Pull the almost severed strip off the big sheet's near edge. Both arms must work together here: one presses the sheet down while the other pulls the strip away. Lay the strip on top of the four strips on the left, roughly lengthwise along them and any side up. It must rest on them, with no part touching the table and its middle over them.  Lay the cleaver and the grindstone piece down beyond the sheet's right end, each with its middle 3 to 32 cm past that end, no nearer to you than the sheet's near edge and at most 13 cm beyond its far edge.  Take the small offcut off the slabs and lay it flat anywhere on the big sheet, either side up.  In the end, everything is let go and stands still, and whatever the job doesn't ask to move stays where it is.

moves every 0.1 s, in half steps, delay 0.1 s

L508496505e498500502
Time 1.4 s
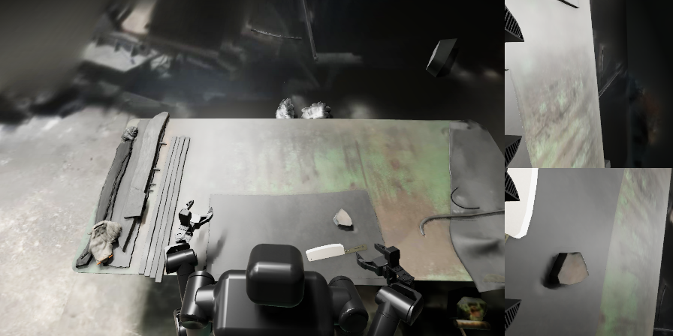C556 R625797339469557576593501537095e591778228 L439794397530524592595501469095e446793260

L533488518502502494500e495502512
L570474534503508490500e492502525
L607466541503512486500e486502537
L641460543501516484500e483502545
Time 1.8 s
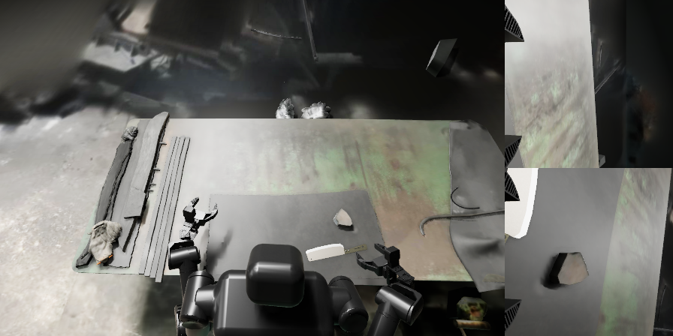C556 R625797339469557576593501537095e591778228 L448792401534522592594496466095e444793263

L668466534497520486500e479500553
L690474518493524488500e478498560
L704490493488526493500e476494562
L708508463482530499500e474492564
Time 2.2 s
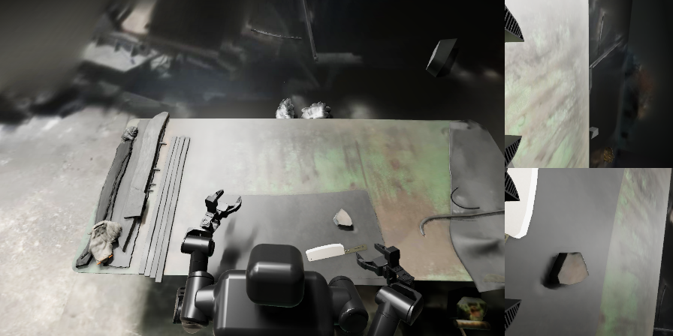C556 R625797339469557576593501537095e591778228 L482787406547522586588485455095e440793273

L700530431479532509500e474488562
L679552407477532519500e474484560
L651568384478534525500e474482558
L616582372480532531500e473480552
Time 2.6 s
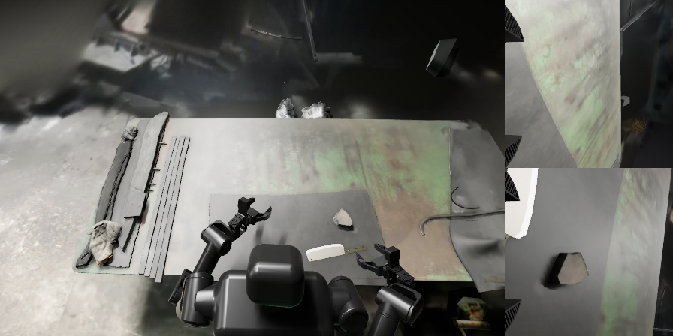C556 R625797339469557576593501537095e591778228 L519796391561539569579483441095e435790285

L580590369482530537500e473480546
L548588371484528537500e476480540
L519578387490524535500e478482531
L502566406494520530500e480484525
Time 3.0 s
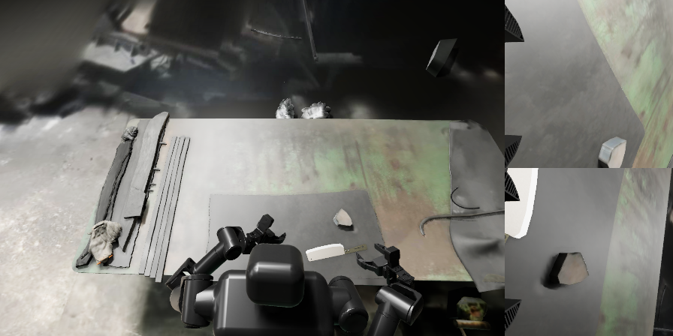C556 R625797339469557576593501537095e591778228 L534814365559562551569493428095e430787293

L494548430495516522500e485488519
L494526460497510514500e493492512
L495510486500504506500e496496506
hold
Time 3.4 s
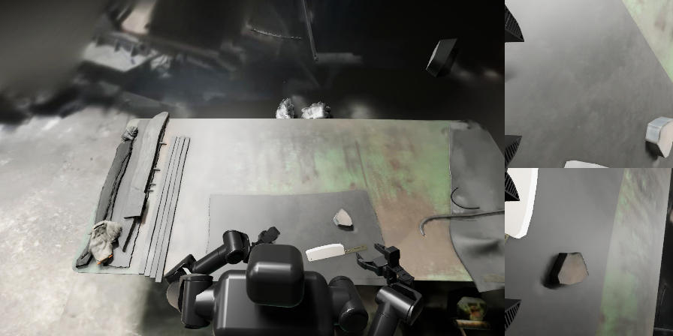C556 R625797339469557576593501537095e591778228 L533822353554572543563500422095e428785296

hold
hold
hold
R492502501500498502500e500498498
R472504506502492506500e504496496
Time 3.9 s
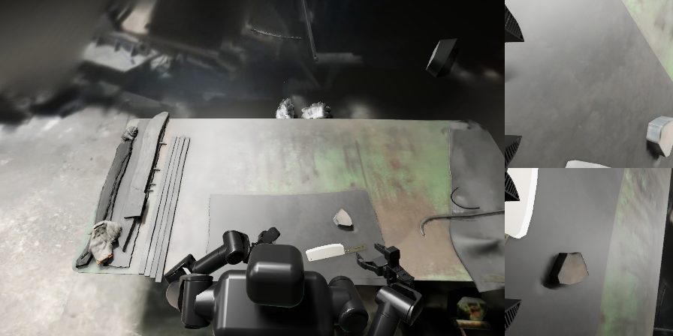C556 R625797339469556576593501537095e591777227 L533822353554572544562500422095e427784296

R440510510503484512500e505490490
R412514510503476518500e509486485
R388514503506470526500e511480481
R370512496506468534500e513476477
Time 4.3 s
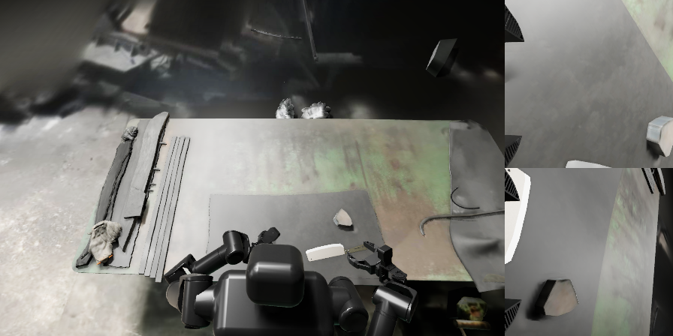C556 R611798341453550573586509549095e592775225 L533822353554572544562500422095e427784296

R355508485506468540500e514472473
R348498473507470548500e514468471
R353488461504474556500e516464471
R367478452500480562500e518460471
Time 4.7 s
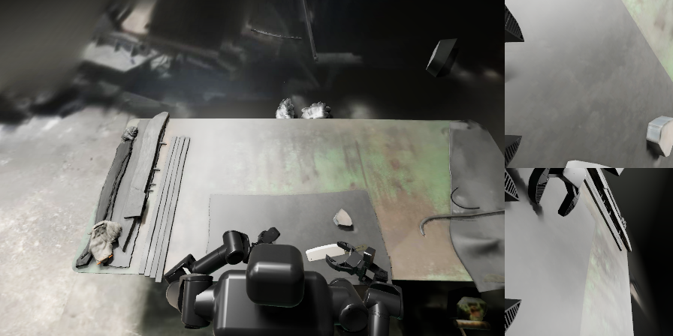C556 R581796338426526562567530568095e595770220 L533822353554572544562500422095e427784296

R385470449496490566500e516456469
R409470448490500569500e514454469
R435474450484508569500e514452469
R461486454478516566500e514450473
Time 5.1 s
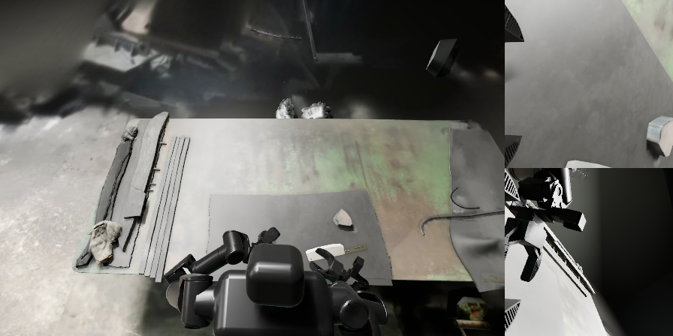C556 R560788329420488559542558569095e598761214 L533822353554572544562500422095e427784296

R481504459472522562500e514450475
R499524458464528558500e515450477
R511544455457532551500e513450479
R519562449455532543500e511450481
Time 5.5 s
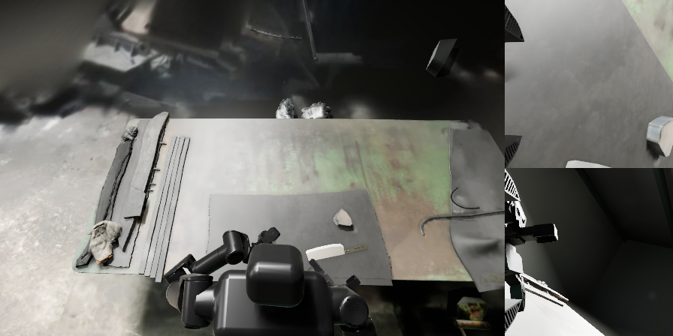C556 R558788322440470574524582553095e601752210 L533822353554572544562500422095e427784296

R520572443454530537500e511456485
R518576439456528529500e511460489
R514572437459524523500e509466491
R510564441465518516500e506472494
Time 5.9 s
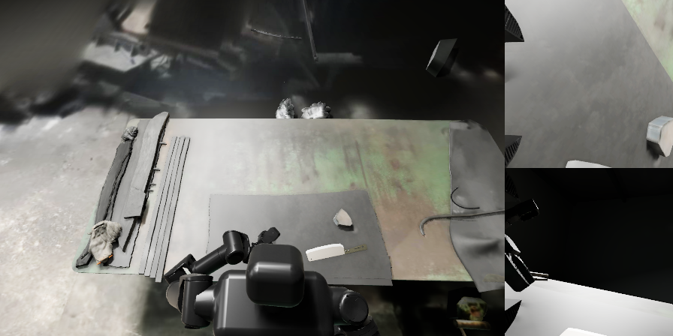C556 R564803311468486594506598517095e603743206 L533822353554572544562500422095e427784296

R505548452473514510500e504478496
R502528470484508505500e504488498
R499512486494502502500e502496500
R500504496
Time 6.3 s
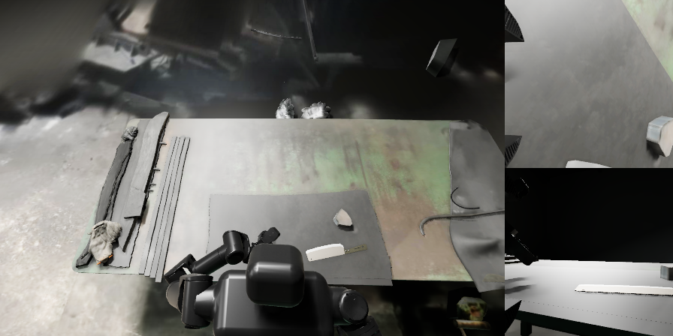C556 R565811303477499597500600501095e604739205 L533822353554572544562500422095e427784296

hold
hold
hold
R500504498500500500466 L502502500
R500508498500500500466 L502506500
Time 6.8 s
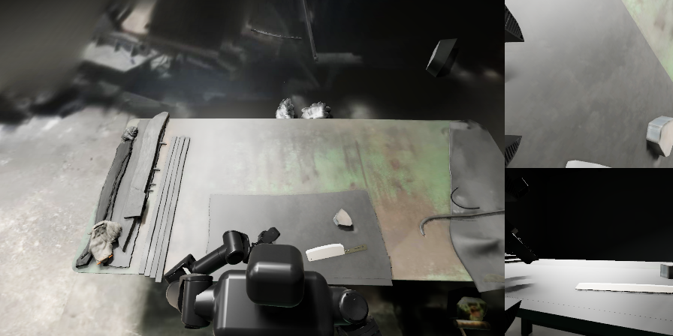C556 R565811303477500597500600500093e604739205 L533822353554572544562500422095e427784296

R500508500500500502470 L500508500
R500508500500500502485 L498512500
R500506500 L498510500
R500506500 L498510498
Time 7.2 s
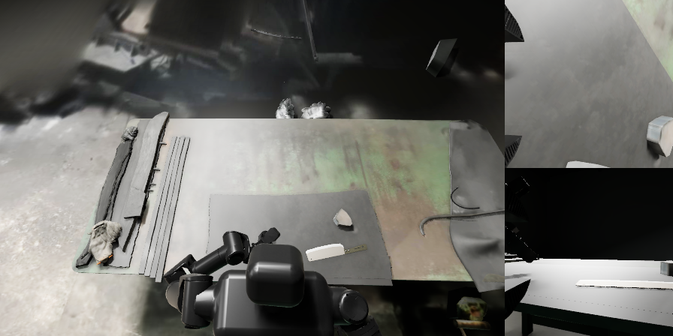C556 R565813302477500597500600500061e604740206 L533823353555571544562500422095e427784296

R500508500 L498510500
R500510500 L498512498
R500508502 L500512498
R498506502 L500512498
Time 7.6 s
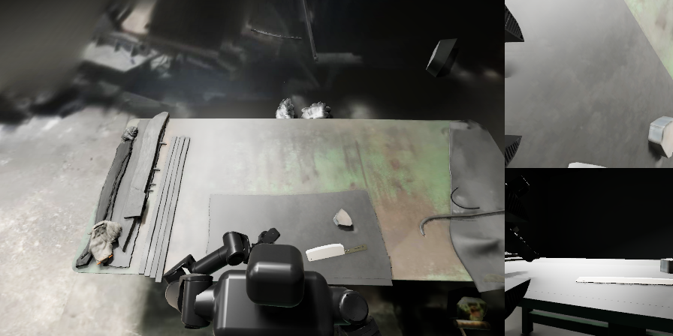C556 R566814302477500597500600500061e604741206 L533825353555571544562500422095e427784296

R498506500 L498512498
R498508500 L498512498
R500508500 L498512498
R500508500 L498512498
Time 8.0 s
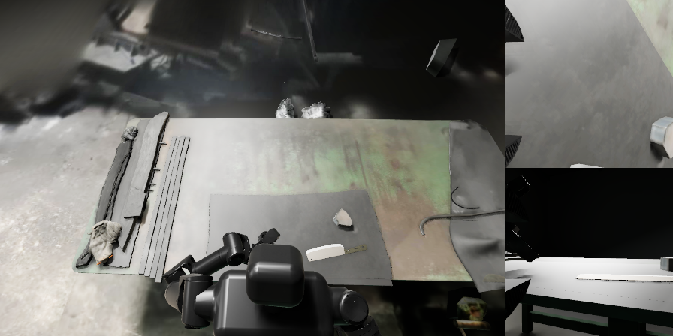C556 R565816302477500597500600500061e603742206 L533826354555571544562501422095e426784296

R500508500 L498512498
R498508500 L498512498
R498508500 L500512496
R500508500 L498512498
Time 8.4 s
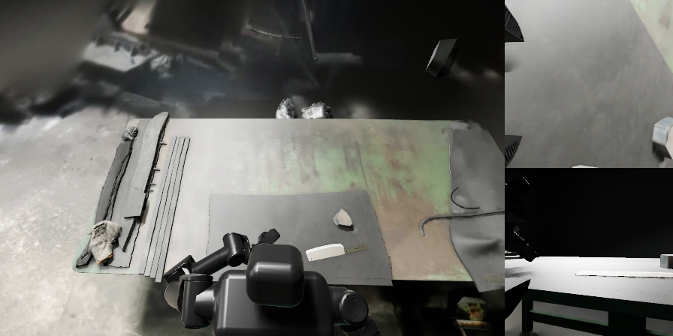C556 R566817302477500597500600500061e603743206 L533827354555571544562501422095e426784296

R500508500 L498514496
R500506500 L498512498498498500500
R498506502 L500512496
R498508502 L500512498
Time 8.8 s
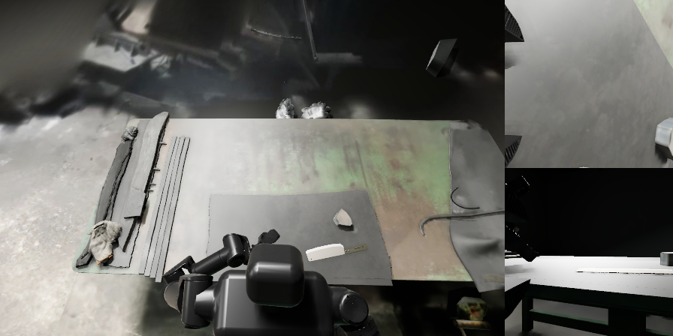C556 R566819302477500597500600500061e603744207 L533829353555571544562500422095e426784295

R498508500 L500512498
R500508500 L500512498
R500508500 L498510498
R500508500 L498510498
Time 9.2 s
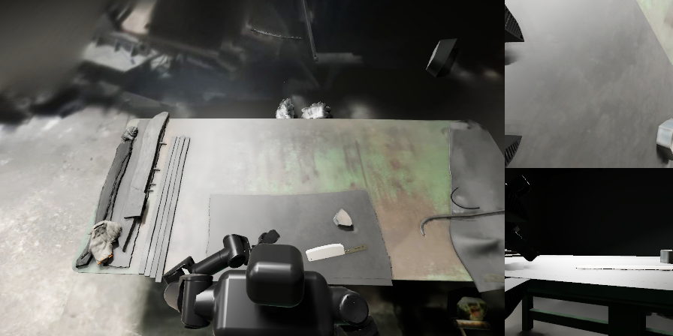C556 R566820302477500597500600500061e602746207 L533830353555571544563500422095e426784295

R498508500 L498512498
R498508500 L498514498
R500508500 L498514498
R500506500 L498512496
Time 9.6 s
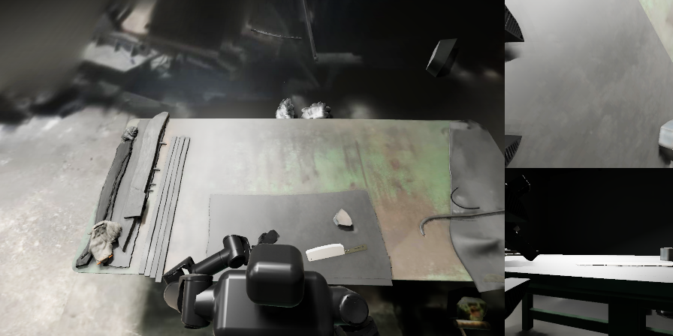C556 R566822302477500597500600500061e602747207 L533831354555571544563500422095e426784295

R500506502 L498512496
R498508502 L498512498
R498508500 L498514496
R498508500 L498518496
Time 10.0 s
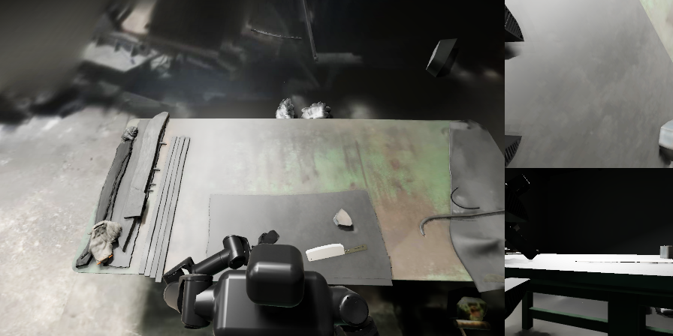C556 R566824302477500597500600500061e602748208 L533832354555571544563500422095e425784295

R500500500 L500500500500500500500
R500500500 L500500500
L500504500
hold
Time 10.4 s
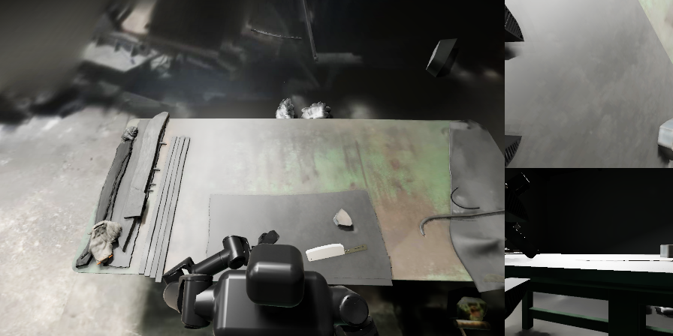C556 R566824302477500597500600500061e601749208 L533832354555570544563500422095e425784295

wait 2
R502506504 L500506500
R504512506 L500508500
R505518512500500498485 L500510500
R507522516500500498485 L500510500
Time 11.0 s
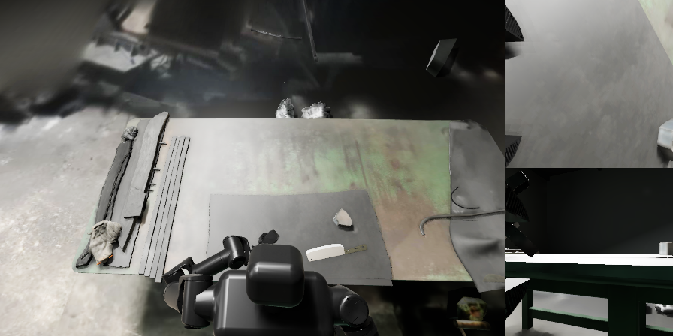C556 R566826302477500597500600500059e601750208 L534832354556570545563500422095e425784295

R505518516500500500488 L498512498
R501516520500502500495 L498512498
R500514524 L496512496
R497510520 L496512496
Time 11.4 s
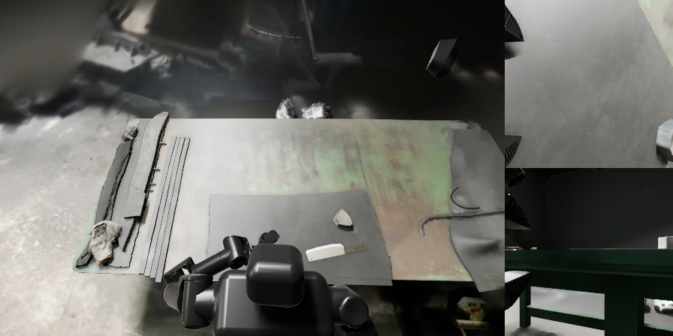C556 R567829306477500597500600500046e600754210 L534832354556570545563500422095e425784295

R497508516 L496512496
R495506516 L496512496
R497504512500500500460 L496512496
R498502504500500500460 L496512496
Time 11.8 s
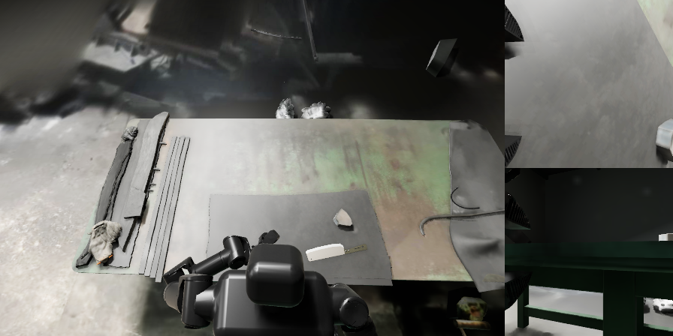C556 R566831309478500597500600501041e600756211 L534832354556570545563500422095e425784295

R498502500498500500464 L496512496
R498500500498498500484 L496512496
R498502500498498500489 L496512496
R498504500498500500489 L496512496
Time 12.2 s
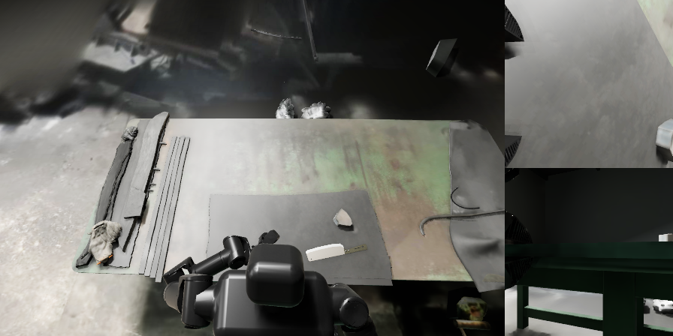C556 R566830310478500597500600501012e600756211 L534832354556570545563500422095e425784295

R498504500500500500489 L496512496
R498502496 L496512496
R498502492 L496512496
R497502488 L496512496
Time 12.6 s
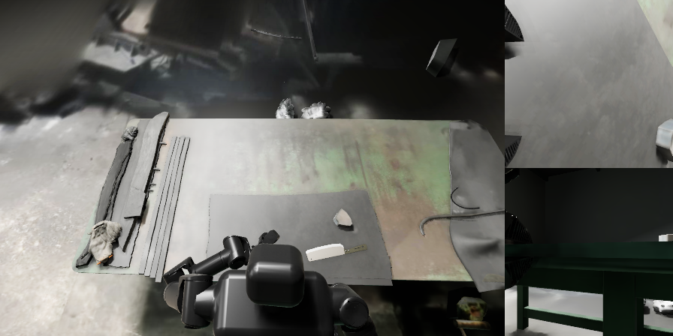C556 R566830310478499597500600501012e600757211 L534832354556570545563500422095e425784295

R497502482 L496512496
R496502474 L496512496
R498502468 L496512496
R497490480 L498486496498504502500
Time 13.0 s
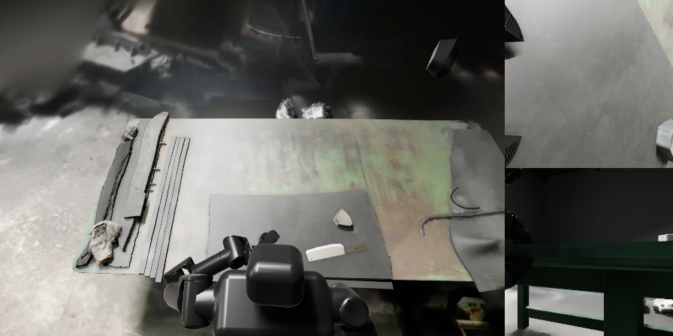C556 R566831307478500597500600500012e600755211 L534832354556570545563500422095e426784295

R498472494 L502462494498506504500
R491444519502494500490 L508422498498510504480
R488430537502488500490 L514394501498514504480
R482420567504482500490 L513398509502512502483
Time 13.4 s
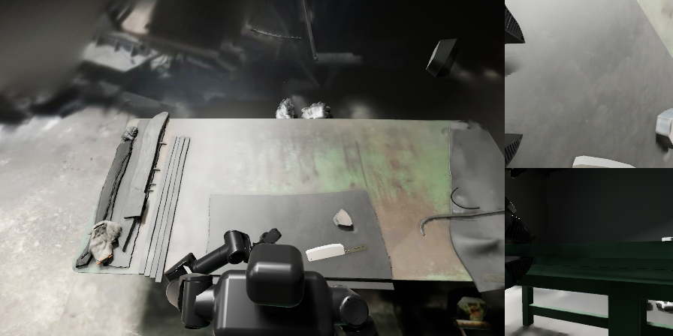C556 R565825307475501597500600499012e603751210 L534823351555574538558499418088e428784299

R475424588502480500490 L511414511502508502493
R472422598504478502490 L506426506500508502500e526478560
R470422600506476502490 L508424507500508500500e513464573
R472422602506476500490 L501432512500508506500
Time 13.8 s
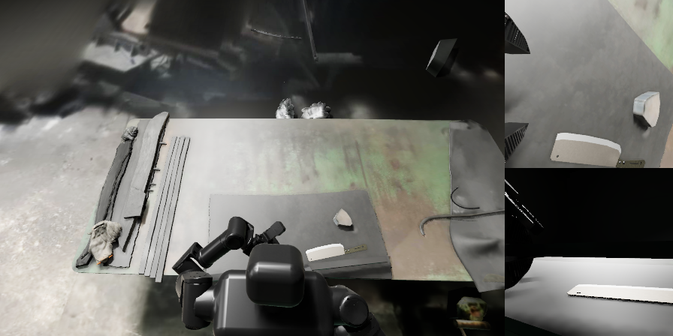C556 R560813323462503592500600497012e613749215 L537806351557575534551499414076e436782309

R472422602506476500490 L508432505498510504500
R470422600506476502490 L508430507498508504500e489428581
R470422600506476502490 L506432506500508504500e477412582
R472422596506478500490 L501438508502508506500
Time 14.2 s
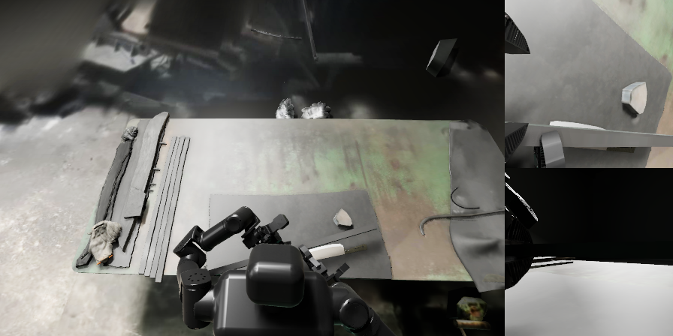C556 R555800343447502585500600497012e624753228 L538792351558577528545498411076e437771324

R474420590506480500490 L502440504500508506500
R482432563506486502490 L502456504500506504500e491432543
R488444539506490500490 L502468506e488444531
R493470516504494500490 L496486504
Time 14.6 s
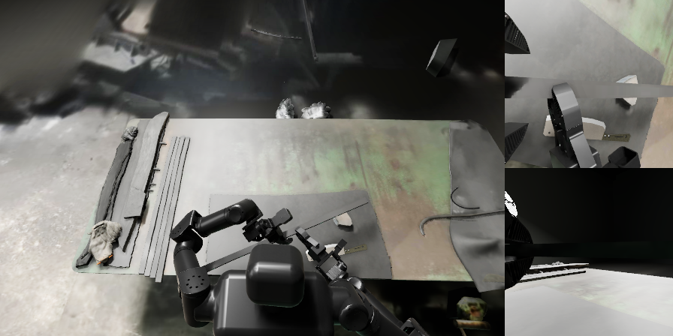C556 R551788357437501578500600498012e631756241 L539782351557578525541499409076e435758334

R496480506 L500494500
R498490502
R498492502
R498492500
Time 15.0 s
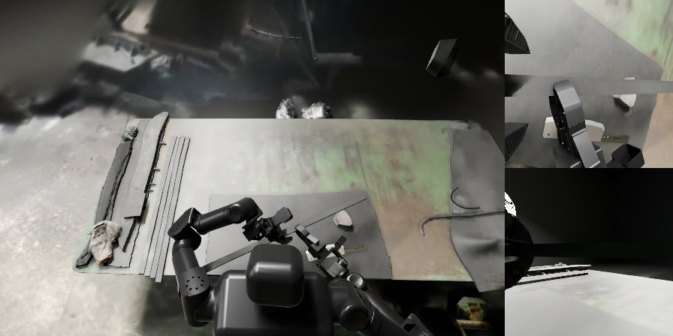C556 R550786359436501577501600500012e632756243 L539780352557578525541500409076e434755336

R498492500
R498492500
R498492500
R498492500
R498492500
R498494500
R498496500
hold
R498494500 L500504498500500500481
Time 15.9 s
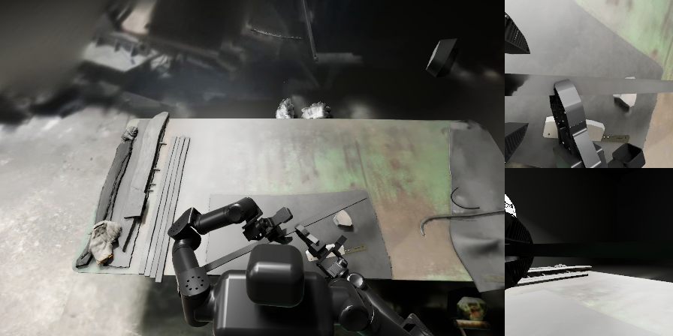C556 R550786359436500577500600500012e632756243 L539780352557579525541500409076e434755336

R498490500 L500508498500500500481
R500490500 L500510500500500500485
R502492500 L500510500500500500494e490490503
R502492502 L500510500e488486503
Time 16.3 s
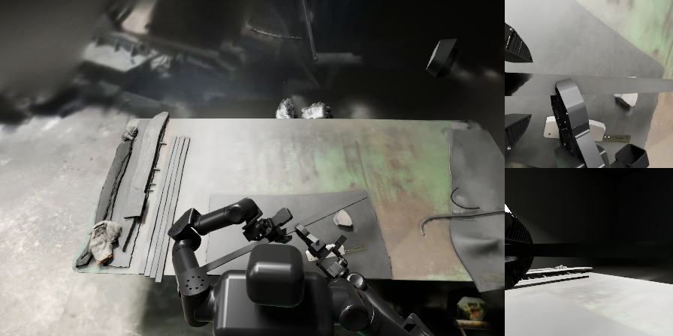C556 R550784359436500576500600500012e632756243 L539782351557579525541499409058e434755335

R502490502 L498508500
R500490502 L500508498
R500494500 L500506500
L500504500500500500460
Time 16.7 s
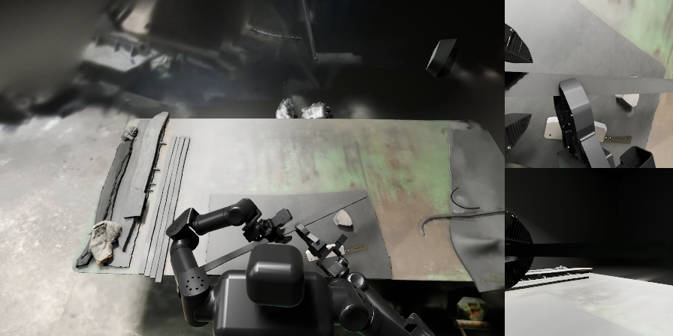C556 R550782359436500576500600500012e633755243 L539783351557579525541499409057e432754335

L500502500500500500460e496490502
L498500500500500500460e496490502
L500500496500502500470
L502500496500502500471
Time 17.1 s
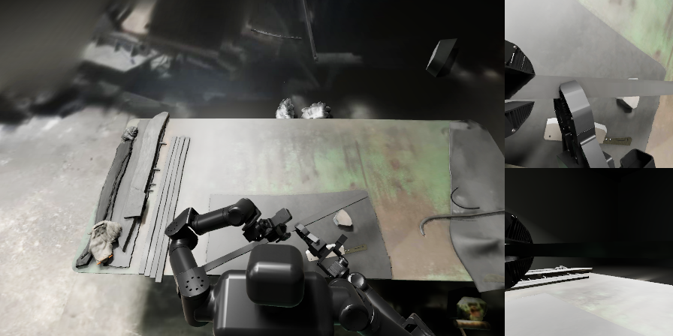C556 R550782359436500576500600500012e633755243 L539783352557579525542499409031e432753335

L502500496500502500471
R502500502500500500540 L500500496
R502500502500500500540 L500500496
R500502500500500500540
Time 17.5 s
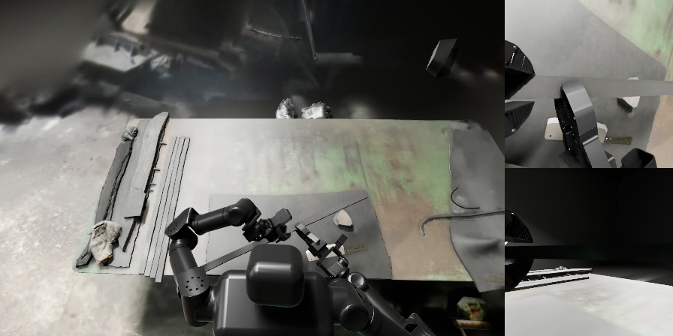C556 R550782359436499577500600501026e633755243 L539784352556579525541499409031e432753335

R500506498498500498540
R500508498498500498528
R502510500498500498517
R502510500498500498506
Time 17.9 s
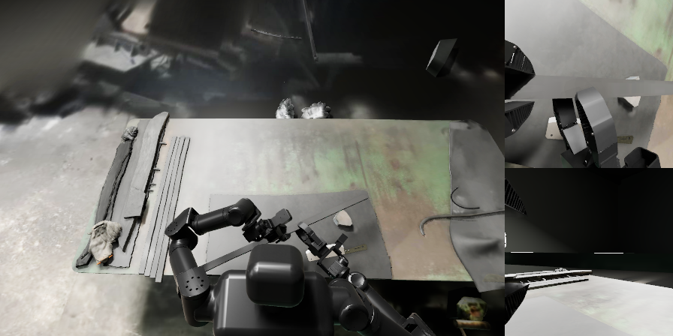C556 R550781359436499576500600501073e633755243 L538784351556579525541499409031e432753335

R500510498
R500510498
R502510498
R502510498
R500510500
R500510500
R500510498
R500512498
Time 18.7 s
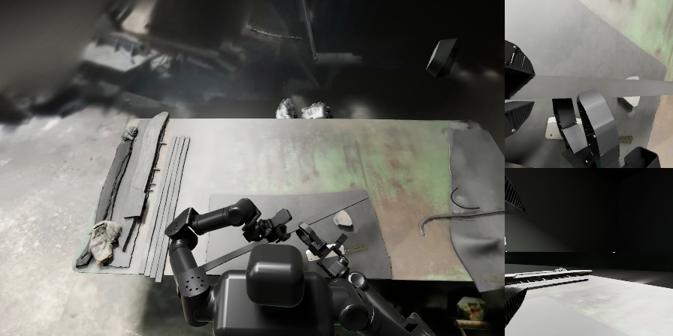C556 R550781359436499576500600501076e633755243 L539783351557579525541499409031e432753335

R502512498
R502510498
R502510498
R500510498
R500512498
R500510498
R500510498
R502510498
R502510498
R500510498
R500510498
R500510498
R500510498
R500510498
R502508500
R502506500
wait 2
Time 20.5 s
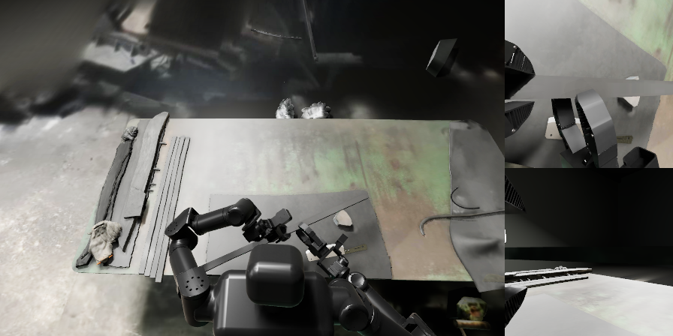C556 R550782359436500577500600501076e633755243 L539783351557579525541499409031e431753335

L497504508498496500490e498498500
L486514535494488500490e488500495
L466534572488476499490e473502486
L441550614484462497490e456504475
L411564642482452495490e444502467
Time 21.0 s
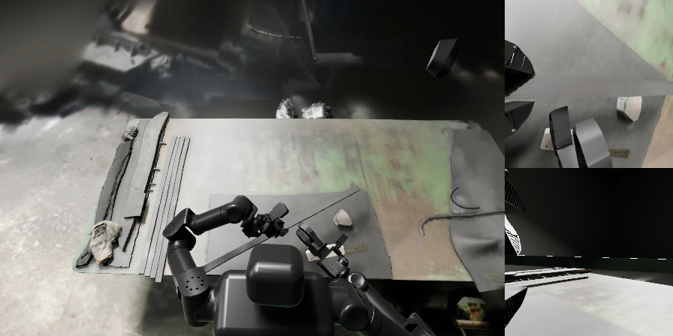C556 R550782359436500577500600501076e633755243 L535787361555579526550494414031e428753333

L376576662484446495490e437500460
L332586673486440495490e431498452
L288590672490438495490e428494446
L243590658494438498490e428488442
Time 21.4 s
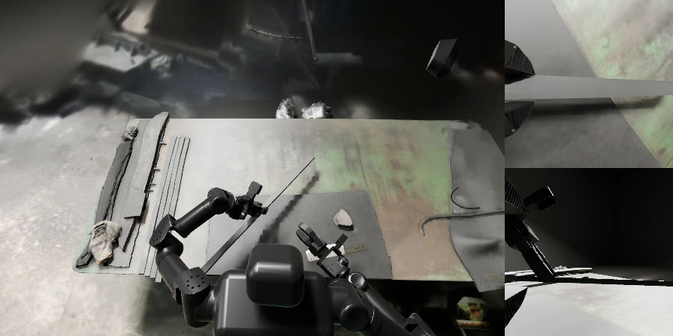C556 R550782359436500577500600500076e633755243 L509802393547580537578482439031e416753326

L208584635498440504490e432482440
L314548572500466504490e460488464
L303538552502470506490e462484462
L254536545506466504490e455478453
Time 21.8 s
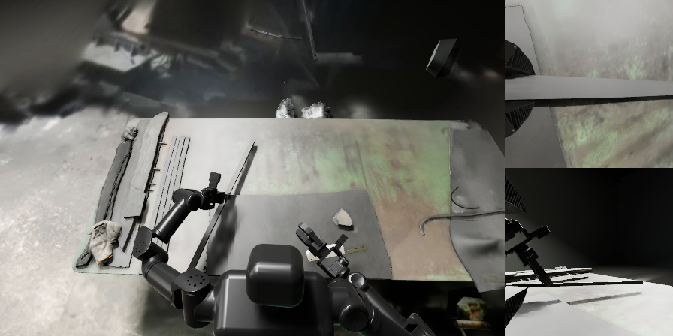C556 R550782359436500577500600500076e633755243 L463816416532580550593483467031e404750316

L276530534505468512490e461480460
L292516509505474512490e468478464
L289508497506480508490e470478464
L210502482505470522490e461466454
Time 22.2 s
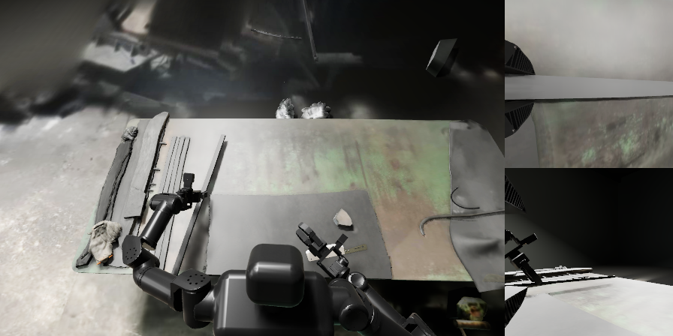C556 R550782359436500577500600500076e633755243 L422821421519579558598488484030e398747309

L262488469503476518490e470470462
L348486469503486510490e480480475
L404490478501492508490e489486485
L455494491e496494494
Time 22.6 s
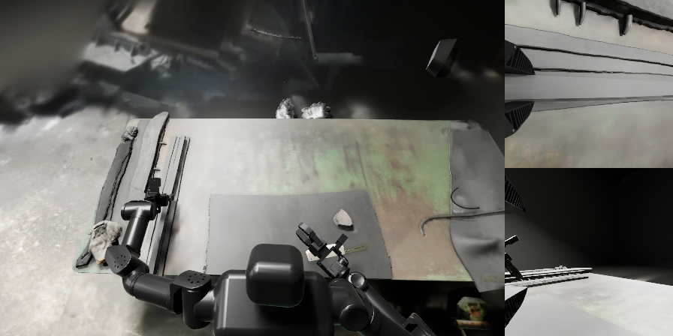C556 R550782359436500577500600500076e633755243 L380820416502579561600499498031e393742302

L488496499
L494496500
L494498498
L494498498
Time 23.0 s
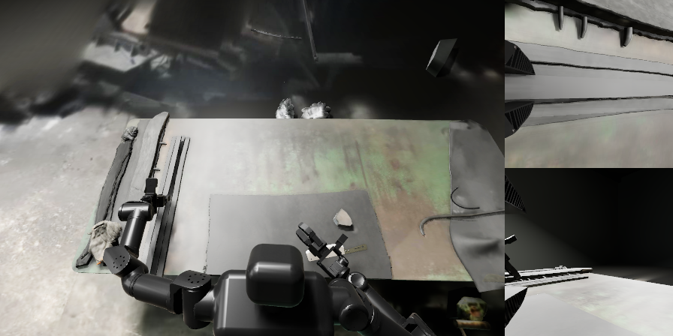C556 R550782359436500577500600500076e633755243 L377820416501579561600500498031e392742302

L494498500
L494496500
L494496500
L496496500
L494518500502498500490
L492538502
L496540498
L500526496
L498508500500498500517
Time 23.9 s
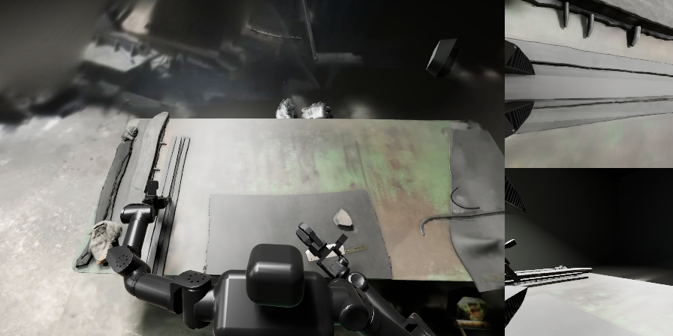C556 R550782359436500577500600500076e633755243 L377825416501579562600500499031e393744302

L496502498500498500517
L498502498500500500515
L500506496498500500507
L498506494
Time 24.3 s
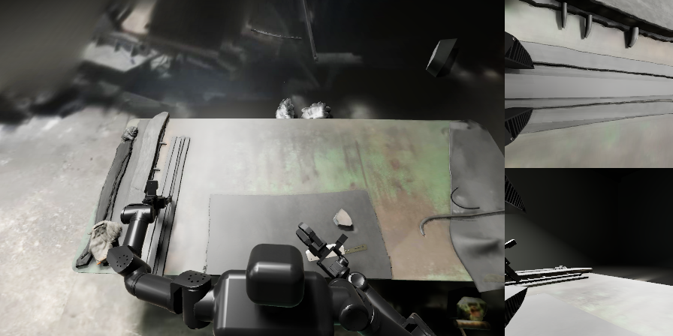C556 R550782359436500577500600500076e633755243 L377825417501578563600500499045e394745302

L498506494
L498506494
L498506494
L498490492
L497474490
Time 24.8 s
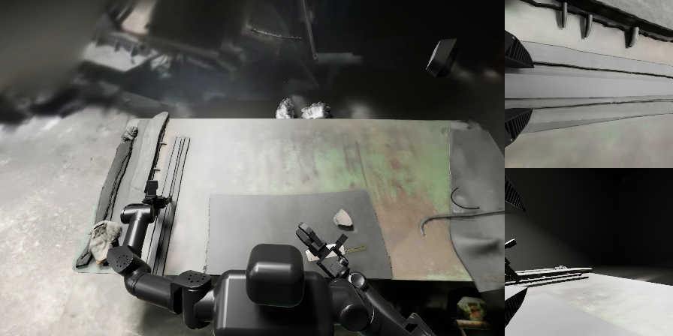C556 R550782359436500577500600500076e633755243 L377825416501578562600500499046e393744302

L495438488
L497414486
L497416490500500500540
L499434492500500500540
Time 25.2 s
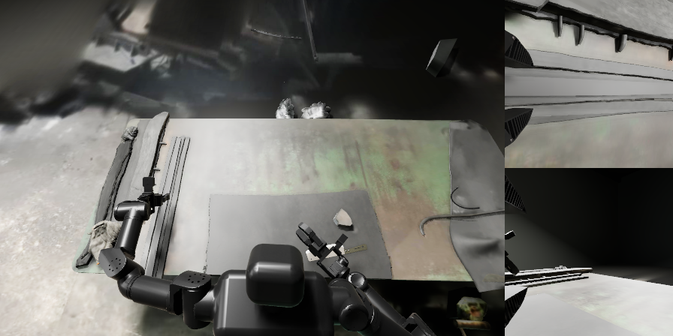C556 R550782359436500577500600500076e633755243 L376812414501578562600499500050e390738299

L499470492500500500540
L498490496500500502522
L498506494498500502510
L500508494
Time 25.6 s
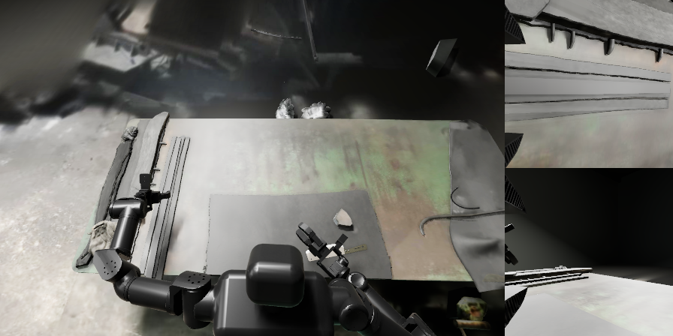C556 R550782359436500577500600500076e633755243 L377805414501578563600500500093e389735297

L498508494
L498508494
L498508494
L498508494
L498508494
L498506494
L498504496
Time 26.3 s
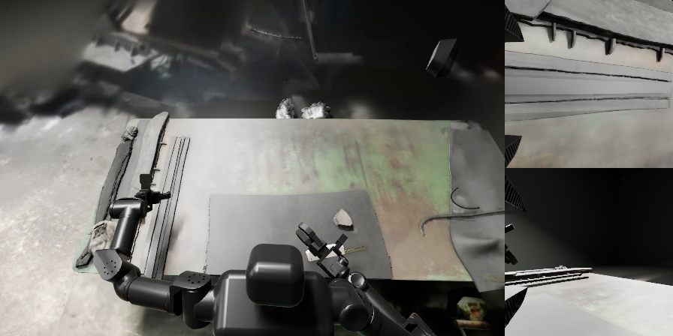C556 R550782359436500577500600500076e633755243 L377805414500578563600500499095e389735297

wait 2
L484508497500498498500e500502500
L441524494504494496500e500506498
L391542481510490495500e500512494
L357554459510490497500e499516488
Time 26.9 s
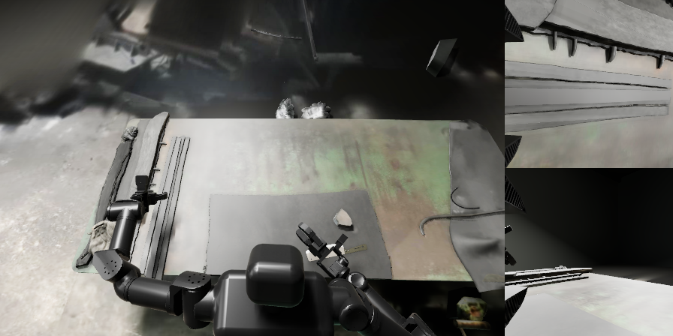C556 R550782359436500577500600500076e633755243 L369807413501576565600498501095e389736297

L350552437508492503500e499516488
L370540434506496506500e499512490
L417528447502498506500e499508492
L460512472e500504496
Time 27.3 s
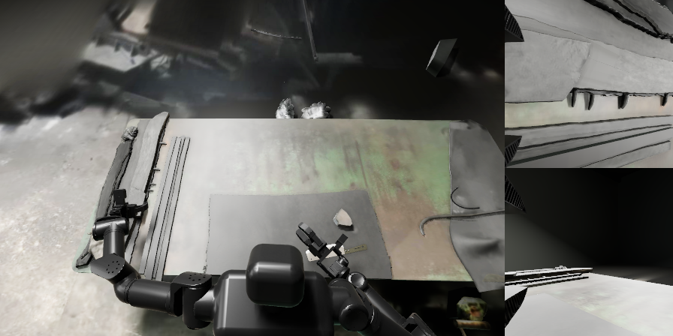C556 R550782359436500577500600500076e633755243 L343816403498572570600499505095e389738295

L494502494
hold
hold
hold
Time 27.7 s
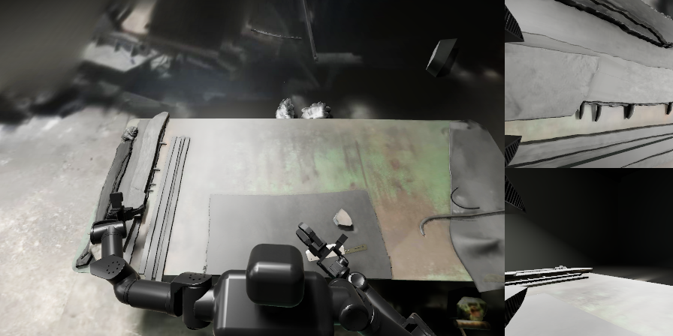C556 R550782359436500577500600500076e633755243 L340817401496572569600500505095e389739294

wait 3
L500502506
L501506510
L503508512
L502510508
L502512506
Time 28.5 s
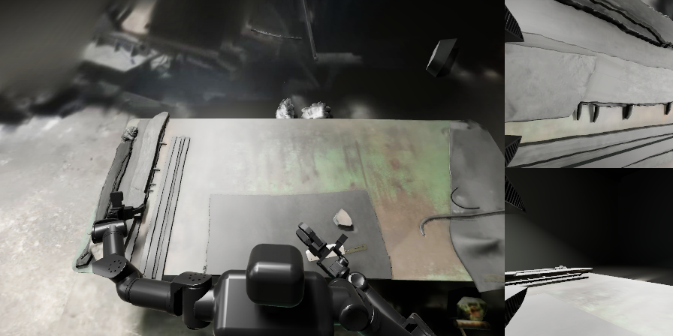C556 R550782359436500577500600500076e633755243 L340818402496572570600500505095e390740296

L502512506
L502512504
L502514502
L502512502
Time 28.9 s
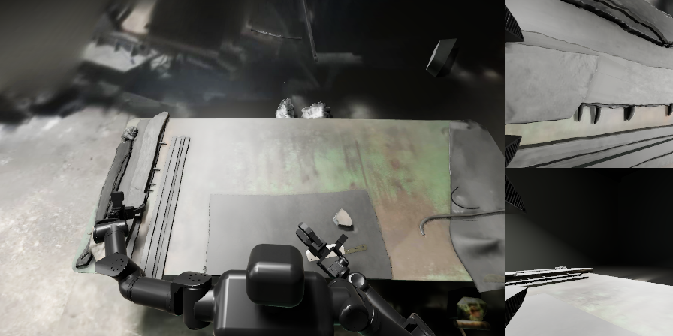C556 R550782359436500577500600500076e633755243 L340820403496572570600500505095e391742298

L504514502
L502514502
L504514500
L504508500
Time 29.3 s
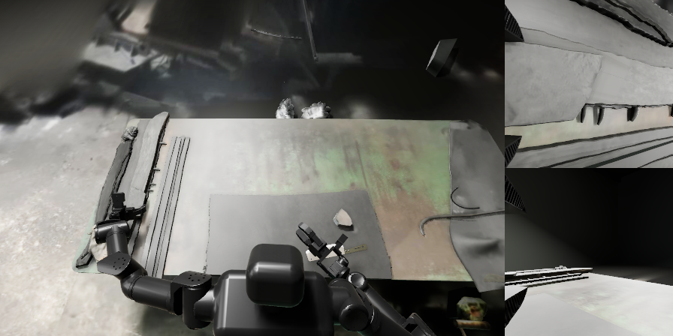C556 R550782359436500577500600500076e633755243 L340822403496572570600500505095e392743299

L502504500
L502504500
L502504500
L504504502
L504502502
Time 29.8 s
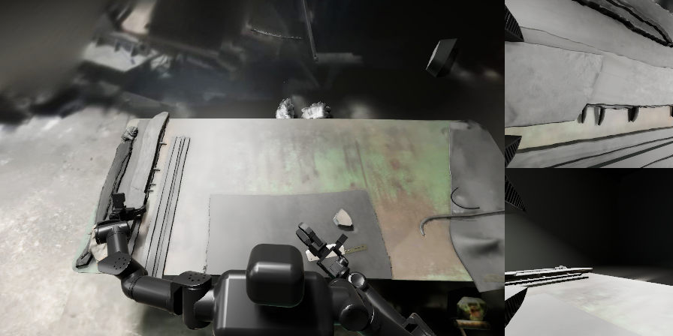C556 R550782359436500577500600500076e633755243 L340823403496572570600500505095e392744299

hold
hold
hold
L500500500500498500473
L500500500500498500473
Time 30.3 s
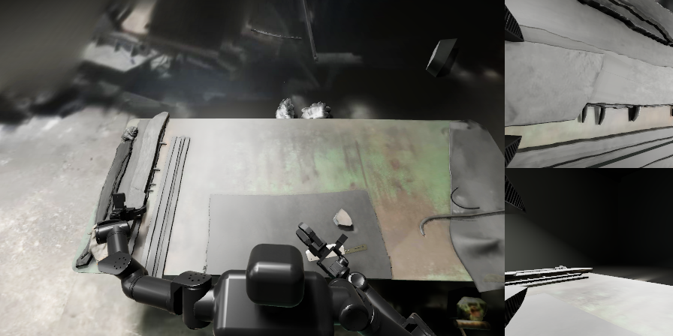C556 R550782359436500577500600500076e633755243 L340823403496572570600500505093e392744299

L500500498500500498477
L502500500500500498484
L500500500500500500484
L500502500500500500484
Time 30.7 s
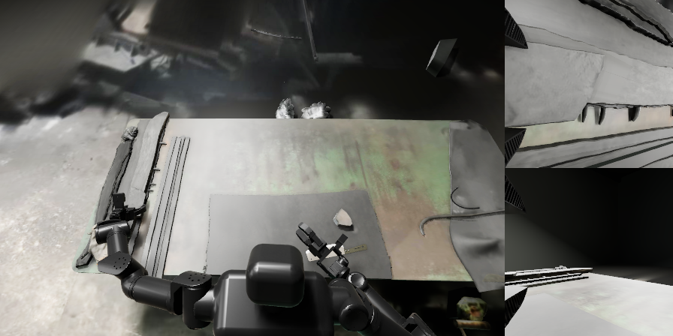C556 R550782359436500576500600500076e633755243 L340823403496572570600500506084e392744299

L500486500
L500470502
L498446502
L496432502
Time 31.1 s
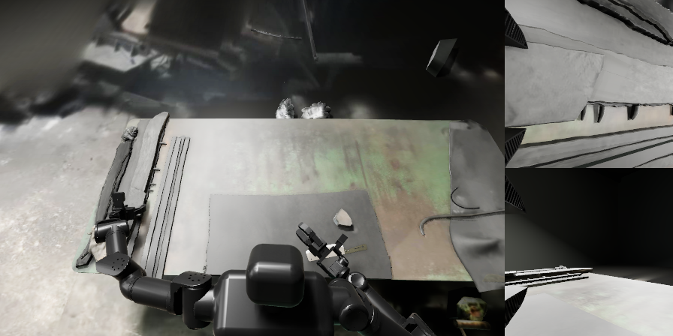C556 R550782359436500576500600500076e633755243 L341820403497573569600499506084e391742298

L496452504
L498480504
L502496504
L502496504
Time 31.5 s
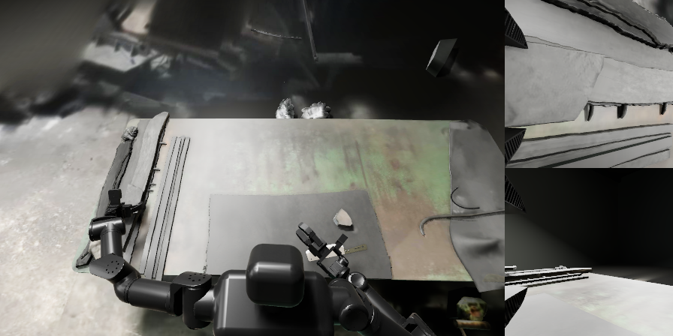C556 R550782359436500576500600500076e633755243 L340813403496572569600500506084e389738295

L500496504
L500496502
L500494502
L500496502
L496496502
L496496500
L498496502
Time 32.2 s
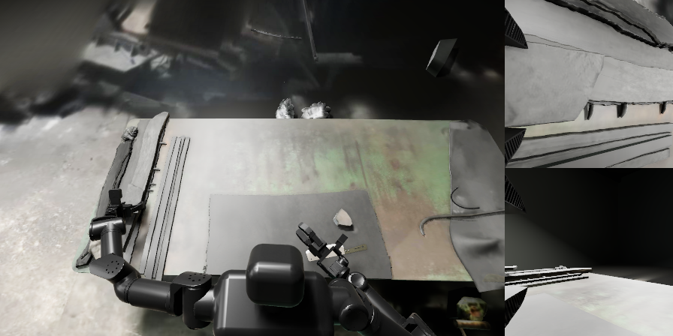C556 R550782359436500576500600500076e633755243 L341813403497572569600499505084e389738295

L500496502
L498496502
L498494502
L498496502
L498496502
L498494502
L498494502
L498496502
L498494502
L498494502
L498494502
L498494502
L498494502
L498496502
L498496502
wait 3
L508500503500502502490e500500500
L533504516500508502490e500500500
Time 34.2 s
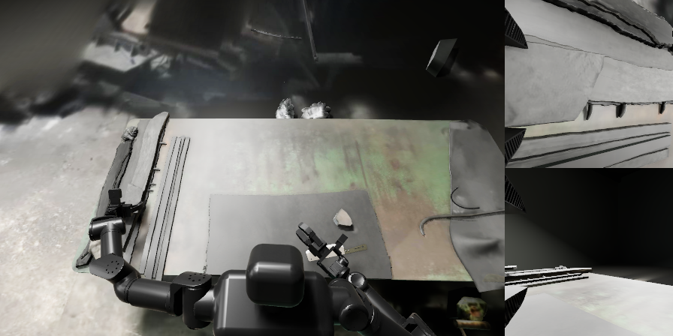C556 R550782359436500576500600500076e633755243 L340813403497572569600499506084e389738295

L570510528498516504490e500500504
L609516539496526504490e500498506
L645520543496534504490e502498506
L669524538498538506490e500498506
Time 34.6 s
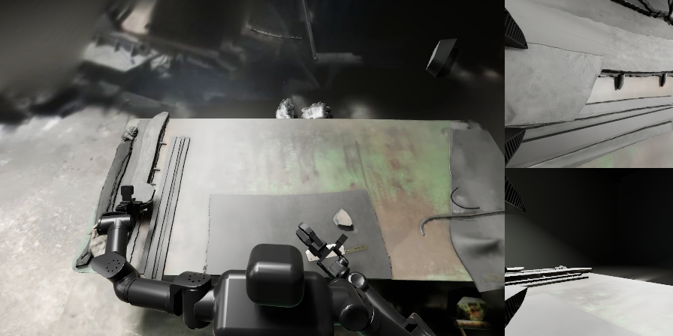C556 R550782359436500576500600500076e633755243 L356814409503573569600503493081e389737296

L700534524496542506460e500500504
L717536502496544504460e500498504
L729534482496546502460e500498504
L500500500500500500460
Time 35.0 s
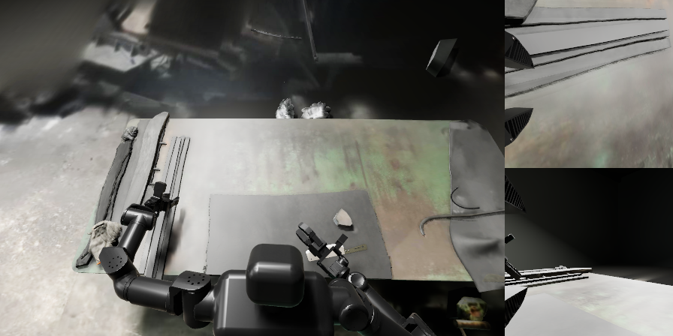C556 R550782359436500576500600500076e633755243 L396819413520574565593506465039e389737297

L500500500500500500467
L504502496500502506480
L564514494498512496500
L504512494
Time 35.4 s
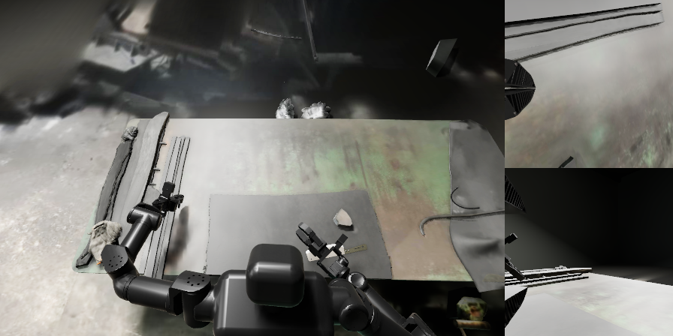C556 R550782359436500576500600500076e633755243 L402819414522573565592506461000e389736297

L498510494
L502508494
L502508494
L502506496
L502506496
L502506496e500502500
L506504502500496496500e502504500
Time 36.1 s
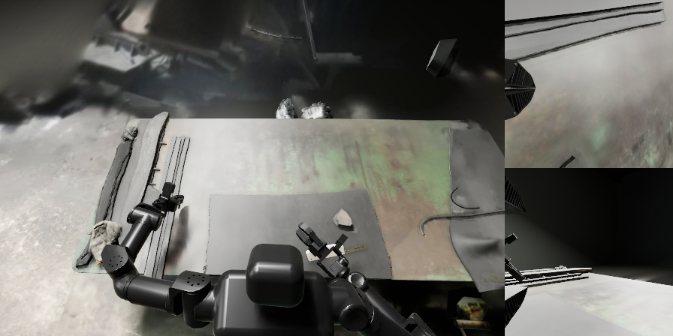C556 R550782359436500576500600500076e633755243 L402819413522573564592506461000e389736297

L513498509501492490500e502510502
L519494517503488484500e504514504
L519494519503484480500e506518502
L519492521502480476500e506524502
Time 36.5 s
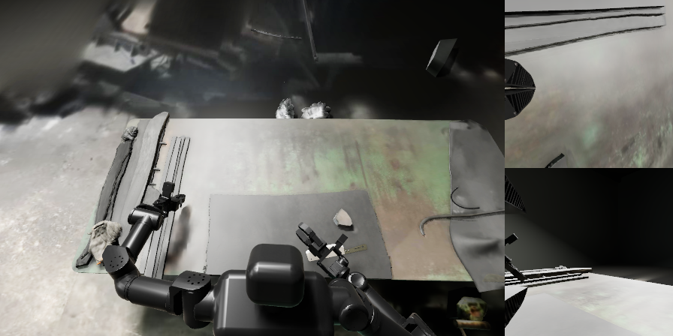C556 R550782359436500576500600500076e633755243 L404819415524571566595499467000e389738297

L519492519502478472500e508528498
L515494517500474468500e508530496
L507496514500470466500e509534491
L501496510500468462500e509536487
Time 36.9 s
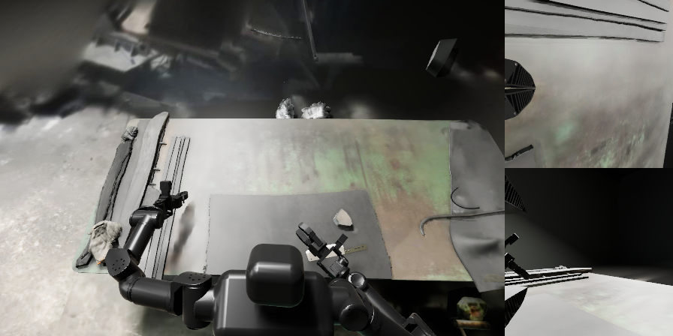C556 R550782359436500576500600500076e633755243 L408816419527565572596478484000e391744297

L490500503497464458500e509538481
L476502496495462458500e511538477
L465504488493462456500e510538471
L453508479493460456500e510538465
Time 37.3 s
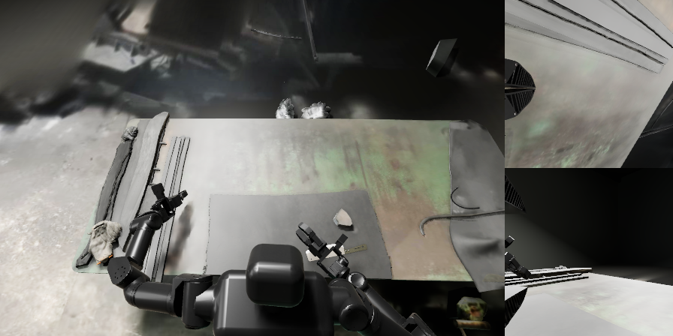C556 R550782359436500576500600500076e633755243 L406815420526558577586450508000e393751293

L440510470493458456500e507536457
L429512458493458456500e507532453
L419510451493458458500e507528449
L410510444494458460500e507524447
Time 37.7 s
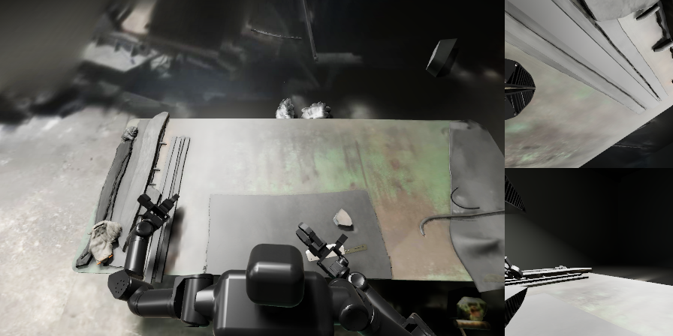C556 R550782359436500576500600500076e633755243 L394816414521554581560427533000e394758285

L408508436496460462500e507520445
L405508430496462466500e507516445
L407506428496466470500e505510448
L411500429498468474500e505506452
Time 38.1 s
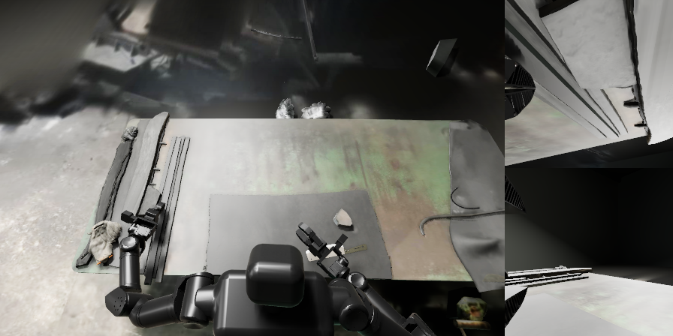C556 R550782359436500576500600500076e633755243 L376817402512552584528417548000e396761274

L418498431499472478500e505504456
L428498436499476482500e506502462
L441496448499480486500e504500468
L457496459499486490500e502500476
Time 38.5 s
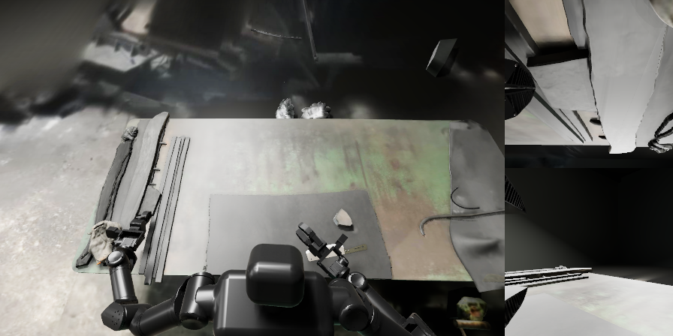C556 R550782359436500576500600500076e633755243 L362816390505552586508414551000e396762267

L474500474500492494500e503500486
L489502489e502500494
L498502496
hold
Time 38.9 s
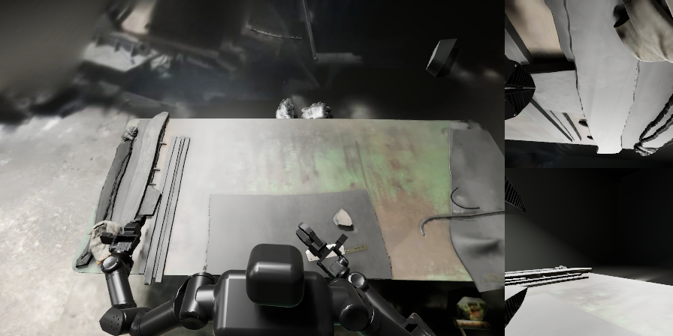C556 R550782359436500576500600500076e633755243 L356815385502551586501414551000e397762264

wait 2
L500506502500500500540
L500512506500500500540
L501512508500500500535
L499508508500500502516
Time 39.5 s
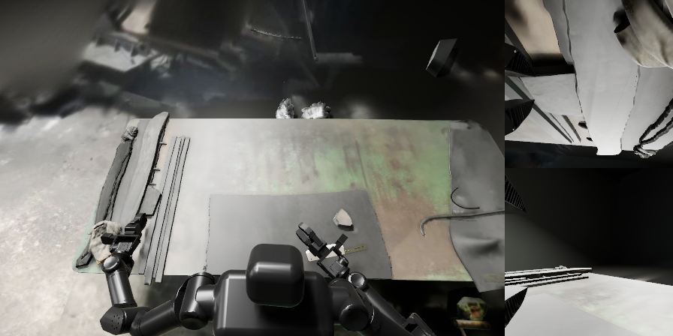C556 R550782359436500576500600500076e633755243 L356817385502552586500414552031e397762265

L497508510500500502506
L497508510
L499508510
L499508510
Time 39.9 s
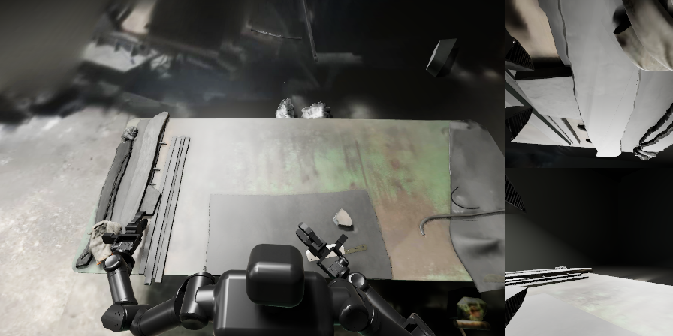C556 R550782359436500576500600500076e633755243 L356819387502552586501414552042e397762267

L499508510
L499508510
L499510510
L499508510
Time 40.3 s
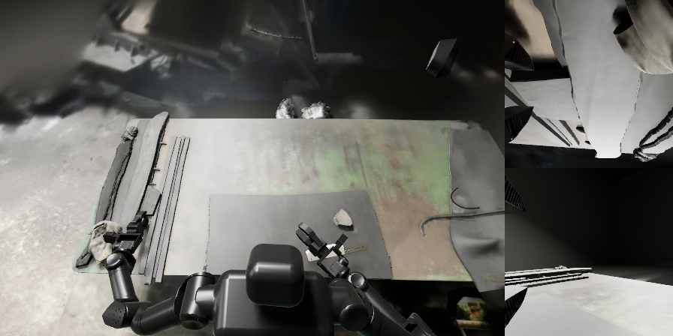C556 R550782359436500576500600500076e633755243 L356821388501552586501414552042e397763269

L499508510
L499508510
L499508508
L499508510
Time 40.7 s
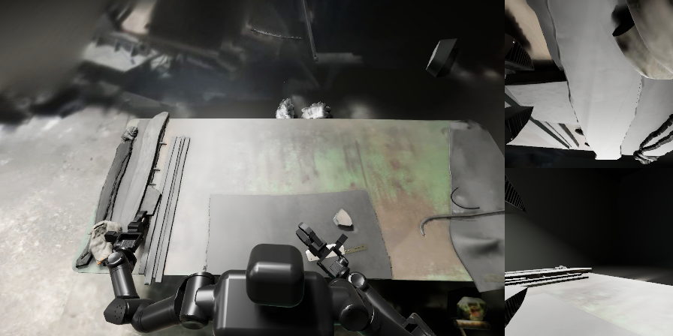C556 R550782359436500576500600500076e633755243 L356823390501552586501414552042e397763271

L499510510
L501508508
L500508506
L501510508
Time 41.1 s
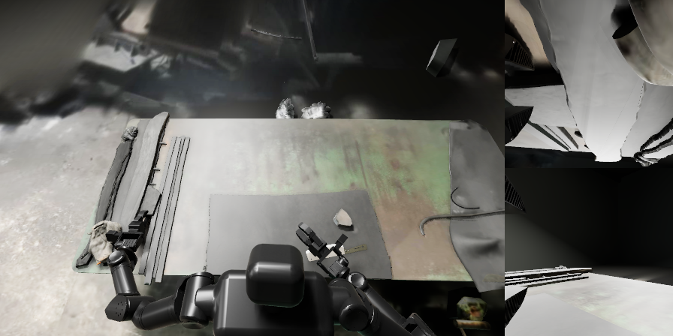C556 R550782359436500576500600500076e633755243 L356825391501552586501414552042e397763274

L500508506
L500506506
L500508504
L500510504
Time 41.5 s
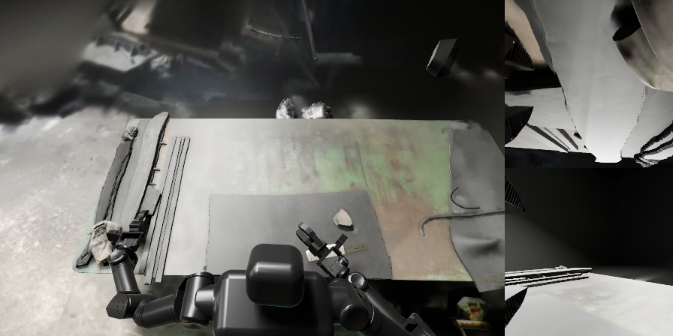C556 R550782359436500576500600500076e633755243 L356826393501551586501414551042e397764275

L500512502
L500500500500500500500
L500500500
hold
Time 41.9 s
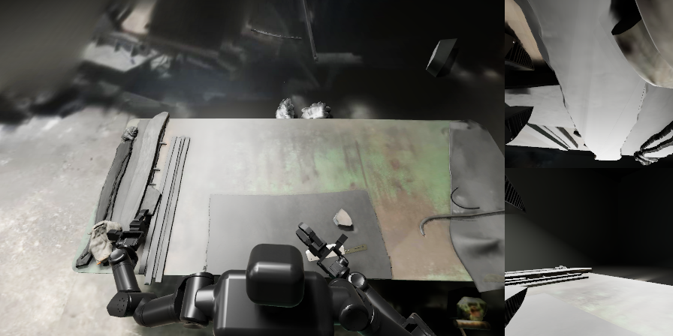C556 R550782359436500576500600500076e633755243 L356826393501551586501414551042e397764276

hold
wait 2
L500502504498500500500
L501504508494500500500
L501504512490500501500
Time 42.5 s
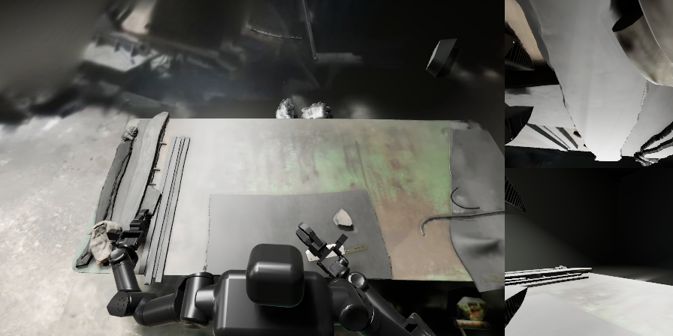C556 R550782359436500576500600500076e633755243 L356826394501551586501414551042e397764277

L499506512490500501500
L501504510494500500500
L501504510496500500500
L501502512
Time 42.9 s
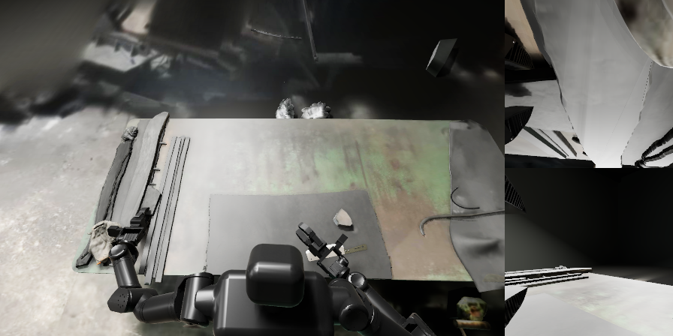C556 R550782359436500576500600500076e633755243 L356827396501556583501417556042e397763280

L501502510496500500500
L501498508502502500500
L501492508508502499500
L500492506
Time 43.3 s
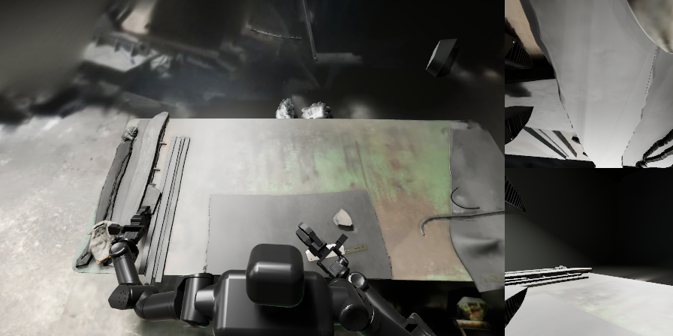C556 R550782359436500576500600500076e633755243 L356826398502556583501417556042e397763282

L500488506506500502500
L502482506510500501500
L502484504510500499500
L502486504510500499500
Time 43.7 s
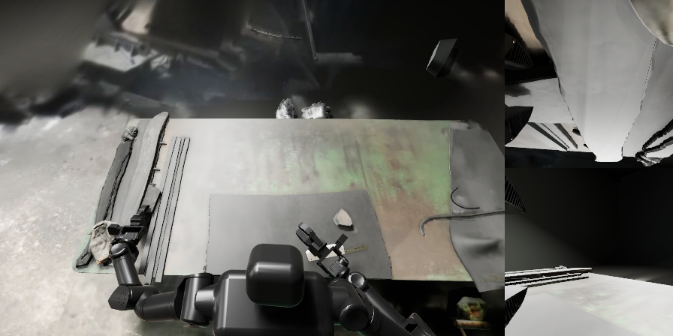C556 R550782359436500576500600500076e633755243 L356825399502552586501414552042e398763282

L502482506512500499500
L502486504510500499500
L502484504510500499500
L502482506512500499500
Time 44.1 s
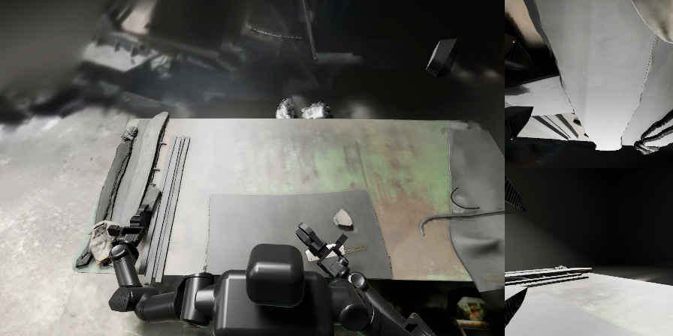C556 R550782359436500576500600500076e633755243 L356822399501546589501411546042e398764281

L502484504510500499500
L502486504510500499500
L502482504512500501500
L502482504512500499500
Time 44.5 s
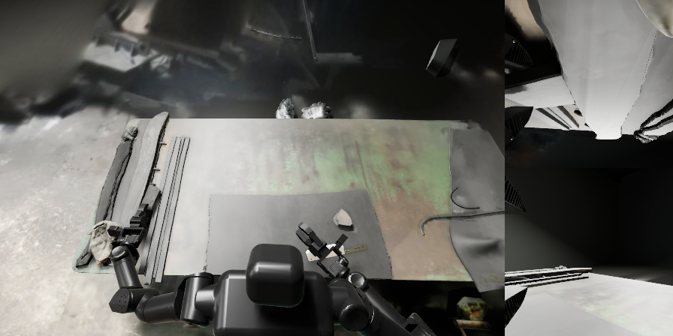C556 R550782359436500576500600500076e633755243 L356820400501540592501408540042e398764280

L502480506512500499500
L502480506512502499500
L500484504508500499500
L498490504
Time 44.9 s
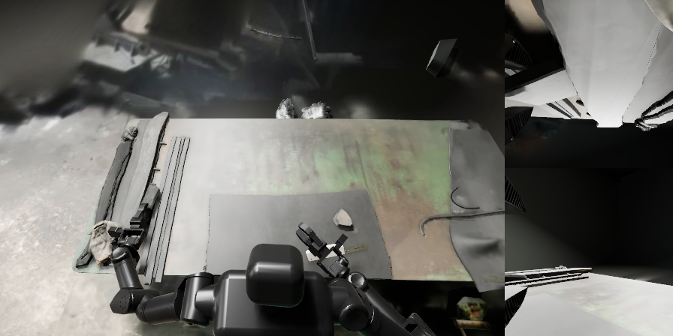C556 R550782359436500576500600500076e633755243 L357818400502534594500406534042e399765279

L498490504
L498492504
L496492502
L496492502
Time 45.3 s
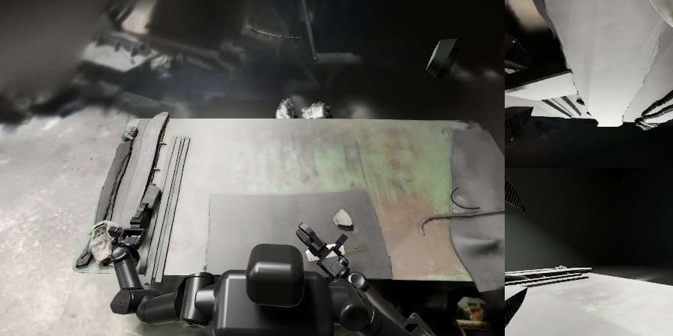C556 R550782359436500576500600500076e633755243 L357818400502534594500406534042e399765279

L496492502
L498492502
L498492502
L495492508
L491494513
L491494513
L489494513
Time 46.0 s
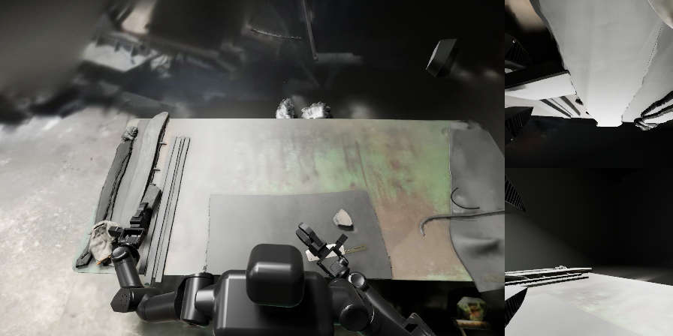C556 R550782359436500576500600500076e633755243 L356818401502534594500406534043e399765281

L489492515
L489492513
L489490513
L487492513
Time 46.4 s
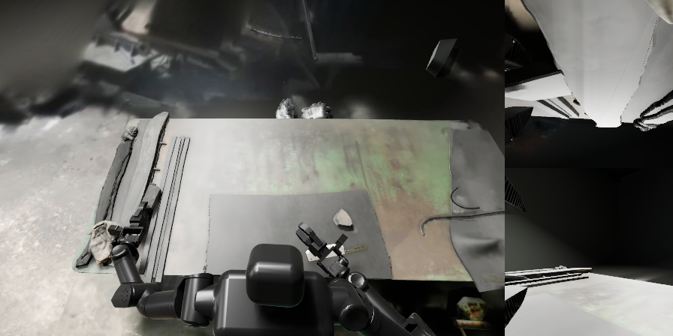C556 R550782359436500576500600500076e633755243 L355819403502534594500406534043e399764285

L489490513
L491488509
L494488506
L494486504
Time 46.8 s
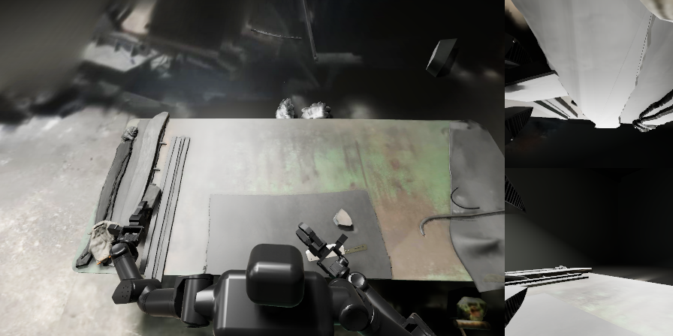C556 R550782359436500576500600500076e633755243 L354819404502534594500406534043e399763288

L494486504
L494486504
L494486504
L494488504
L494488504
L502488504502500502492
L510488503502500502492
L512486505504500500485
L512494501502500500488
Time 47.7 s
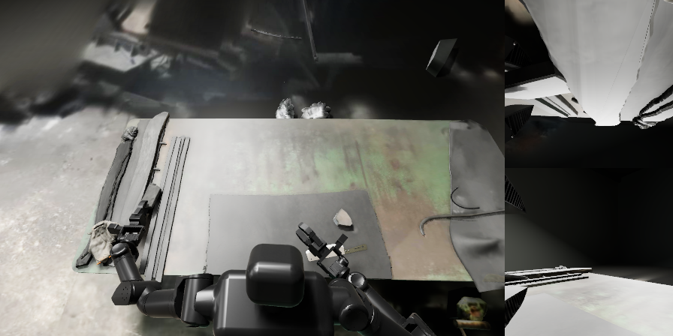C556 R550782359436500576500600500076e633755243 L355817405501533594501406533037e399764286

L512504499500500500466
L508504499500502498471
L506504500500502498481
L506506498498500500489
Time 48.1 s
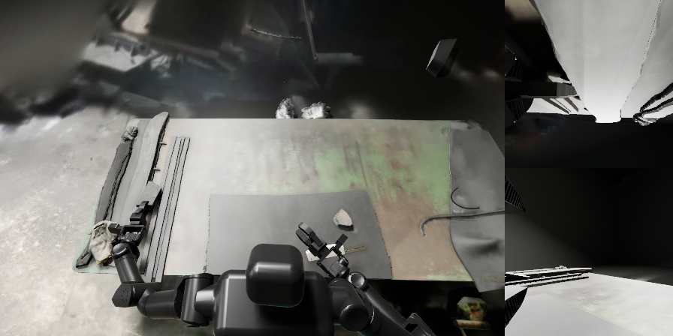C556 R550782359436500576500600500076e633755243 L355816405501532595501405532013e399764285

L506506498498500500489
L504506498500502500489
L508486499502502500490
L512464499504502502490
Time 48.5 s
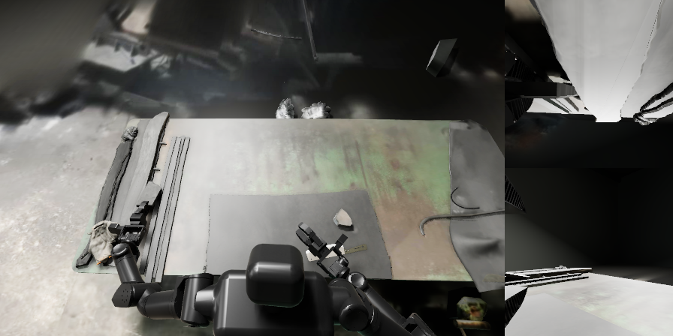C556 R550782359436500576500600500076e633755243 L356816405501532595501405532013e399764284

L514440499514502501490
L514428499518500499490
L510434499516500499490
L508446499512500499490
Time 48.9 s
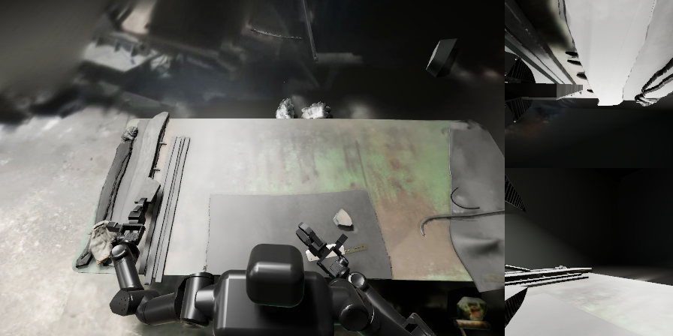C556 R550782359436500576500600500076e633755243 L358804405502524597502403524012e398765278

L504470498506500500490
L504490500
hold
hold
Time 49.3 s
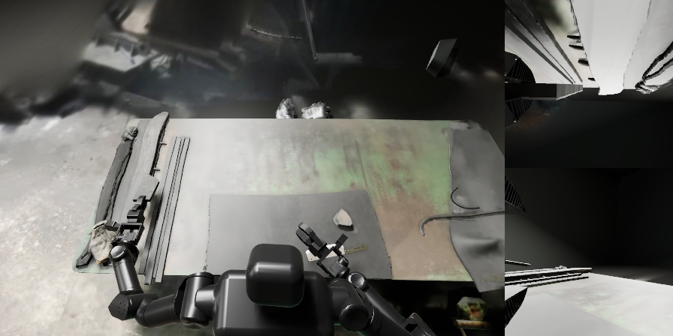C556 R550782359436500576500600500076e633755243 L358799405502520598502402520012e398765276

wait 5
L528508500500506498490e504506498
L600528500498522498490e513518489
L696550490496544498490e527534476
L772564467494562498490e540546465
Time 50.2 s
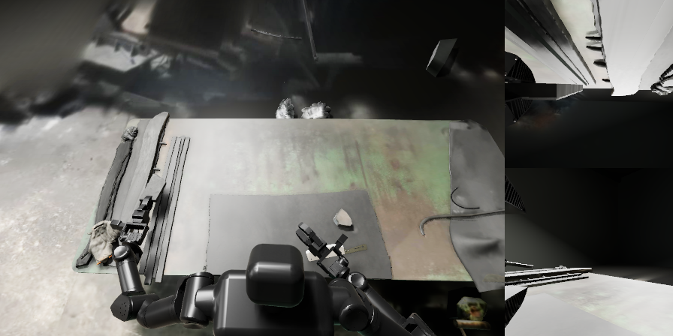C556 R550782359436500576500600500076e633755243 L372802405512520597503402520012e401768274

L809560435496570498490e549550457
L813542404498572498490e555548450
L789524384500568498490e557542450
L741506381504558498490e553534453
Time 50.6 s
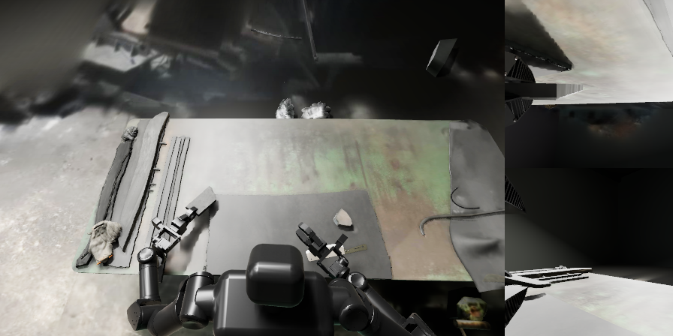C556 R550782359436500576500600500076e633755243 L425812393552523582511403520012e409776267

L680498397504544500490e544524461
L606496433502526500490e526514474
L540498473502510500490e511506487
L508502494
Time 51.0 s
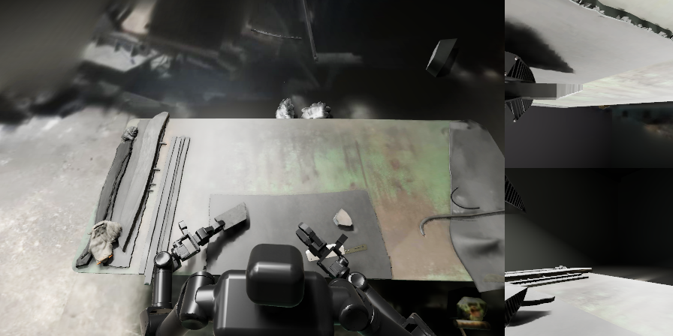C556 R550782359436500576500600500076e633755243 L464813373576521561516402513012e417781260

hold
hold
hold
L502506498
L500512498
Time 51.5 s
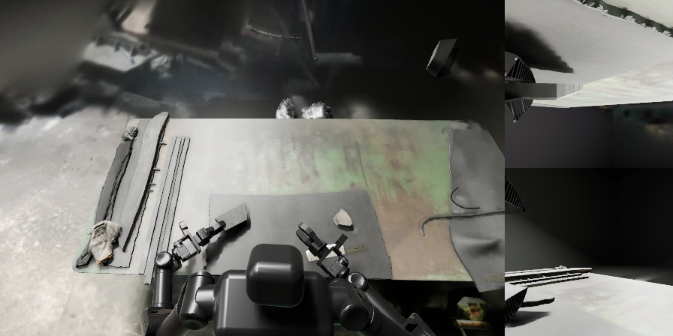C556 R550782359436500576500600500076e633755243 L464813373576521561516402513012e418782260

L502522500496500502525
L504530500494500504525
L504532502491500511521
L500530500485498517509
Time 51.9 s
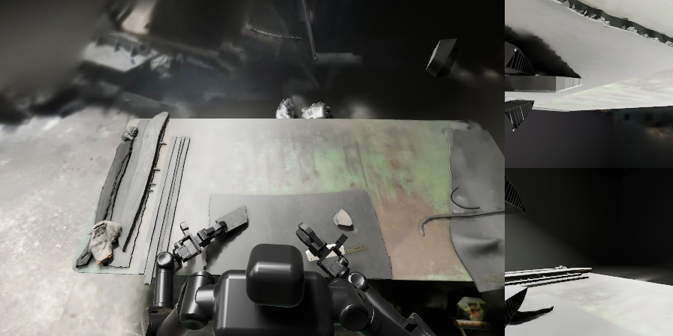C556 R550782359436500576500600500076e633755243 L465817373576524561519403515031e418782260

L496520496487500517500
L491520491489500517500
L481518483491500513500
L477508479494500506500
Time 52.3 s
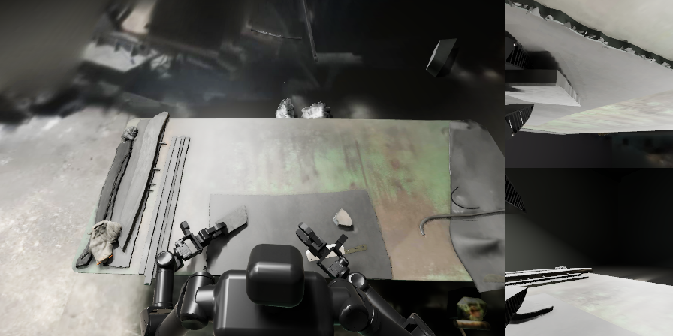C556 R550782359436500576500600500076e633755243 L464821372572537559529407523036e417781260

L471504478
L470500476
L473476478
L475456480498500502500
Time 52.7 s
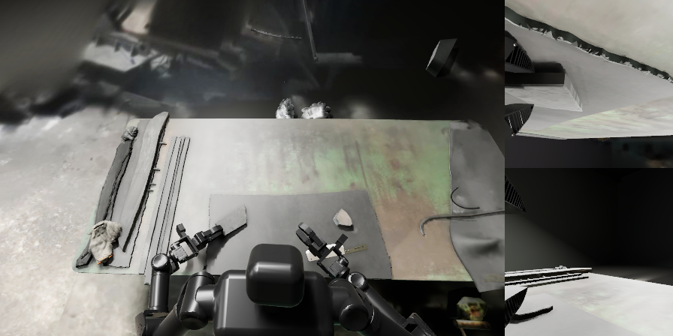C556 R550782359436500576500600500076e633755243 L459822368571540558531408525036e415779257

L479438483498502504540
L481426485498502504540
L485430491498500502540
L490444493498500502531
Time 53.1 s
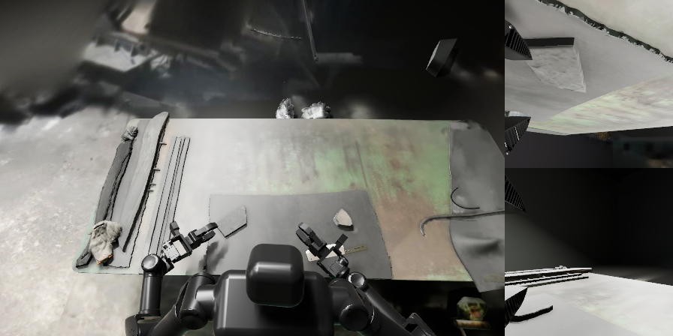C556 R550782359436500576500600500076e633755243 L455808365572540557531408525064e410774253

L496474494498500502520
L496496496500500504511
L498508496
L498506498
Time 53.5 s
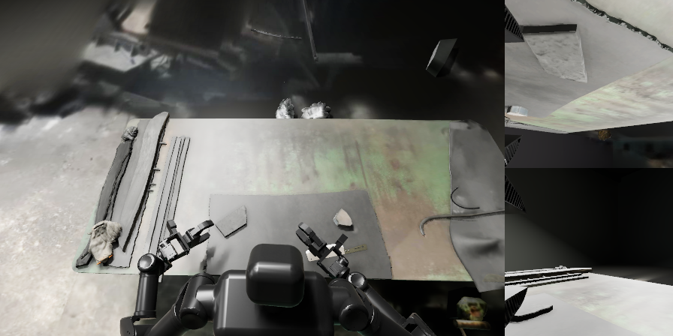C556 R550782359436500576500600500076e633755243 L454800364571540557531408525095e408771251

L500506498
L500506498
L500506498
L498504498
L498504498
L500504498
L500504500
L498504500
L498504500
L498504500
L498504500
L498504500
L498504500
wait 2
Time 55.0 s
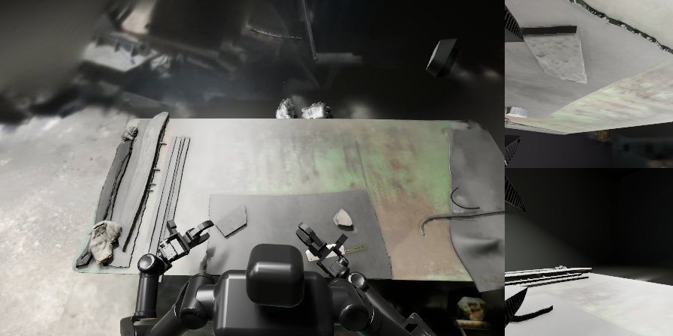C556 R550782359436500576500600500076e633755243 L454801364571541557532409525095e408771251

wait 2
R498498498e500500500
R492496495504496496500e502498502
R485496489509490489500e508494507
R477494481515484485500e513488515
R472494476519480479500e517484519
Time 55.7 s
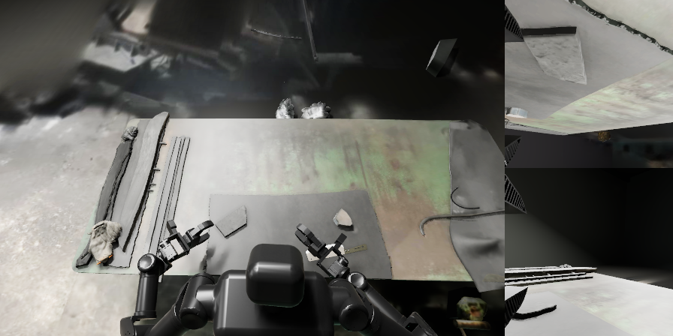C556 R548782357432500573505600505076e634754244 L454801364571541557532409526095e408771251

R468498466522474475500e521480523
R463500458526468472500e524476529
R463512450526464468500e524472533
R466522444528460464500e524468537
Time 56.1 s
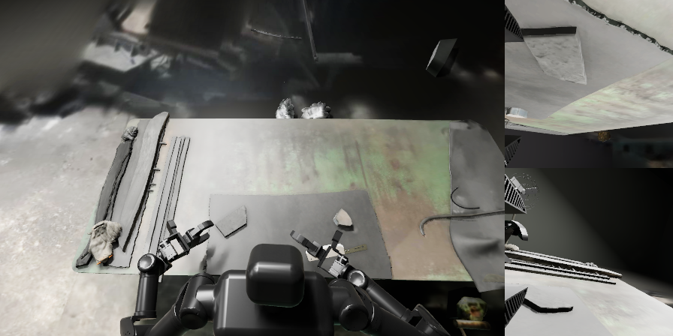C556 R541781351421502561519596522076e638750248 L454801364571541557532409526095e408771251

R472532438530456462500e524466539
R482544433530454460500e525462543
R494556430527452456500e523460545
R508568429527448454500e521458547
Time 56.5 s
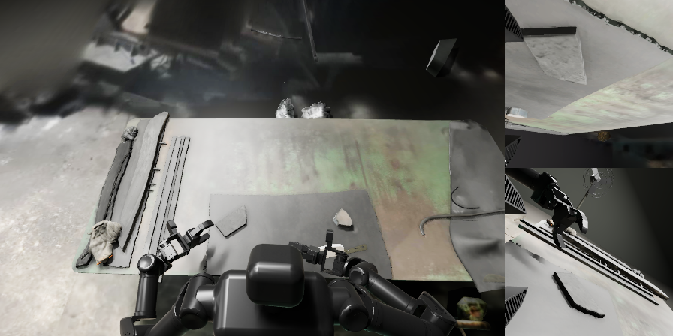C556 R535790335407519531534578553076e643742258 L454801364571541557532409526095e408771251

R526574434527446452500e519456549
R545578443525448450500e515454549
R563580456525450448500e513454549
R578578467523450448500e509454550
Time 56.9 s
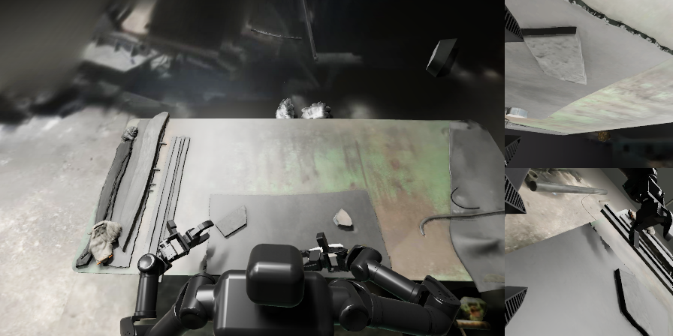C556 R542806322413549502532553579076e647733268 L454801364571541557532409526095e408771251

R591570482521452449500e505454552
R600562500521454449500e503454550
R607552513521456449500e499458546
R606540527521460451500e497462542
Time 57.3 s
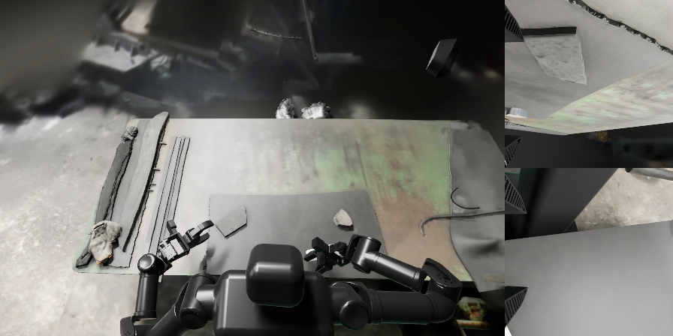C556 R562821320440579486516529594076e648723278 L454801364571541557532409526095e408771251

R605524542521466455500e495458542
R595512548519468459500e493460541
R589504552518472461500e492466537
R578496557518476463500e490470533
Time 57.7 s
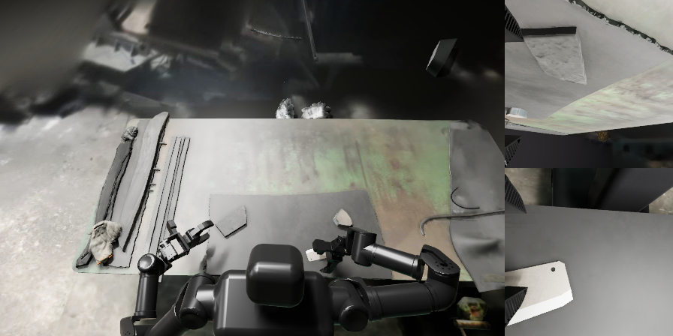C556 R583826328472595488498512599076e647716286 L454801364571541557532409526095e408771251

R566490554516478469500e492474529
R549486547514482475500e491478523
R539486540511486479500e493482518
R526488528507490486500e495488514
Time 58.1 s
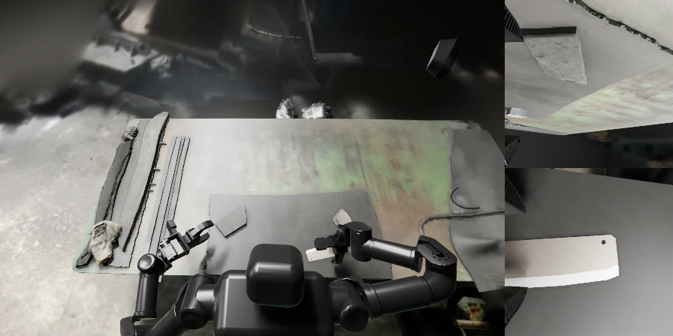C556 R596824339495600497485502599076e645711292 L454801364571541557532409526095e408771251

R515494517505494492500e497492508
R506498508e498496502
hold
hold
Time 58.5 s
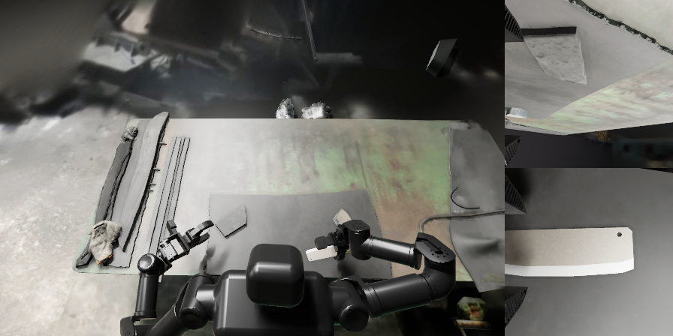C556 R599823342500600500482500598076e644709294 L454801364571541557532409526095e408771251

hold
hold
R500502500
R500506500
R500508502
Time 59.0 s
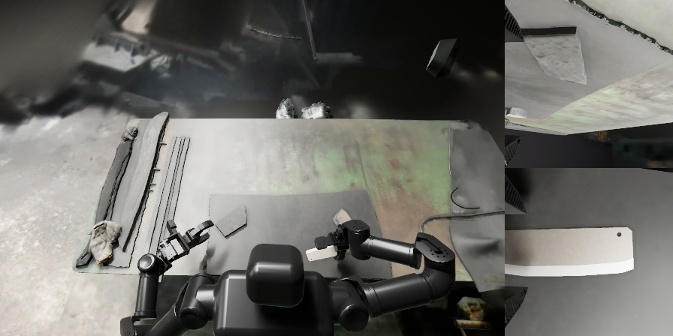C556 R598823342500600500481500598076e644709294 L454801364571541557532409526095e408771251

R500510502
R500508500
R500506500
R500506502
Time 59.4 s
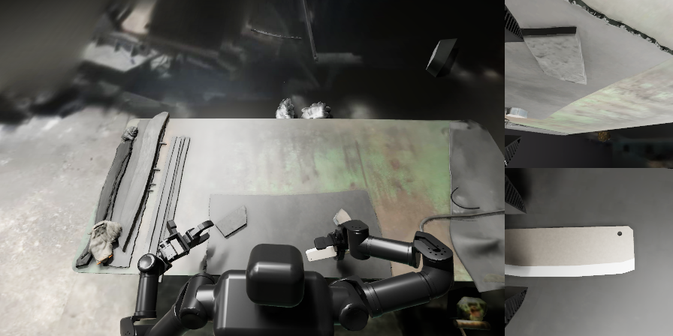C556 R598824342500600500481500598076e644710295 L454801364571541557532409526095e408771251

R500508502
R498510500
R498508500
R498506502
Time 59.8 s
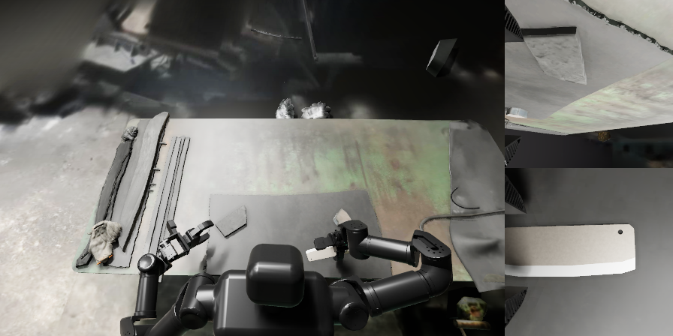C556 R598826342500600500481500598076e643710296 L454801364571541557532409526095e408771251

R500508502
R500508502
R500508500
R498506500
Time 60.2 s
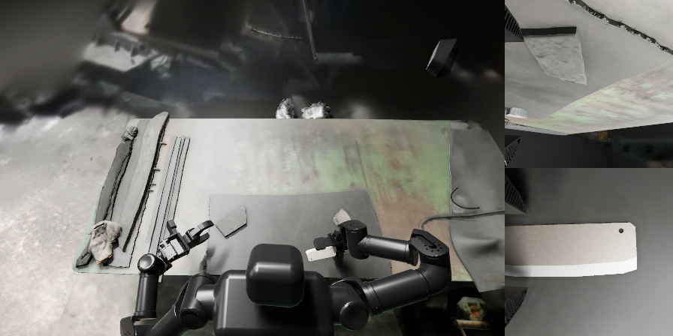C556 R599827343501600500481500598076e643710298 L454801364571541557532409526095e408771251

R498508500
R498508500
R500508500
R500508500
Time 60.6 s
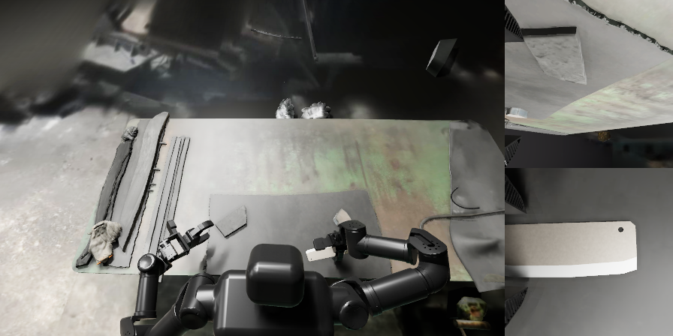C556 R598829343500600500481500598076e643710299 L454801364571541557532409526095e408771251

R500508500
R498508500
R498508500
R500508500
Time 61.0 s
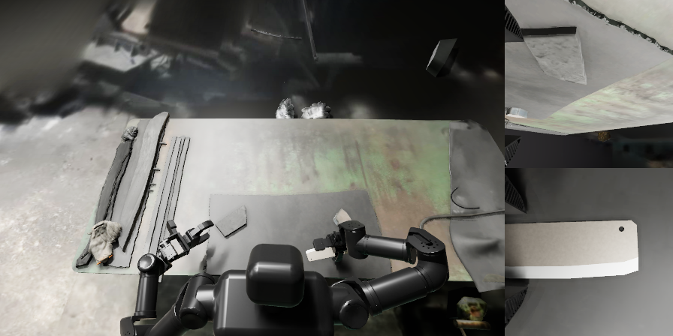C556 R598830343501600500481500598076e642711300 L454801364571541557532409526095e408771251

R500508500
R500506500
hold
R498502500
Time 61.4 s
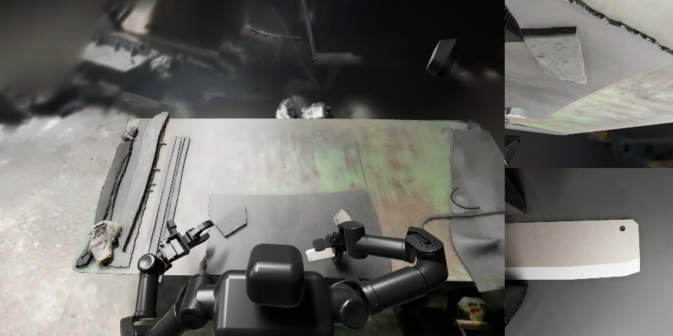C556 R598832343501600500481500598076e642711301 L454801364571541557532409526095e408771251

R498502500
R500504500
hold
hold
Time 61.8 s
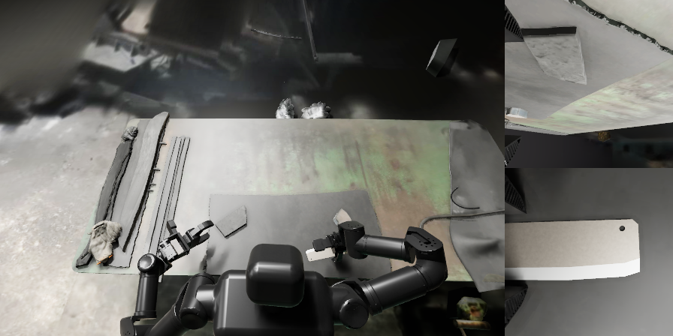C556 R598832343500600500481500598076e642712301 L454801364571541557532409526095e408771251

R500504500
R500504500
R500500500
hold
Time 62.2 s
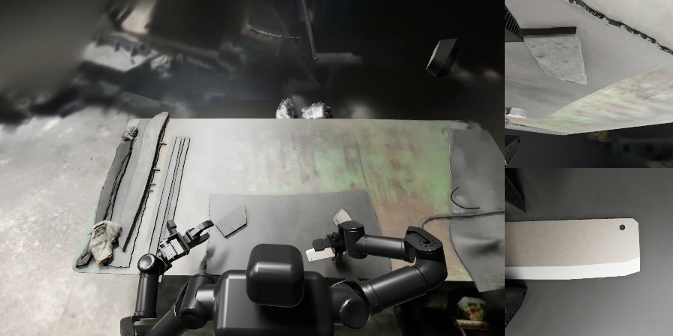C556 R598832343500600500481500598078e642712301 L454801364571541557532409526095e408771251

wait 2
R500496500
R500490500
R500492500500500500466
R500498500500500500467
R500500498500500500473
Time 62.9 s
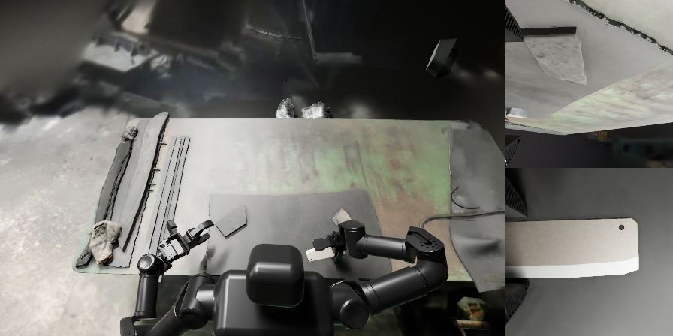C556 R598831343500600500481500598065e642711300 L454801364571541557532409526095e408771251

R502500496500500500484
R500498498500500500484
R500500498500500500484
R500478500
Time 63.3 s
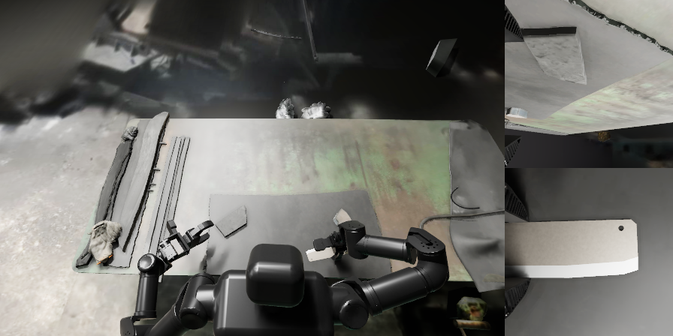C556 R599830343501600500481500598060e643711299 L454801364571541557532409526095e408771251

R500458500
R498432506
R498418506
R496446506
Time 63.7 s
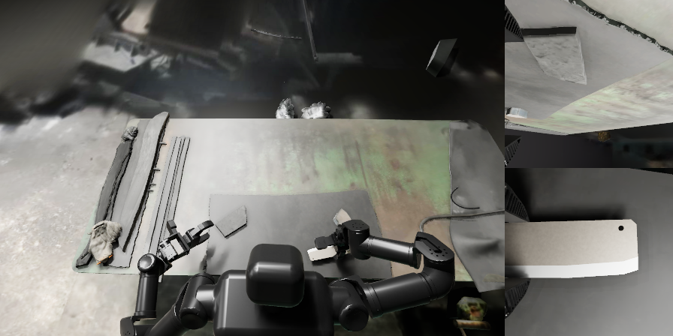C556 R599821342501600499481502598060e644709294 L454801364571541557532409526095e408771251

R497480508
hold
hold
hold
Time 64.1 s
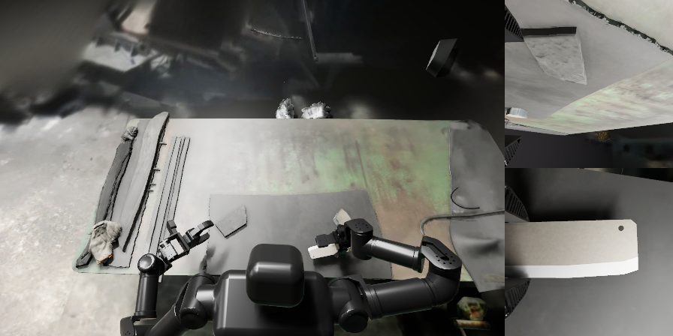C556 R599817342501600500481500598060e645709289 L454801364571541557532409526095e408771251

R508498507502504500490e502502496
R534494526504512496490e503504490
R571492548508524494490e505510482
R607486569513536491490e508516473
R639482575515546489490e508524467
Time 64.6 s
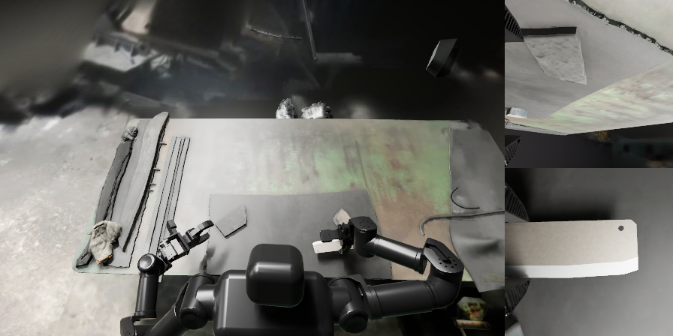C556 R608816348504600503493497600060e646710287 L454801364571541557532409526095e408771251

R663480572517556487490e508532467
R678480561517562489490e506540470
R681484545516566495490e504548474
R680490527512570497490e501558480
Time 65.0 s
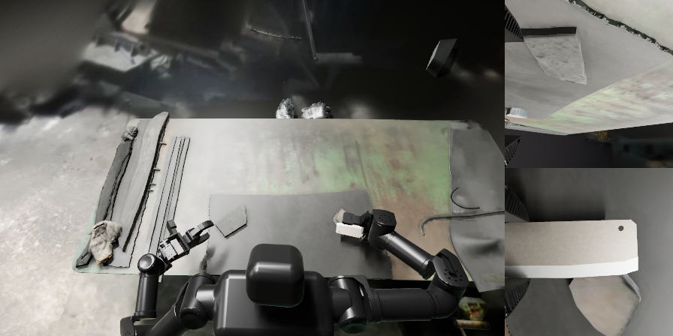C556 R641812361514599510532486594060e648717281 L454801364571541557532409526095e408771251

R667500510510570501490e497564490
R646514495508568505490e494564500
R625524482507568510490e491562513
R595534482505562512490e486560525
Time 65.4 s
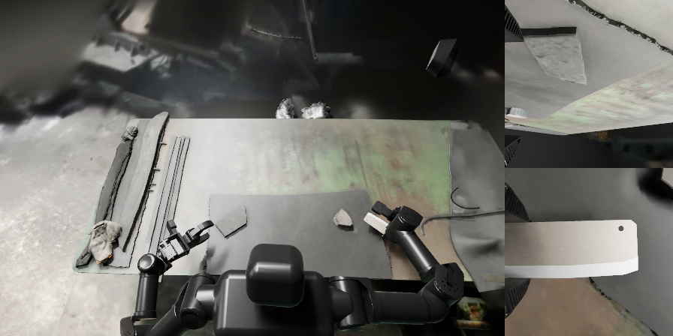C556 R672814361516598508572483567060e647730280 L454801364571541557532409526095e408771251

R569538484501556514490e482554535
R545540487499550514490e481546545
R528536492499544512490e479538547
R514530497499536512490e479530547
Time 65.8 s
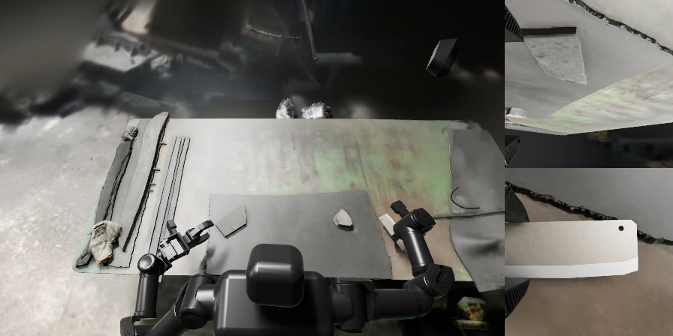C556 R685823357508600503594491534060e643740286 L454801364571541557532409526095e408771251

R504524502499530512490e481520545
R500516504499524508490e483512541
R498510506498518506490e486508533
R498504506498510504490e491504521
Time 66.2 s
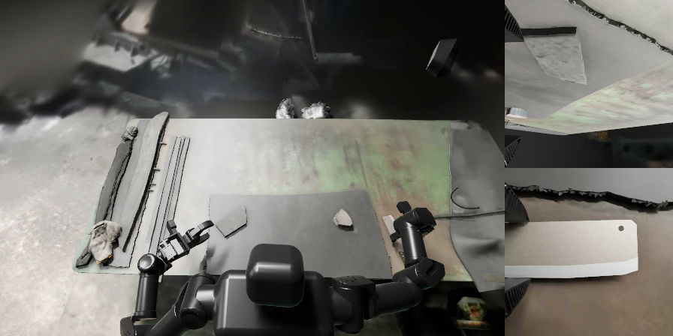C556 R685828357502600501599498516060e640744294 L454801364571541557532409526095e408771251

Re497500508
hold
hold
hold
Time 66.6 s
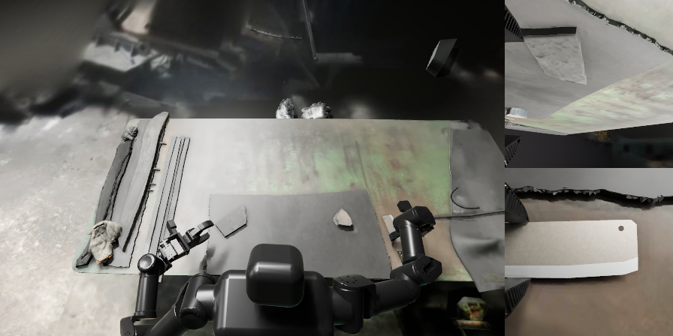C556 R685828358500600500599500512060e639745297 L454801364571541557532409526095e408771251

hold
R500512498
R500524498
R498526500
R498518500
R500512500
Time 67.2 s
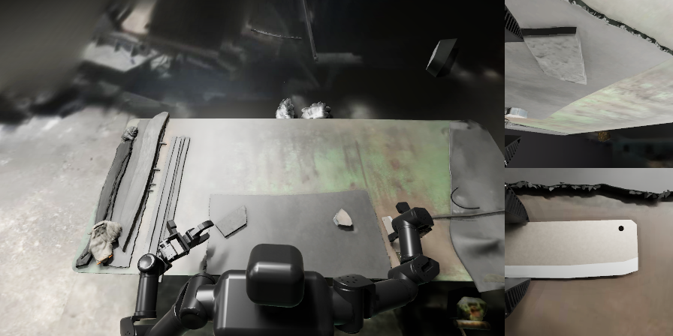C556 R685832358500600500599500512060e638747297 L454801364571541557532409526095e408771251

R502506500500498500517
R500504502500498500517
R500502502500500500515
R498502500500500500507
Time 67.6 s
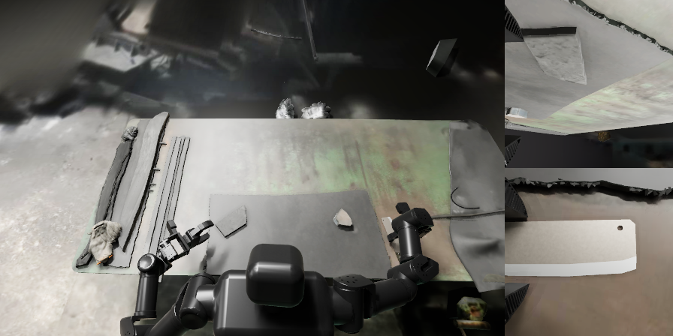C556 R685833358500600500599500512072e637747298 L454801364571541557532409526095e408771251

hold
hold
hold
hold
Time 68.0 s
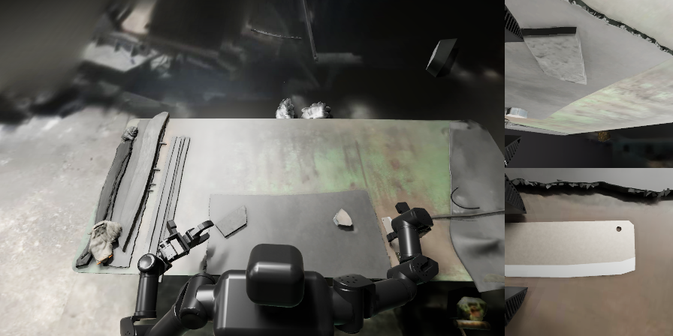C556 R685833358500600500599500512076e638747298 L454801364571541557532409526095e408771251

R500484498
R500468498
R502432500
R500408500
R502412504502498498518
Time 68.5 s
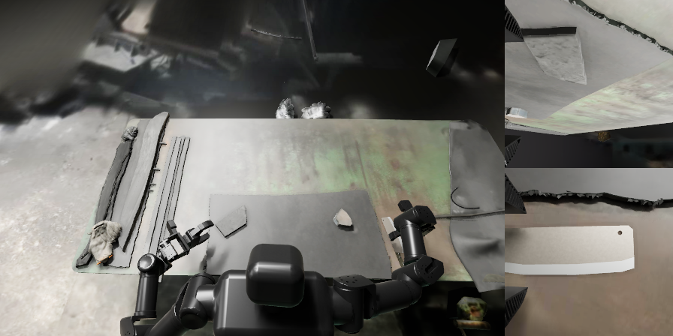C556 R685823357500600500599500512076e640743295 L454801364571541557532409526095e408771251

R500430504500498498518
R498464502500498500515
R500488502500500500507
hold
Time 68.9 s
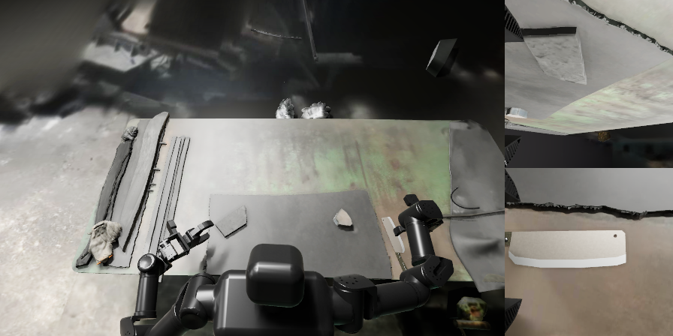C556 R685812358500600500599500512094e643737293 L454801364571541557532409526095e408771251

hold
hold
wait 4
R481508513502494500500e498508500
R427530551504478504500e487534509
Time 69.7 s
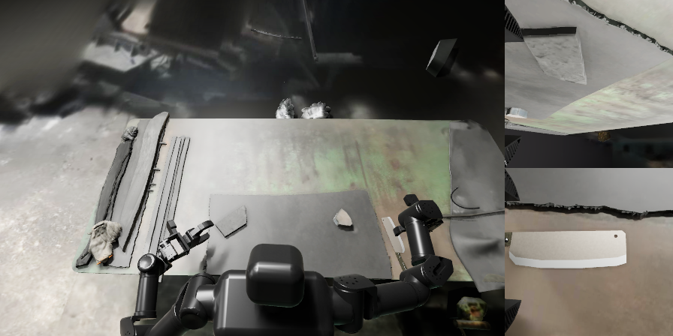C556 R685812358500600500599500512095e642739294 L454801364571541557532409526095e408771251

R355554591511460509500e471570516
R292564609519450515500e455598511
R268548599529452518500e442614496
R278524576535462520500e433620478
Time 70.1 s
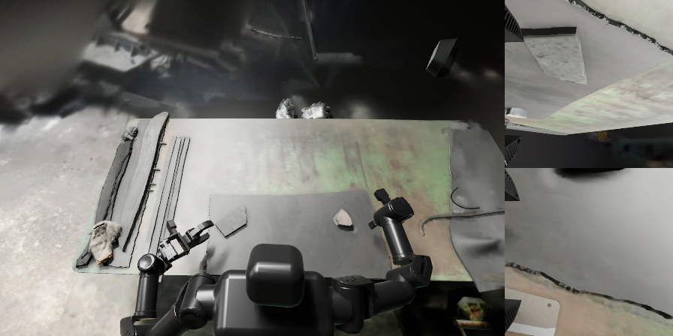C556 R660821373495600507594502535095e637750296 L454801364571541557532409526095e408771251

R317498548537476520500e428612462
R369478520535490516500e429594452
R424472501529500512500e441570452
R464480494518504507500e464542466
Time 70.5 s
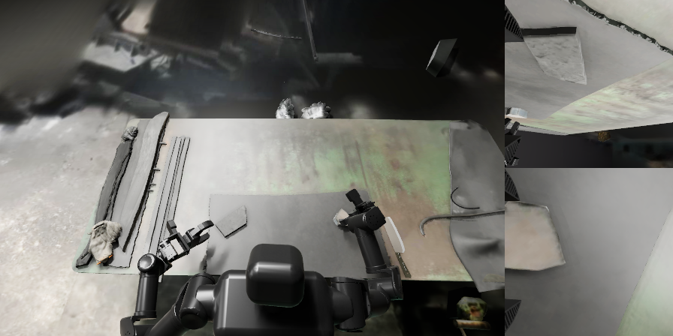C556 R621821385480593531585501552095e622773289 L454801364571541557532409526095e408771251

R490490497508504503500e485516485
hold
hold
hold
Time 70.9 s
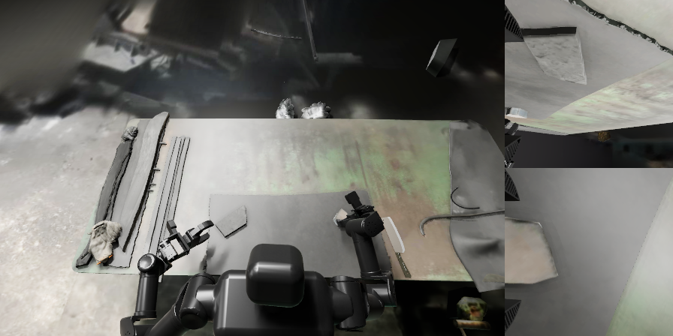C556 R618819384478591536586500551095e618777286 L454801364571541557532409526095e408771251

hold
R502504500
R502508500500504500500
R500510500500506498500
R500510500
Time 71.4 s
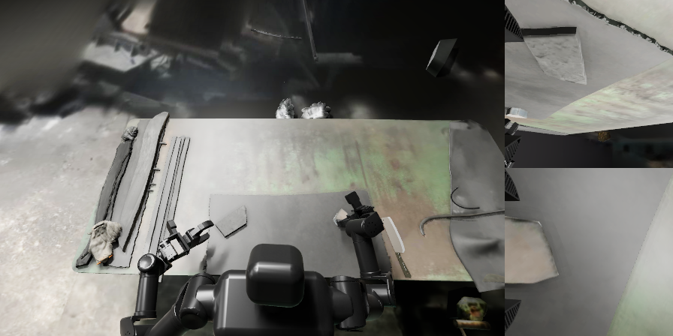C556 R618820384478590537587500550095e617778286 L454801364571541557532409526095e408771251

R498508500500502500500
R500508500498504500500
R502508500498506500500
R500508502500506500500
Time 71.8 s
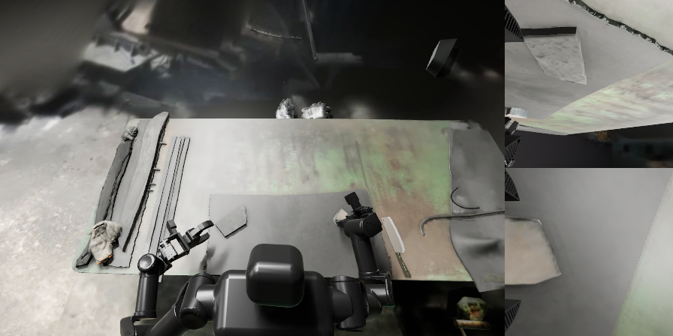C556 R618822384480591537589500546095e616779286 L454801364571541557532409526095e408771251

R500508500
R500506500500504500500
R504506500
R502508500500504498500
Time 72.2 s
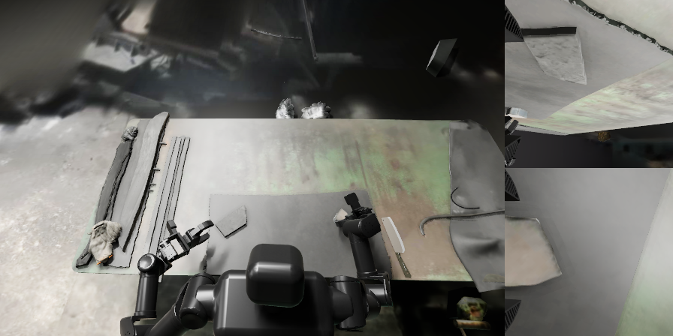C556 R618823384481591538590500544095e615780286 L454801364571541557532409526095e408771251

R502508502e482510501
R500510500e482512501
R498508500500502502500
R502506500
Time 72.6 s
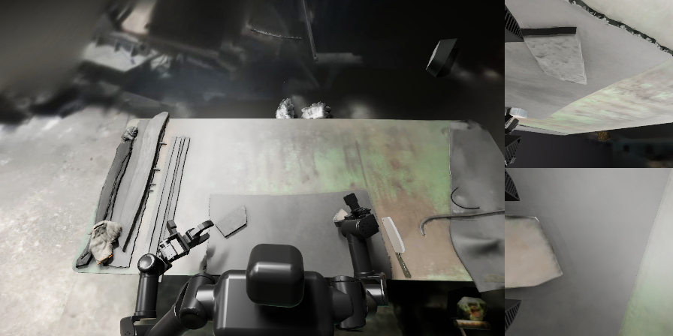C556 R618825384482591538591500542095e612781286 L454801364571541557532409526095e408771251

R502508500
R502510500
R502510500
R500508500
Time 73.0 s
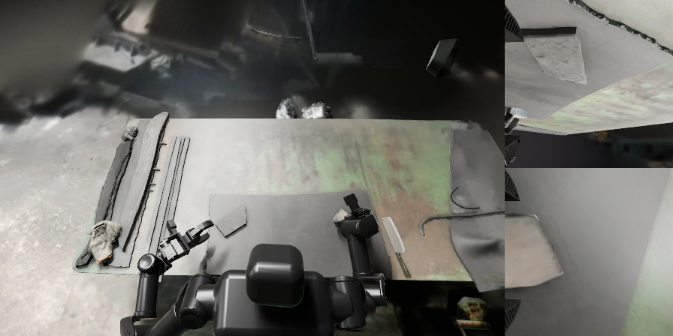C556 R618826384483591539591500541095e611782286 L454801364571541557532409526095e408771251

R500506500
R500508500
R500510500
R500510498
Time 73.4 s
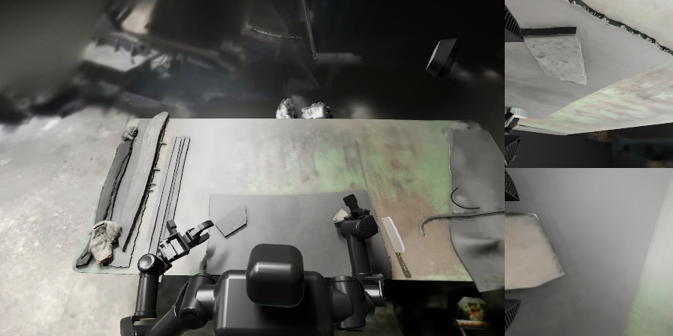C556 R618827384483591539591500541095e610782286 L454801364571541557532409526095e408771251

R502506500
Re488506503
Re488506503
hold
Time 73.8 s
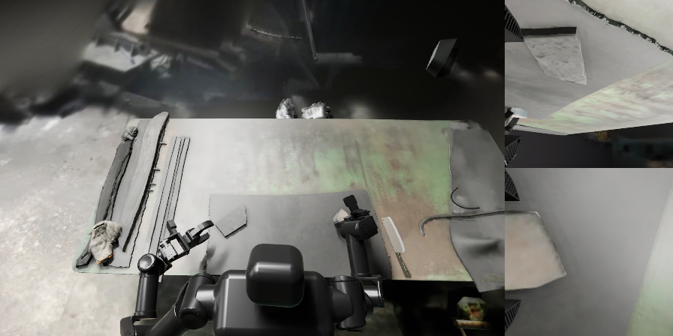C556 R618829384483591538591500541095e609783285 L454801364571541557532409526095e408771251

hold
hold
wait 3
R500500500500500500462
R500500500500500500462
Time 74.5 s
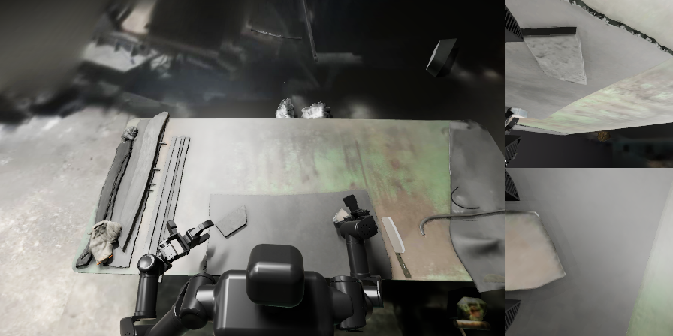C556 R618829384483591538591500541093e608783286 L454801364571541557532409526095e408771251

R500500500500500500467
R498500500500500500482
R500500500500500500483
R500500500500500500483
R500500500500500500483
R500486500
R500474500
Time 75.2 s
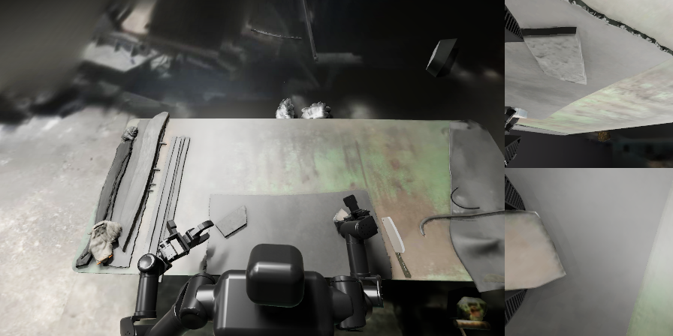C556 R618829384482591538591500541075e609783286 L454801364571541557532409526095e408771251

R500454504
R502442504
R502460506
R502482504
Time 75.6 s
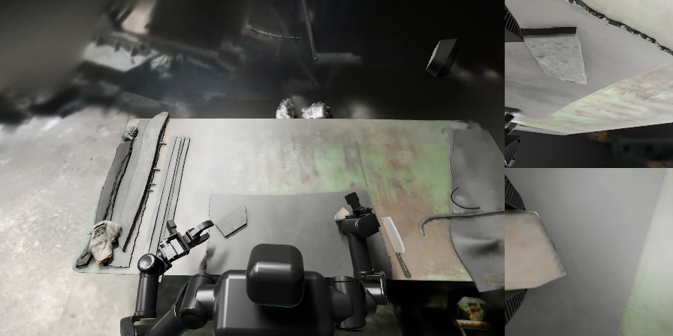C556 R618822384482591538591501541075e612781287 L454801364571541557532409526095e408771251

R500496502
R502496502
R502496502
R502496502
R502496502
R502496502
R502496502
R502496502
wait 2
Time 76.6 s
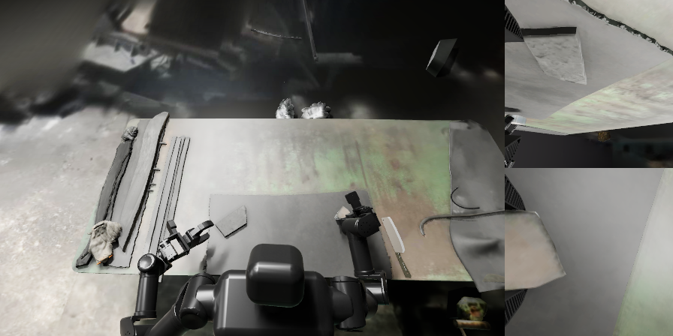C556 R618820384482591538591500541075e613780287 L454801364571541557532409526095e408771251

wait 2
R516500499500504498490e504498500
R562506492498512496490e510494497
R623510480496522494490e518490493
R680514463496532494490e527484486
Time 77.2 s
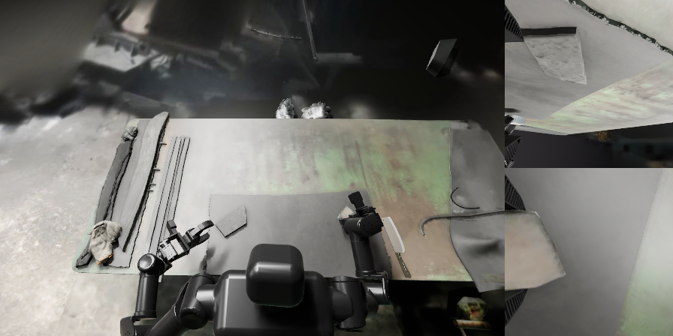C556 R626820383486591538593499537075e614779287 L454801364571541557532409526095e408771251

R715516438496540494490e533480482
R731514411496546496490e535478480
R727512388498548500490e535476478
R710510373502548502490e535474476
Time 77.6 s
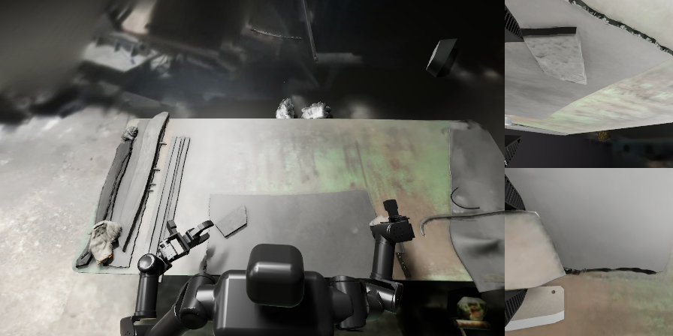C556 R668823370500592538599496510075e621776284 L454801364571541557532409526095e408771251

R684510364504544504490e532474474
R650510368504540506490e529476476
R617510384506534506490e525478480
R579508413506524506490e517484485
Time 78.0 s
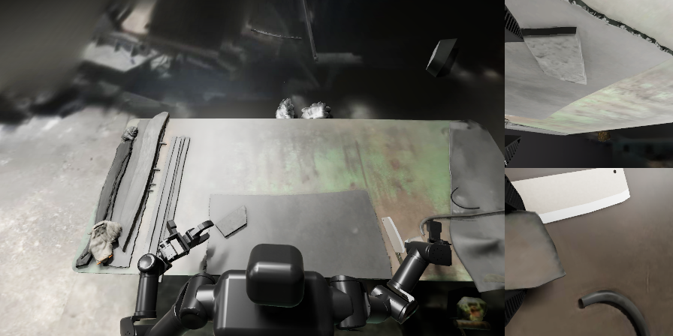C556 R700824348509592539599497484075e626771280 L454801364571541557532409526095e408771251

R545506445504514504490e509490489
R517504477502506502490e504496496
R504502494
hold
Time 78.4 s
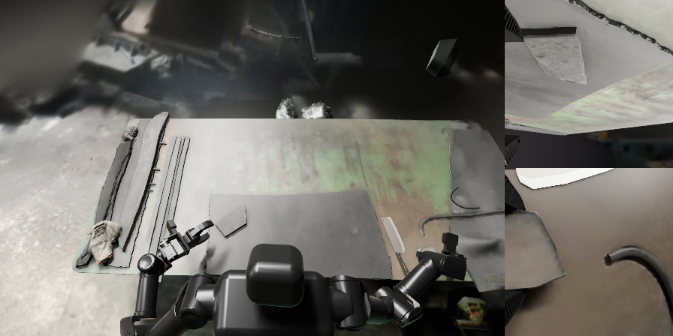C556 R711825336512591540596500472075e629769278 L454801364571541557532409526095e408771251

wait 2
R500512500
R500524498
R498532498
R496524500
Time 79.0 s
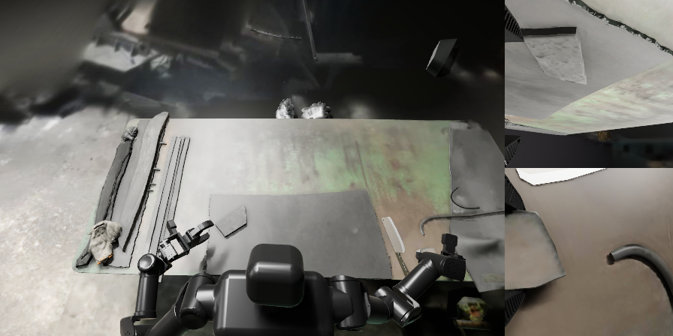C556 R712827336512591541596500472075e628769278 L454801364571541557532409526095e408771251

R498514500
R500512502
R498510500500500500521
R496504500500500500521
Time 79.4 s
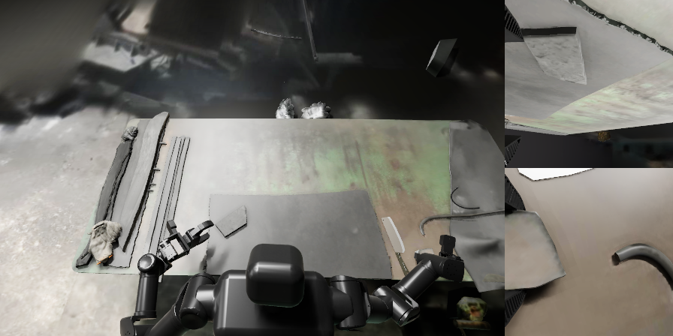C556 R712831336512591541596500472075e628770279 L454801364571541557532409526095e408771251

R498502500500500500518
R496508498500500502509
R496510496
R496508496
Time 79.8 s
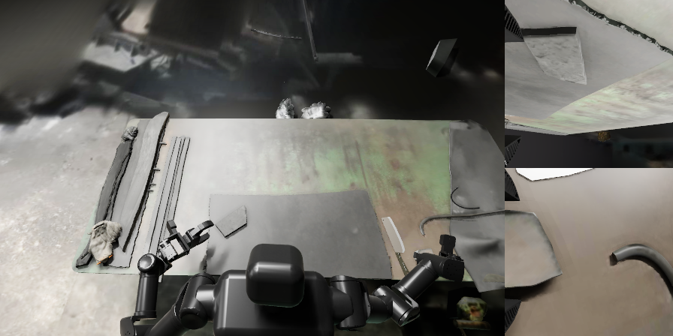C556 R712830336512590541596500473095e628770279 L454801364571541557532409526095e408771251

R496506498
R496506498
R496490498
R496474498
R498438496
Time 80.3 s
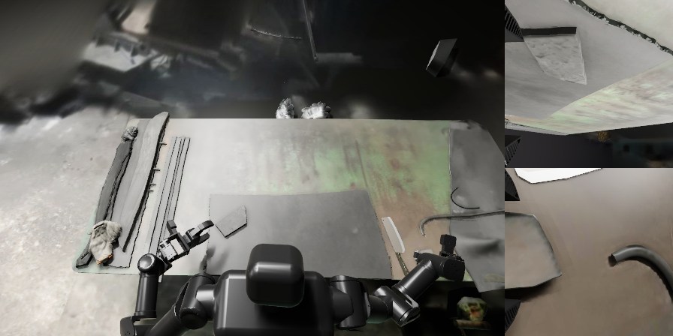C556 R712829336511590542596500472095e628770279 L454801364571541557532409526095e408771251

R498412496
R502416498
R500434498
R496472496
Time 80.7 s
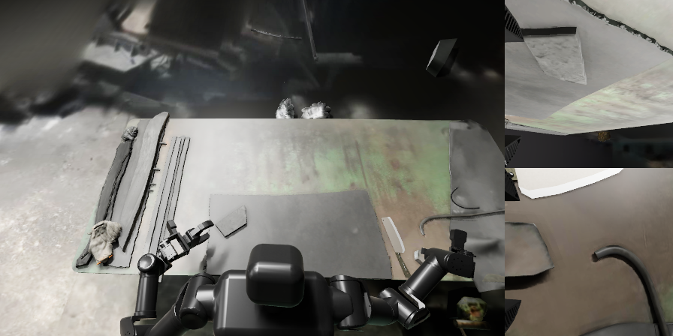C556 R712812336512590542596500472095e631766276 L454801364571541557532409526095e408771251

R498494498
R496510496
R496510496
R496508496
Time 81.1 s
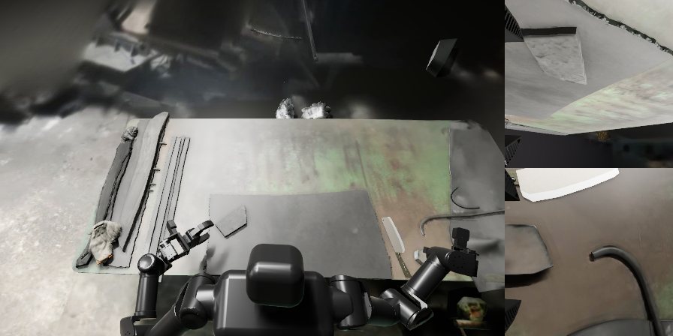C556 R712809336512590542596500472095e632765276 L454801364571541557532409526095e408771251

R496506498
R496506498
R498506498
R498506498
R498506498
R498506498
R498506498
R498504500
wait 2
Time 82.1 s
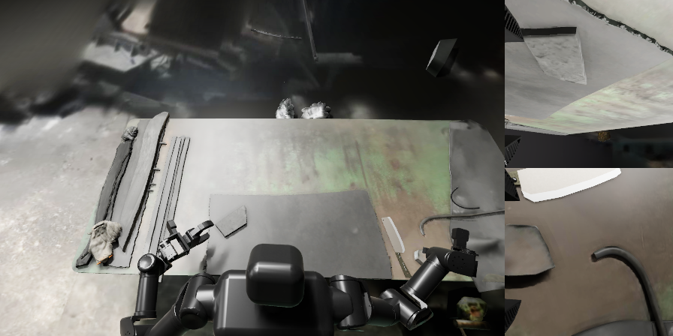C556 R712809336512590541596500472095e632765276 L454801364571541557532409526095e408771251

hold
hold
hold
hold
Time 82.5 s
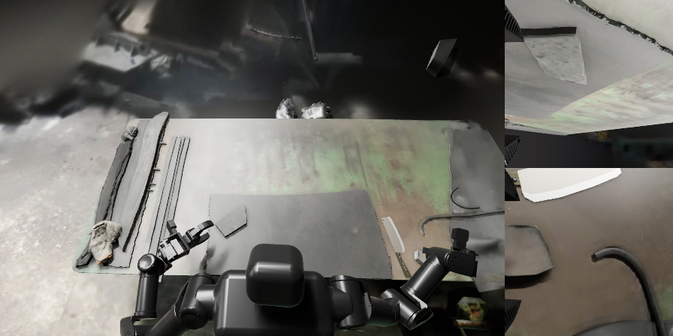C556 R712810336512590541596500472095e632765276 L454801364571541557532409526095e408771251

hold
hold
hold
hold
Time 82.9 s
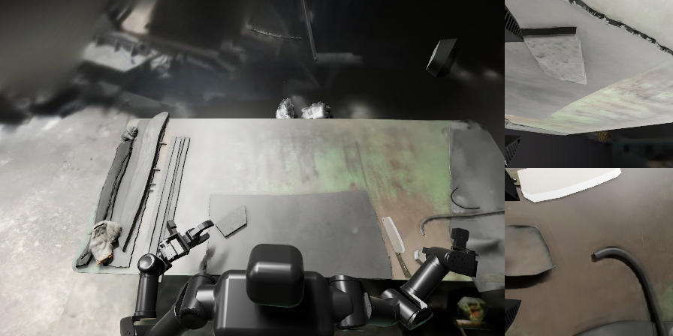C556 R711810336512590541596500472095e632765276 L454801364571541557532409526095e408771251

hold
hold
hold
hold
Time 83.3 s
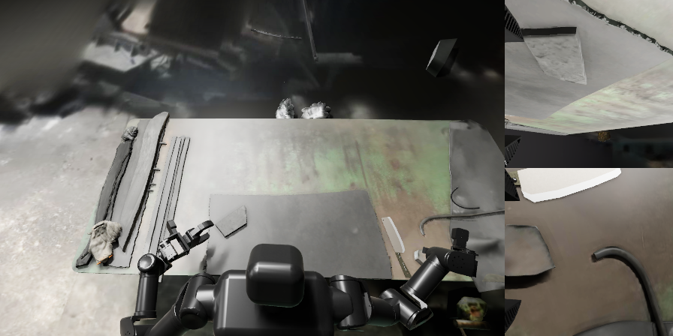C556 R711810336512590541596500472095e632765276 L454801364571541557532409526095e408771251

done
